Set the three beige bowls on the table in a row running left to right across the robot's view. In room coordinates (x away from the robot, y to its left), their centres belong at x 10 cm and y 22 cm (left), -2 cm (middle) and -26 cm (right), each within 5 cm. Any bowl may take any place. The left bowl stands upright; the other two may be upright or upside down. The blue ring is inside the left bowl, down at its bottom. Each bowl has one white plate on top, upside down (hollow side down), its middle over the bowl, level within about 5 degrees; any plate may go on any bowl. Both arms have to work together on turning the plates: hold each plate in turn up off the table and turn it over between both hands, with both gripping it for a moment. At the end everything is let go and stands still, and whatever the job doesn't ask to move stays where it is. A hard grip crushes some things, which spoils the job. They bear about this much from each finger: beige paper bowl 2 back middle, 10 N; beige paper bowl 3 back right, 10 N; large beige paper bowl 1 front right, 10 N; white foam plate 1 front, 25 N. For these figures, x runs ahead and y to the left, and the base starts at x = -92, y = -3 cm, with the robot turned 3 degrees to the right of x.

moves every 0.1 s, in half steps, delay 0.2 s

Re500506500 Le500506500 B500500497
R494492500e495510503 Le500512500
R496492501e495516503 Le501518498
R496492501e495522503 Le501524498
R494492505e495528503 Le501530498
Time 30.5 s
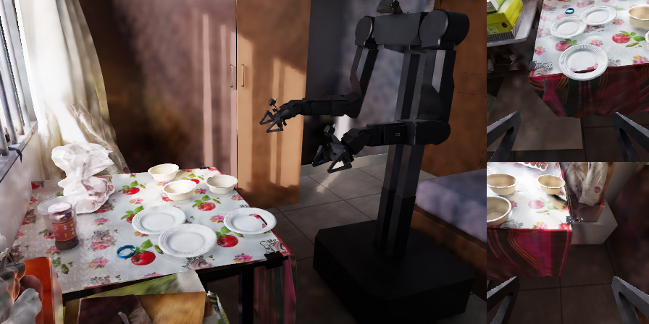C520 R526604655416553486475486596099e638581693 L566607524422554467469514594099e680581553

R495494503e493534504 Le501534498
R496494501e493540504 Le501540498
R498496501e493546504 Le499546496
R494500498498500508500e495552503 L494500500498500508500e499552496
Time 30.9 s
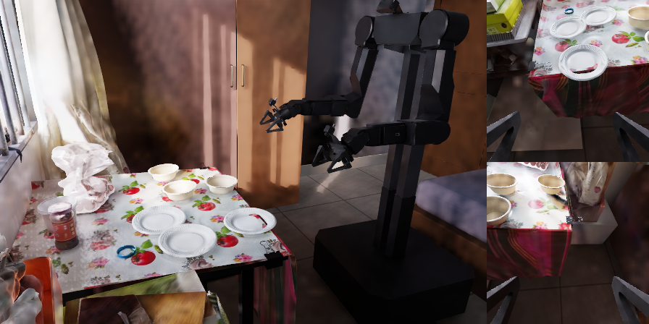C520 R526604655417555486475486596099e638581693 L567607524423555467470514594099e680581553

R495526503e495554503 L499526498e501556496
R497532503e494556505 L501534498e499556496
R494528505e494554505 L499532498e499556496
R493526504e493554504 L499530496e500554494
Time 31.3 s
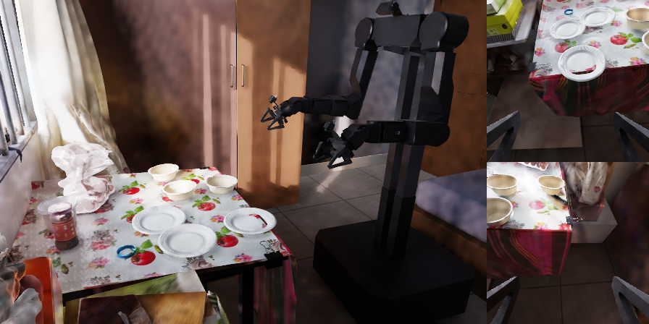C520 R527601655417554486475486596099e638583693 L566603525423555467470514594099e680583553

R494528505e493554504 L501532496e500554494
R493526502e491554502 L501532496e500554494
R496528501e493554502 L501532498e499556496
R498530499e494556500 L500532500e497556497
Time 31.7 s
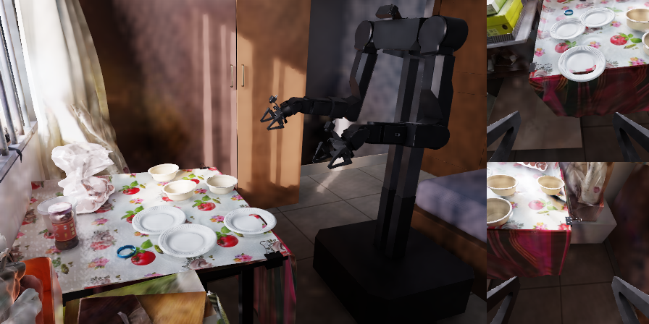C520 R527600655417554486475486596099e637586693 L567603525423554467470514594099e680586553

R500534500e496556501 L499530498e497556497
R498532499e496556501 L499530498e495556496
R500532500e494556500 L497530495e495556494
R500532500e495554503 L497528497e493554496
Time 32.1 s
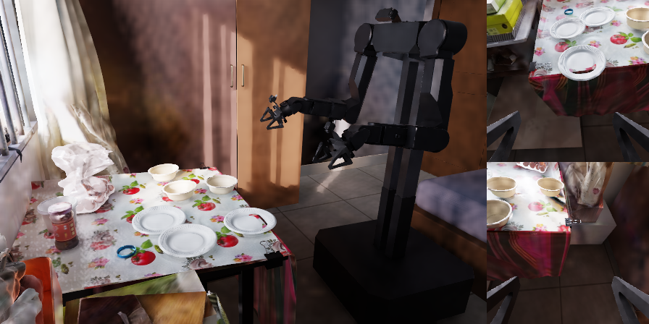C520 R526600655417553486475486596099e636589693 L567604525423555467470514594099e680589552

R500534500e495556503 L498530499e495556496
R500534500e494556500 L500532500e495556496
R501534498e494556500 L500534500e495556496
R500534500e496556501 L498532499e495556496
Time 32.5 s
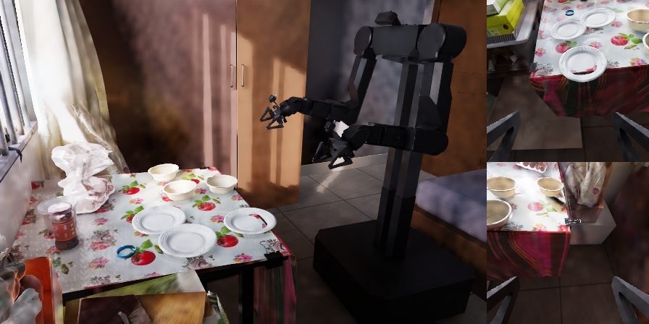C520 R526600655416553486475486596099e636592694 L567603524423554467469514594099e680592552

R500534500e494556500 L500532500e495556496
R500532500e494554500 L500534500e495556496
R500534500e493554502 L500534500e495556494
R500536500e493554502 L500534500e495554494
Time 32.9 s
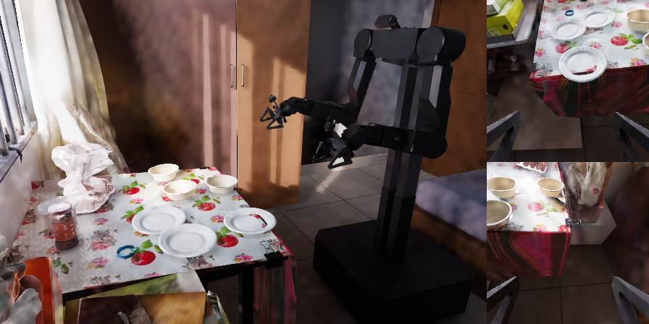C520 R526600655416553486475486596099e635594693 L567603524423554467469514594099e679595551

R500534500e494554500 L500532500e495556496
R501532498e494556500 L499534502e495556496
R500534500e494556500 L500536500e495556496
R499534502e494554500 L500534500e493556496
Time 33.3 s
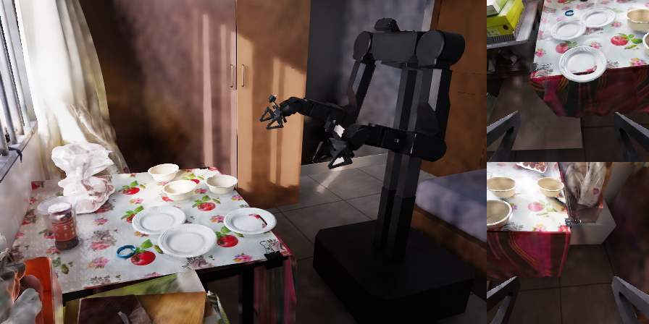C520 R526600655416553486475486596099e634597694 L567603524423554467469514594099e679598551

R499534502e493554502 L500534500e495554496
R499532502e493554502 L500532500e493554496
R501534498e492554500 L500532500e493554496
R501534498e492554500 L500534500e495554496
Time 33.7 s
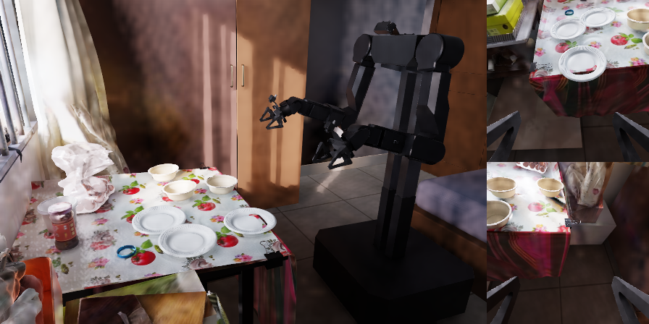C520 R526600655416553486475486596099e633600694 L567603525423554467469514594099e678601551

R500534500e492554500 L500536500e495554496
R502534501e492554500 L500534500e493554496
R500532500e492554500 L500532500e493554496
R500532500e492554500 L500534500e493554496
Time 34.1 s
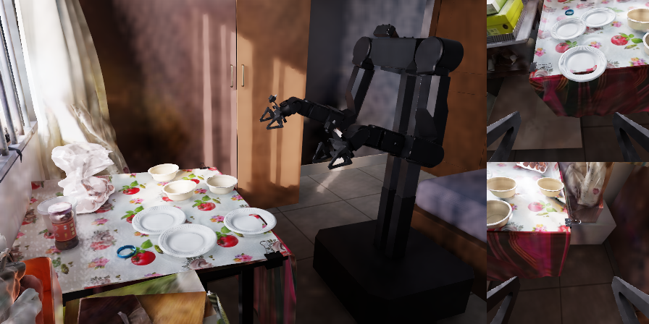C520 R526600655416553486475486596099e632603694 L566603524423554467469514594099e677603550

R500534500e492554500 L500534500e493554496
R499534502e491554502 L500534500e493554496
R502536501e491554502 L500532500e493554496
R500532500e490554499 L502534501e493554496
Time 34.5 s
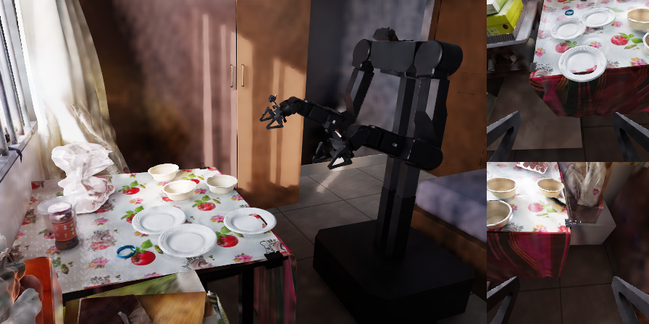C520 R526600655416553486475486596099e631605693 L566603524423554467469514594099e676606549

R500534500e490554499 L500534500e493554496
R500534500e490554499 L500534500e491554495
R500534500e490554499 L500534500e491554495
R500534500e490554499 L500532500e491554495
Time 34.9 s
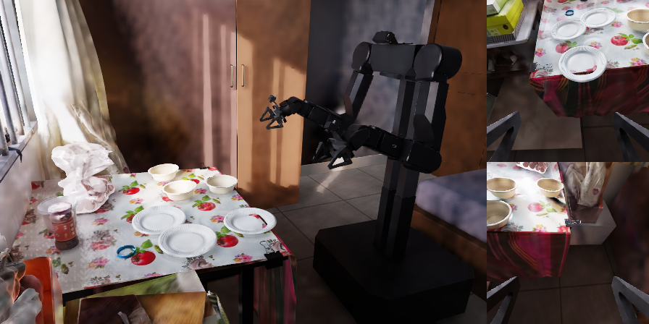C520 R526600655416553486475486596099e630608693 L566603524423554467469514594099e675609549

R500532500e489554501 L500534500e491554495
R500534500e489554501 L500534500e492554493
R500534500e490554499 L502534501e492554493
R500534500e490554499 L500534500e491554495
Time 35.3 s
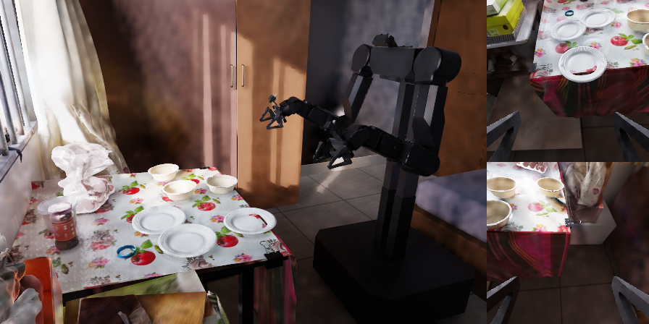C520 R526600655416553486475486596099e628611693 L566603524423554467469514594099e674612548

R500534500e490554499 L498532501e489554495
R500534500e488552498 L500534500e489554495
R500534500e487552500 L502534501e491554495
R500534500e487552500 L501534498e491554495
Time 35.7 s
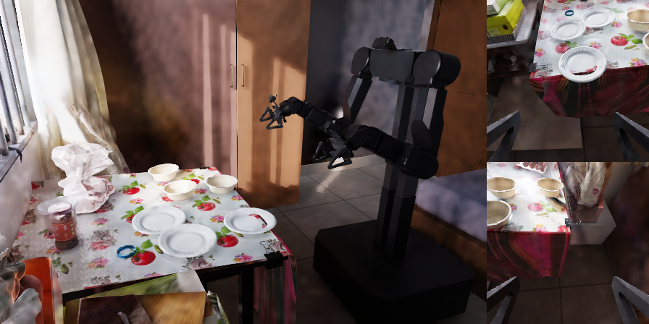C520 R526600655416553486475486596099e627613693 L566603524423554467469514594099e673614548

R500532500e488552498 L500532500e489552495
R501534498e488552498 L500534500e490552493
R500534500e488552498 L500534500e490552493
R502534501e488552498 L499534502e489552495
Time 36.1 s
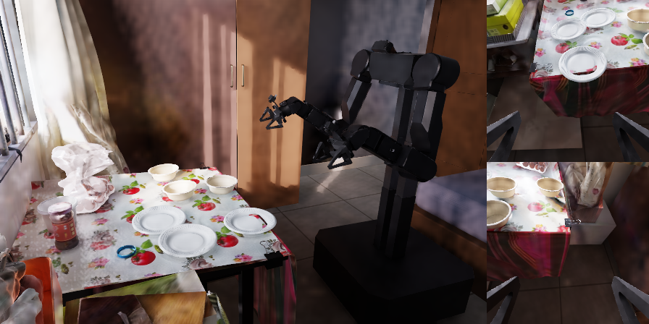C520 R526600655416553486475486596099e625616693 L566603524423554467469514594099e671617547

R500532500e488552498 L499534502e489554495
R500532500e487552500 L499534502e489554495
R500534500e487552500 L500534500e489552495
R500536500e488552498 L500534500e487552494
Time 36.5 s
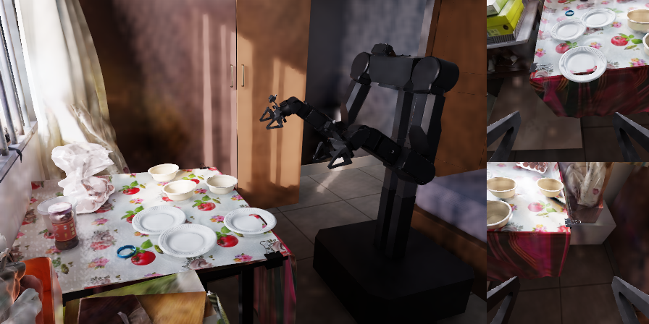C520 R526600655416553486475486596099e624618693 L566603524423554467469514594099e670619546

R500534500e488552498 L500532500e487552494
R500532500e486552498 L502534501e489552495
R500532500e486552498 L500534500e487552494
R500534500e487552500 L501534498e487552494
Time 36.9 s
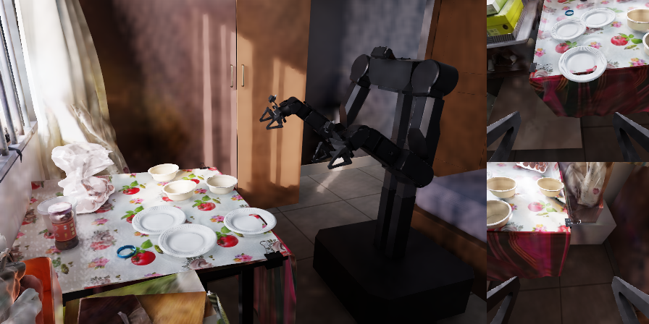C520 R526600655417553486475486596099e622621693 L566603524423554467469514594099e668622545

R500534500e487552500 L501534498e487552494
R500534500e485552500 L501532498e488552492
R500534500e486552498 L500532500e487552494
R500534500e490548499 L500534500e489548495
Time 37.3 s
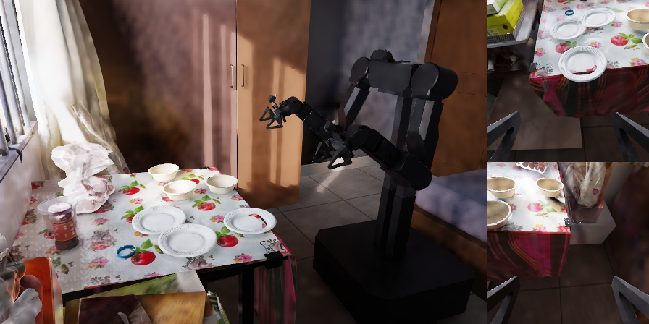C520 R526600655416553487475486596099e620623693 L566603524423554467469514594099e667624545

R500534500e490544499 L500536500e493546496
R500532500e494542500 L500534500e493542496
R502532501e494538498 L500530500e493538496
R502528501e494534498 L500526500e492534498
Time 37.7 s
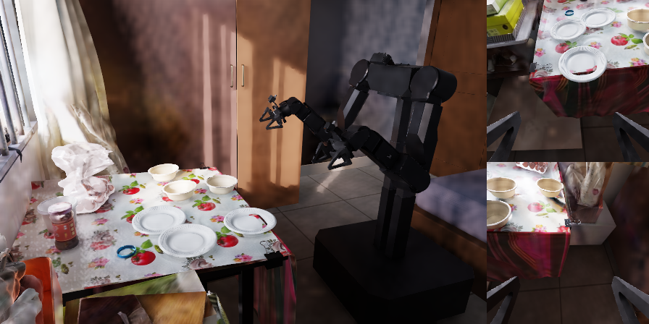C520 R525600655416553486475486596099e618626692 L566604524423554467469514594099e666627544

R500524500e494530498 L502522501e492530498
R500518500e492526500 L502518501e492526498
R500514500e492522500 L499514502e492522498
R500510500e494518500 L500510500e493518496
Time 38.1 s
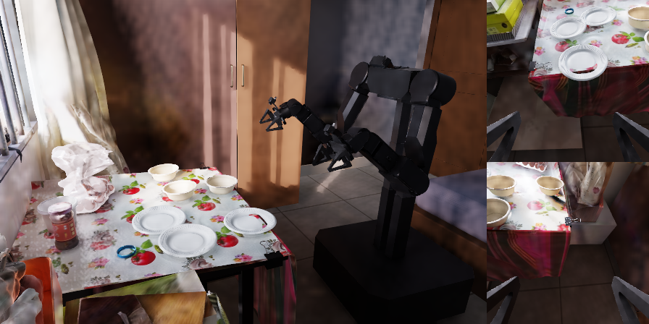C520 R526602655416553486475486596099e618628692 L566606524423554467469514594099e665630544

R502510501e492514498 L502508501e491514495
R500504500e492514500 L500504500e491512495
R502504501e492512500 Le491512495
Re490512499 Le489512495
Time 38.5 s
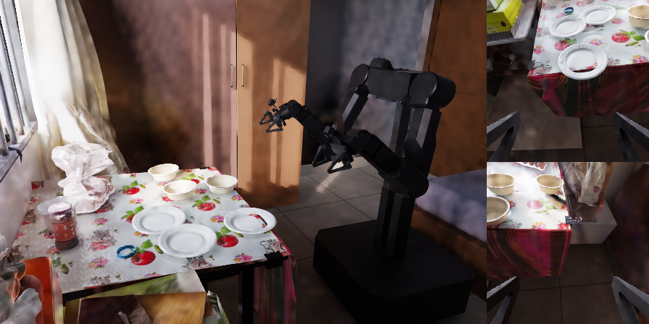C520 R526604655416553486475486596099e617630692 L566607524423554467469514594099e665631544

Re490512499 Le489512495
R500506500e490512497 L500504500e490512497
Re490512499 Le489512495
Re490512499 Le489512495
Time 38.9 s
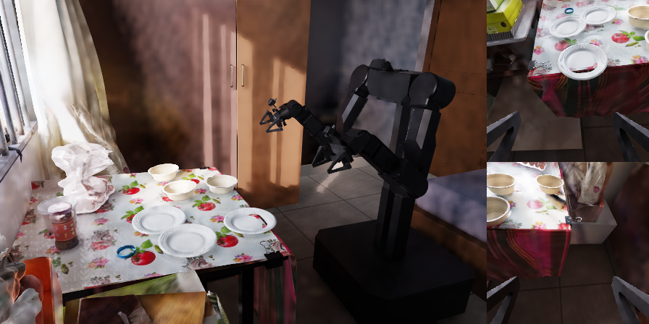C520 R526604655416553486475486596099e617631692 L566607524423554467469514594099e664632543

R502504501e492512500 L502504501e493512496
Re490512499 L502504501e491512495
Re490512499 Le491512495
R502504501e492510498 Le492510498
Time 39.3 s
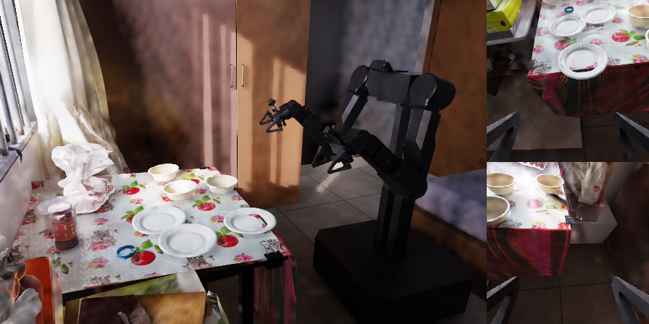C520 R526604655417553486475486596099e616631692 L566607524423554467469514594099e664633543

Re492508500 Le492508498
Re492508500 Le493508496
Re492508498 Le492508498
Re492508498 Le493508496
Re492508500 Le493508496
Re492508500 Le493508496
Re492508500 Le493508496
Re492508500 Le493508496
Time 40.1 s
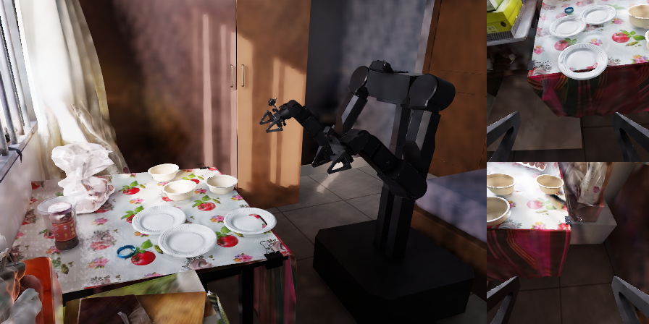C520 R526604655416553486475486596099e616632692 L566607524423554467469514594099e663633543

B505501501
B510501501
B515501501
B518502501
B520502501
B520502501
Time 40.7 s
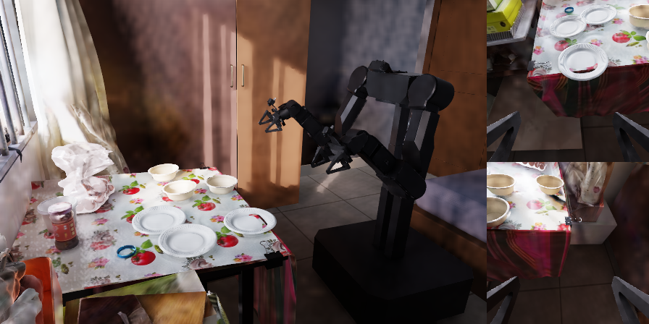C520 R524604655416553486475486596099e614632692 L565607524423554467469514594099e662633542

B520502501
B520503501
B520503502
B520503502
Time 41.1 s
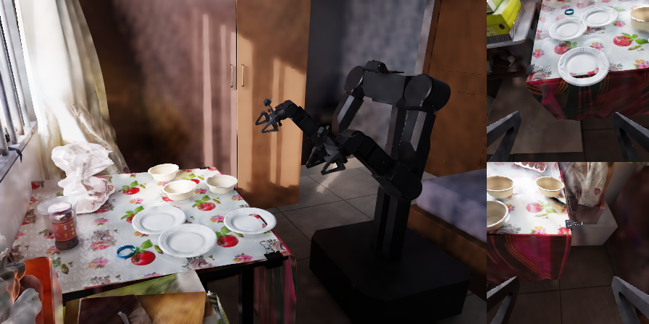C520 R519604653416553486475486596099e610632690 L560607522423554467469514594099e657633541

B520503502
B520502502
B520502502
B520502501
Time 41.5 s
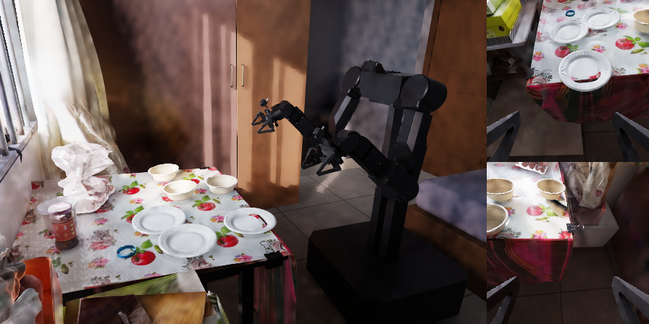C520 R515604651416553486475486596099e605632688 L556607520423554467469514594099e653633539

B521503501
B521503501
B521503502
B520503502
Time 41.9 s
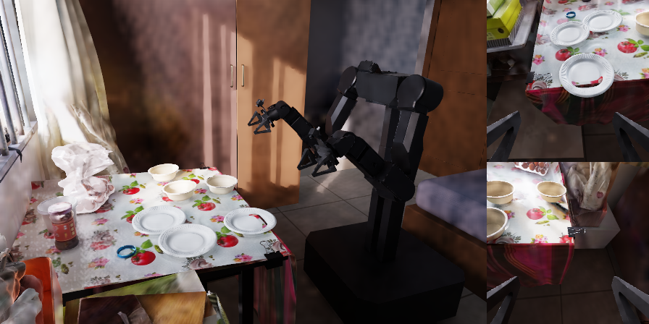C520 R510604648417553486475486596099e600632686 L552607518423554467469514594099e649633537

B520502502
B520502502
B520502502
B520503502
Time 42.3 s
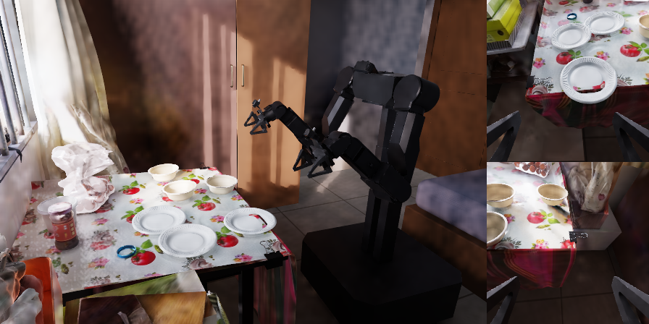C520 R506604646417553486475486596099e596632683 L547607515423554466469514594099e644633535

B520503502
B520503501
B520503501
B520502501
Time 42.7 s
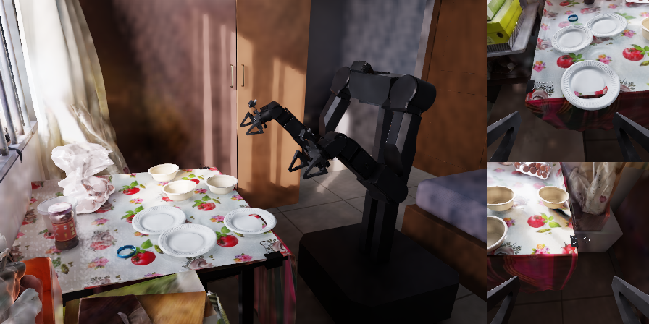C520 R501604643417553485474486596099e591632681 L543607513423554466468514594099e640633533

B520502502
B520502502
B521502502
B521503502
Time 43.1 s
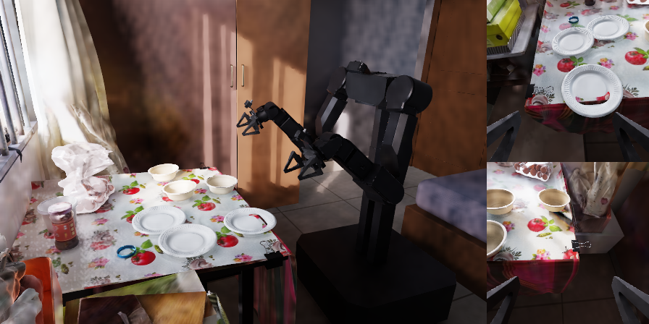C520 R496604641417553485474486595099e586632679 L539607511423554466468514594099e636633531

B521503501
B520503501
B520503502
B520502502
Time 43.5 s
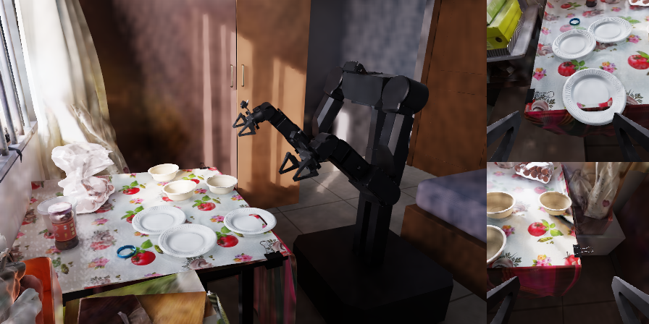C520 R492604639417553485474486595099e581632677 L535607508423554466468514594099e631633529

B520502502
B520502502
B520503502
B520503501
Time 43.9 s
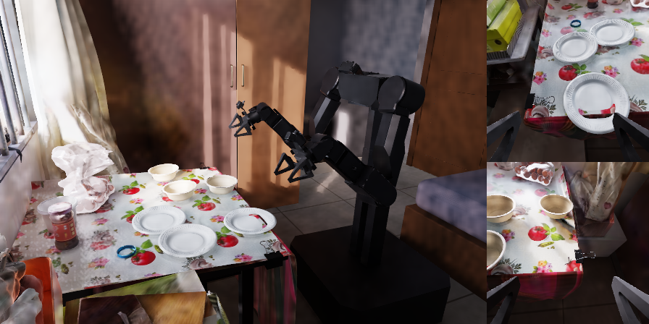C520 R487604636417553485473486595099e577632675 L530607506423554465468514594099e627633527

B520503501
B520503502
B520502502
B521502502
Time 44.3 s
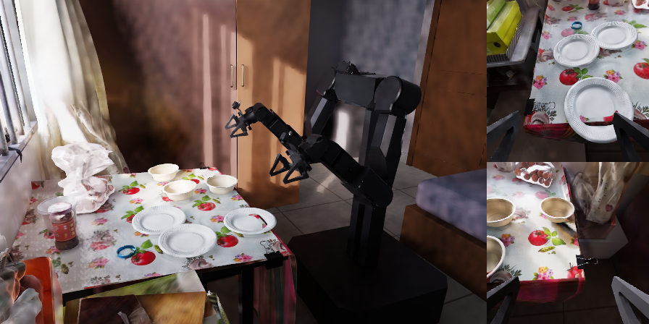C520 R483604634417553485473486595099e572632673 L526607504423554465467514594099e623633525

B521502502
B521502501
B520503501
B520503502
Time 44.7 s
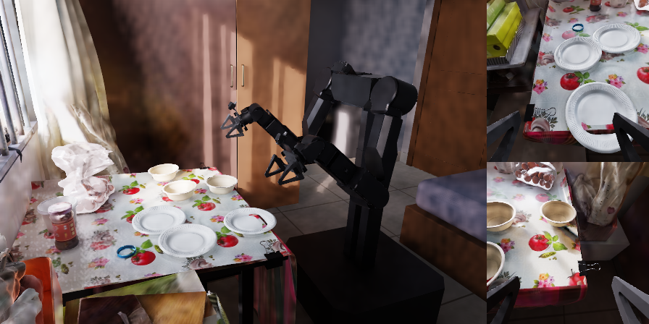C520 R478604631417553484473486595099e567632670 L522607501424554465467514593099e619633523

B520503502
B520503502
B520502502
B520502501
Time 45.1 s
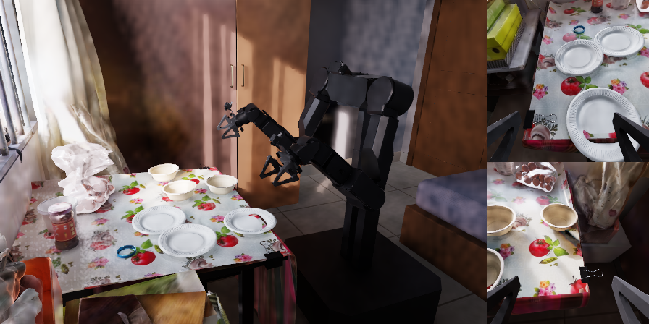C520 R474604629417553484473486595099e563632668 L518607499424554465467514593099e614633520

B520502501
B520503501
B520503502
B520503502
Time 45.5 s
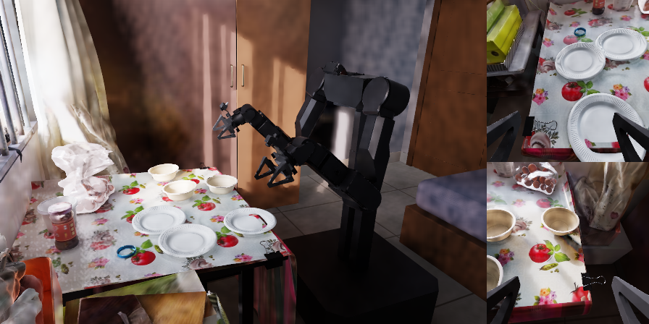C520 R469604627417553484472486595099e558632666 L514607497424554465467514593099e610633518

B520503502
B521502502
B521502501
B521502501
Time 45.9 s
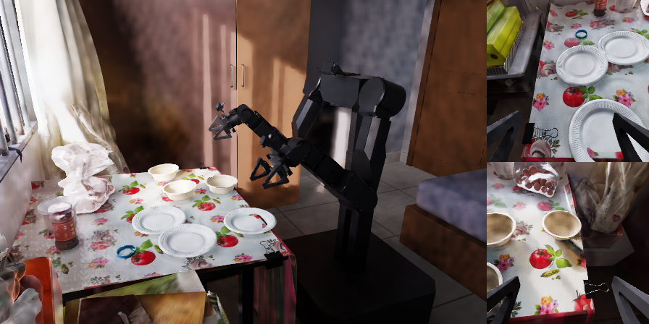C520 R464604624417553484472486595099e553632664 L510607494424554464466514593099e606633516

B520502502
B520503502
B520503502
B520503502
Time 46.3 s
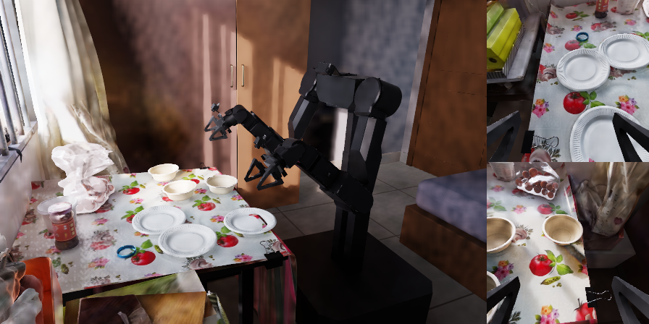C520 R460604622417553483472486595099e549632662 L505607492424554464466514593099e601633514

B520503501
B520502501
B520502502
B520502502
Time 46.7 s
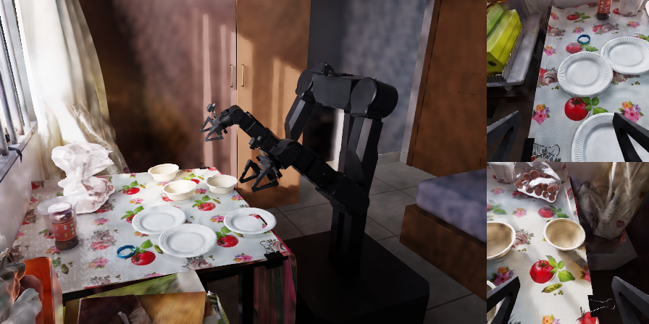C520 R455604619417553483472486595099e544632659 L501607489424554464466514593099e597633512

B520502502
B521503502
B521503501
B521503501
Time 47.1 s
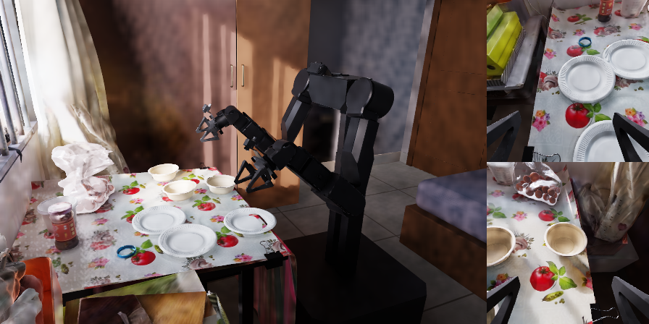C520 R451604616417553483471486595099e539632657 L497607487424554464465514593099e593633510

B520503502
B520502502
B520502502
B520502502
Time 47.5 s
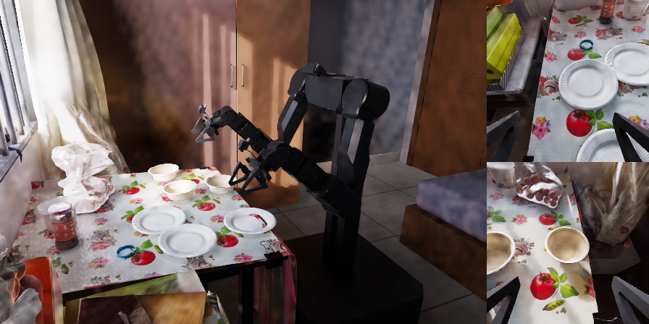C520 R446604614417553483471486595099e535632655 L493607485424554464465514593099e589633508

B520503501
B520503501
B520503502
B520503502
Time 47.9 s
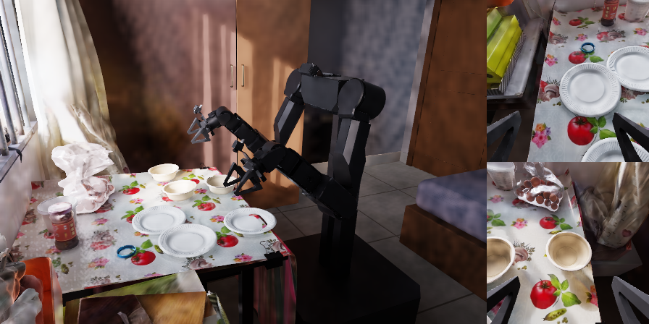C520 R442604611417553482471486595099e530632652 L489607482424554463465514593099e585633506

B520502502
B520502502
B521502502
B521502501
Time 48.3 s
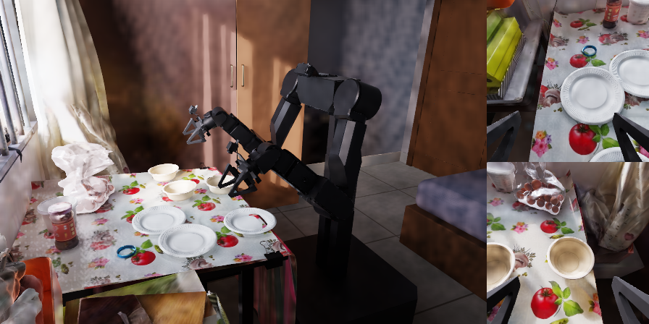C520 R437604609417553482470486594099e526632650 L485607480424554463465514593099e581633503

B521503501
B520503501
B520503502
B520503502
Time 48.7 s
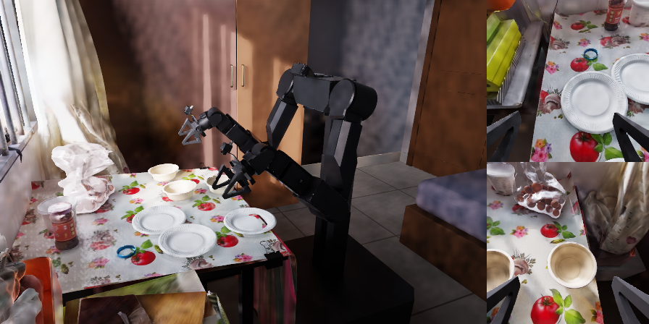C520 R433604606417553482470486594099e521632648 L480607477425554463464514592099e576633501

B520502502
B520502502
B520502502
B520502502
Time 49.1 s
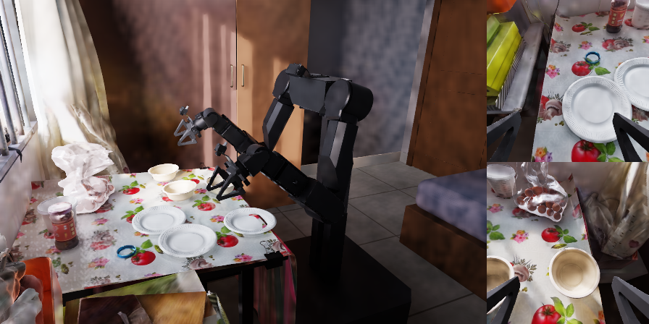C520 R428604604417553482470486594099e516632645 L476607475425554463464514592099e572633499

B515502501
B511502500
B506501500
hold
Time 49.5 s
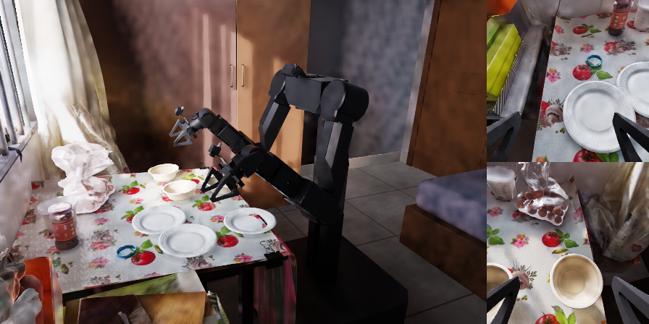C520 R424604601417553481470486594099e512632643 L472607473425554462464514592099e568633497

hold
hold
R505502493491500488460
R512504485485502477460
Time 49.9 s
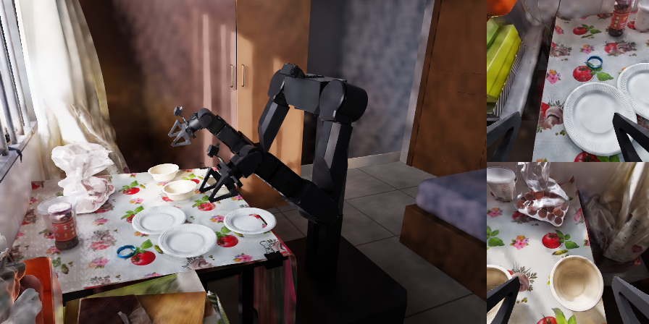C520 R423604601417553481470486594099e511632642 L472607472425554462464514592099e567633497

R515494476473504469460
R521494467466504460466
R521498467463504455482e389378664
R522508487484498458494e391362669
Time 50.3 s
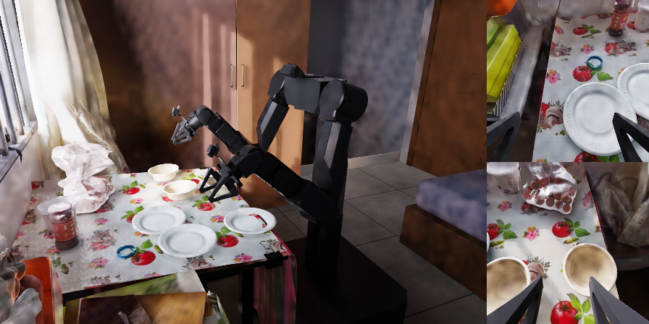C520 R427605597430566473471508595044e507629641 L472607472425554462464514592099e567633497

R522528487486502463500
R534552455474500461500
R540590449473500458500e525536477
R536616466478504462500e546544491
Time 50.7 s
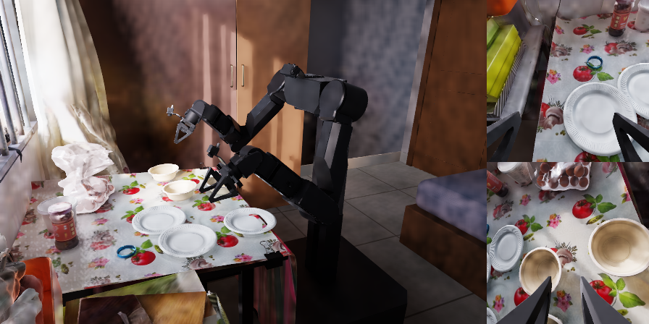C520 R431605592450576459480535591030e493613661 L472607472425554462464514592099e567633497

R535624481486504467500
R536616477488502470500
R527582480489502477500e530522500
R516560491493504485500e514506514
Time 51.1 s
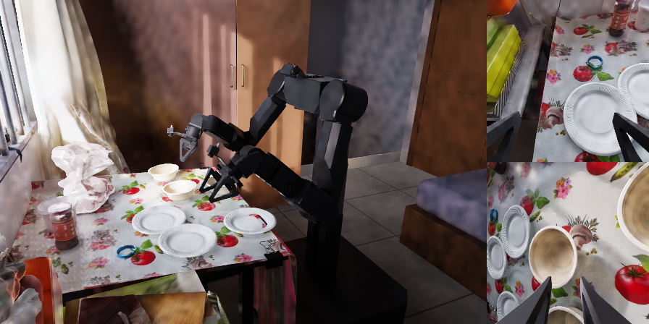C520 R437623584467578447490553584030e498619657 L472607472425554462464514592099e568633497

R506534507502502494500
R510526508502500494500
R511522506502498494500
R511522506502500494500
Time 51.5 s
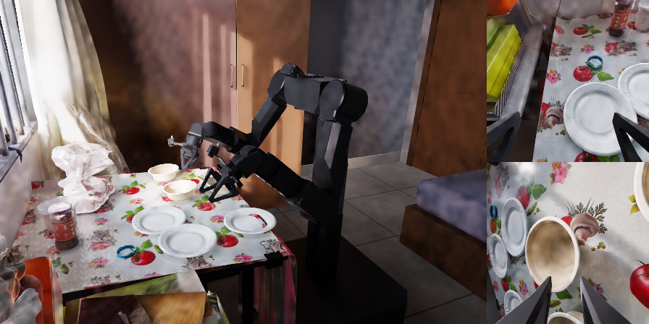C520 R439630581471577443495558581030e501622656 L472607472425554462464514592099e568633497

R508520507
R509518505
R507516505
R503510503
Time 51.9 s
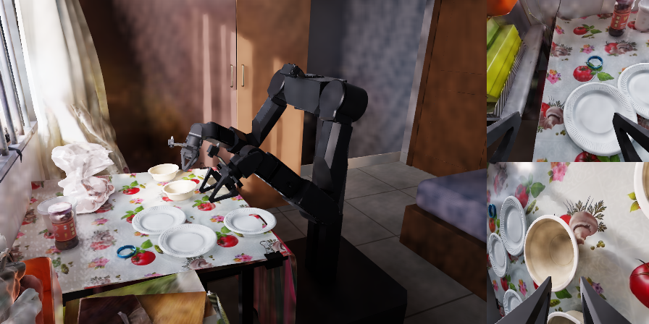C520 R440631581472577443495558581030e501622656 L472607472425554462464514592099e568633497

R502506501
R502504501
hold
hold
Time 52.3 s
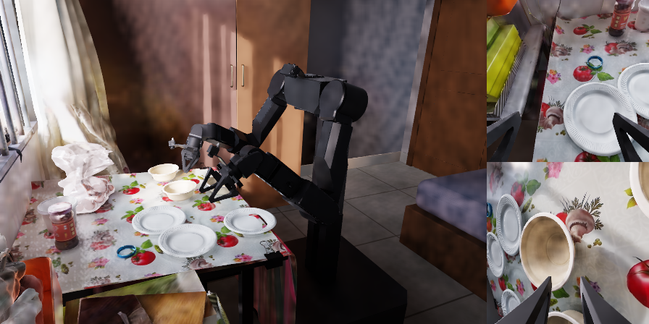C520 R440632581473578444496557582030e502622657 L472607472425554462464514592099e568633497

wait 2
R497514490
R492528482
R490546469
R492554459e498512471
R494554457e497510473
R488546468
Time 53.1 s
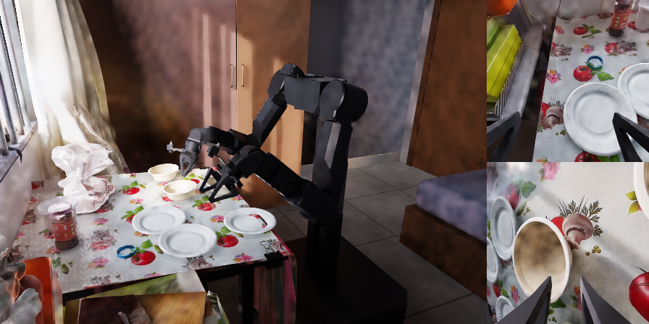C520 R438638579472578444496557582030e502623655 L472607472425554462464514592099e568633497

R489528472
R493516474
R494502483
R497496486
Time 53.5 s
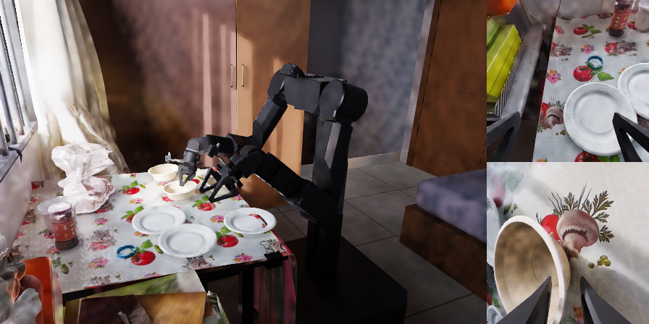C520 R437647574473579445497556583030e503625651 L472607472425554462464514592099e568633497

R496492488497498501478
R496492488497498501478
R495492490497500501488
R497492490
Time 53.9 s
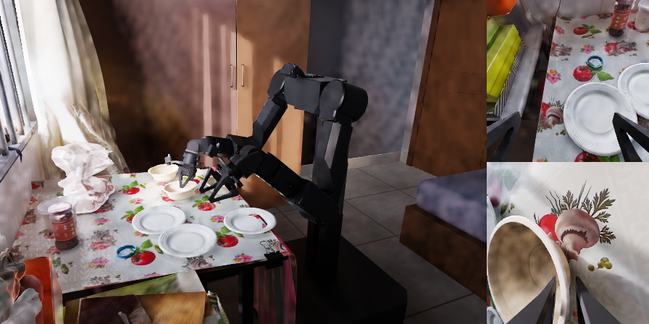C520 R437648574474579445497556583014e503625651 L472607472425554462464514592099e568633497

R500494489485498501500
R496492492474498501500
R493490508479504499500
R501498515487506495500
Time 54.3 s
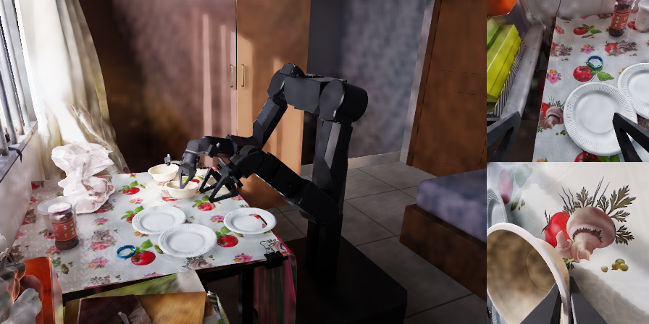C520 R437645571475574438494562578008e503625650 L472607472425554462464514592099e568633497

R502478505490504498500
R499460504492502499500
R500458500493500502500
R495462502
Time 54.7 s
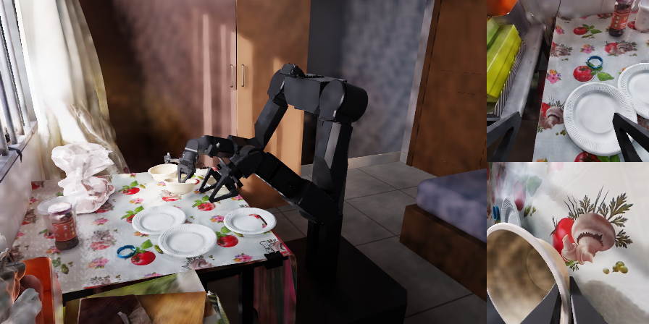C520 R436643572475570433497569572008e506627650 L472607472425554462464514592099e568633497

R496476505
R492480504
R492484504
R492484504
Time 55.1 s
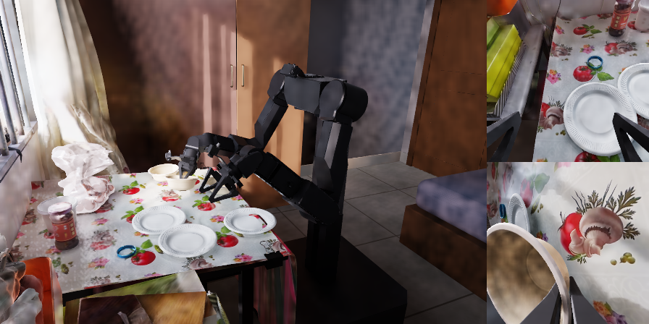C520 R438640571476569431498570571008e506627650 L472607472425554462464514592099e568633497

R492484504
R492486504
R492488504
R493492502
R495496502
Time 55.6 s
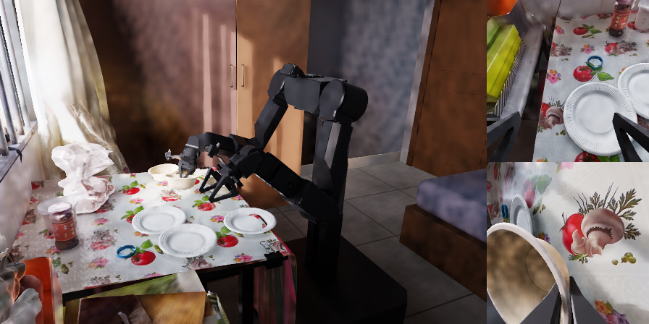C520 R437639571475568431497571571008e506627650 L472607472425554462464514592099e568633497

hold
hold
hold
hold
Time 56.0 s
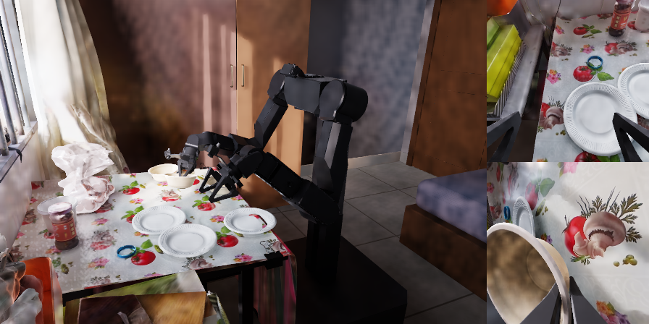C520 R437638572474568431497571570008e505627650 L472607472425554462464514592099e568633497

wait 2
R520496482506488500500
R537490463512478502500
R554498441519464507500
R564512430521458508500
R555538443519464505500
R544552455514472503500
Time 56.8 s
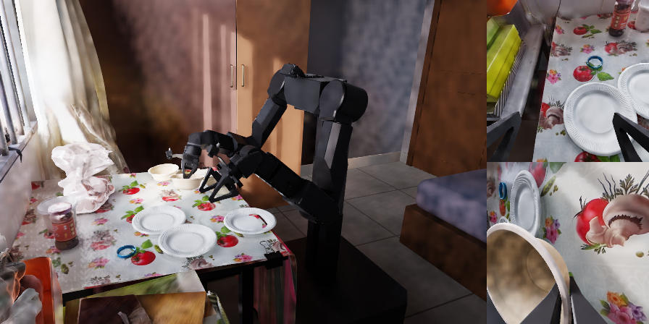C520 R444637565485573433484565575008e501624650 L472607472425554462464514592099e568633497

R526554475511486500500
R515552488508494496500e496498500
R509536493e497498503
R510530495
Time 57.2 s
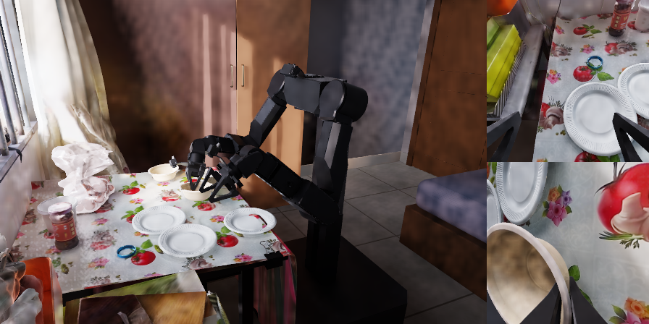C520 R451643558493578438469558576008e498623648 L472607472425554462464514592099e568633497

R499518502
R502514501
R504512500501500498528
R504512500501500498528
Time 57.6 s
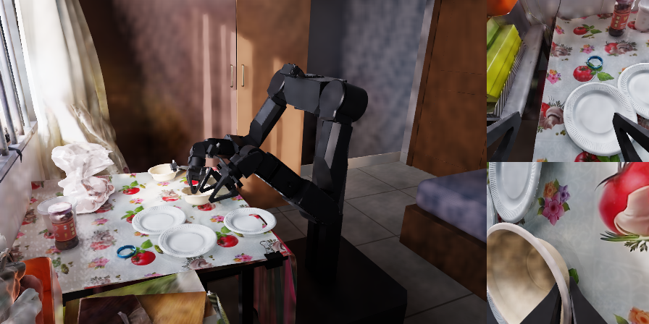C520 R451646557494578438469557576008e498623648 L472607472425554462464514592099e568633497

R504512500501498498517
R506512500
R504512501
R504510500
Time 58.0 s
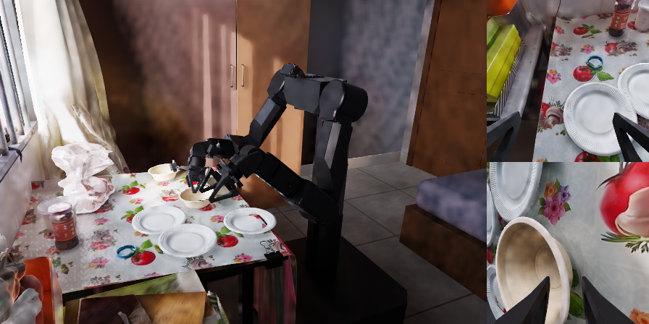C520 R451646557494578438469558576034e498623648 L472607472425554462464514592099e568633497

R504508500
R504506500
R503504499
hold
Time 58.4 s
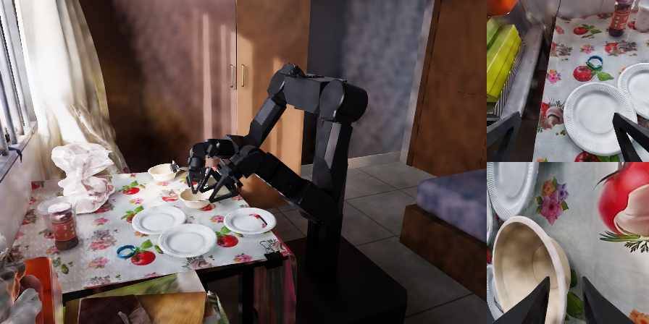C520 R451647557494579438469557576034e498622648 L472607472425554462464514592099e568633497

hold
R504486508
R505468517
R504446529499504502500
R504432536499506504500
R494432545495518507500
R482438555497530508500e499484542
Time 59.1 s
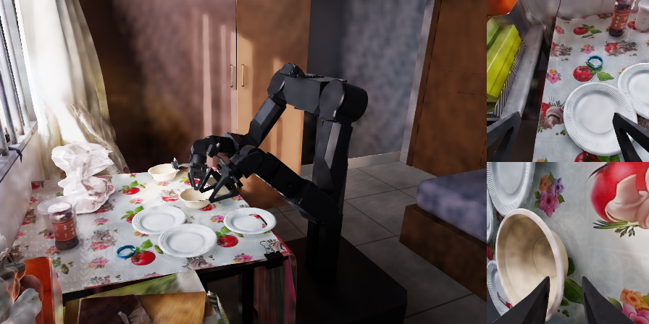C520 R453643561496580440472557577034e497621651 L472607472425554462464514592099e568633497

R475458568497546508500e511494538
R470474576500556506500
R474488576497562503500
R476498576497564501500
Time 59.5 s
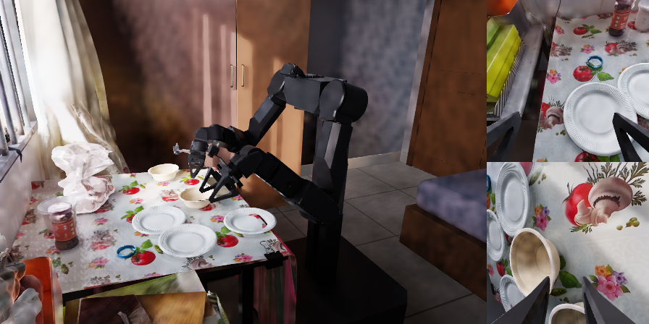C520 R448633573477579444493556582034e498619657 L472607472425554462464514592099e568633497

R472496581497562501500
R468492582497558503500
R459494600497556503500e535526492
R458498608495554502500e535526492
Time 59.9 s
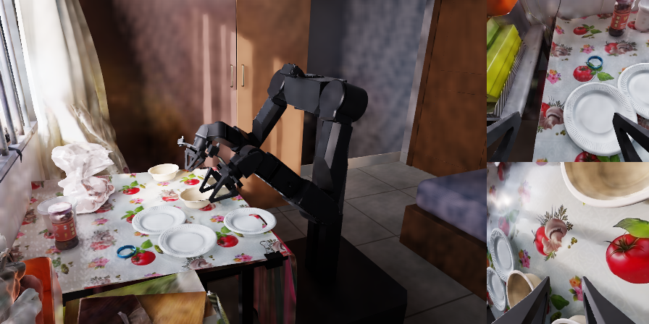C520 R441633591454580460530556578034e503622658 L472607472425554462464514592099e568633497

R463508601496548499500
R467510596499540497500
R473506573501528498500
R482506555500522500500e514514486
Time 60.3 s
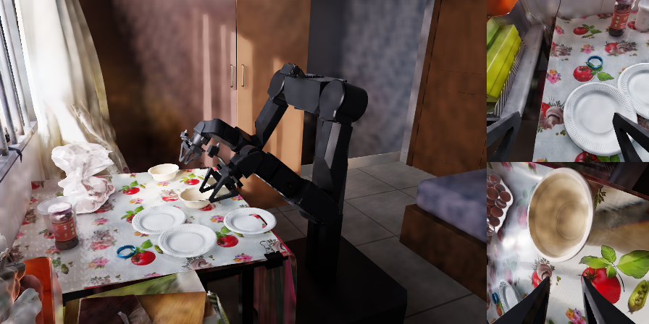C520 R432631610442578476553558562034e507625658 L472607472425554462464514592099e568633497

R491504531502512501500e511514483
R500510504497506497500
R505512498
R502506501
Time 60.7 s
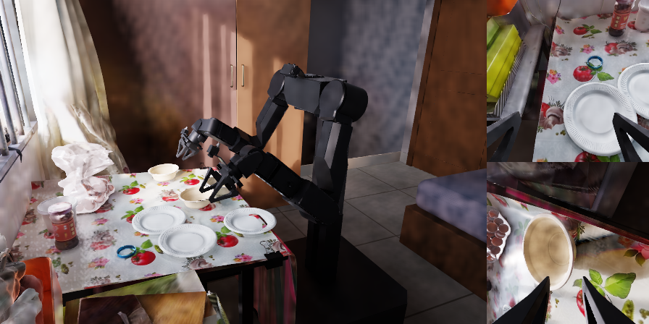C520 R428631620439578485560558555034e508626657 L472607472425554462464514592099e568633497

R502504501
R503504499
R503506499
R503504499
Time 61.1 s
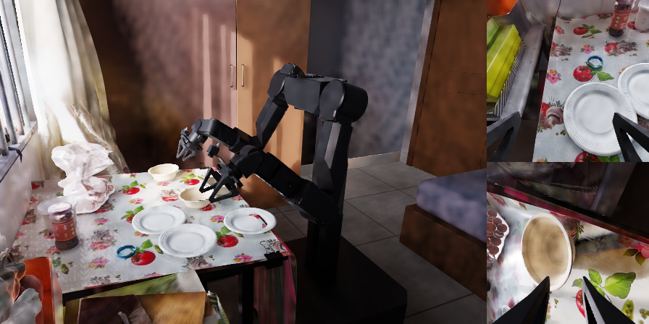C520 R428631620439578485560557555034e508626657 L472607472425554462464514592099e568633497

R502504501
R502504501
R502504501
R502504501
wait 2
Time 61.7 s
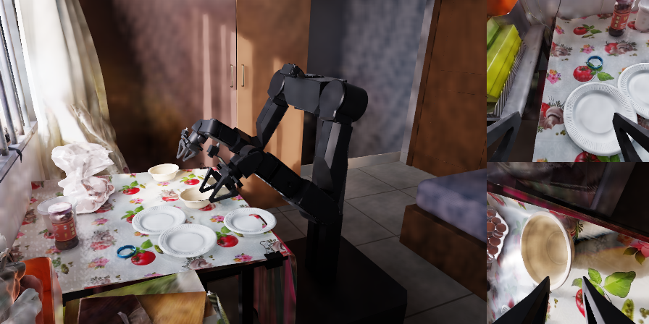C520 R429632620440578485561557555034e509627656 L472607472425554462464514592099e568633497

hold
R491514497
R481526493499498502500
R472546490
R469554491495502496500
R469554493496502494500e509522448
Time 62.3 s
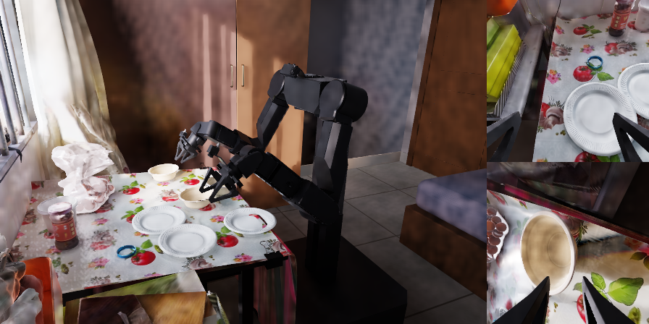C520 R426634618438577485558558557034e510628653 L472607472425554462464514592099e568633497

R469544493e505516453
R475530497
R481516499
R484498498
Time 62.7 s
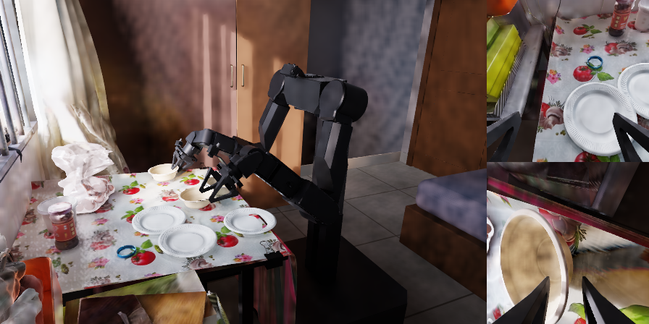C520 R422645617441579485560556557034e513632644 L472607472425554462464514592099e568633497

R487492495
R487486495497500503474
R487484495497500503474
R487484495497500503485
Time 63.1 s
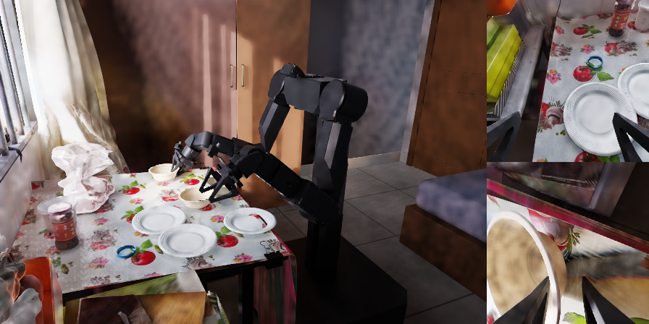C520 R421648617441580486561555557029e513633643 L472607472425554462464514592099e568633497

R487484495
R489486496487500512500
R494492500482502519500
R507496505484504515500
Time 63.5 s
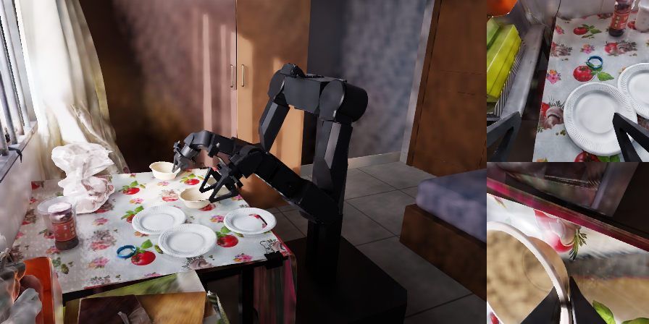C520 R419646616439578483559558556007e513633642 L472607472425554462464514592099e568633497

R516496504488500508500
R512480507493500506500
R507462505495502507500
R505462504
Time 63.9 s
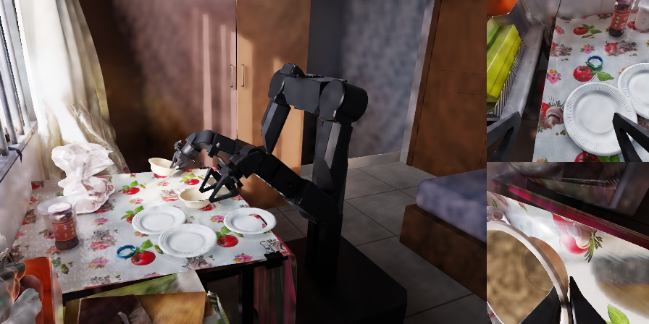C520 R418643616432569476553569549007e517635639 L472607472425554462464514592099e568633497

R502468505
R502484505
R497488508
R498492506
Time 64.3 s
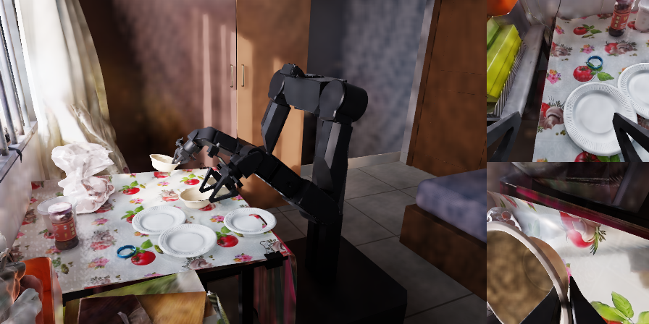C520 R420639615431568475553571546007e517635639 L472607472425554462464514592099e568633497

R499492504
R498492506
R498492506
R499494504
R499496502
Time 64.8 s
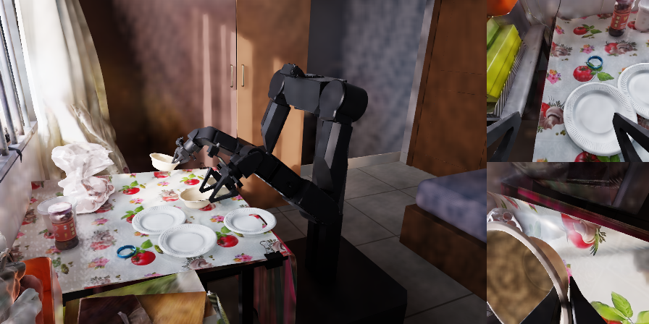C520 R420638616431568475553571547007e517635639 L472607472425554462464514592099e568633497

hold
hold
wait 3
R505502498503486499500 L506526500511500500460
R510504495506470496500 L515552501521498501460
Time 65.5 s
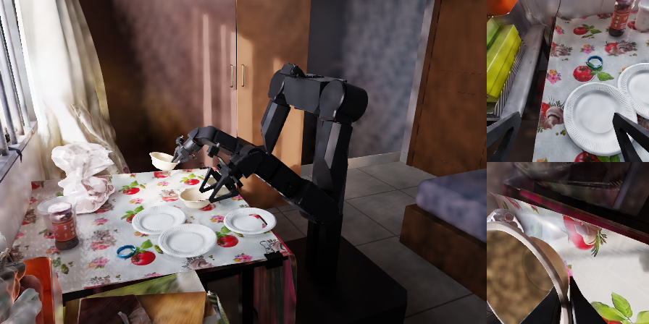C520 R419637616430567476552571547007e517634641 L472607472425554462464514592099e568633497

R520510503510456495500 L522576498537492503460
R527516501513448494500 L526604503551492500471
R539530504516442491500 L524596505558490500486
R547534500515438488500 L522578499561488501500
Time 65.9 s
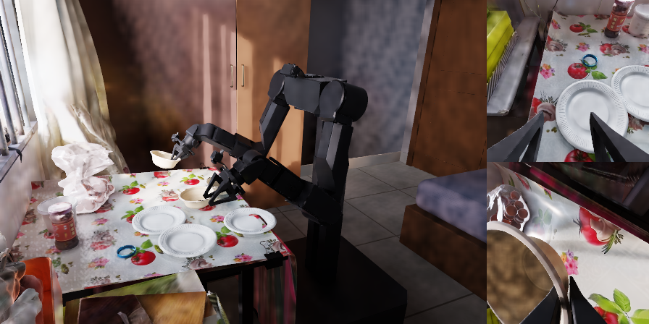C520 R420633614437568462537569562007e514631650 L474613472422556471463496593044e571635500

R548538503515444488500 L517562500567486503500
R551542502515448488500 L515556499567486503500e500510528
R549552499510460489500 L511550500566486505500e502506518
R540558502508474490500e509474550 L511546498564488505500
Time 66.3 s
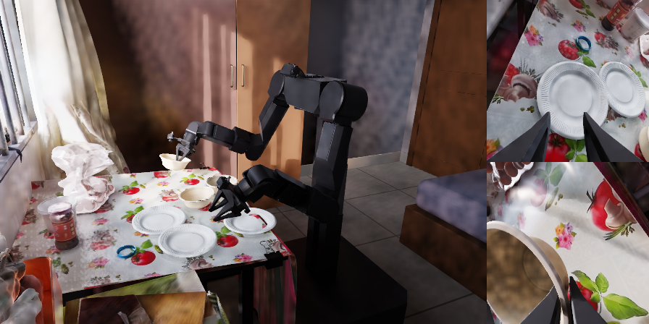C520 R428635612460574446507561579007e513624666 L476625473421561492458455579035e572638509

R531558503502488490500e508478541 L511546498567488503500
R519554513505496491500 L509546503569488504500e502504511
R512542507501500492500 L504534500559488507500e508502496
R512536502500500494500 L509534493546492502500
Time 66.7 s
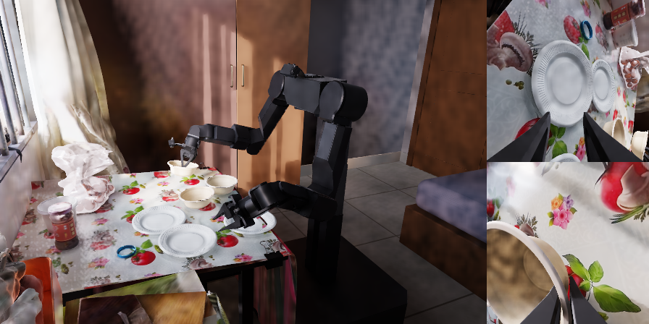C520 R433641612471577444495557582007e513619674 L479632474418556515455423545035e572639513

R513530500 L513528488534492500500
R515528501498500493500e503494514 L508524490524494498500e520500482
R513524500498500493528e503492514 L501510498512498502500e518500479
R511522510502500494528 L507516494
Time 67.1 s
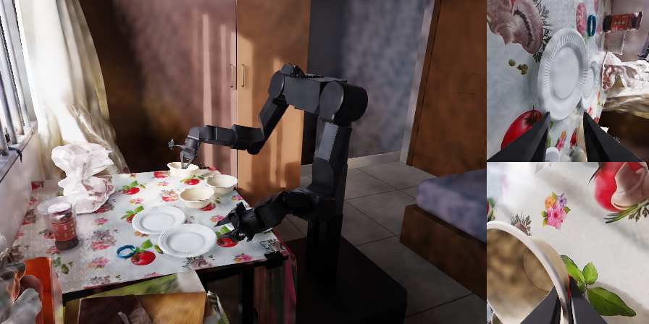C520 R433643612472577443494558582007e514619675 L480636474415546526457411516035e572639513

R508518507501502496518 L506514496
R509520505 L505516498
R508516503 L505516498
R506512502 L505514498
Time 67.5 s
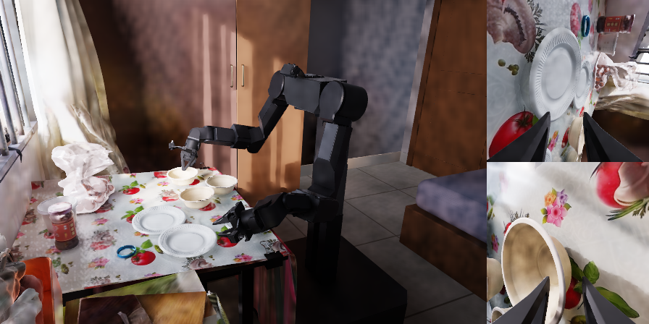C520 R434644612473578443495557582035e514618676 L479635474414544527459410514035e573639511

R502506501 L506512500
R507486509 L504508500
R511464517 L504508500
R516440525 L503504499e522498474
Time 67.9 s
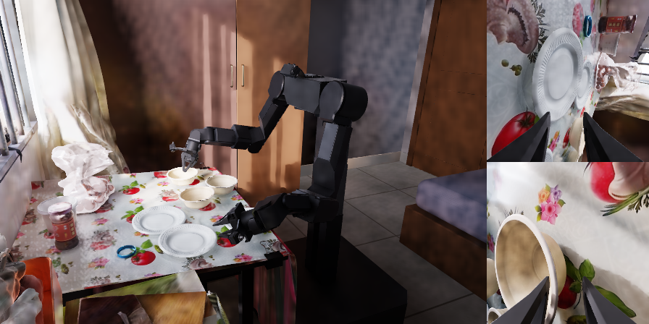C520 R434646612473579444496557582035e514618677 L479636473415545527458410514035e574639511

R516420532 L502504501e526496469
R513432524e498458546 L506504502
R510452514e495460543
R507478511 L495496502
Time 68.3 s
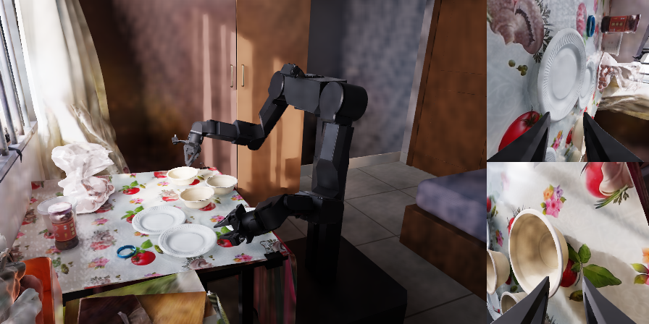C520 R437636617474578444498558581035e515614681 L480637473415546527456411515035e577638508

R508492496 L495498502e510498484
R507500492 L497496503e510498484
R507500492
R505500493 L506502496
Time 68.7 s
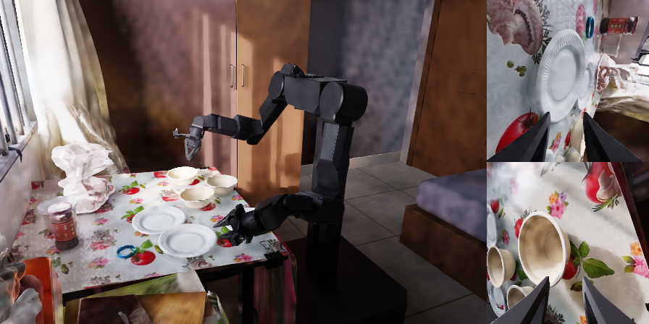C520 R438631620473579445497557582035e515609686 L479637473415545527457411513035e577638507

R505500493
R504500495
R503500497
hold
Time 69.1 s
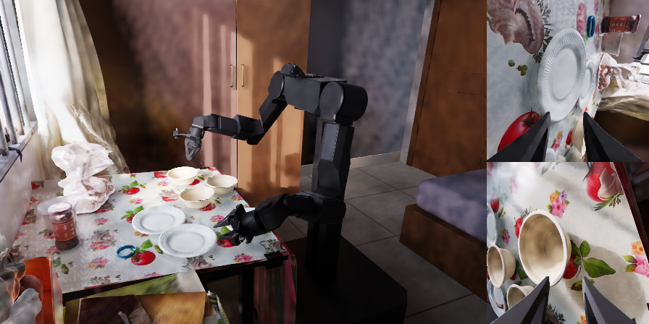C520 R438631620473579444496557582035e515609686 L480637473415546527457411514035e578638506

hold
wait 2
L497506501
L496512500
L497520503
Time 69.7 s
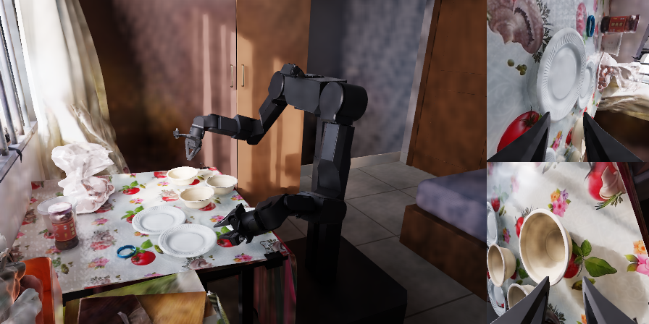C520 R438631619473579444496557582035e515610686 L480637473415545527457411514035e578638506

L497524503e512500492
L496528505e512500492
L499530502
L498526499
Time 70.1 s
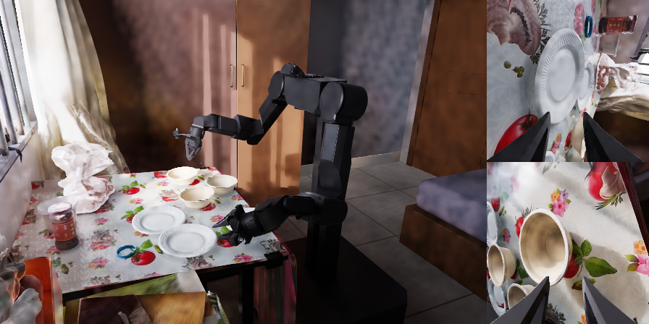C520 R438631619473579444496557582035e515610686 L479638474414544527458410514035e579638506

L497526503
L494528504
L493528506
L495528507
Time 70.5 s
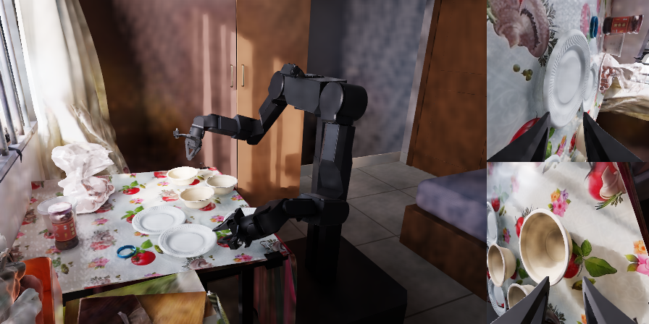C520 R438631619473579444496557582035e515610686 L479641473415545526457411515035e580638505

L497526508
L500524506
L499526508
L497526508
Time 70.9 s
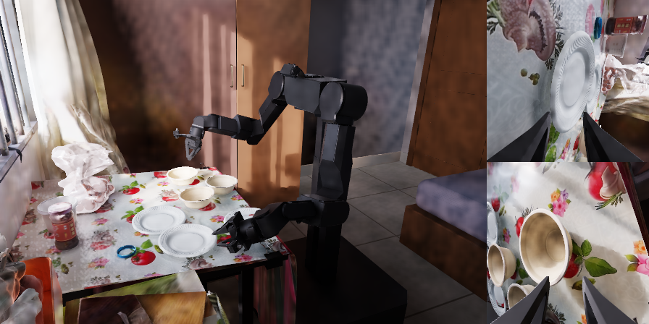C520 R438631619473579444496557582035e515610686 L478644473415546526457411516035e580638505

L497524508
L497524508505498498500
L497526509
L498524510
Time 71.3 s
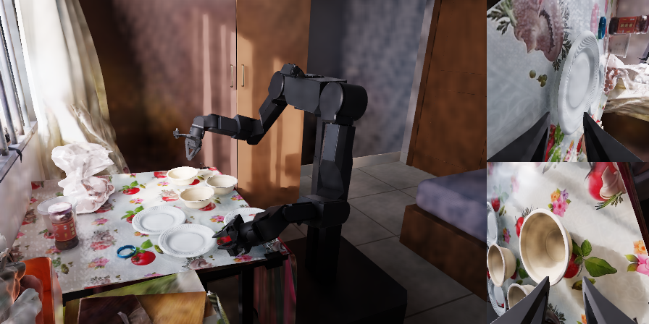C520 R438631619473579444496557582035e515610686 L478646472415546526457411516035e581638505

L498528512507500498500e504504506
L496528511
L498528510
L500528506
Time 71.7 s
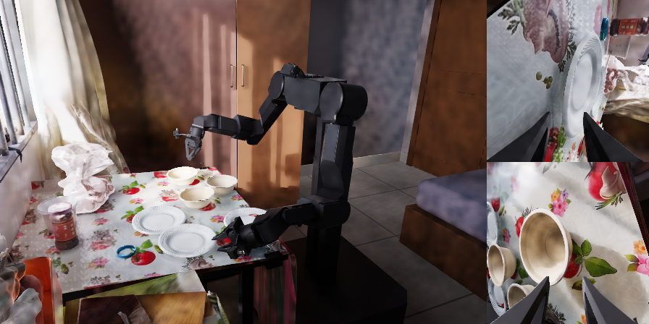C520 R438631619473579444496557582035e515610686 L478648473414545525457411515035e581638505

L502534507
L500500500500500500500
L500500500
hold
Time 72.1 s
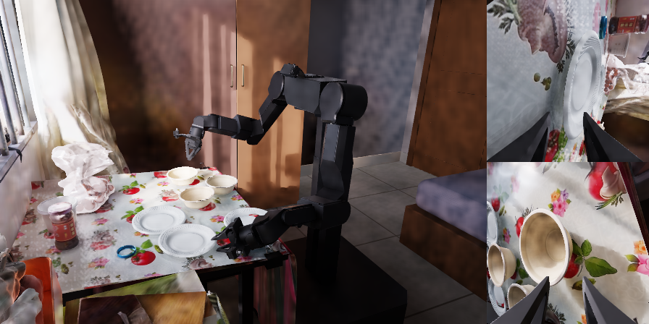C520 R438631619473579444496557582035e515610686 L477648473414544526459410516035e581638505

hold
L497500501
L495498502
L478498507
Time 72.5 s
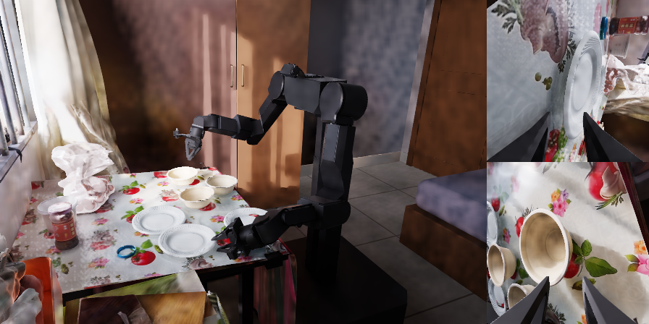C520 R438631619473579444496557582035e515610686 L478648473414544525458410515035e581638505

L464498512
L458502516
L455502518
L467502515503502503471
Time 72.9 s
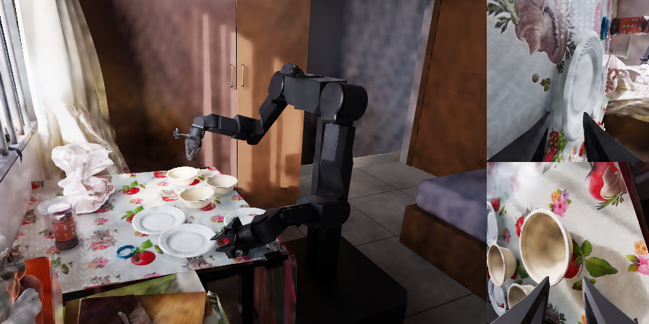C520 R438631619473579444496557582035e514610686 L476648473414545525457411516034e580638505

L481502512501502503471
L487498506505500504484
L489492507505500508500
L492482505507498511496
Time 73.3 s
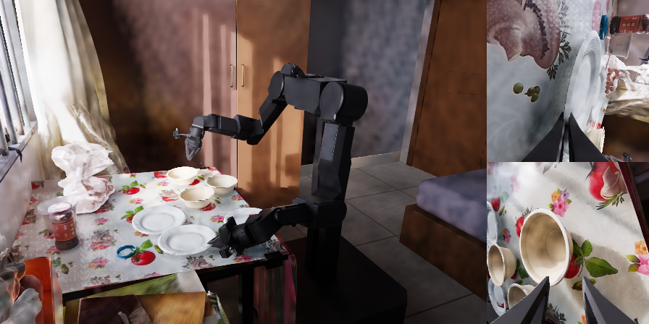C520 R438631619473579444496557582035e514610686 L473649474414545525458411517003e578638505

L497480503507498511500
L497472501505498510500
L499464497505498510500
L496446500503498510500
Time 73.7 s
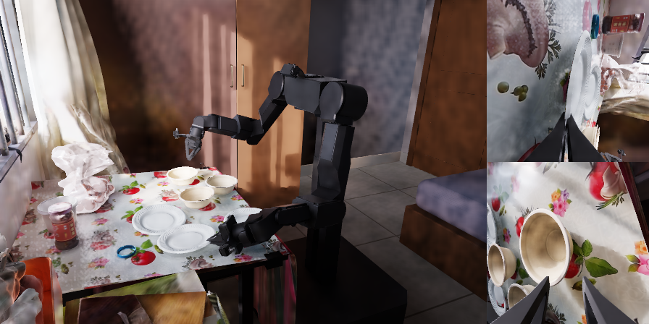C520 R438631619473579444496557582035e514610686 L472646475412540526463408515001e577638506

L496438500504498508500
L496452500500500506500
L492470497500498506500
L491484495
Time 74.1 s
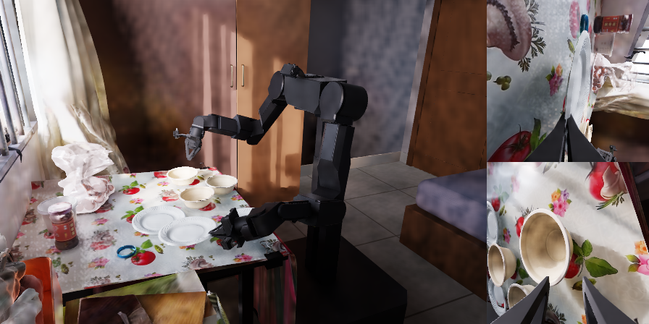C520 R438631619473579444496557582035e514610686 L473639475412538527465407513001e577638506

L491486495
L491486497
L491486497
L492488499
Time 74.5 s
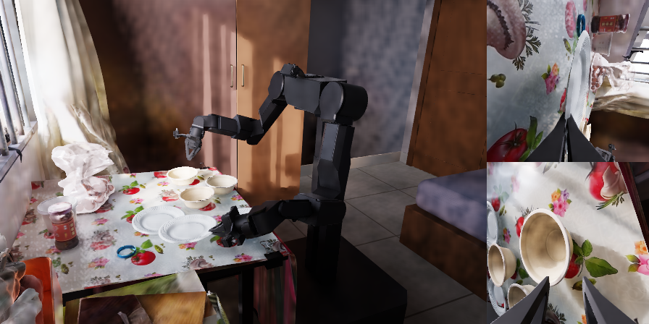C520 R438631619473579444496557582035e514610686 L474638475411537527465407513001e577638506

L493494502
hold
hold
hold
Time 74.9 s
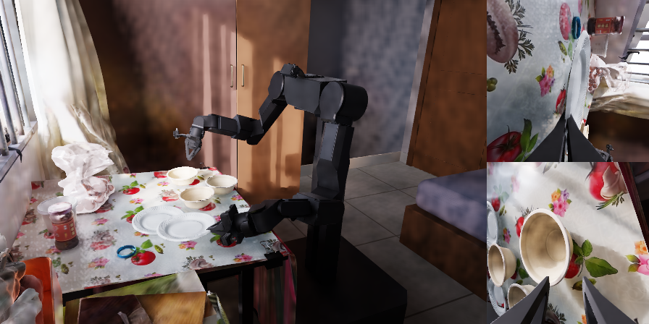C520 R438631619473579444496557582035e514610686 L472636475410536527467407513001e576638506

hold
R507494486495492509500 L504494512490506509500
R517486470490484520500 L506484524482514519500
R530480454485478529500 L516482544474520524500
R537474441480472535500 L522486555468522529500
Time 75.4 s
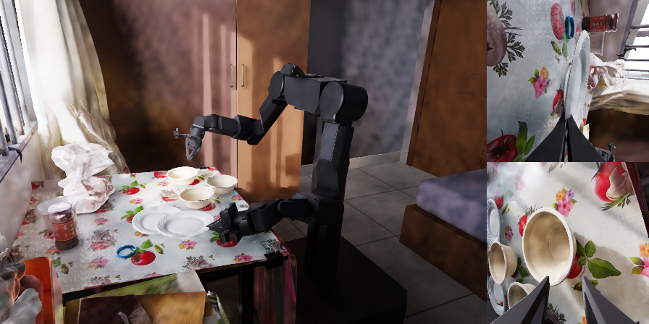C520 R439630617472576442490558581035e516610686 L471633476409531528473406519001e577638507

R541468434477468540500 L528488568465528532500
R544466433475466544500 L525484571462530535500
R545466431475466544500 L524480568459530536500
R544470433478468543500 L526484563460530534500
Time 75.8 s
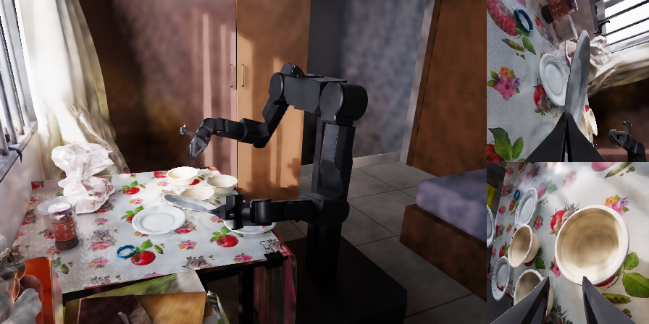C520 R446624605468558425456560566035e523614685 L474624486408515537504411545001e581639508

R542470432478468543500 L527486559460530532500
R542476432480466544500 L525488558460528532500
R538480431480466544500 L523490560460528532500
R532480431480468544500 L521488559458528532500
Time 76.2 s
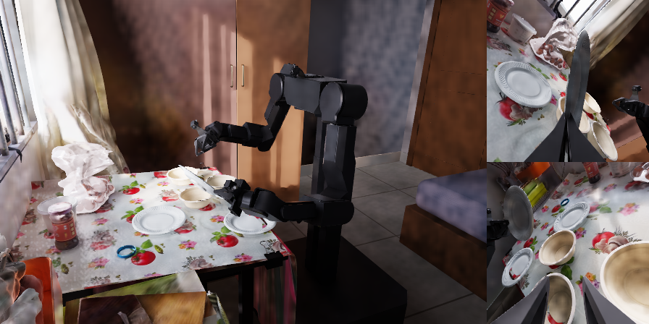C520 R456615591474532409422548540035e527618682 L477615500415500553540435565001e584638506

R528472429480468544500 L518486556458528533500
R526464429477466545500 L514476554457528535500
R521470437482472538500 L510476547461526530500
R514476445484478530500 L511482540466522528500
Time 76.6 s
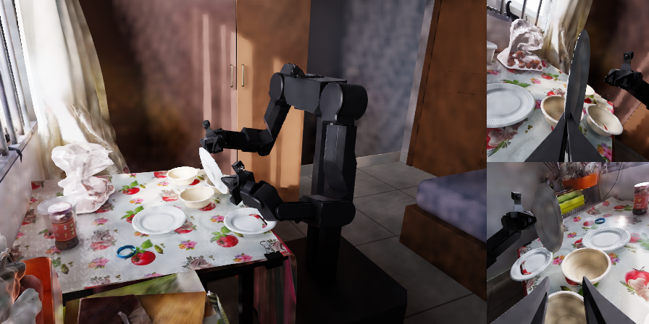C520 R467610577492512401403523511035e524623676 L482610513428496569567470568001e583637502

R508482460489484524500 L509492527474516518500
R498486471492490516500 L504496518484510509500
R493494485497494509500 L504504508490506503500
R491498490 L504506501494502500500
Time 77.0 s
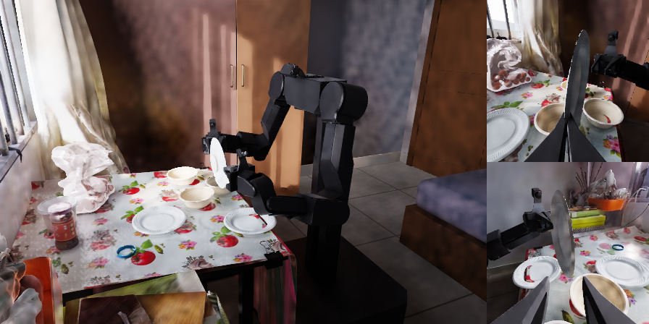C520 R472605569506501400400504494035e519626667 L484605520438498579579497562001e577635499

R489498494 L503508499
R491498495 L503508499
R491498495 L503508499
R491498495 L503508499
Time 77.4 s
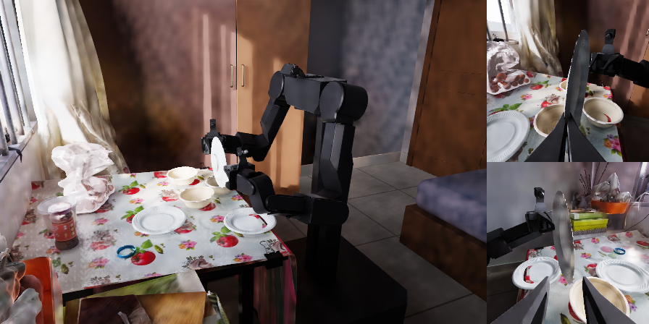C520 R472605568508500400400502492035e518626666 L484604521439498579579499561001e576635498

R493498495 L503506499
R497500497 L502506501
hold
hold
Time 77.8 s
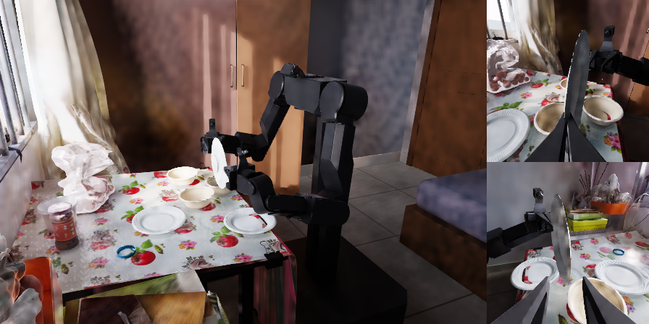C520 R471605567508500400400501492035e517626665 L484605521439500579579499561001e577635497

hold
R498504489
R498508476
R501508462500502500500
R501508458
R505502459
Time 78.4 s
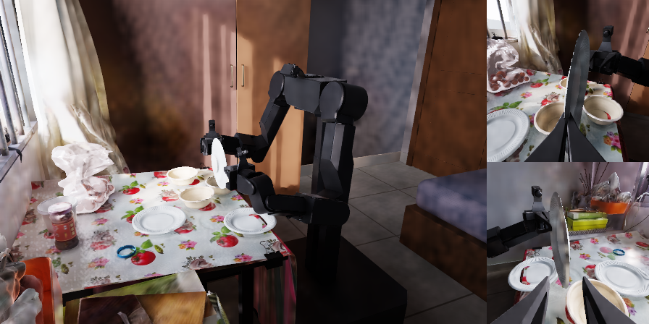C520 R471606564507501400400500493035e516627662 L484605521439500580580499561001e577635497

R502500460
R500500470
R501500481
R500502494
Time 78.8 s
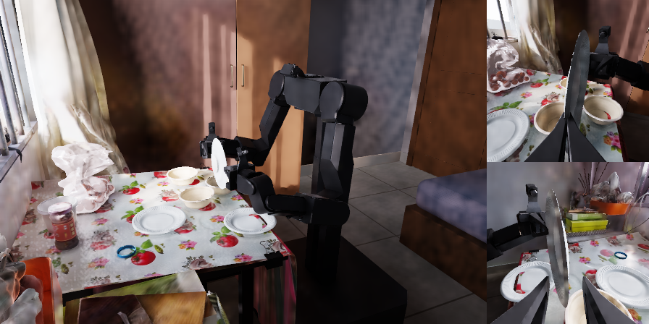C520 R471606556507500400400500493035e516630656 L484605521439500580580499561001e577635497

hold
R500502500500500500480
R500502500500500500480
R500502500501500498480
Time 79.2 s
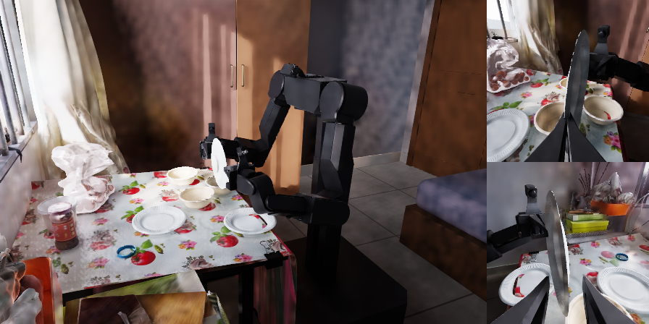C520 R471606554507500400400500493031e515630654 L484605521439500580580499561001e577635497

R500502500500500500492
R502500501500500500490
hold
hold
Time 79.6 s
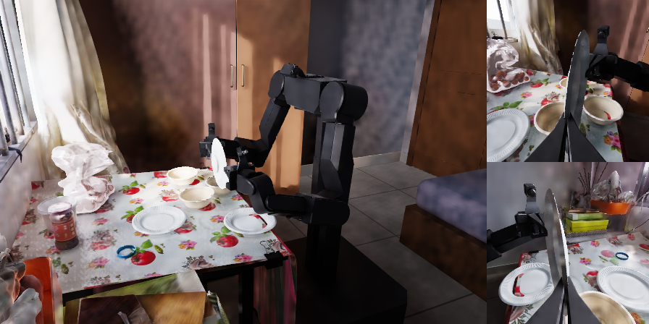C520 R471606554507501400400501493002e515630654 L484605521439500580580499561001e577635497

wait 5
L500500500500500500530
L500500500500500500530
L500500500500500500522
L500502500500500500505
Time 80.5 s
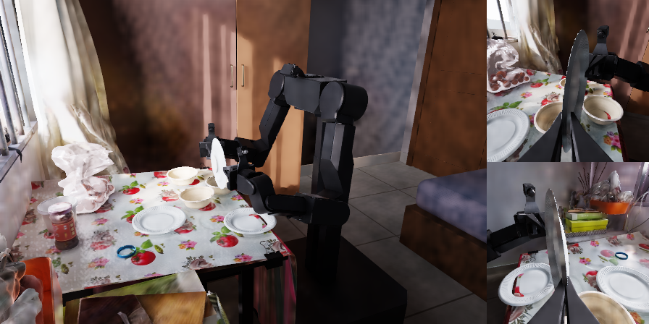C520 R471606554506501400400501494001e515630654 L484605521439500580580500561016e577635497

hold
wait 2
L508502484
L518500468
L506498444503500499506
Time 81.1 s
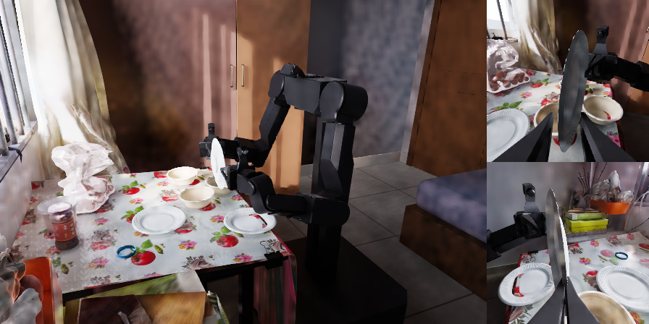C520 R471606554506501400400501494000e515630654 L484605521439500580580500561029e577634496

L489500432501498498506
R494502511504506512500 L456502424507496486500
R489502524510514525499 L431492421510496478500
R483494541513522539499 L418498429514492462500
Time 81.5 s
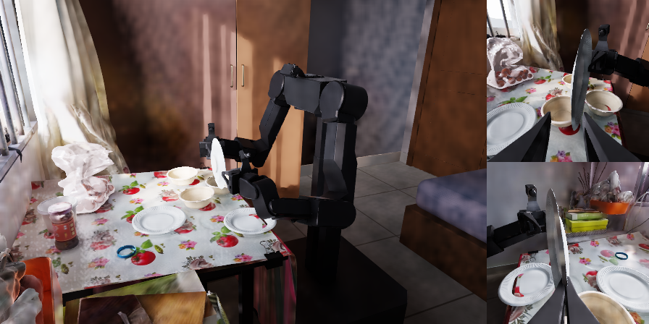C520 R471607554506502400400499494001e516631654 L485605511439501580580498561034e578630488

R483498551517526547499 L418502433521490448500
R484500560519530552499 L432506447522490442500e468444437
R481496563520532554499 L437504451521488437500e468446443
R485492563518530556499 L453500461521490437500
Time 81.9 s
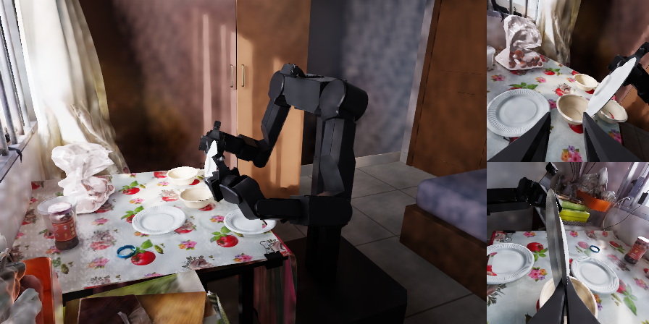C520 R466607561488513402405470508001e520632656 L470604498436510577571468563034e570621476

R487494559520530556499 L456496469522490440500
R489496560520530554499 L464494476524490441500
R490498560520528554499 L467492475524488441500
R488514572521528553499 L469492476522488442500e463440461
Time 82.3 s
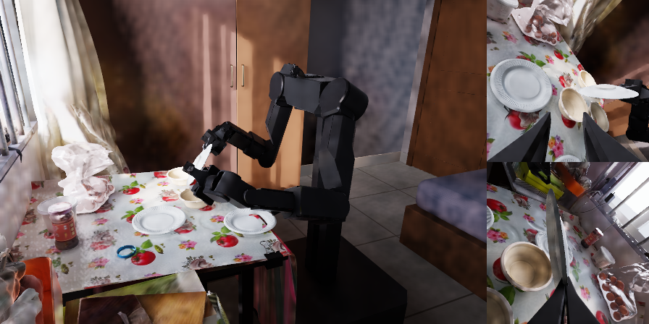C520 R460607573458517411429432520001e530633660 L461605491439528574540430559034e564612467

R485532580524528551499 L469490476524488441500e458430459
R483560587523526547499 L474496471516490444500
R476576593522524544499e580484536 L474494478517490453500
R469594595522526532499e566492518 L479498488514492467500
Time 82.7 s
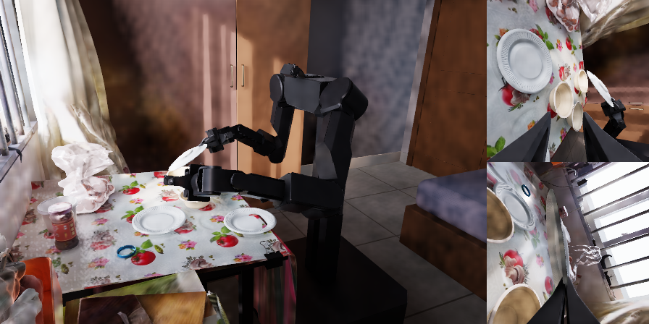C520 R454606589433504426471407521001e542630670 L456605486448541575499412547034e557602461

R466592592519526524499 L481494495511496481500e477456483
R472568569513520518499 L487498501508500490500e488462481
R479558550508514507499 L495504490496498494500
R492538527506508502499 L497500486
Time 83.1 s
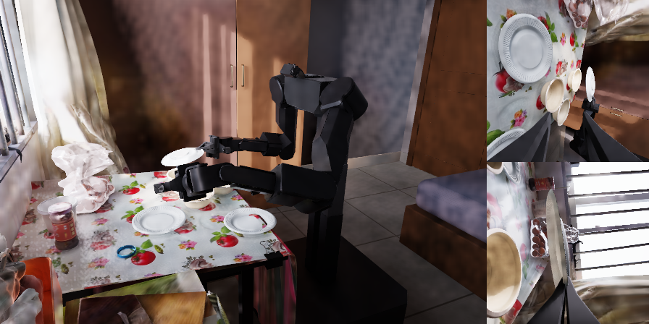C520 R449616606423491437503401510001e553628674 L453604486455544578479410538034e552595459

R497528514 L498498495
R502518507 L496498499
R502516505 L496498499
R502516505 L496498499
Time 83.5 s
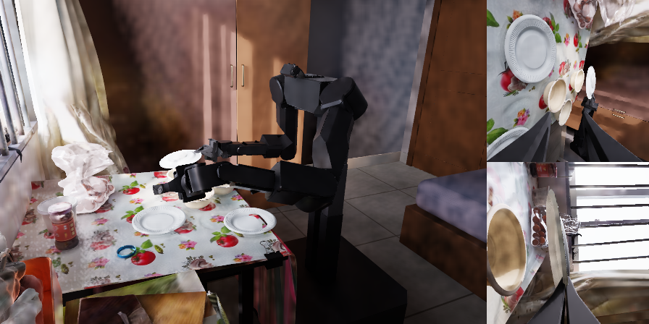C520 R447620610421490440507401508001e554628674 L453605484455546577477411539034e551592457

R502516505
R500514504
R500508504
R499504502
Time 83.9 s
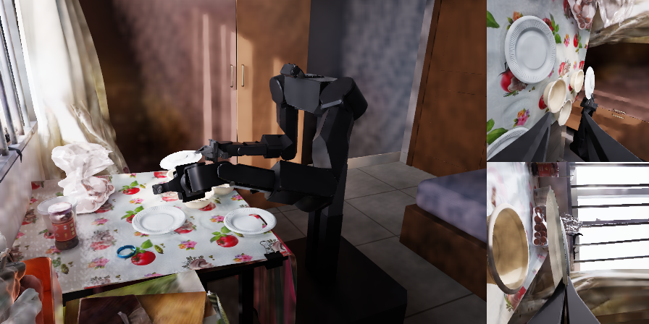C520 R447621610420491440506400507001e555628674 L452604484455546577477411539034e551592457

hold
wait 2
R503516499498498499499
R503530497497498497499
R503550497496500492499
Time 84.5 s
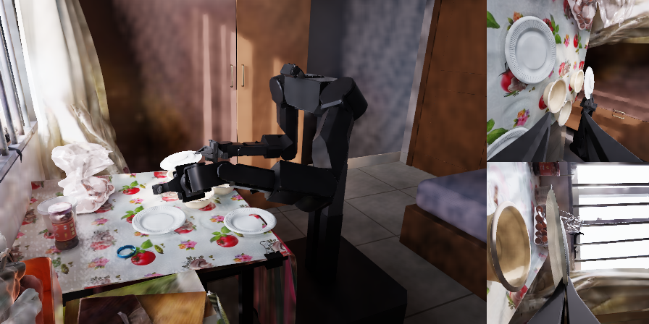C520 R447622611420491440506400507001e555628673 L452604484455546577477411539034e551592457

R504552495496498494499
R505548493
R502542494
R502526494
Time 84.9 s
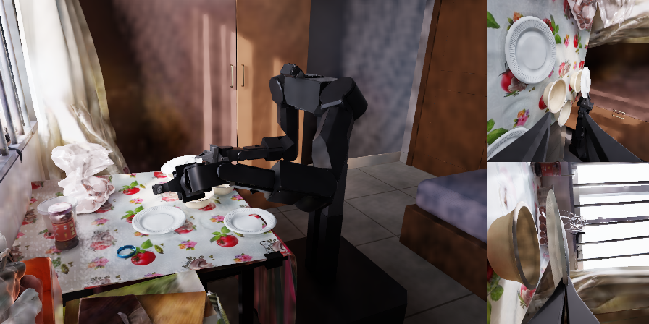C520 R448628611420490440505401510001e556629671 L452604484455546577477411539034e551592457

R502518494
R503508492
R501506492
R503502492
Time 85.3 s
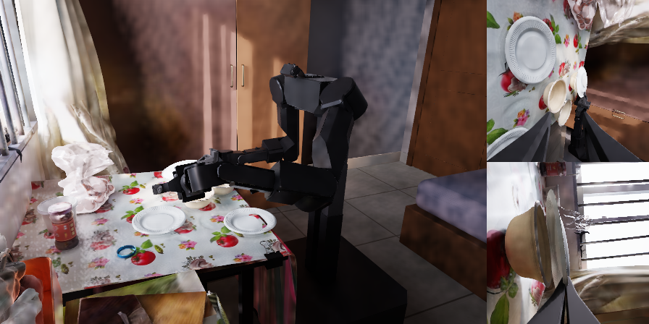C520 R448633611420491441504401510001e557630670 L452604484455546577477411539034e551592457

R506502496
R509504499501498498514
R512506502502498494508
R508512501508498490512
R504508500510498489506
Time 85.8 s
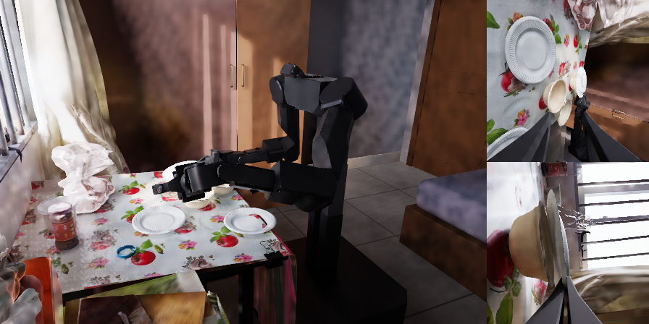C520 R449634611420493440502400509006e557630671 L452604484455546577477411539034e551592457

R501504498512498492517
R501506496512498490514
R503508492510496491530
R503502492507496494524
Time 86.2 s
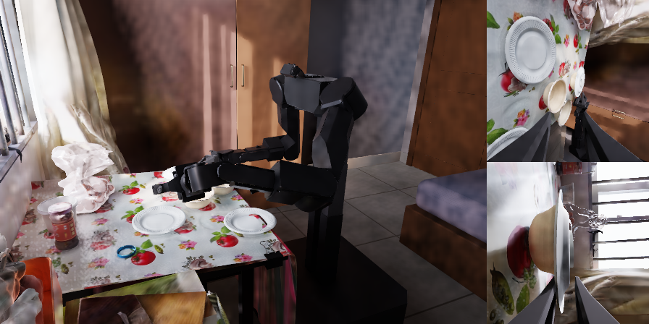C520 R449638612419505441492400503022e558628673 L452604484455546577477411539034e551592457

R500498494505496498514
R500492494
R500492494
R500492494
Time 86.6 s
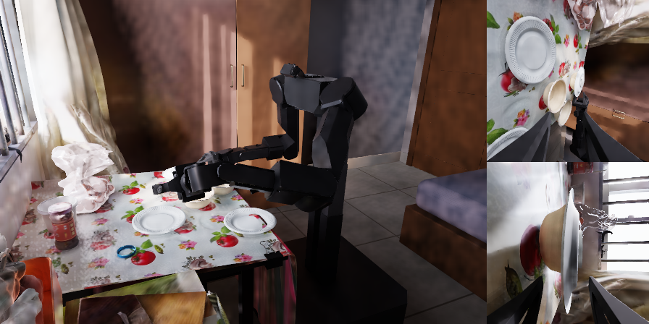C520 R449640612420511441487401499049e557627674 L452604484455546577477411539034e551592457

R500494494
R500492494
R500494496
R500494496
hold
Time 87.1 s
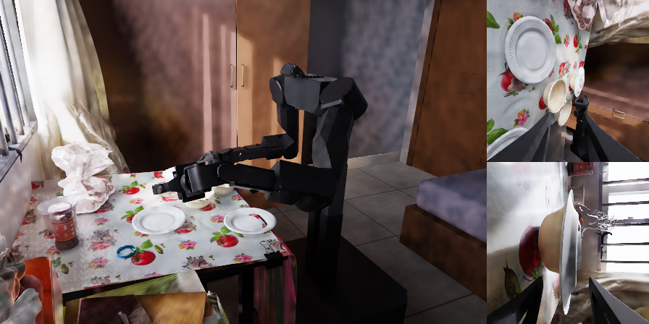C520 R449640612421511440488401498049e557627675 L452604484455546577477411539034e551592457

hold
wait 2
R510500508
R522498517
R536494524495496496500
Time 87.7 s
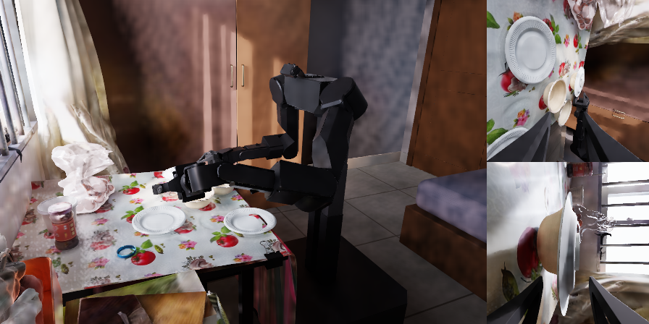C520 R449639611421511440488401498049e557627676 L452604484455546577477411539034e551592457

R546494526493492491500
R546484515486484486482
R546476502478476483482
R539476493474480478490
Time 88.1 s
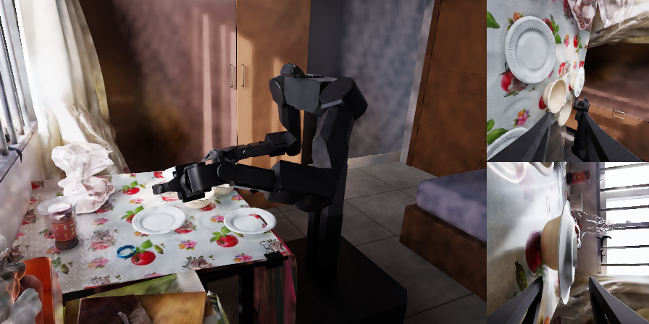C520 R456638613425511435484401502045e561624679 L452604484455546577477411539034e551592457

R535480487469486469500
R530484481466498464500
R526490486468512460500
R526494486465522455500
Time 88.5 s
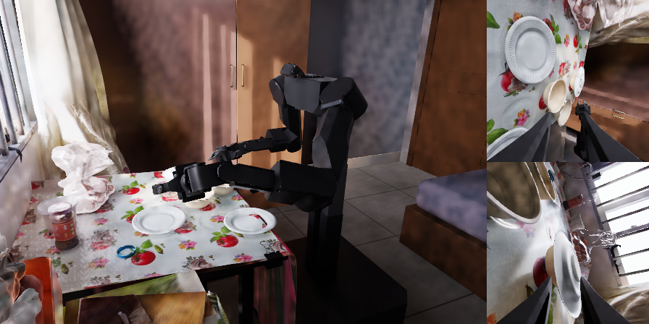C520 R464634610437510423464409519030e563620683 L452604484455546577477411539034e551592457

R528498483464528453500e553524454
R525496484466530453500
R525496486466528453500
R522496487467530451500
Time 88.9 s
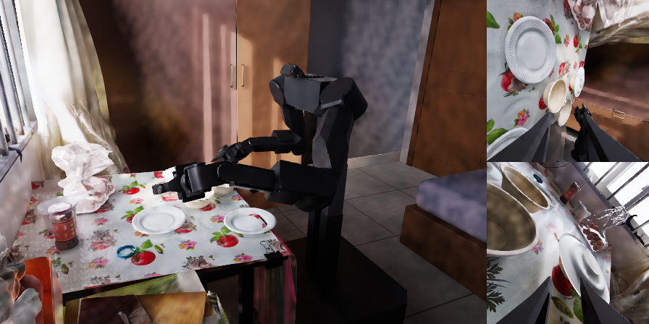C520 R468633607429515431441433545030e570623677 L452604484455546577477411539034e551592457

R521498489471528451500
R519496490474526450500
R516496491474526448500
R510492491476524449500
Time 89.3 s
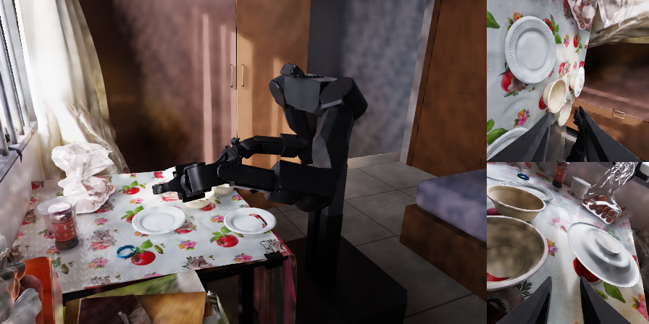C520 R473634603425530441434469568030e577628665 L452604484455546577477411539034e551592457

R506488489476522449500
R500482489478522449500
R501484485478524449500
R504484482476522449500
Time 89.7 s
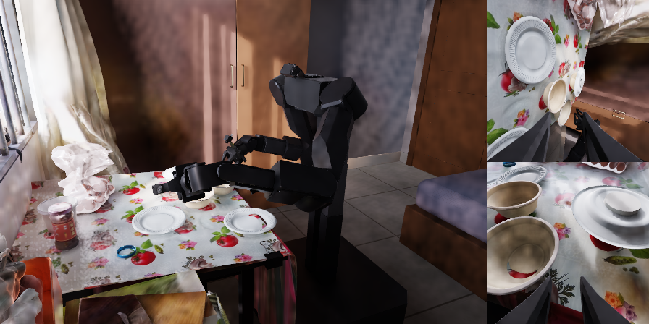C520 R477636603434555448441507581030e579632655 L452604484455546577477411539034e551592457

R504484478474520450500
R502486482478522451500e440524467
R502486482476522449500e427518496
R506488479482512455500
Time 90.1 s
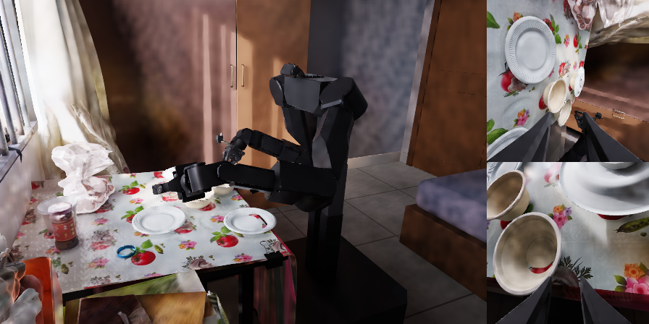C520 R480636601452572450467538586030e571637646 L452604484455546577477411539034e551592457

R498486482483510464500
R503492491494502476500
R501494492497500486500e438480558
R501494485494500493500
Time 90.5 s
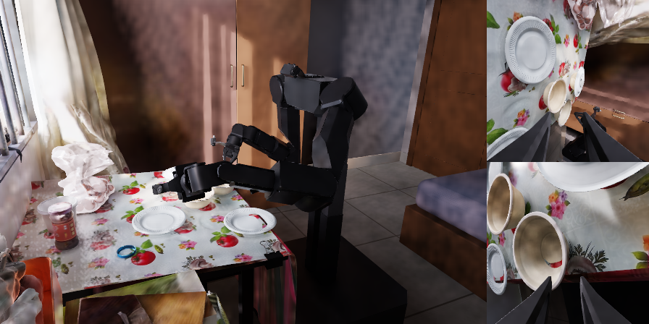C520 R481635600470579446495555583030e555637655 L452604484455546577477411539034e551592457

R498496495
R498496495
R498498495
R498498493
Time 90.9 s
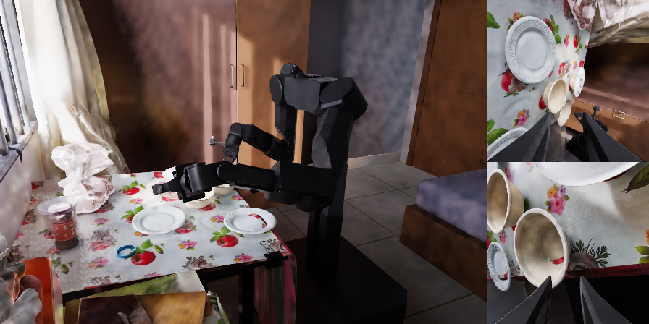C520 R482635598474579445497557582030e549634662 L452604484455546577477411539034e551592457

R498498495
R498498495
R497498497
hold
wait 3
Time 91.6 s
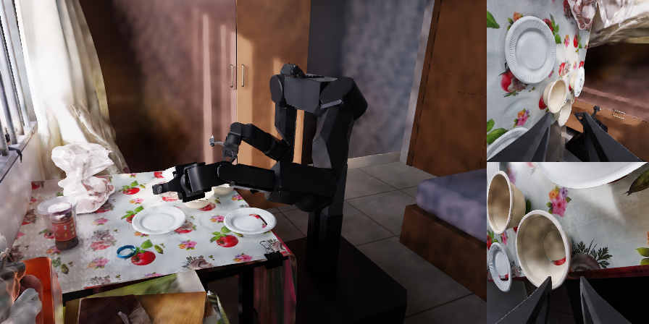C520 R481634598473579445497557582030e548635662 L452604484455546577477411539034e551592457

R495514490
R491526479
R488544468499498497500e483498506
R486554463e474494514
R486556474506496496500
R487552476
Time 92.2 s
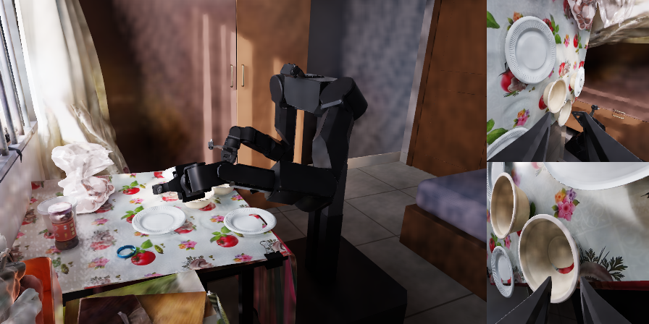C520 R479638593472577442496559581030e547635660 L452604484455546577477411539034e551592457

R492540482
R497532484e484496509
R499518491e481494516
R498512506
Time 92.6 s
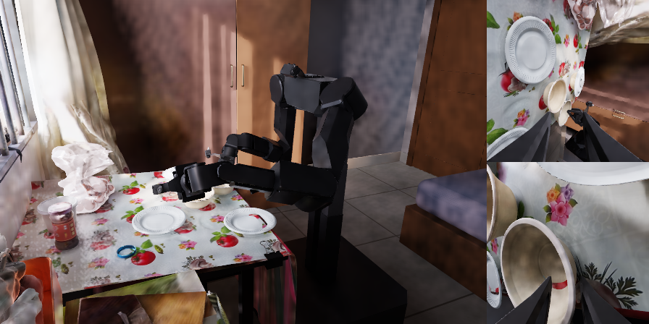C520 R477645588473578443496558581030e544635660 L452604484455546577477411539034e551592457

R497508508503500499478
R498508506501500498478
R498506506501500498488
R498508506e487492519
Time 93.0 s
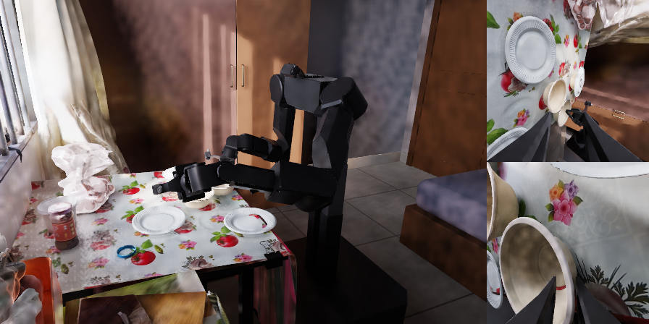C520 R477646587474578443496558581014e542634662 L452604484455546577477411539034e551592457

R499504504489500500500e506494519
R499500502478498501500
R501498509480506497500
R511502510486506491500
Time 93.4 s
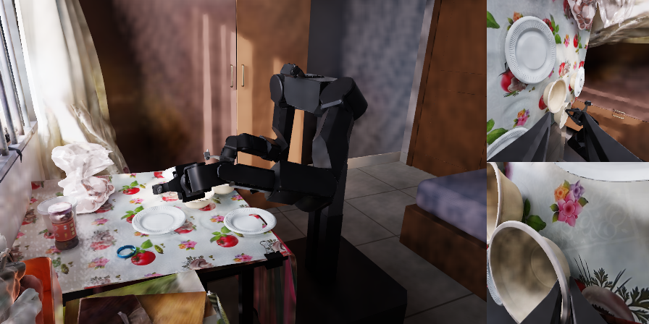C520 R476645586474574438493563578007e542633664 L452604484455546577477411539034e551592457

R512484502489502494500
R505466504491502497500
R507462498492502499500
R504468500
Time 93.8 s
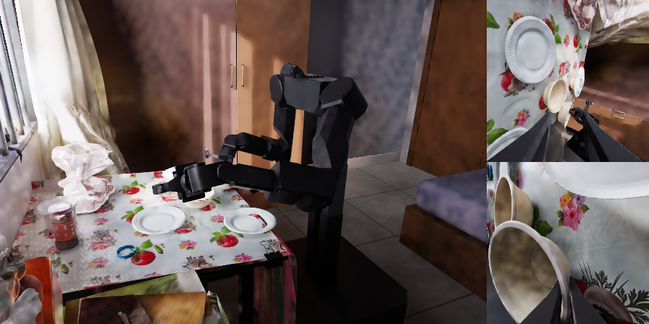C520 R476643587475569432496569572007e545633664 L452604484455546577477411539034e551592457

R501480498e488496508
R496486499e488496508
R501492498
R503496497
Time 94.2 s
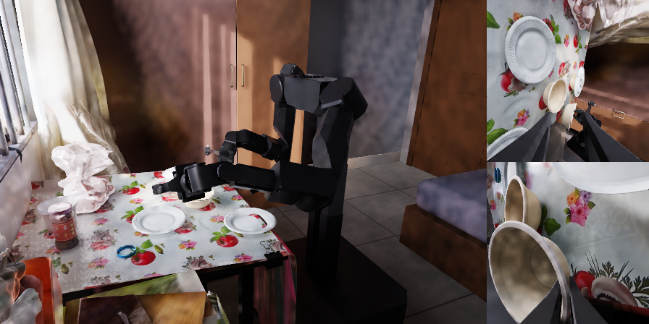C520 R477639588475568431498571571007e544633664 L452604484455546577477411539034e551592457

R504496495
R503496497
R503496497
hold
hold
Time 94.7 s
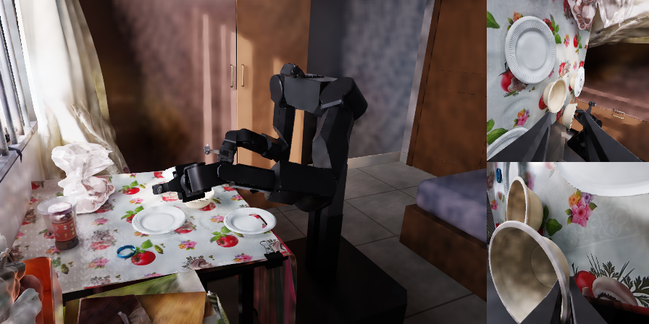C520 R477638588475568431497571570007e543633665 L452604484455546577477411539034e551592457

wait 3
R499476491
R498452482
R487428455502496507500
R486426435502494507500e373486468
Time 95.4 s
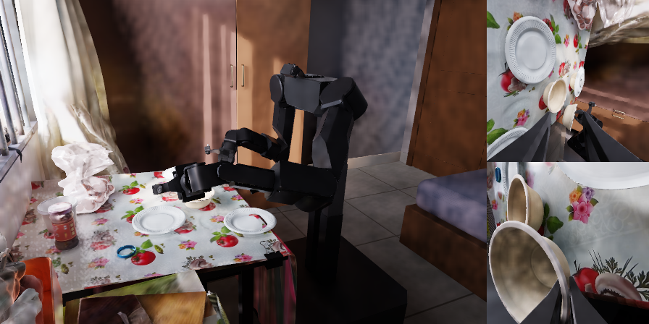C520 R477636587476568431500571570007e540633664 L452604484455546577477411539034e551592457

R485444401500488506500e362482447
R484464387504486508500
R483490372505488504500
R484504358503486499500
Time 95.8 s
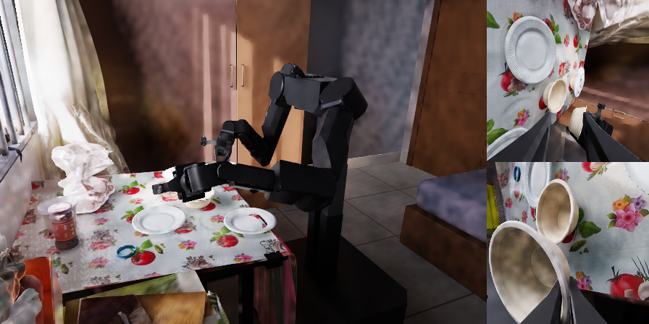C520 R475623573476568431494570571007e518631655 L452604484455546577477411539034e551592457

R482510359505488498500
R476512363506490500500e438478385
R478520364508486501500e448474393
R483532368511482500500
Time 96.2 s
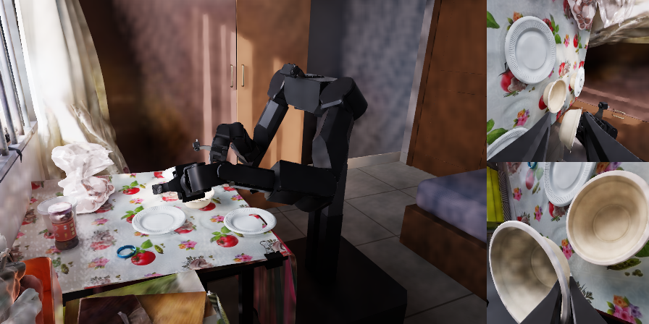C520 R472622546482569430486569571007e503628634 L452604484455546577477411539034e551592457

R483554372511476498500
R486570377514470497500
R478586398518472498500
R480590405517472500500
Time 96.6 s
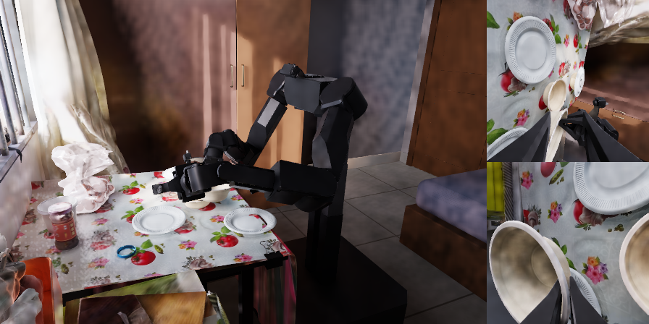C520 R469626520492571430472565570007e495623616 L452604484455546577477411539034e551592457

R486586429515478499500
R490580447514486497500
R495562473510494497500
R499546487508498496500e492490486
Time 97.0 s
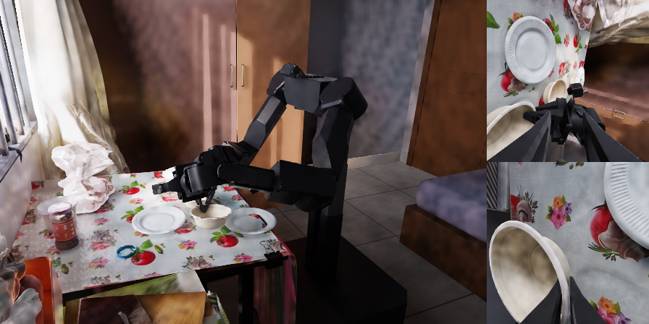C520 R466640503503576435457559568007e491618604 L452604484455546577477411539034e551592457

R502530494e490492498
R496520500
R495512502
R497512503
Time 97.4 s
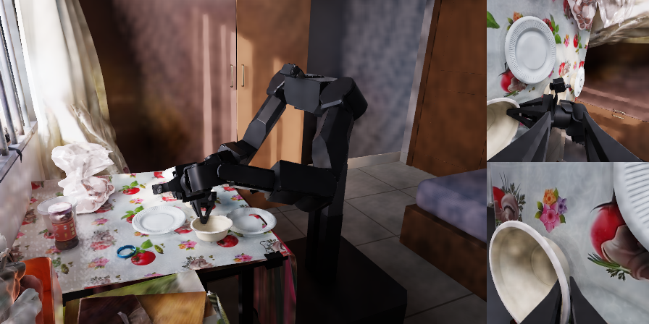C520 R467647500506578438456558568007e490616601 L452604484455546577477411539034e551592457

R496512505502502501528
R497510503503500499528
R499510504503500499517
R497508503
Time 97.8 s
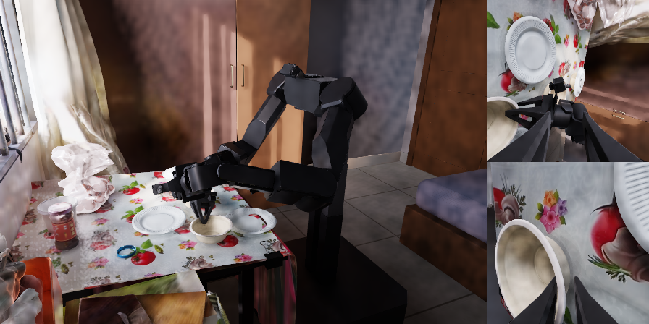C520 R466647500505578437456558568025e490615601 L452604484455546577477411539034e551592457

hold
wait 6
R501484509 L475516497
R502468518 L452530497
R502440530494498504500 L430558504
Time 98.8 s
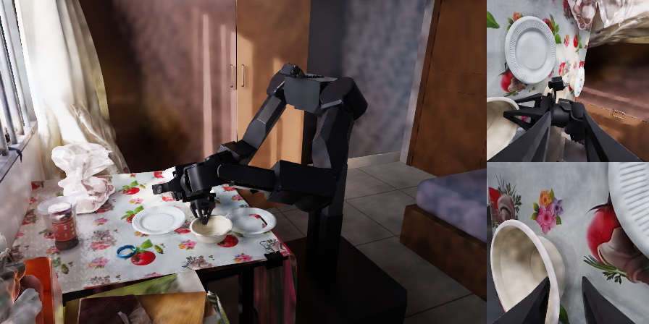C520 R466648500506579439456557569034e490615602 L452604483454545577477411539034e550592458

R502422535491496507500 L425578513
R502416552482490519500 L447606517503498493500e439502537
R503418565474486529500 L472620519503498493500e460512534
R510430587464482540500 L505624521501498492500
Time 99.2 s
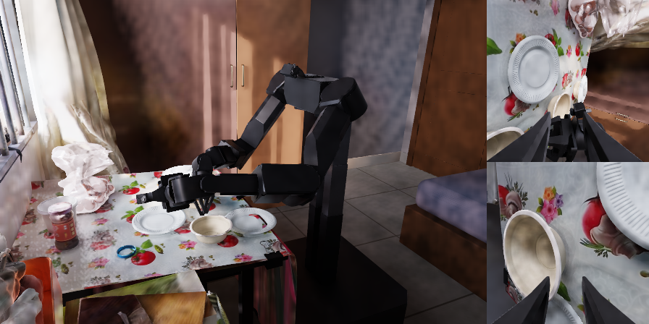C520 R466639507505578437454558568034e488616609 L440614484454545577480411540034e540592463

R521446599458478544500 L518620526501498492500
R527460612461476543500 L527600531502502494500
R520454612457476546500 L523584525501500492500
R517448611455476547500 L513546516
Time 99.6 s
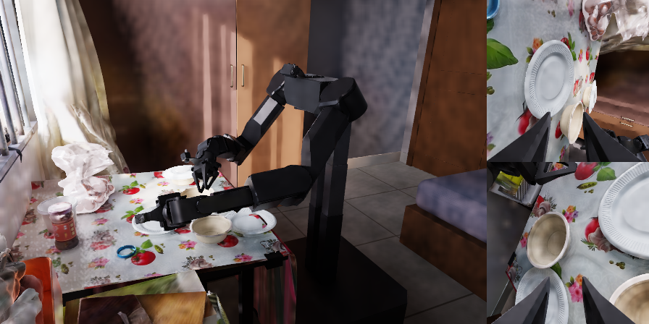C520 R466625523495560420428553545034e489618633 L438630487453544576479410539034e536594467

R517458615460478545500 L508524512
R515460614462478544500 L507520511
R512460611462478546500 L506520513
R505468600466482541500 L507520511e496498499
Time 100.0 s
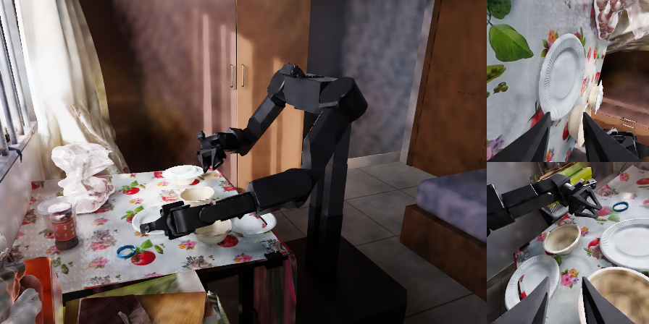C520 R469614544496528404406533513034e496615662 L439636488453545576478411539034e537597469

R499482589473486533500 L507520511e496496499
R496492563481492523500e529494536 L507514503
R495498543489496513500e525502520 L501504496
R499502521494500504500
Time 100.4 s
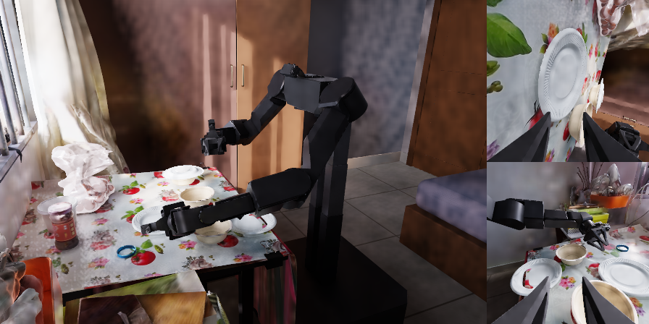C520 R472605563507504400400504493034e501608678 L440638491454545577477411539034e536597469

R497508508
R501510503
R503510503 L501502496
R503510503 L501502496
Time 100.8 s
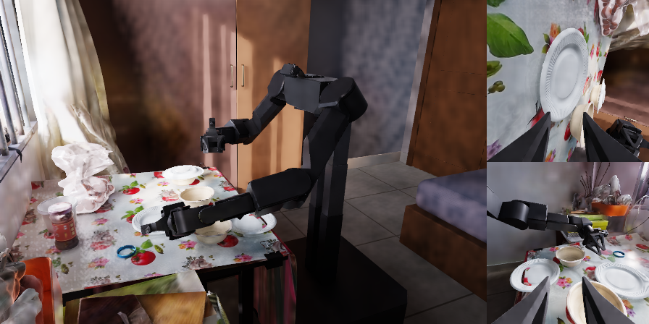C520 R471604566508500400400500492034e503607680 L440638490455546577477411539034e536597469

R503510503 L502502494
R502506501 L502500494
hold
hold
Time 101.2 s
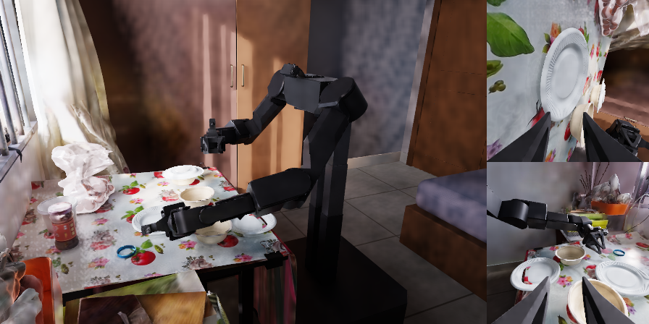C520 R471605567508500400400500492034e504608680 L440638490454546576477411539034e536596469

hold
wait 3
L497506503
L496512505
L495518507
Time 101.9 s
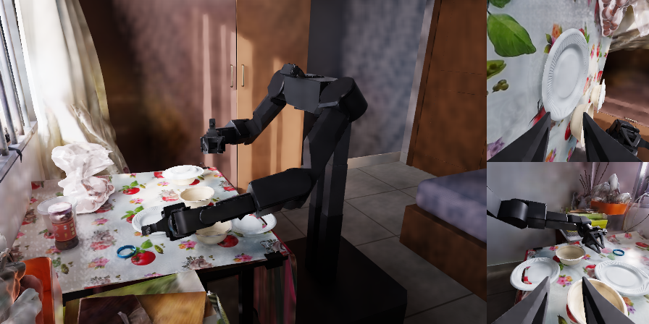C520 R471605567508500400400500492034e504608680 L440638490454546576477411539034e537596469

L495520509
L492518516
L490518522
L490518522
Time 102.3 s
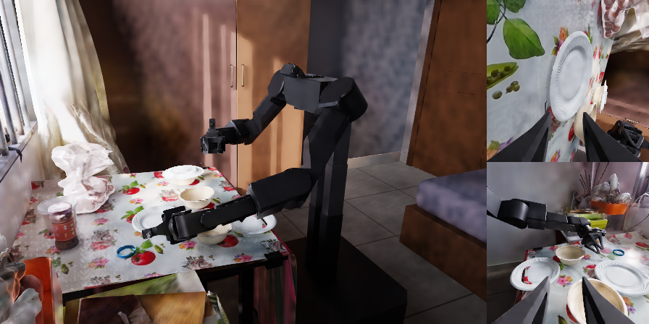C520 R471605567508500400400500492034e504608680 L440641488453546576477411539034e536597469

L491520518
L492520516
L492520516501504498500
L494522517
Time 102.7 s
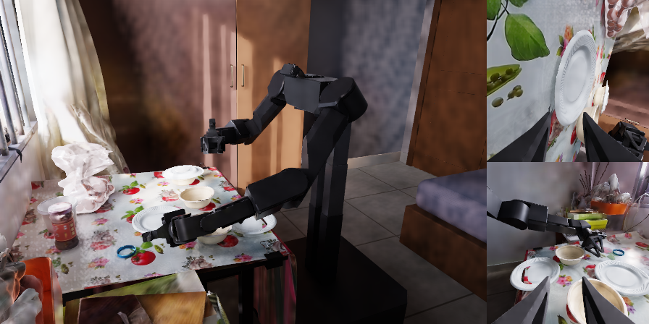C520 R471605567508500400400500492034e504608680 L440644490453545576477411539034e534597471

L491518514
L490506511
L490506511
L490510511
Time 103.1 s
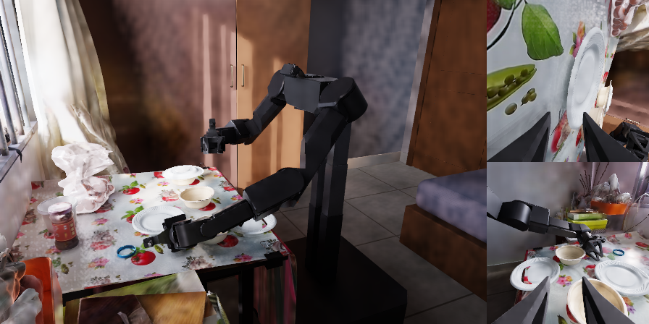C520 R471605567508500400400500492034e504608680 L440648490454545577476411538034e532598473

L491510514
L500500500500500500500
L500500500
L497498501
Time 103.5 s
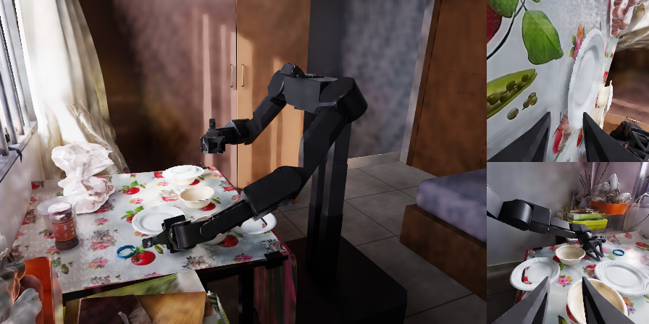C520 R471605567508500400400500492034e504608680 L440648490454544577477410538034e531597474

L496496500
L497498503
L496496505
L487496519
L479494533
L478496541
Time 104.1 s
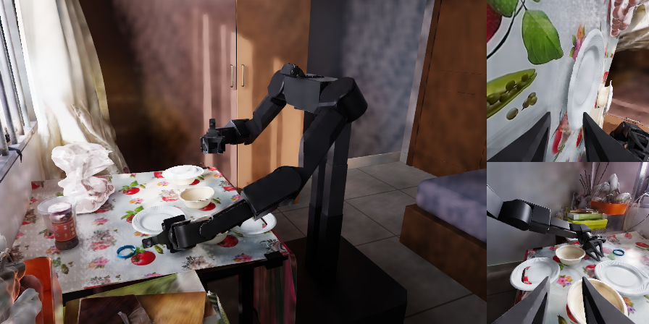C520 R471605567508500400400500492034e504608680 L439648490454545577477410538034e531597474

L477498551
L481496544499506502471
L489498530500504500471
L494492517503502503484
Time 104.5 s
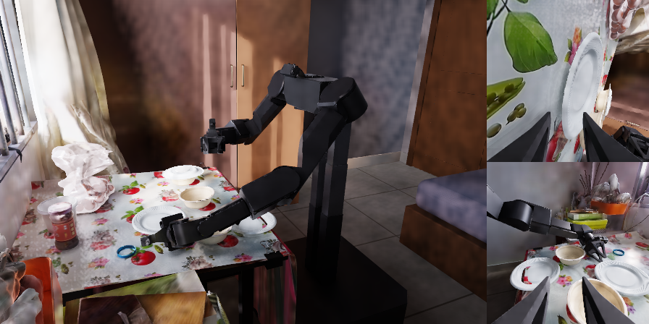C520 R471605567508500400400500492034e504608680 L437649493453544576476410538028e530597475

L494488515506504507500
L496478511508504507500
L493472506511500506496
L496466505511500506500
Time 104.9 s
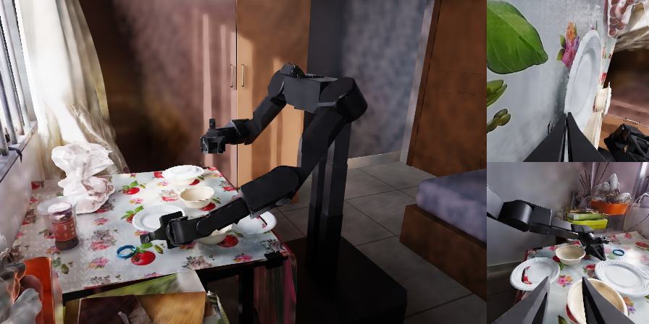C520 R471605567508500400400500492034e504608680 L437647495454543578478410537002e529598476

L495458502508500507500
L499448497504500506500
L504442495
L504460501502502505500
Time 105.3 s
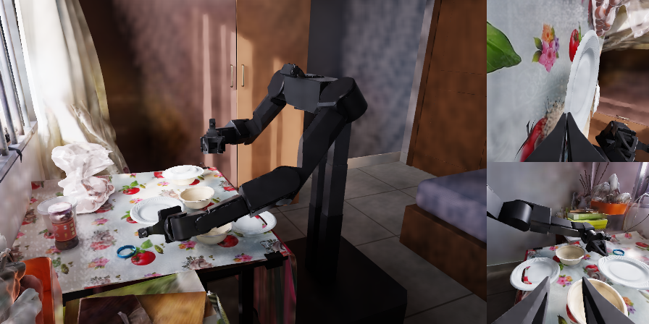C520 R471605567508500400400500492034e504608680 L435641496452537580480407532001e531597475

L500478506502504507500
L499498508
L498500506
L497500508
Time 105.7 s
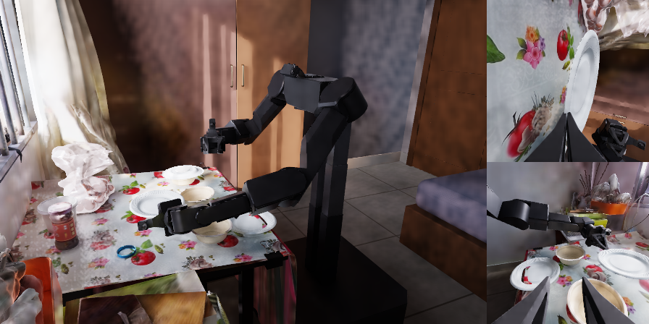C520 R471605567508500400400500492034e504608680 L436635495452536580482407532001e533597471

L497500508
hold
L499502504
L500502504
L500504504
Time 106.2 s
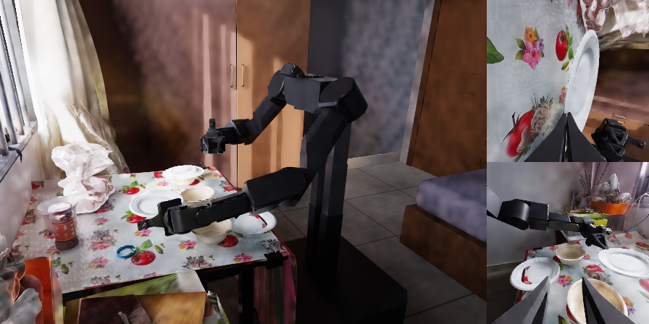C520 R471605567508500400400500492034e504608680 L436634494452536580482407531001e534597471

L500504504
L500504504
L499502504
hold
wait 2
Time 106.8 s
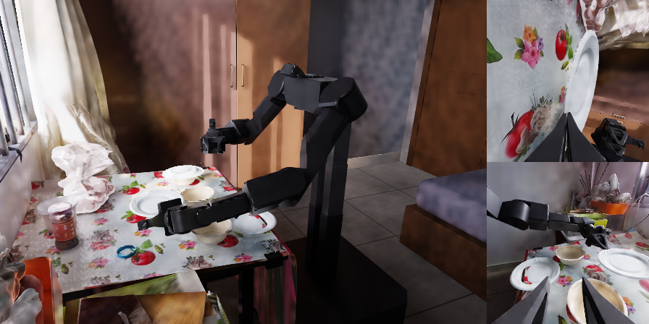C520 R471605567508500400400500492034e504608680 L436634495452535580482406531001e534597472

hold
L506478502495500513500
L509454503488502526500
L527426508480508544500
L533410497474508554500
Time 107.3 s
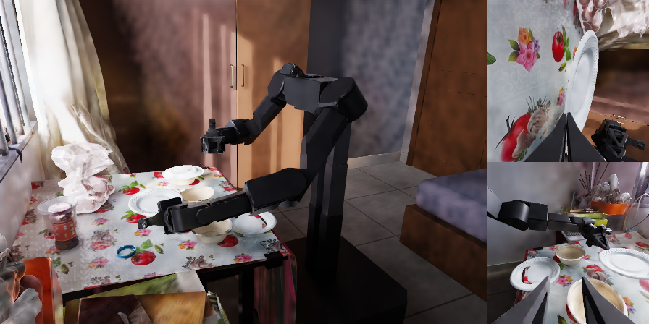C520 R471605567508500400400500492034e504608680 L435632497450534580487406532001e535598471

L552414511471510560500
L563424526471510562500
L585450536471510562500
L594464539471510562500
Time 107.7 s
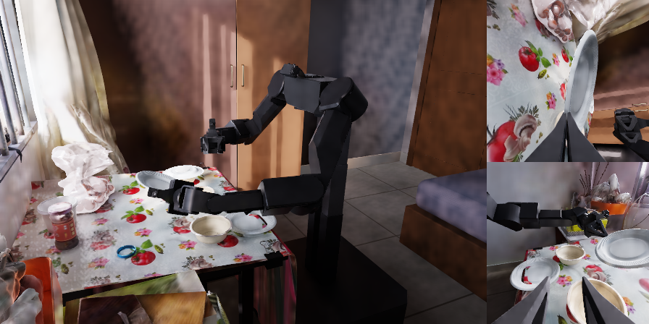C520 R471605567508500400400500492034e504608680 L441617499442527577523415547001e547601466

L602474542471512560500e593536492
L599474543471512562500e587534500
L595470542474508563500
L599472539471508560500
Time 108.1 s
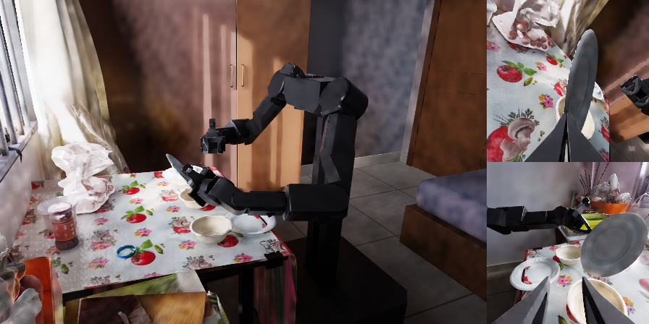C520 R471605567508500400400500492034e504608680 L458611507437515576559446560001e564607463

L590472533476508553500
L580472532480508548500
L554480520484506532500
L539482516492504523500
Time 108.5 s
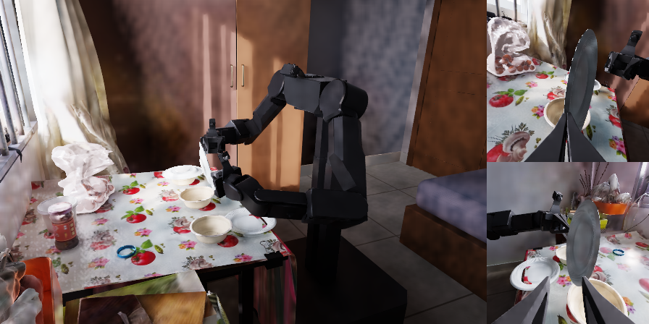C520 R471605567508500400400500492034e504608680 L475607515437504578577485563001e578613466

L517486511495502513500
L510492508
L504494508
L504496508
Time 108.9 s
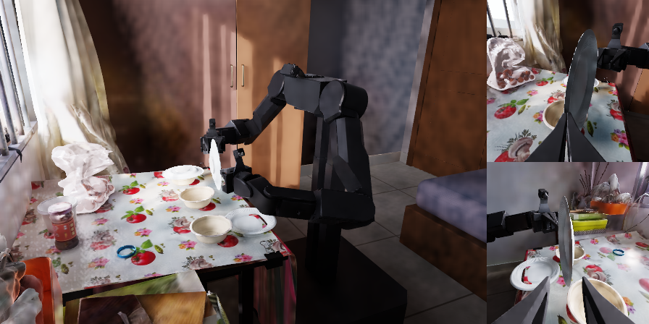C520 R471605567508500400400500492034e504608680 L481606516438501578578499562001e583616468

L504494506
L504496506
L502496505
hold
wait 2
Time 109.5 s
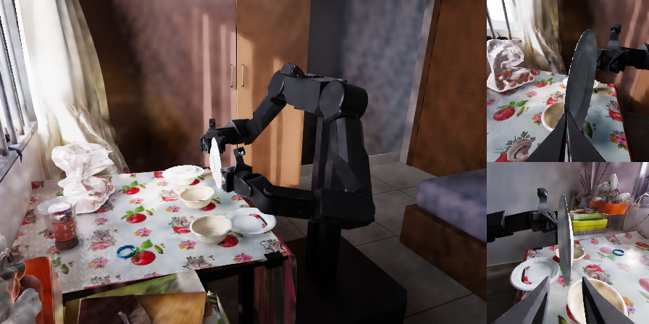C520 R471605567508500400400500492034e504608680 L481605517438500579579500562001e583616468

hold
R500504487500506500500
R500506477501512498500
R512502462499510497500
R514498452498508499500
R512494451
R511496453498500499500
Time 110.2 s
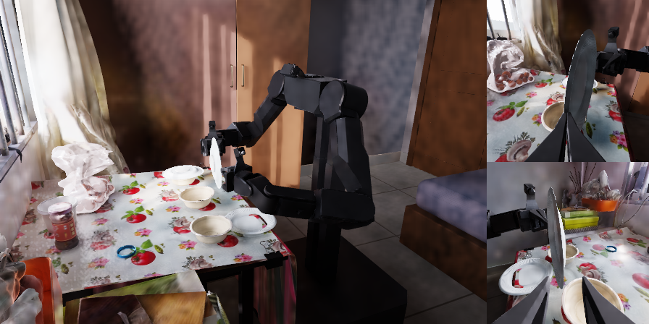C520 R469606562498502400400501502034e506612678 L482605517439500579579500561001e583616468

R507496464
R508494473
R501490485
R500488489
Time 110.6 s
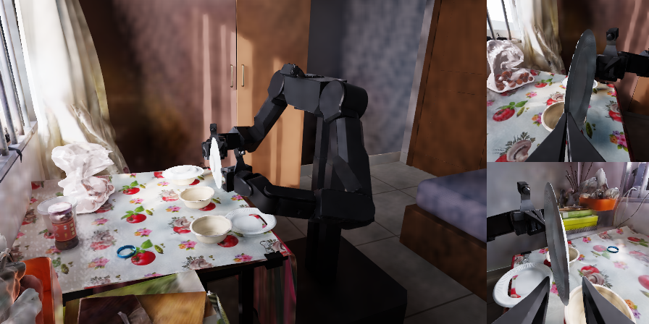C520 R471608556496502400400504504034e506616672 L482605517439500579579500561001e583616468

R498488493497498503481
R498490493497498503481
R498492493499498504480
R500492494499500504492
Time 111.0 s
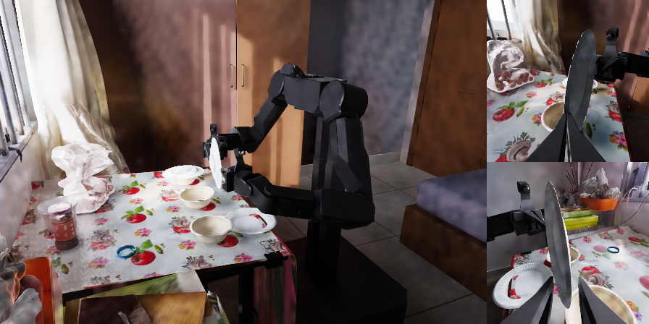C520 R471607555496502400400504504020e506617671 L482605517439500579579500561001e583616468

R501496496499500502491
hold
hold
hold
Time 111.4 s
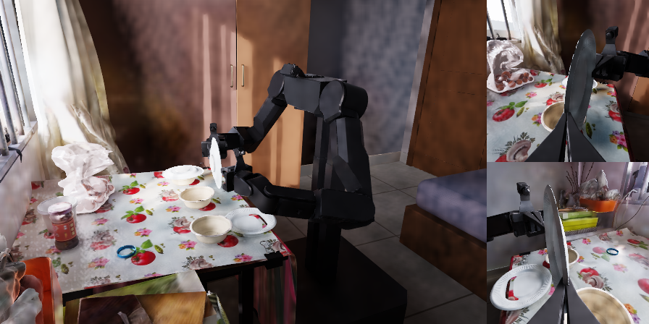C520 R471607554496502400400502504001e505616671 L482605517439500579579500561001e583616468

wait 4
L500502500500500500530
L500502500500500500530
L500502500500500500522
R494500504 L500502500500500500505
R494500504
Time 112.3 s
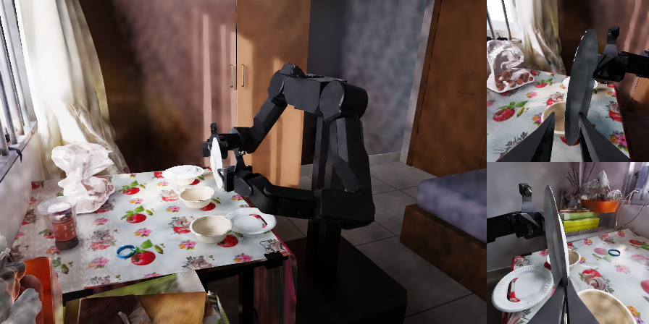C520 R472606554497501400400502503001e505617670 L482604517439500579579500561027e583616468

R494500504
R497502503
L509502486
L519504473
L509514452498490493540
L496526435494482487540
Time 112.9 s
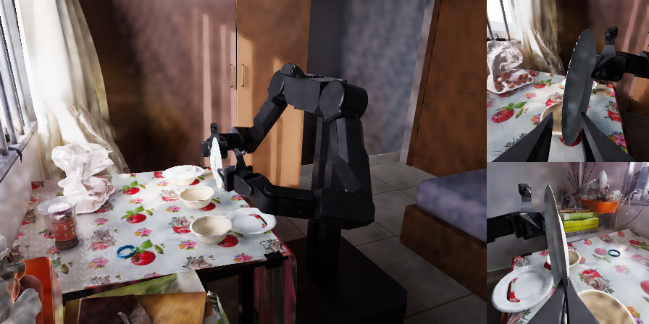C520 R471606554497501400400502503001e505617670 L482604517440499580580500560029e584616468

R499494502507506511499 L469536429492474482537
R499488502511512523499 L442546425491464478518
R508474507514516537499 L418550427491458473508
R513474511517522545499 L404552432491456473500
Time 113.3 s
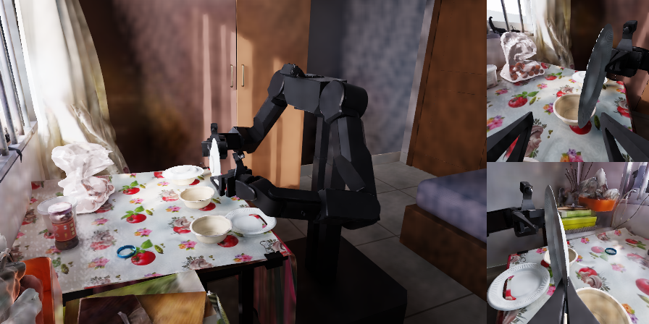C520 R471606553494504400400497506001e505617670 L479608508430506571571496570075e585614467

R523482513519522552499 L391542443492456476500
R531498514522522551499 L392546447493456474500
R530522511522524549499 L395550448493458474500
R528530504521522548499 L394548448493458474500
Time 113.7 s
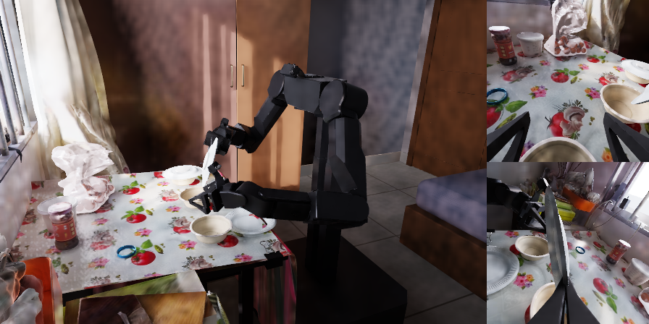C520 R469602555472513405411459520001e507617671 L460619494414526543542489590079e577617470

R529546496520522544499 L392548447493456474500
R526546493521522546499 L392550447493456474500
R526552493523522543499 L394554448491458471500
R522552493522524544499 L394556446492458469500
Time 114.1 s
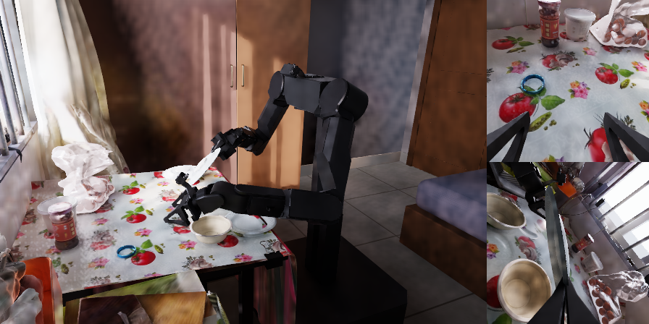C520 R469606558447512416442423526001e513621671 L440628482411544512509490599079e559618476

R520558492523524543499 L407550451495462475500e382460542
R517570494525524541499 L424548459494468476500e393452541
R512568496524522534499 L452546469499476480500
R512566496520520527500 L469532467497482484500
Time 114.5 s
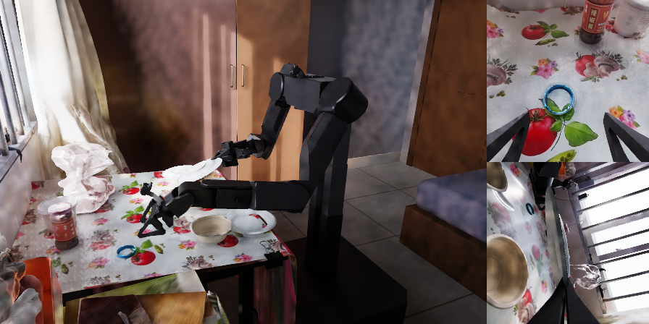C520 R470611558429499430483403519001e520627667 L420636474420558485480497598079e537612484

R510550495514514520500 L488518476497490490500
R513546494511508510500 L495512490
R510532497508504503499 L500506494
R510526497 L500502494
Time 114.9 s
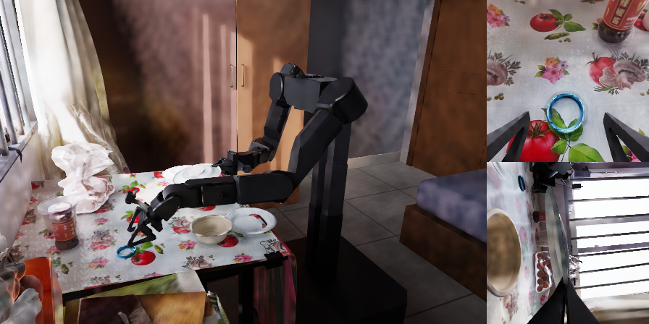C520 R470618558421489439507401509001e523629664 L414641470427564478470499595079e527607487

R511518498 L498500495
R511518498 L498500495
R511516498 L498498495
R509514499 L499496497
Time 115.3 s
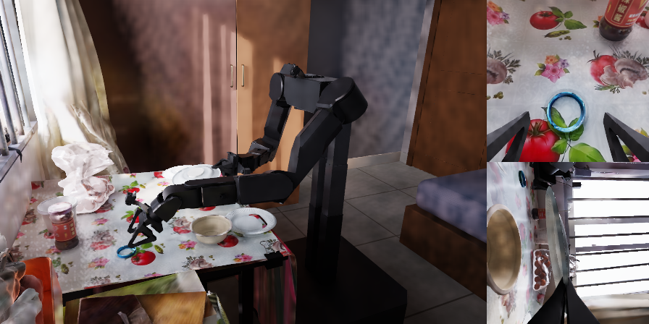C520 R470619558421488440509401507001e523630663 L415641470427565477470499595079e527607488

R504508500
R503506499
R501504498
hold
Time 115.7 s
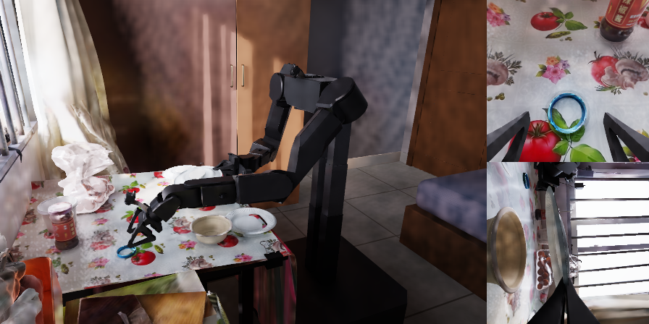C520 R471621558421490440508401507001e525630663 L414641469427565477470500595079e527606487

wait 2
R501516503
R500530504
R502550507
R501556509
R500550506
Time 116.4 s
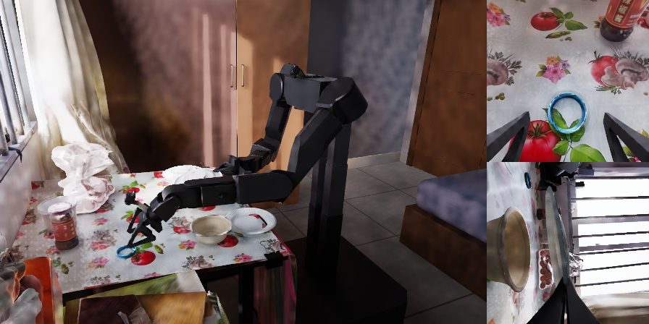C520 R472624558421490440507401508001e525630663 L414641469427565477470500595079e527606487

R499542504505500498499
R500524500
R501512498
R501506498
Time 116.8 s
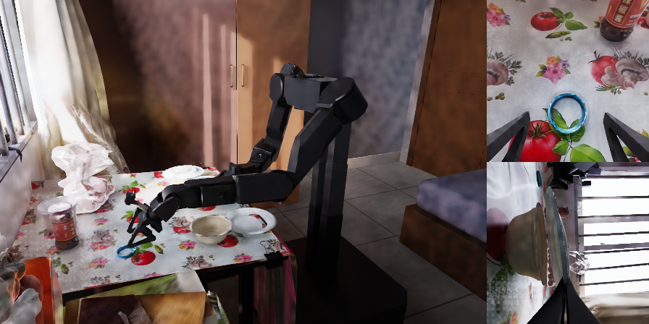C520 R471632559420492440506400506001e527630664 L414641469427565477470500595079e527606487

hold
R502500501
R506500502
R509502505500500500514
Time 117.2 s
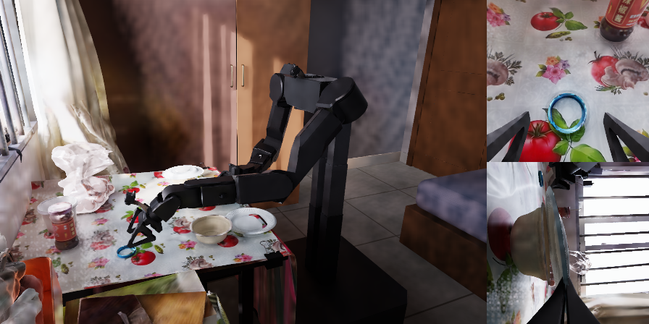C520 R471633559420492440505400506001e527631664 L414641469427565477470500595079e527606487

R511504506503500499508
R509512505507500492512
R505512504509500488505
R501510503507498486517
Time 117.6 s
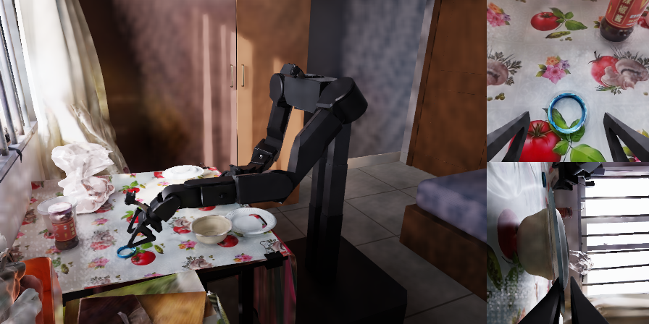C520 R473635560420495440503400504010e528631664 L414641469427565477470500595079e527606487

R497510503509498486514
R494504504507500492531
R492496504504500495524
R502492511503500499514
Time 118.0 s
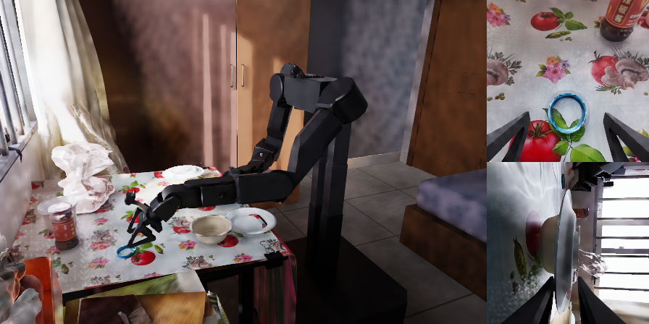C520 R474640559421508440492400496031e528630665 L414641469427565477470500595079e527606487

R512484519
R524484528
R537492533
R531492526
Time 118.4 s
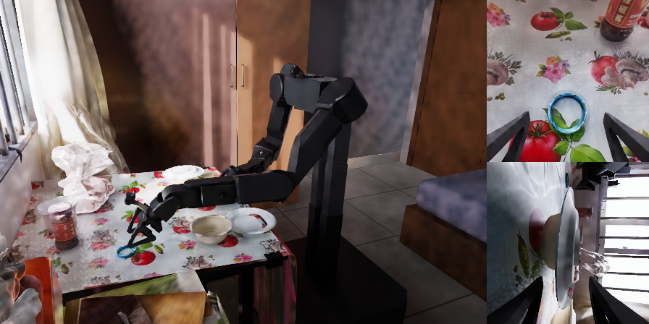C520 R475640561421511440490401495049e529630667 L414641469427565477470500595079e527606487

R521490518
R507488509
R504492506
R500494504
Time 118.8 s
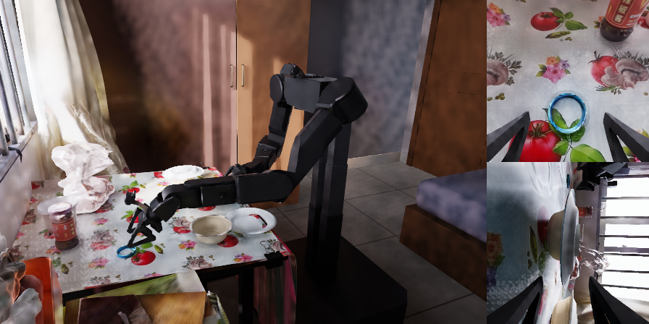C520 R481639565421512440490401494049e532628671 L414641469427565477470500595079e527606487

R500494504
R500494504
R499496504
hold
hold
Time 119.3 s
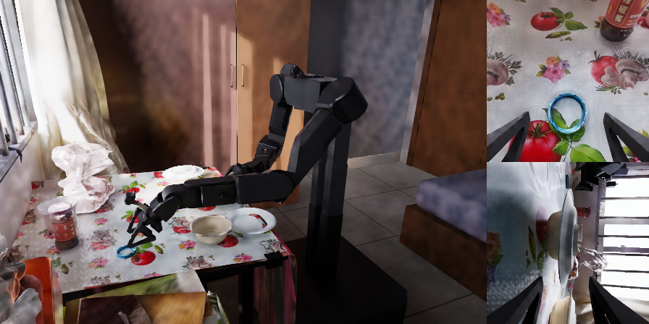C520 R481639566421511440490401495049e532628671 L414641469427565477470500595079e527606487

hold
L496508499
L494512498
L492518497
L491518501
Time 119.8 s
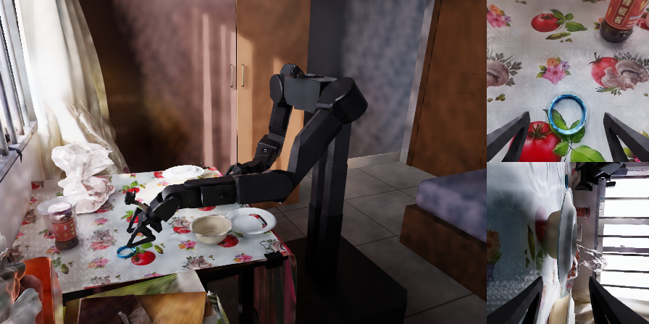C520 R481639566421511440491401494049e532628672 L414641469427564476470500595079e526606487

L488518504
L486518508
L493514508
L493514508
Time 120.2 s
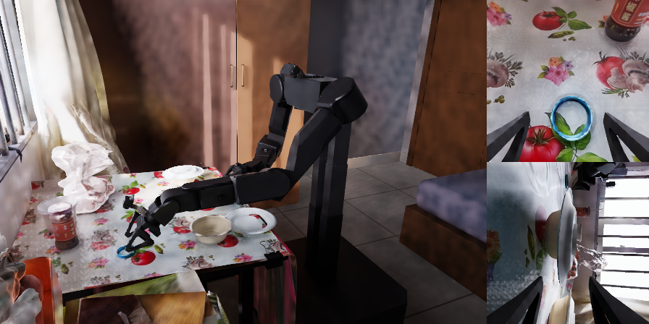C520 R481639566421511440491401494049e532628672 L413644467427564476469501595079e525604488

L492516505
L489518507
L489518507
L489518507
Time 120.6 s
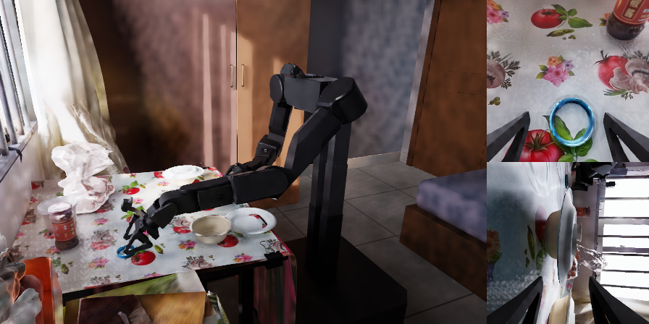C520 R481639566421511440491401494049e532627672 L412646467427564476469501595079e523603488

L491518507
L493514508
L497516509
L497518509
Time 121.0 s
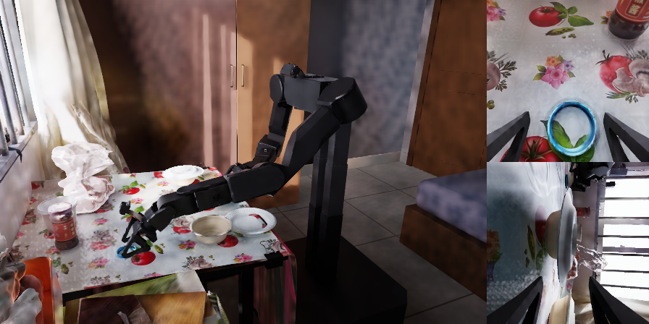C520 R481639566421511440491401494049e532627672 L410648467427564476469501595079e520600489

L497516509
L497516509
L497514509
L497514509
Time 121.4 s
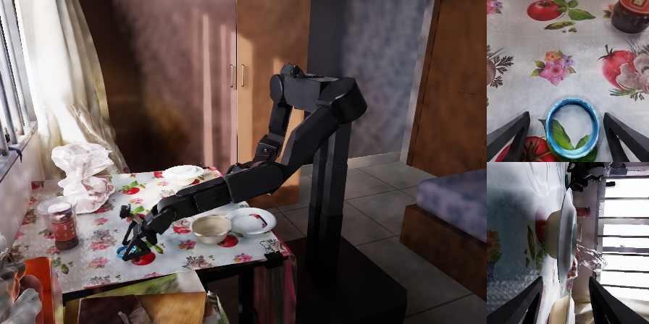C520 R481639566421511440491401494049e532627672 L410650467427564476469501595079e519600490

L497516509
L497518509
L500520511
L503526510
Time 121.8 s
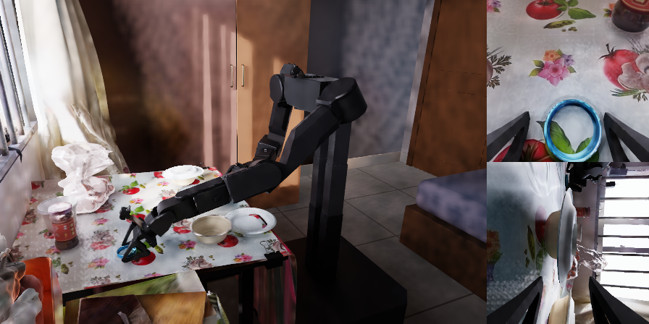C520 R481639566421511440491401494049e532627672 L410652466427563476469501595079e518598490

L500500500500500500500
L500500500500500500500
hold
L501504503
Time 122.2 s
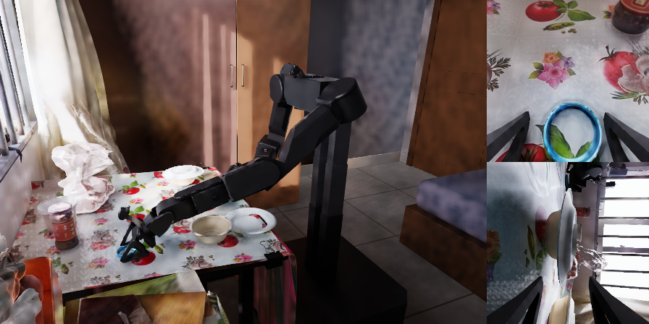C520 R481639566421511440491401494049e532627672 L409651466426563476469501595079e517597490

L504508501501500498472
L502502501500500500472
L500502500500500500483
hold
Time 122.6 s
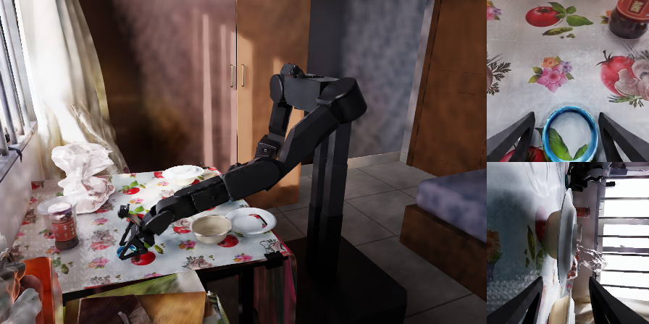C520 R481639566421511440491401494049e532627672 L408650467425562476470501595061e517597490

L506496500
L510488502
L508468501499500504507
L517466495
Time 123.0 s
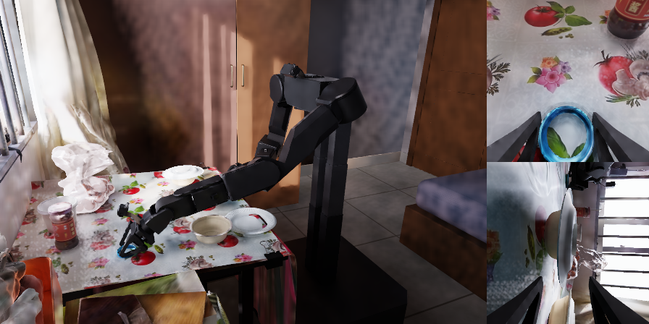C520 R481639566421511440491401494049e532627672 L408649468426563476470501595054e518598490

L517464495
L514464497
L508478495
L505492491
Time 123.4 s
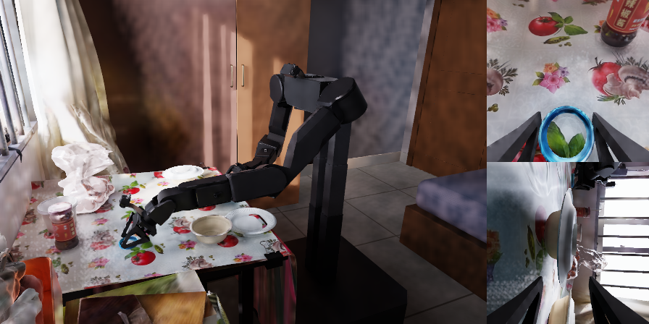C520 R481639566421511440491401494049e532627672 L410642469426563476470501595054e522602488

L508508490
L509510488
L509510488
L509510488
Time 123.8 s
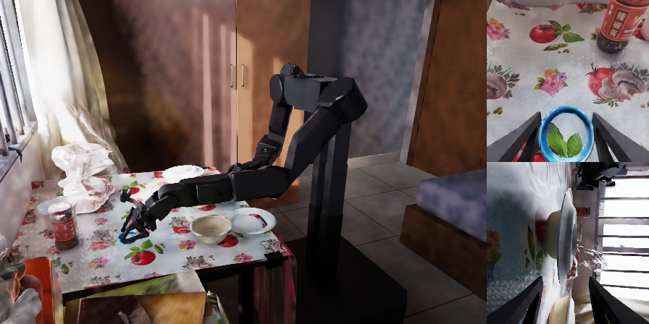C520 R481639566421511440491401494049e532627672 L410639469425561476471501596054e523603488

L507510492
L506508496
L503504499
hold
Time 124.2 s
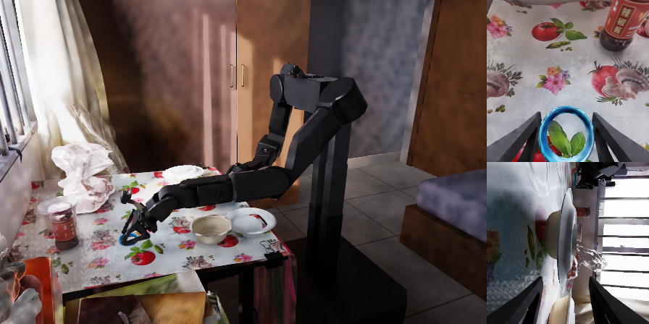C520 R481639566421511440491401494049e532627672 L411640468425562476470501595054e524603488

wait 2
L523492506501502498500
L548484515501506496500
L575470523500510500500
L589458531500512500500
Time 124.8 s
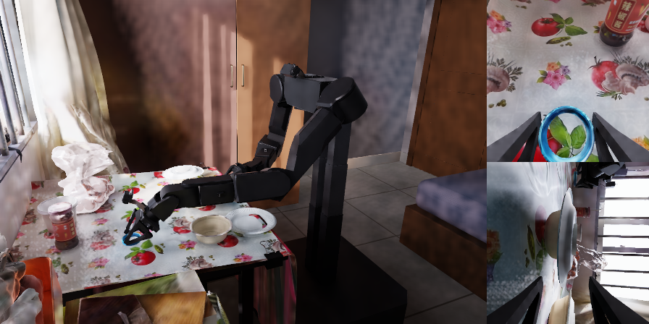C520 R481639566421511440491401494049e532627672 L414640469427564477471502596054e527606487

L598440540499514502500
L602434546501514503500
L607440550501518503500
L610448549503522499500
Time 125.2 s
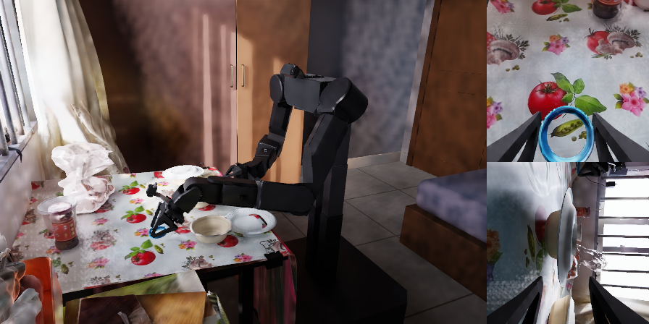C520 R481639566421511440491401494049e532627672 L434635474430569482478503597054e545616482

L611468545502532490500
L607478544500538487500
L595496531499538485500e573486459
L583508529502538484500
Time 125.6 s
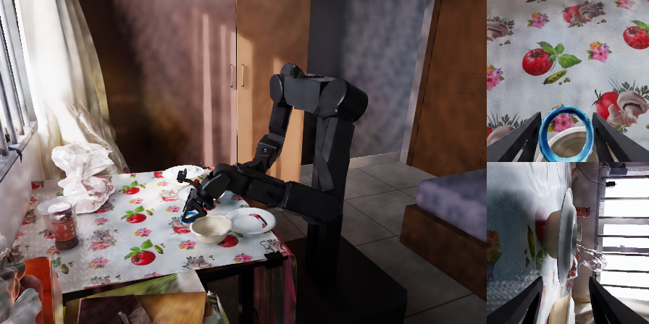C520 R481639566421511440491401494049e532627672 L457629483433574496496502600054e562619476

L557510519503528486500
L539508510502518490500
L516504510501508496500e509482480
L504502506e504486484
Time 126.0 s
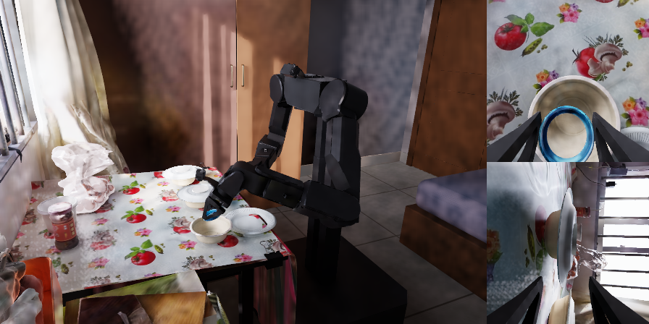C520 R481639566421511440491401494049e532627672 L471630487442581511519500598054e573616469

L504504508
L496498511
L496498511
L496500511
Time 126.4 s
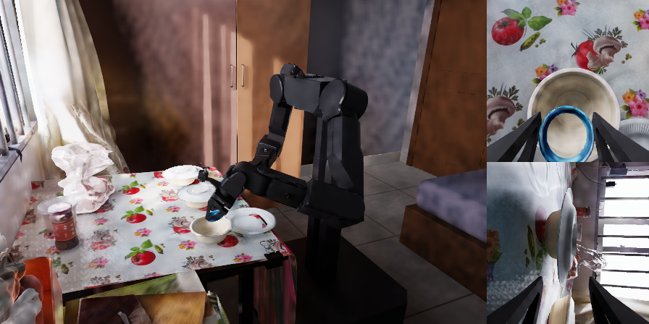C520 R481639566421511440491401494049e532627672 L473631487443582511520501598054e575614466

L497500508
L498500506
L499500504
hold
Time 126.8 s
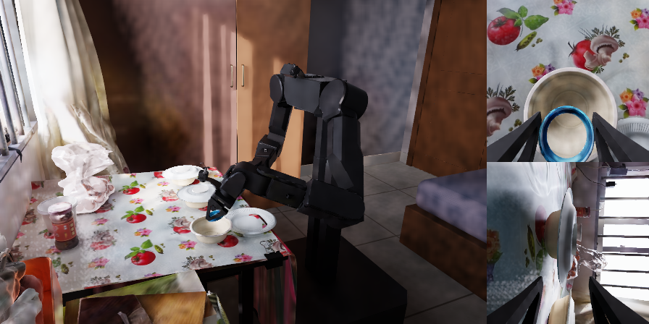C520 R481639566421511440491401494049e532627672 L474631488444582512521500598054e575614466

hold
R500478500494494487485 L497510503
R498454499487490476485 L495518502
R492412504479484471492 L493534502
R487392501473480464500 L489544500e492498497
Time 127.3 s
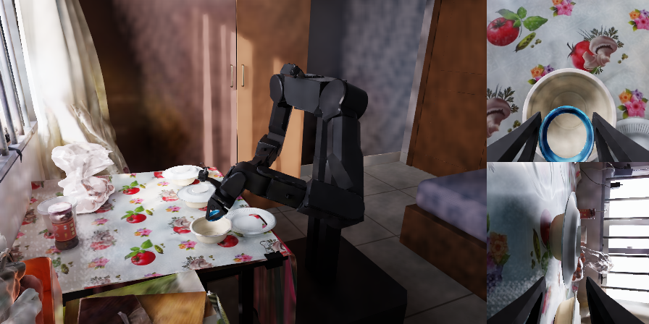C520 R482639566424517438482402495038e531627673 L473631488443581513522500598054e575614466

R475380504469480463500 L487550501e489500500
R476388502468478460500 L490552498498500493500
R473414505470478461500 L490548492
R467438507472478460500 L488546498
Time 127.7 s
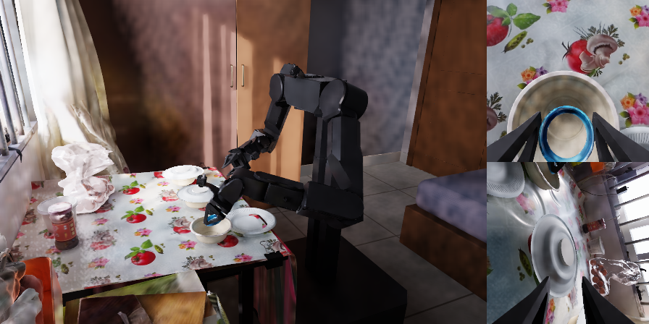C520 R482624565443528423449414507034e524621678 L471638490443581514522499597054e574614467

R464464510475480457500 L490536503
R455478511476482455500 L493528502
R453486511478480451500 L496518499499500497514
R452486510477480453500 L496514499499500497512
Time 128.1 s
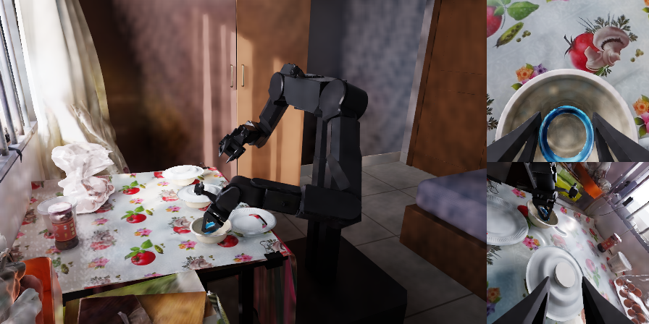C520 R481612565469524408421440511034e515613683 L470643490444582513522499598054e573615468

R449484511477482453500 L497510497500498500508
R452488510478482451500 L497508497
R454490509482484457500 L499508497
R459496506486488463500 L497506497
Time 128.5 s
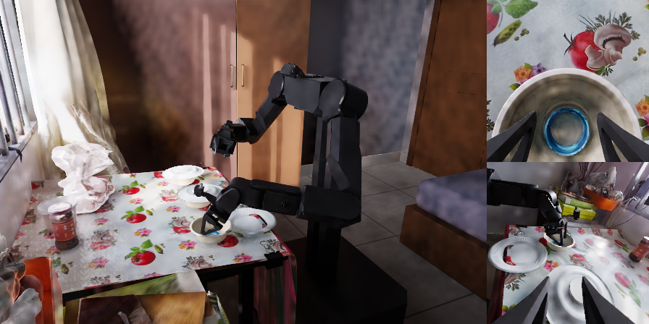C520 R477607566495512401403475502034e509608684 L469645490444582513522499597065e573615468

R471502504491492473500 L497506497
R478502502494494483500 L499504497
R485500501495498490500
R487498500
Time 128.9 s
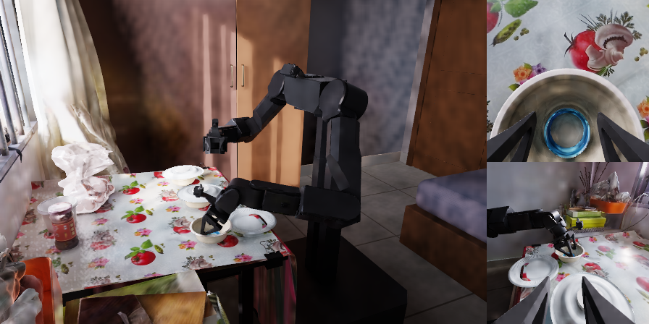C520 R473605567507502400400498493034e504606683 L469645490444582513522499598065e573615468

R494498498
R496498499
R496498499
R496498499
R496498499
R496498499
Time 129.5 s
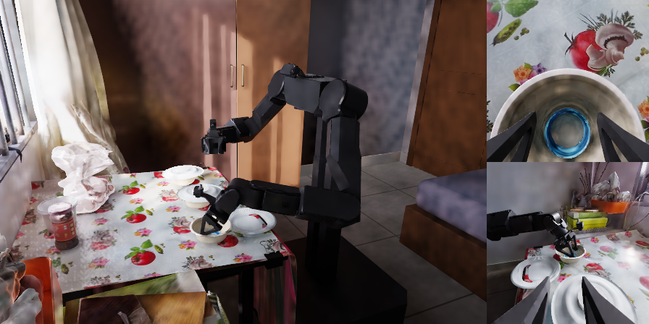C520 R472605567507501400400501493034e503605682 L469645490444582513522500598065e573615468

hold
hold
hold
hold
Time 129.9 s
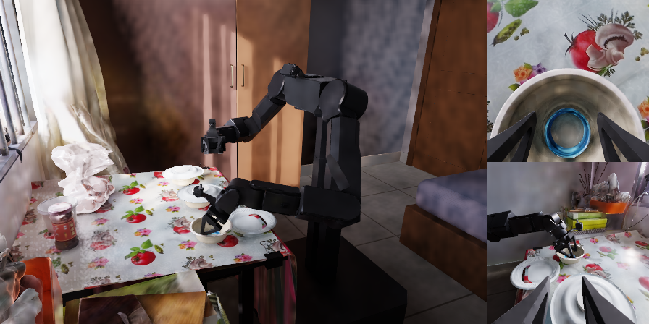C520 R471605567507501400400501493034e503605682 L469645490444582513522500598065e573615468

L504484500
L510466497
L522442498504500501500
L534428495506500500500
L557428483513494500470
L573434482520488499470
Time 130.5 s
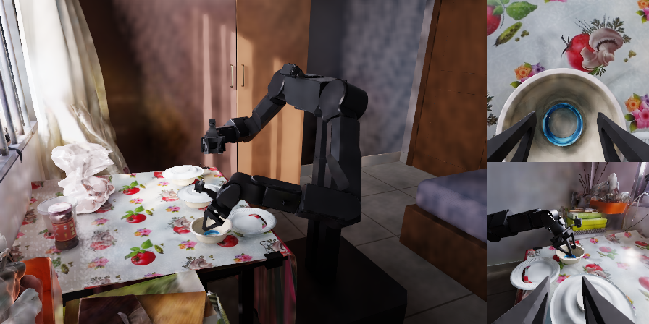C520 R471605567507501400400501493034e503605682 L471639491446583515521496598065e574615467

L595466490533484493482e593476474
L602486501544482491500e606474479
L606508496545478487500
L597518508552474487500
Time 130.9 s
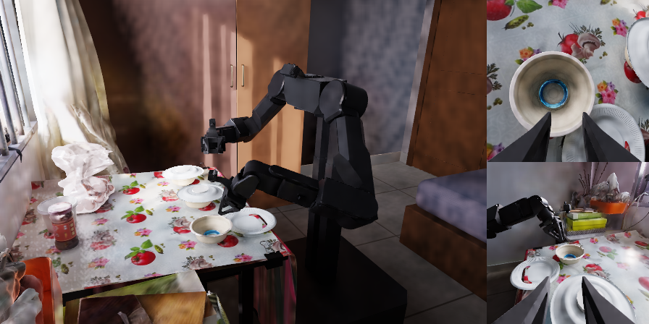C520 R471605567507501400400501493034e503605682 L485628489445579528511474596034e586612465

L591526512554474486500
L589526514557474489500e603500534
L584528516557472489500e601500544
L591536514555476484500
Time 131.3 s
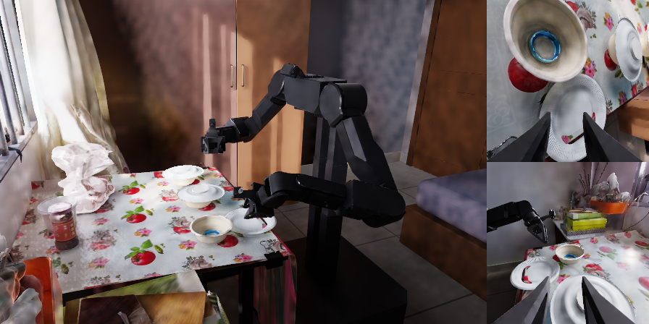C520 R471605567507501400400501493034e503605682 L503631490445568547490438578034e606612469

L575524515551478489500
L567526510545478489500
L547518507533484491500
L533518502522488493500
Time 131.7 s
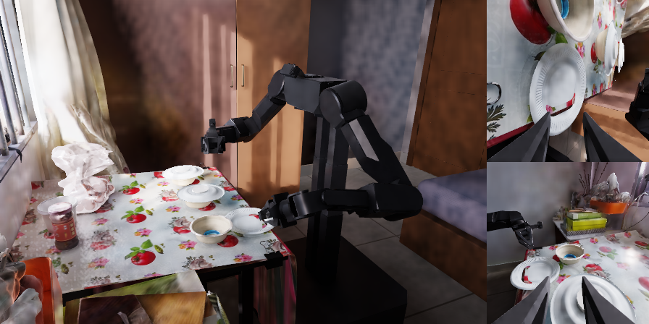C520 R471605567507501400400501493034e503605682 L518635494440552561474415547034e623614479

L516508502511496498500
L510508502e510492497
L506506502e505490491
L508506503
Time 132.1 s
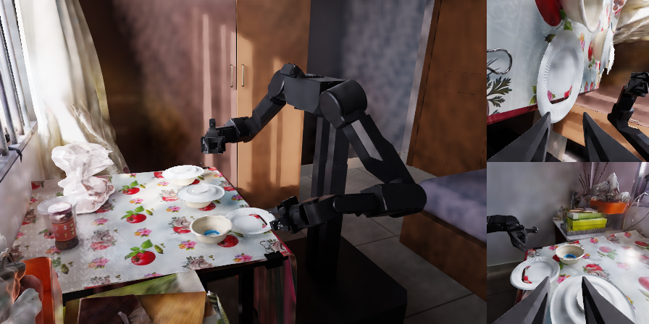C520 R471605567507501400400501493034e503605682 L522637494437546563469411534034e629614484

L510506502
L508506501
L506506502
L503504503
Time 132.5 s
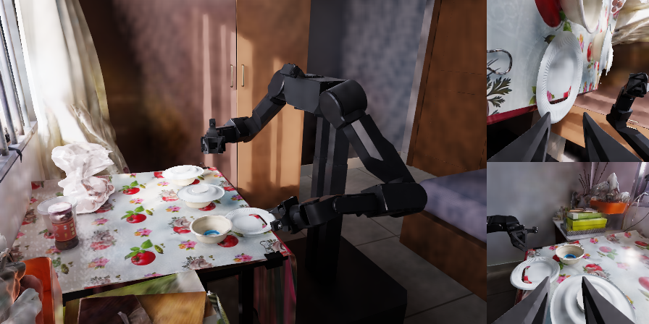C520 R471605567507501400400501493034e503605682 L523637494436545563469411533034e629614484

L503502503
hold
hold
hold
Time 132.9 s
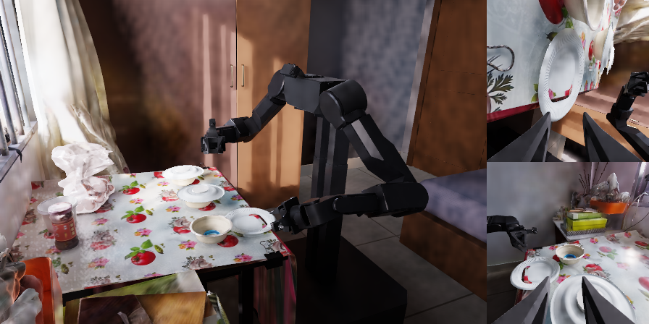C520 R471605567507501400400501493034e503605682 L523638494437546563468411533034e629613484

hold
L499506502
L499512502
L497518501
L497522501
L496522500
L496522500
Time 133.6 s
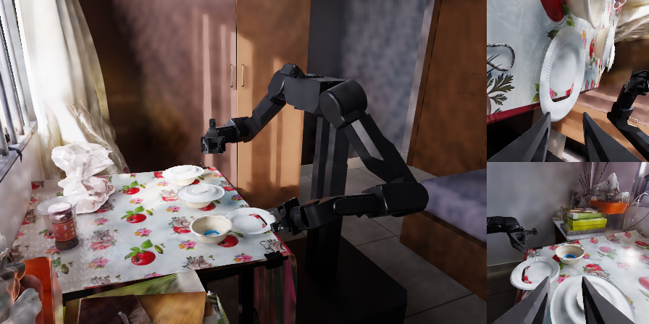C520 R471605567507501400400501493034e503605682 L523639494438545564469411533034e629613483

L493520502
L492520504
L492520505
L492520504
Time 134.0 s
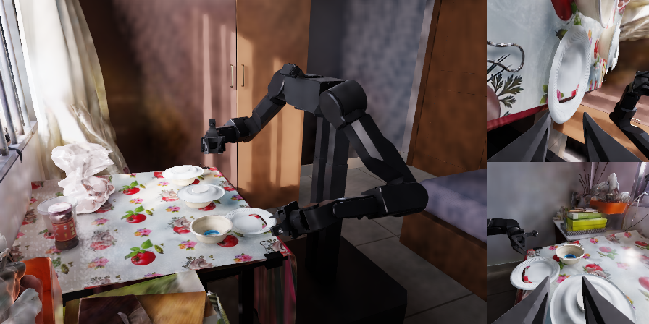C520 R471605567507501400400501493034e503605682 L524642495439546564468411533034e629614484

L490518503
L491520501
L493516502
L493516502
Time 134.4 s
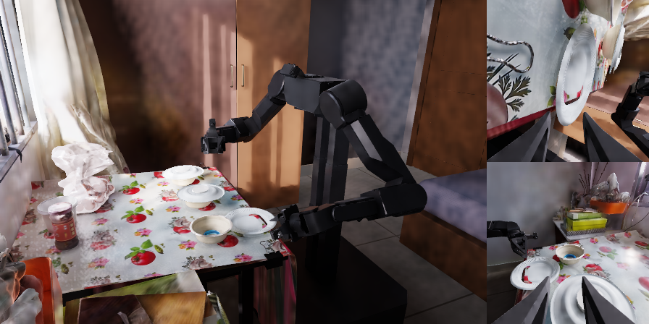C520 R471605567507501400400501493034e503605682 L524645495439546564468411533034e629614484

L493516502
L493516502
L493516502
L491518501
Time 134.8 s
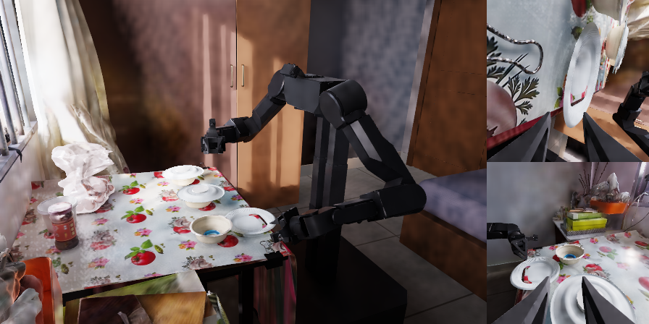C520 R471605567507501400400501493034e503605682 L524648495439546564468411533034e629615485

L492518504
L500500500500500500500
hold
L496498499
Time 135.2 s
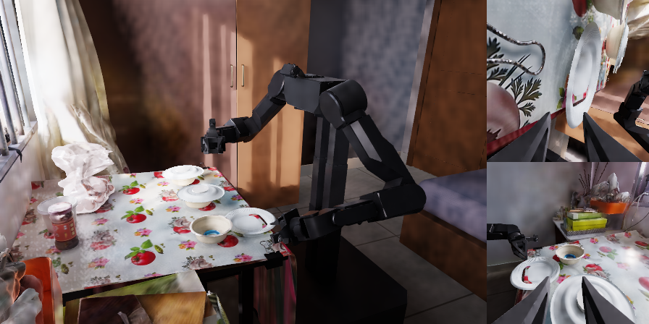C520 R471605567507501400400501493034e503605682 L524648495438546564469411534034e629615485

L492498497
L492494499
L491492501
L478492513
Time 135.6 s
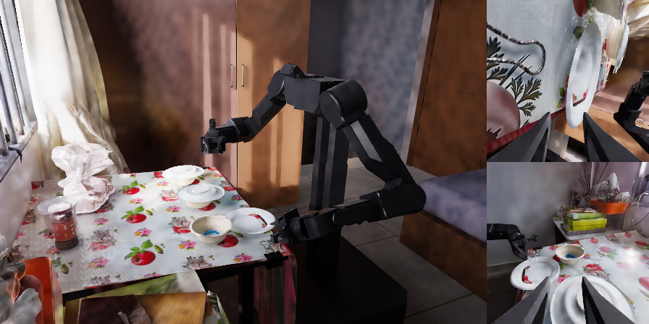C520 R471605567507501400400501493034e503605682 L524648495438546564469411534034e628615485

L465494525
L463496536
L460496539
L473496526500500504471
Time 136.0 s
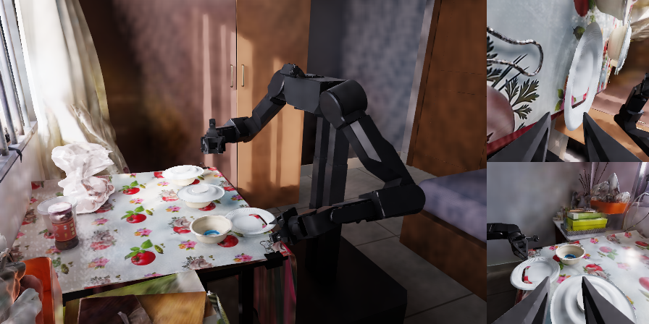C520 R471605567507501400400501493034e503605682 L523648497439548563467412534034e628616485

L481496516500500504471
L485490505504500508484
L486484503505500510500
L490478498508498512496
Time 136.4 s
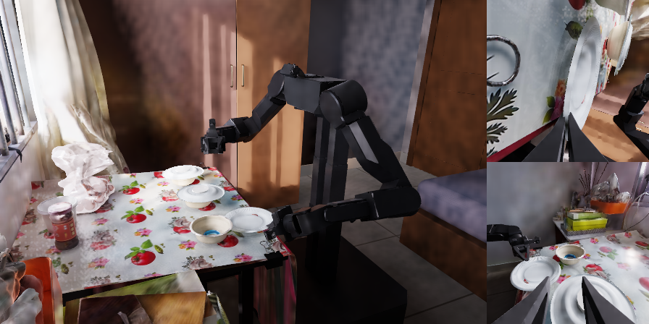C520 R471605567507501400400501493034e503605682 L520649500439547564467412534002e625618486

L496476494508498512500
L508476490505496508500
L515472493506496507500
L520464499504496506500
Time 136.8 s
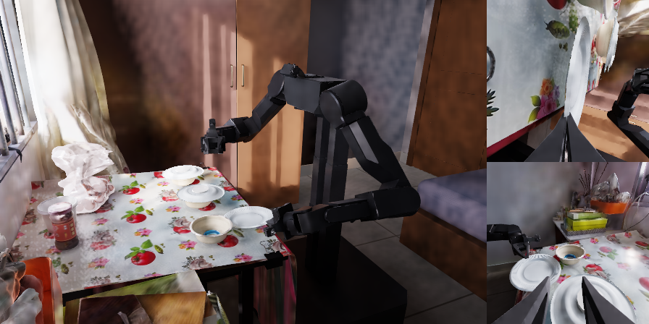C520 R471605567507501400400501493034e503605682 L520645501437540567473409530000e626618487

L513450500500498506500
L504460501500500506500
L500478500
L499494497
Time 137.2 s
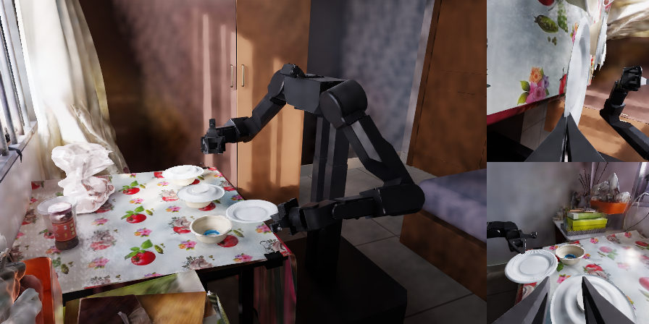C520 R471605567507501400400501493034e503605682 L523639501436537567475407526000e629617488

L498494495
L498494495
L498494495
L499496497
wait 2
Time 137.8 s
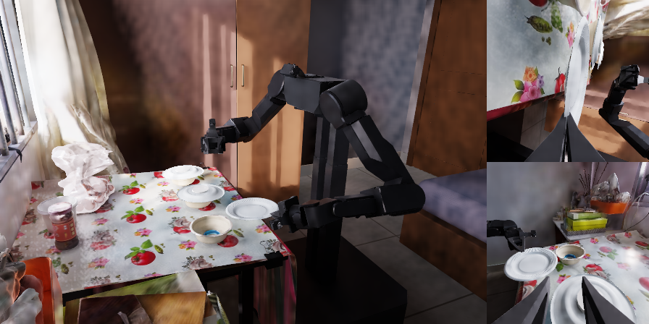C520 R471605567507501400400501493034e503605682 L523637500435536567476407527000e630616488

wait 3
L490494505491502512500
L479486509484506526500
L467480515477510538500
L458480521476512547500
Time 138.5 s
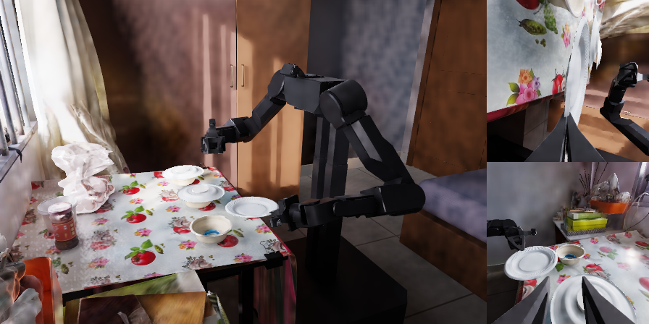C520 R471605567507501400400501493034e503605682 L522636501434535567482407531000e629617488

L447476523474514552500
L444478520471514555500
L444476520471514555500
L442478519472514553500
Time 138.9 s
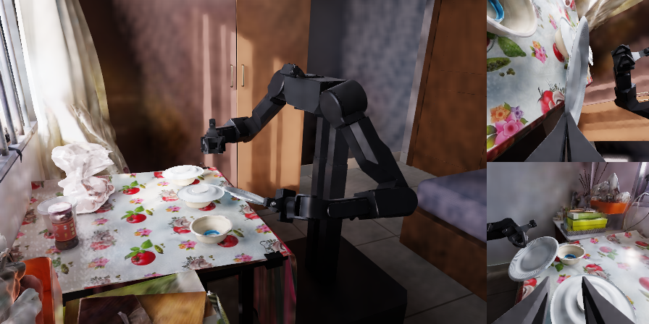C520 R471605567507501400400501493034e503605682 L516629505431525568519416551000e624621491

L436472523471514555500
L426466526473514556500
L415456534473516556500
L405448537471516555500
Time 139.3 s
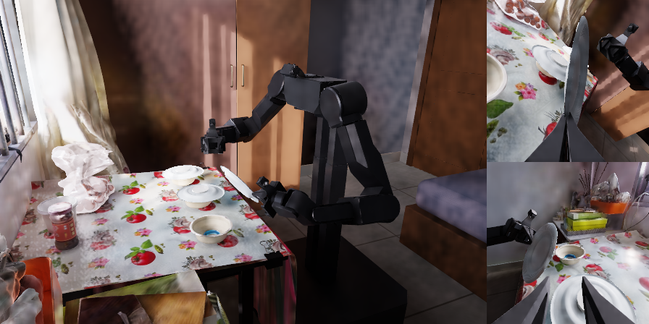C520 R471605567507501400400501493034e503605682 L506622509431513571556447564000e611628492

L405442537477514551500
L412446536480514544500
L435464527487510529500
L450474520493506519500
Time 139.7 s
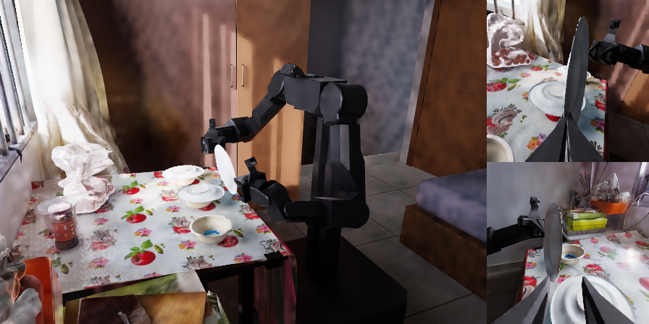C520 R471605567507501400400501493034e503605682 L491611516436504577576487564000e590633494

L472494513497502508500
L483496506
L490500505e491498495
L490500503
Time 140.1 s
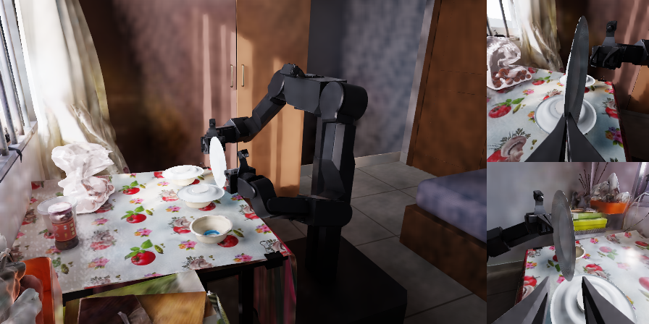C520 R471605567507501400400501493034e503605682 L484607519439501579579500561000e578634495

L492504504
L492504504
L493502502
L496500500
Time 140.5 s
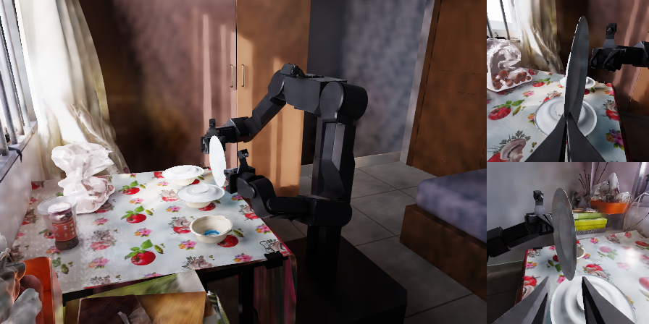C520 R471605567507501400400501493034e503605682 L484607519439499579579500561000e578634495

hold
hold
hold
hold
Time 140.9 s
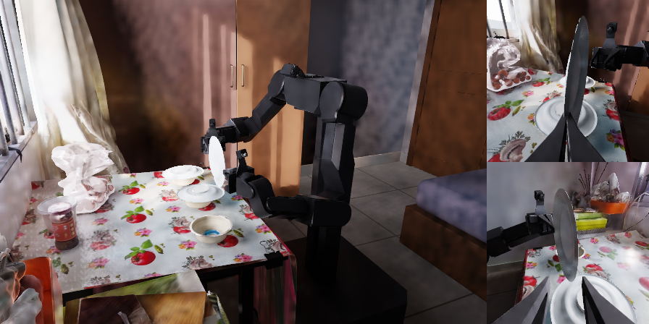C520 R471605567507501400400501493034e502606681 L483607519439500579579500561000e577634495

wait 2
R496504488499500502500
R492506476
R490506458499498504500
R492506448
R493506449
R499506451
R501504464
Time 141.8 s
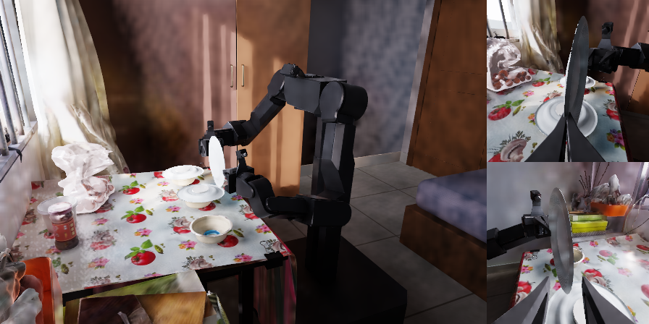C520 R470605559508499400400500492034e499609675 L483607519439500579579500561000e577634495

R501502475
R500504489
R500506494
R500504496501500503482
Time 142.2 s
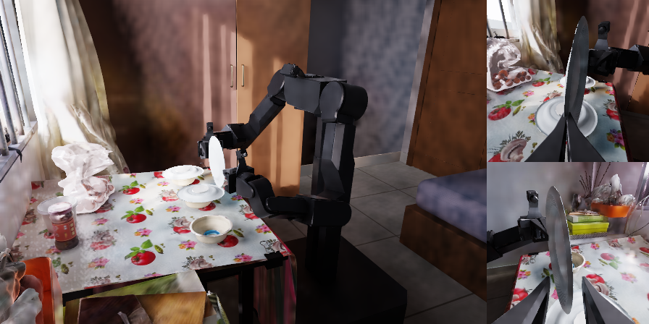C520 R470605554508499400400500492034e498611670 L483607519439500579579500561000e577634495

R501504496501500503482
R501502496499500502480
R501502496500500500491
R501502498500500500490
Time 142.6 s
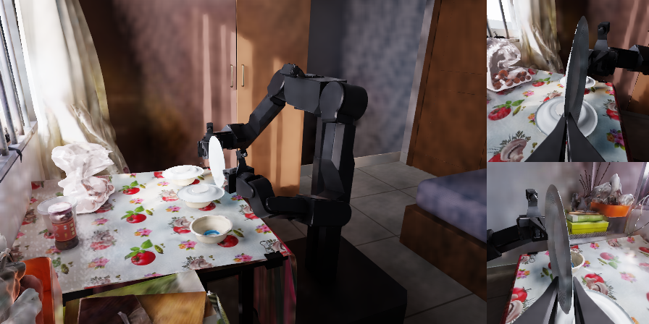C520 R470605553508500400400499492012e498611670 L483607519439500579579500561000e577634495

hold
hold
hold
hold
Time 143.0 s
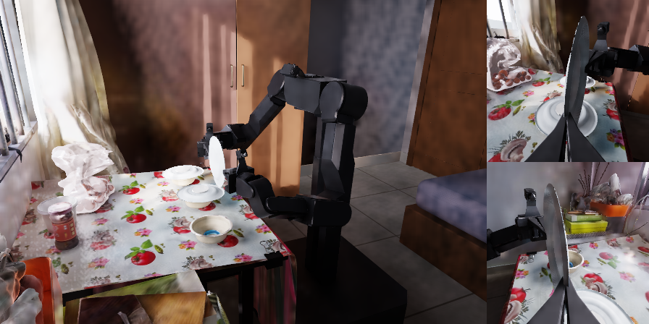C520 R469606553507500400400499493001e498612670 L483607519439500579579500561000e577634495

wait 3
L499502502500500500530
L499502502500500500530
L499500502500502500522
R497502503 L499500502500502500505
R497502503
hold
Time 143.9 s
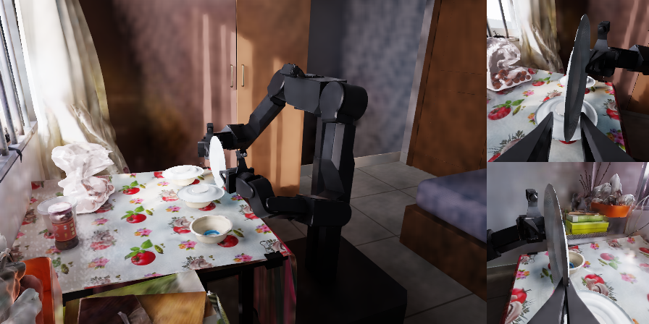C520 R470606553508499400400499492001e498612669 L483607519439500579579500561029e577634495

hold
L513500483
L524500469
L540492449
L552480440
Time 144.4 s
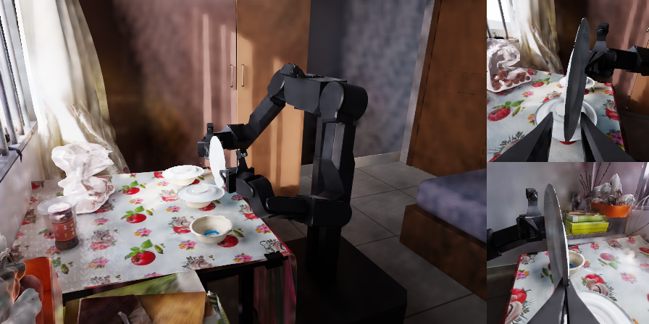C520 R470606553508499400400499492001e498612669 L484606518440500580580500560029e578633492

R506500485504506512499 L566468431
R510502467508512524499 L580458429
R529492445508514537499 L576458432
R541490430509518544499 L569462440
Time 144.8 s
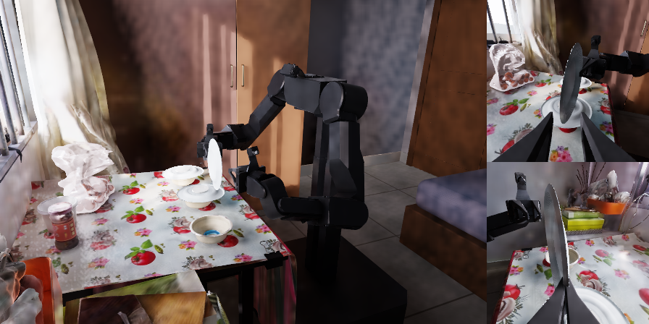C520 R468607552503504400400493497001e498613668 L493599505440498580580500560029e587626480

R551486421510518548499 L551478459
R556492418513518552499 L536490471e545464472
R558502417514520550499 L521498489
R558508419512520547499 L512508496
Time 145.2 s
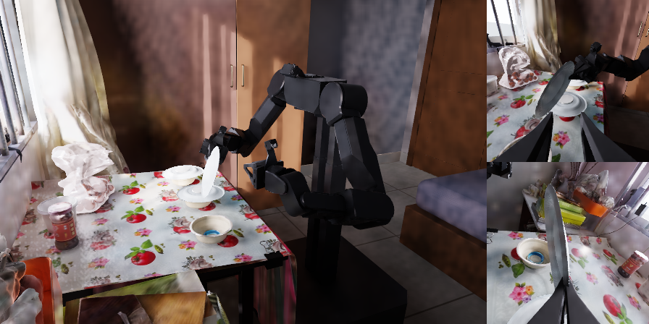C520 R469606539481513403411456511001e498619658 L504591494439500579579501561029e598615469

R556524423513520545499 L507508505
R551536425514520548499 L507508505
R549552426517520547499 L507508505
R542566426522524544499 L507508505
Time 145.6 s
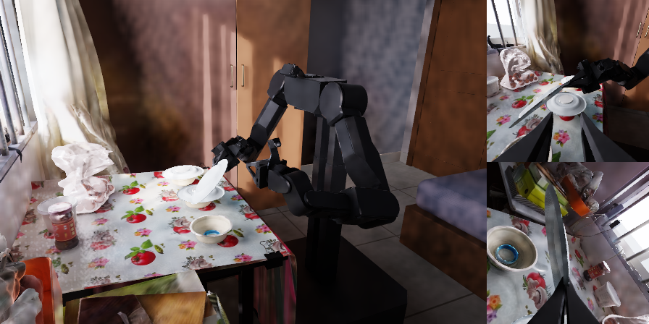C520 R475606524457510410441422519001e501626641 L505590492439500579579501561029e601613467

R542574428522524544499 L505504504
R540572427521524546499
R534574436520522537499
R532570443518518532499
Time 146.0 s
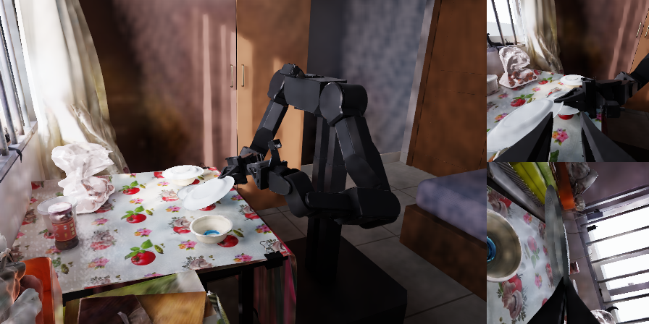C520 R480612511437498422481403517001e505630625 L506591493439500579579500561029e601613468

R523554462515512523499
R517546470512508513499
R507522486505504508499
R510516491
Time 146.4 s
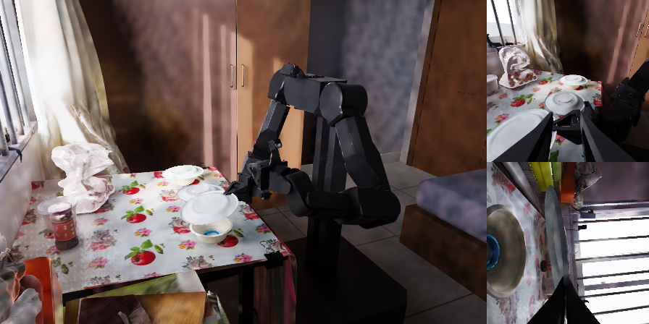C520 R484621502429491430505400508001e508631614 L506591493439500580580500561029e602613468

R507508498
R507508498
R507506498
R507508498
R505506498
R503504499
hold
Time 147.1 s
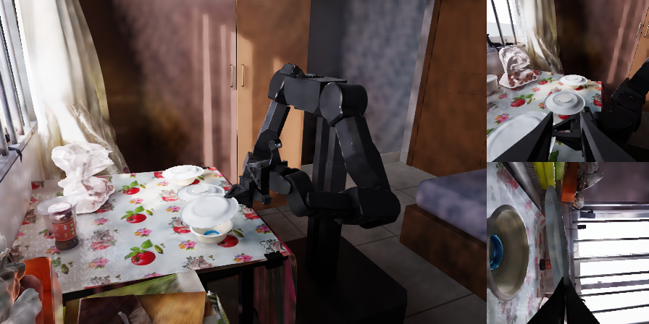C520 R485623501429490430507400507001e508631612 L506591493439500580580500561029e602613468

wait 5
R504516501
R506530500
R508552503
R508562503504502500499
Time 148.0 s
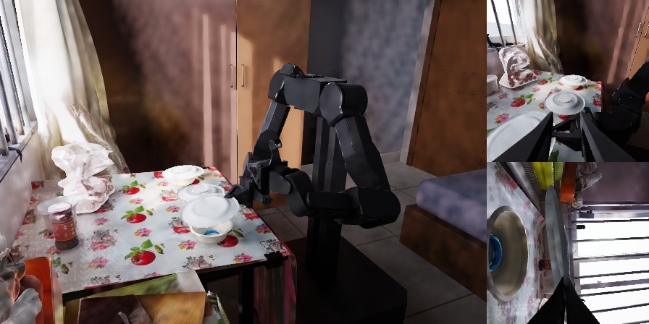C520 R485623501429489431508401508001e509631612 L506591493439500580580500561029e602613468

R504556501
R502546501
R502528501
R502520501
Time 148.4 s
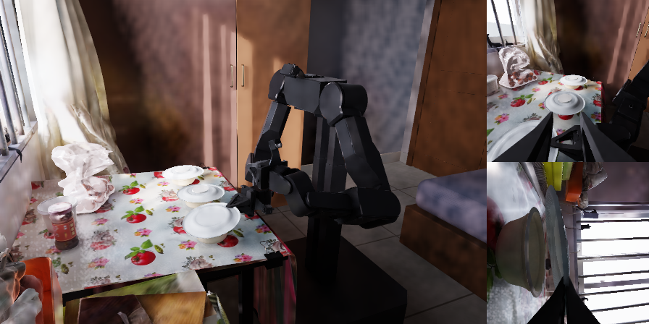C520 R486632501428489431508401507001e511632612 L506591493439500580580500561029e602613468

R502512501e494498500
R502506501e492498499
R499502502
R495504507
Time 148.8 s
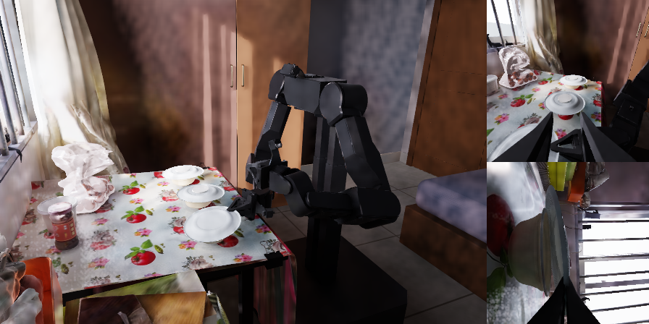C520 R488635501429490431508401507001e511633611 L506591493439500580580500561029e602613468

R499504508503500497514
R503506510503500497508
R500508511505500491512
R499516508511500487506
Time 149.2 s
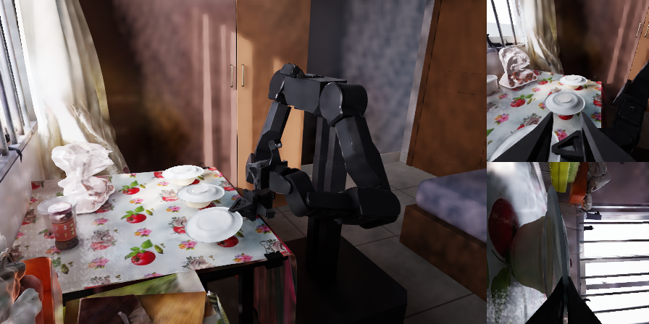C520 R488636501429491430507400505006e511633611 L506591493439500580580500561029e602613468

R499516508511500487517
R498514506509502486514
R495514507509502488530
R493510506506502489524e490498503
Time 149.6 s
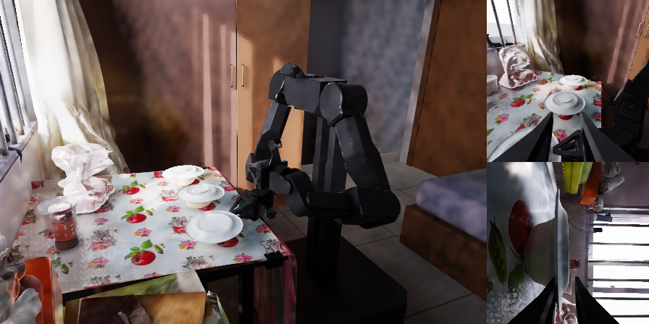C520 R489639501429502430500400497022e511633612 L506591493439500580580500561029e602613468

R496504505503502492514e490498503
R494496504
R497496503
R496498505
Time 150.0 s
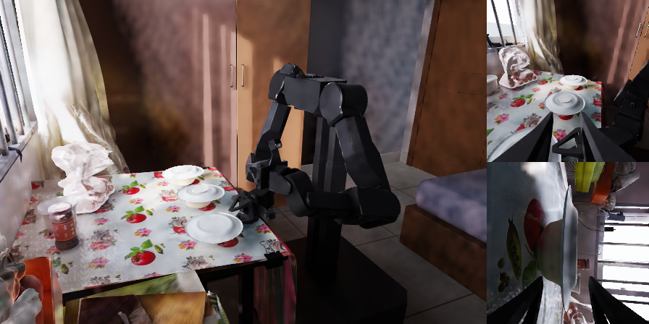C520 R489641501429510431494400493049e511633612 L506591493439500580580500561029e602613468

R496500505
R496500505
R497500503
hold
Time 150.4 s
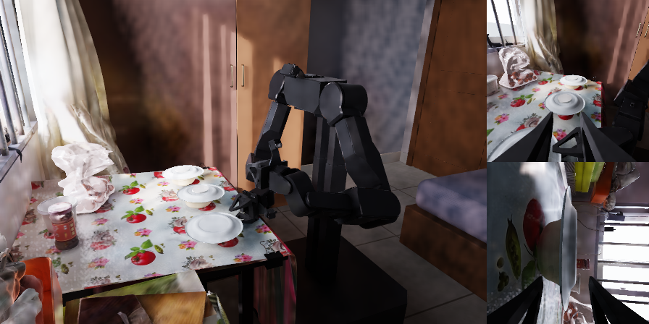C520 R489641502429510431493400493049e511633612 L506591493439500580580500561029e602613468

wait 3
R508496512
R520494522
R535478537
R548464543
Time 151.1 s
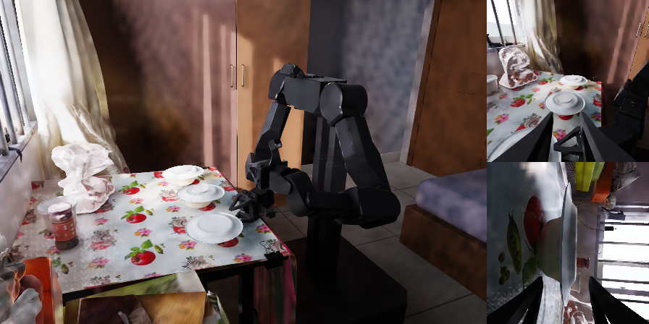C520 R489641503428510431494400492049e511633614 L506591493439500580580500561029e602613468

R559450548
R562442546
R549448535
R539460527494498500500
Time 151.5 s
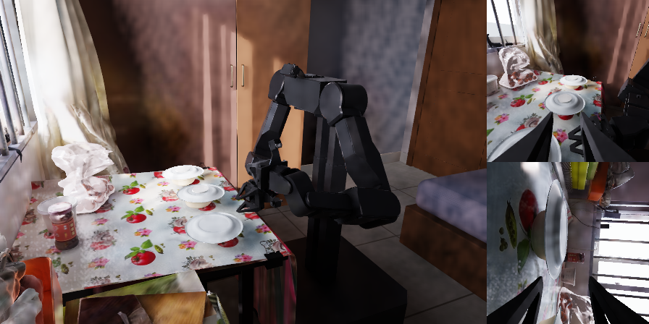C520 R496633511428511432494401491049e511633620 L506591493439500580580500561029e602613468

R526486516
R515502510
R508508503
R508508503
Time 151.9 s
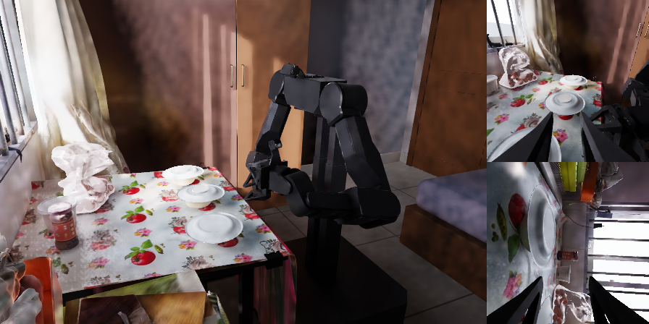C520 R501626516429508430494400494049e512634623 L506591493439500580580500561029e602613468

R508508503
R508508503
R506508502
R502504501
hold
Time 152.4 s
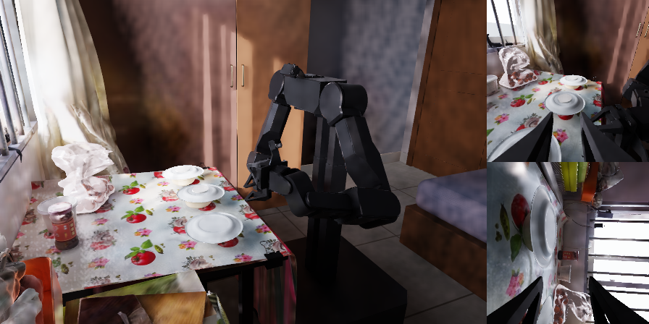C520 R502627516429509431494400493049e513634623 L506591493439500580580500561029e602613468

hold
hold
hold
hold
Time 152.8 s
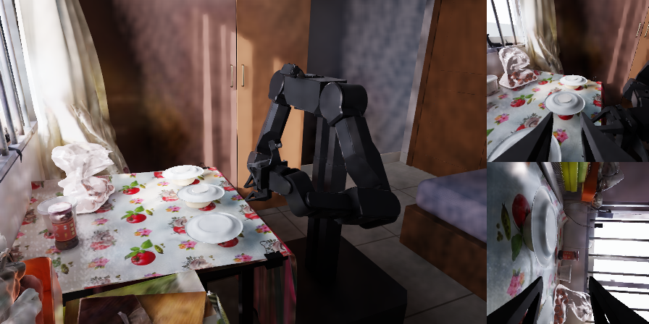C520 R502627516429509431494400493049e513634624 L506591493439500580580500561029e602613468

hold
hold
hold
hold
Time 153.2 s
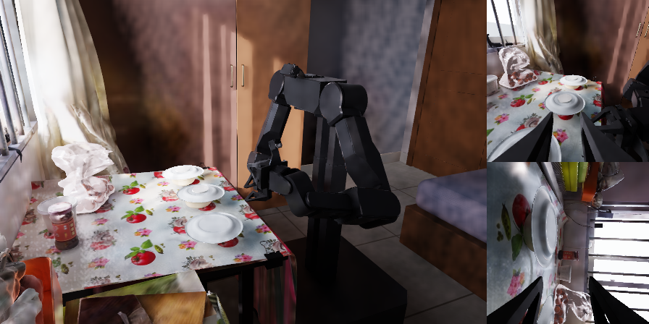C520 R502627516429509431494400493049e513634624 L506591493439500580580500561029e602613468

hold
hold
hold
hold
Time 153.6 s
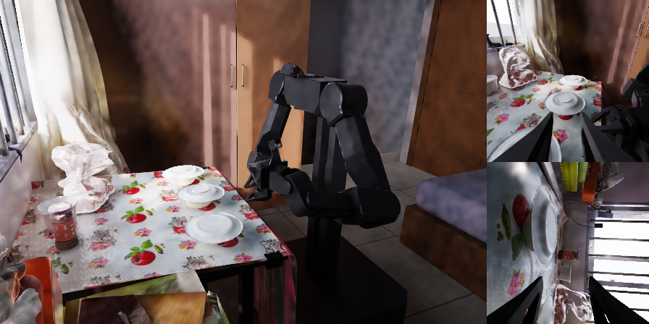C520 R502627516429509431494400493049e513634624 L506591493439500580580500561029e602613468

done
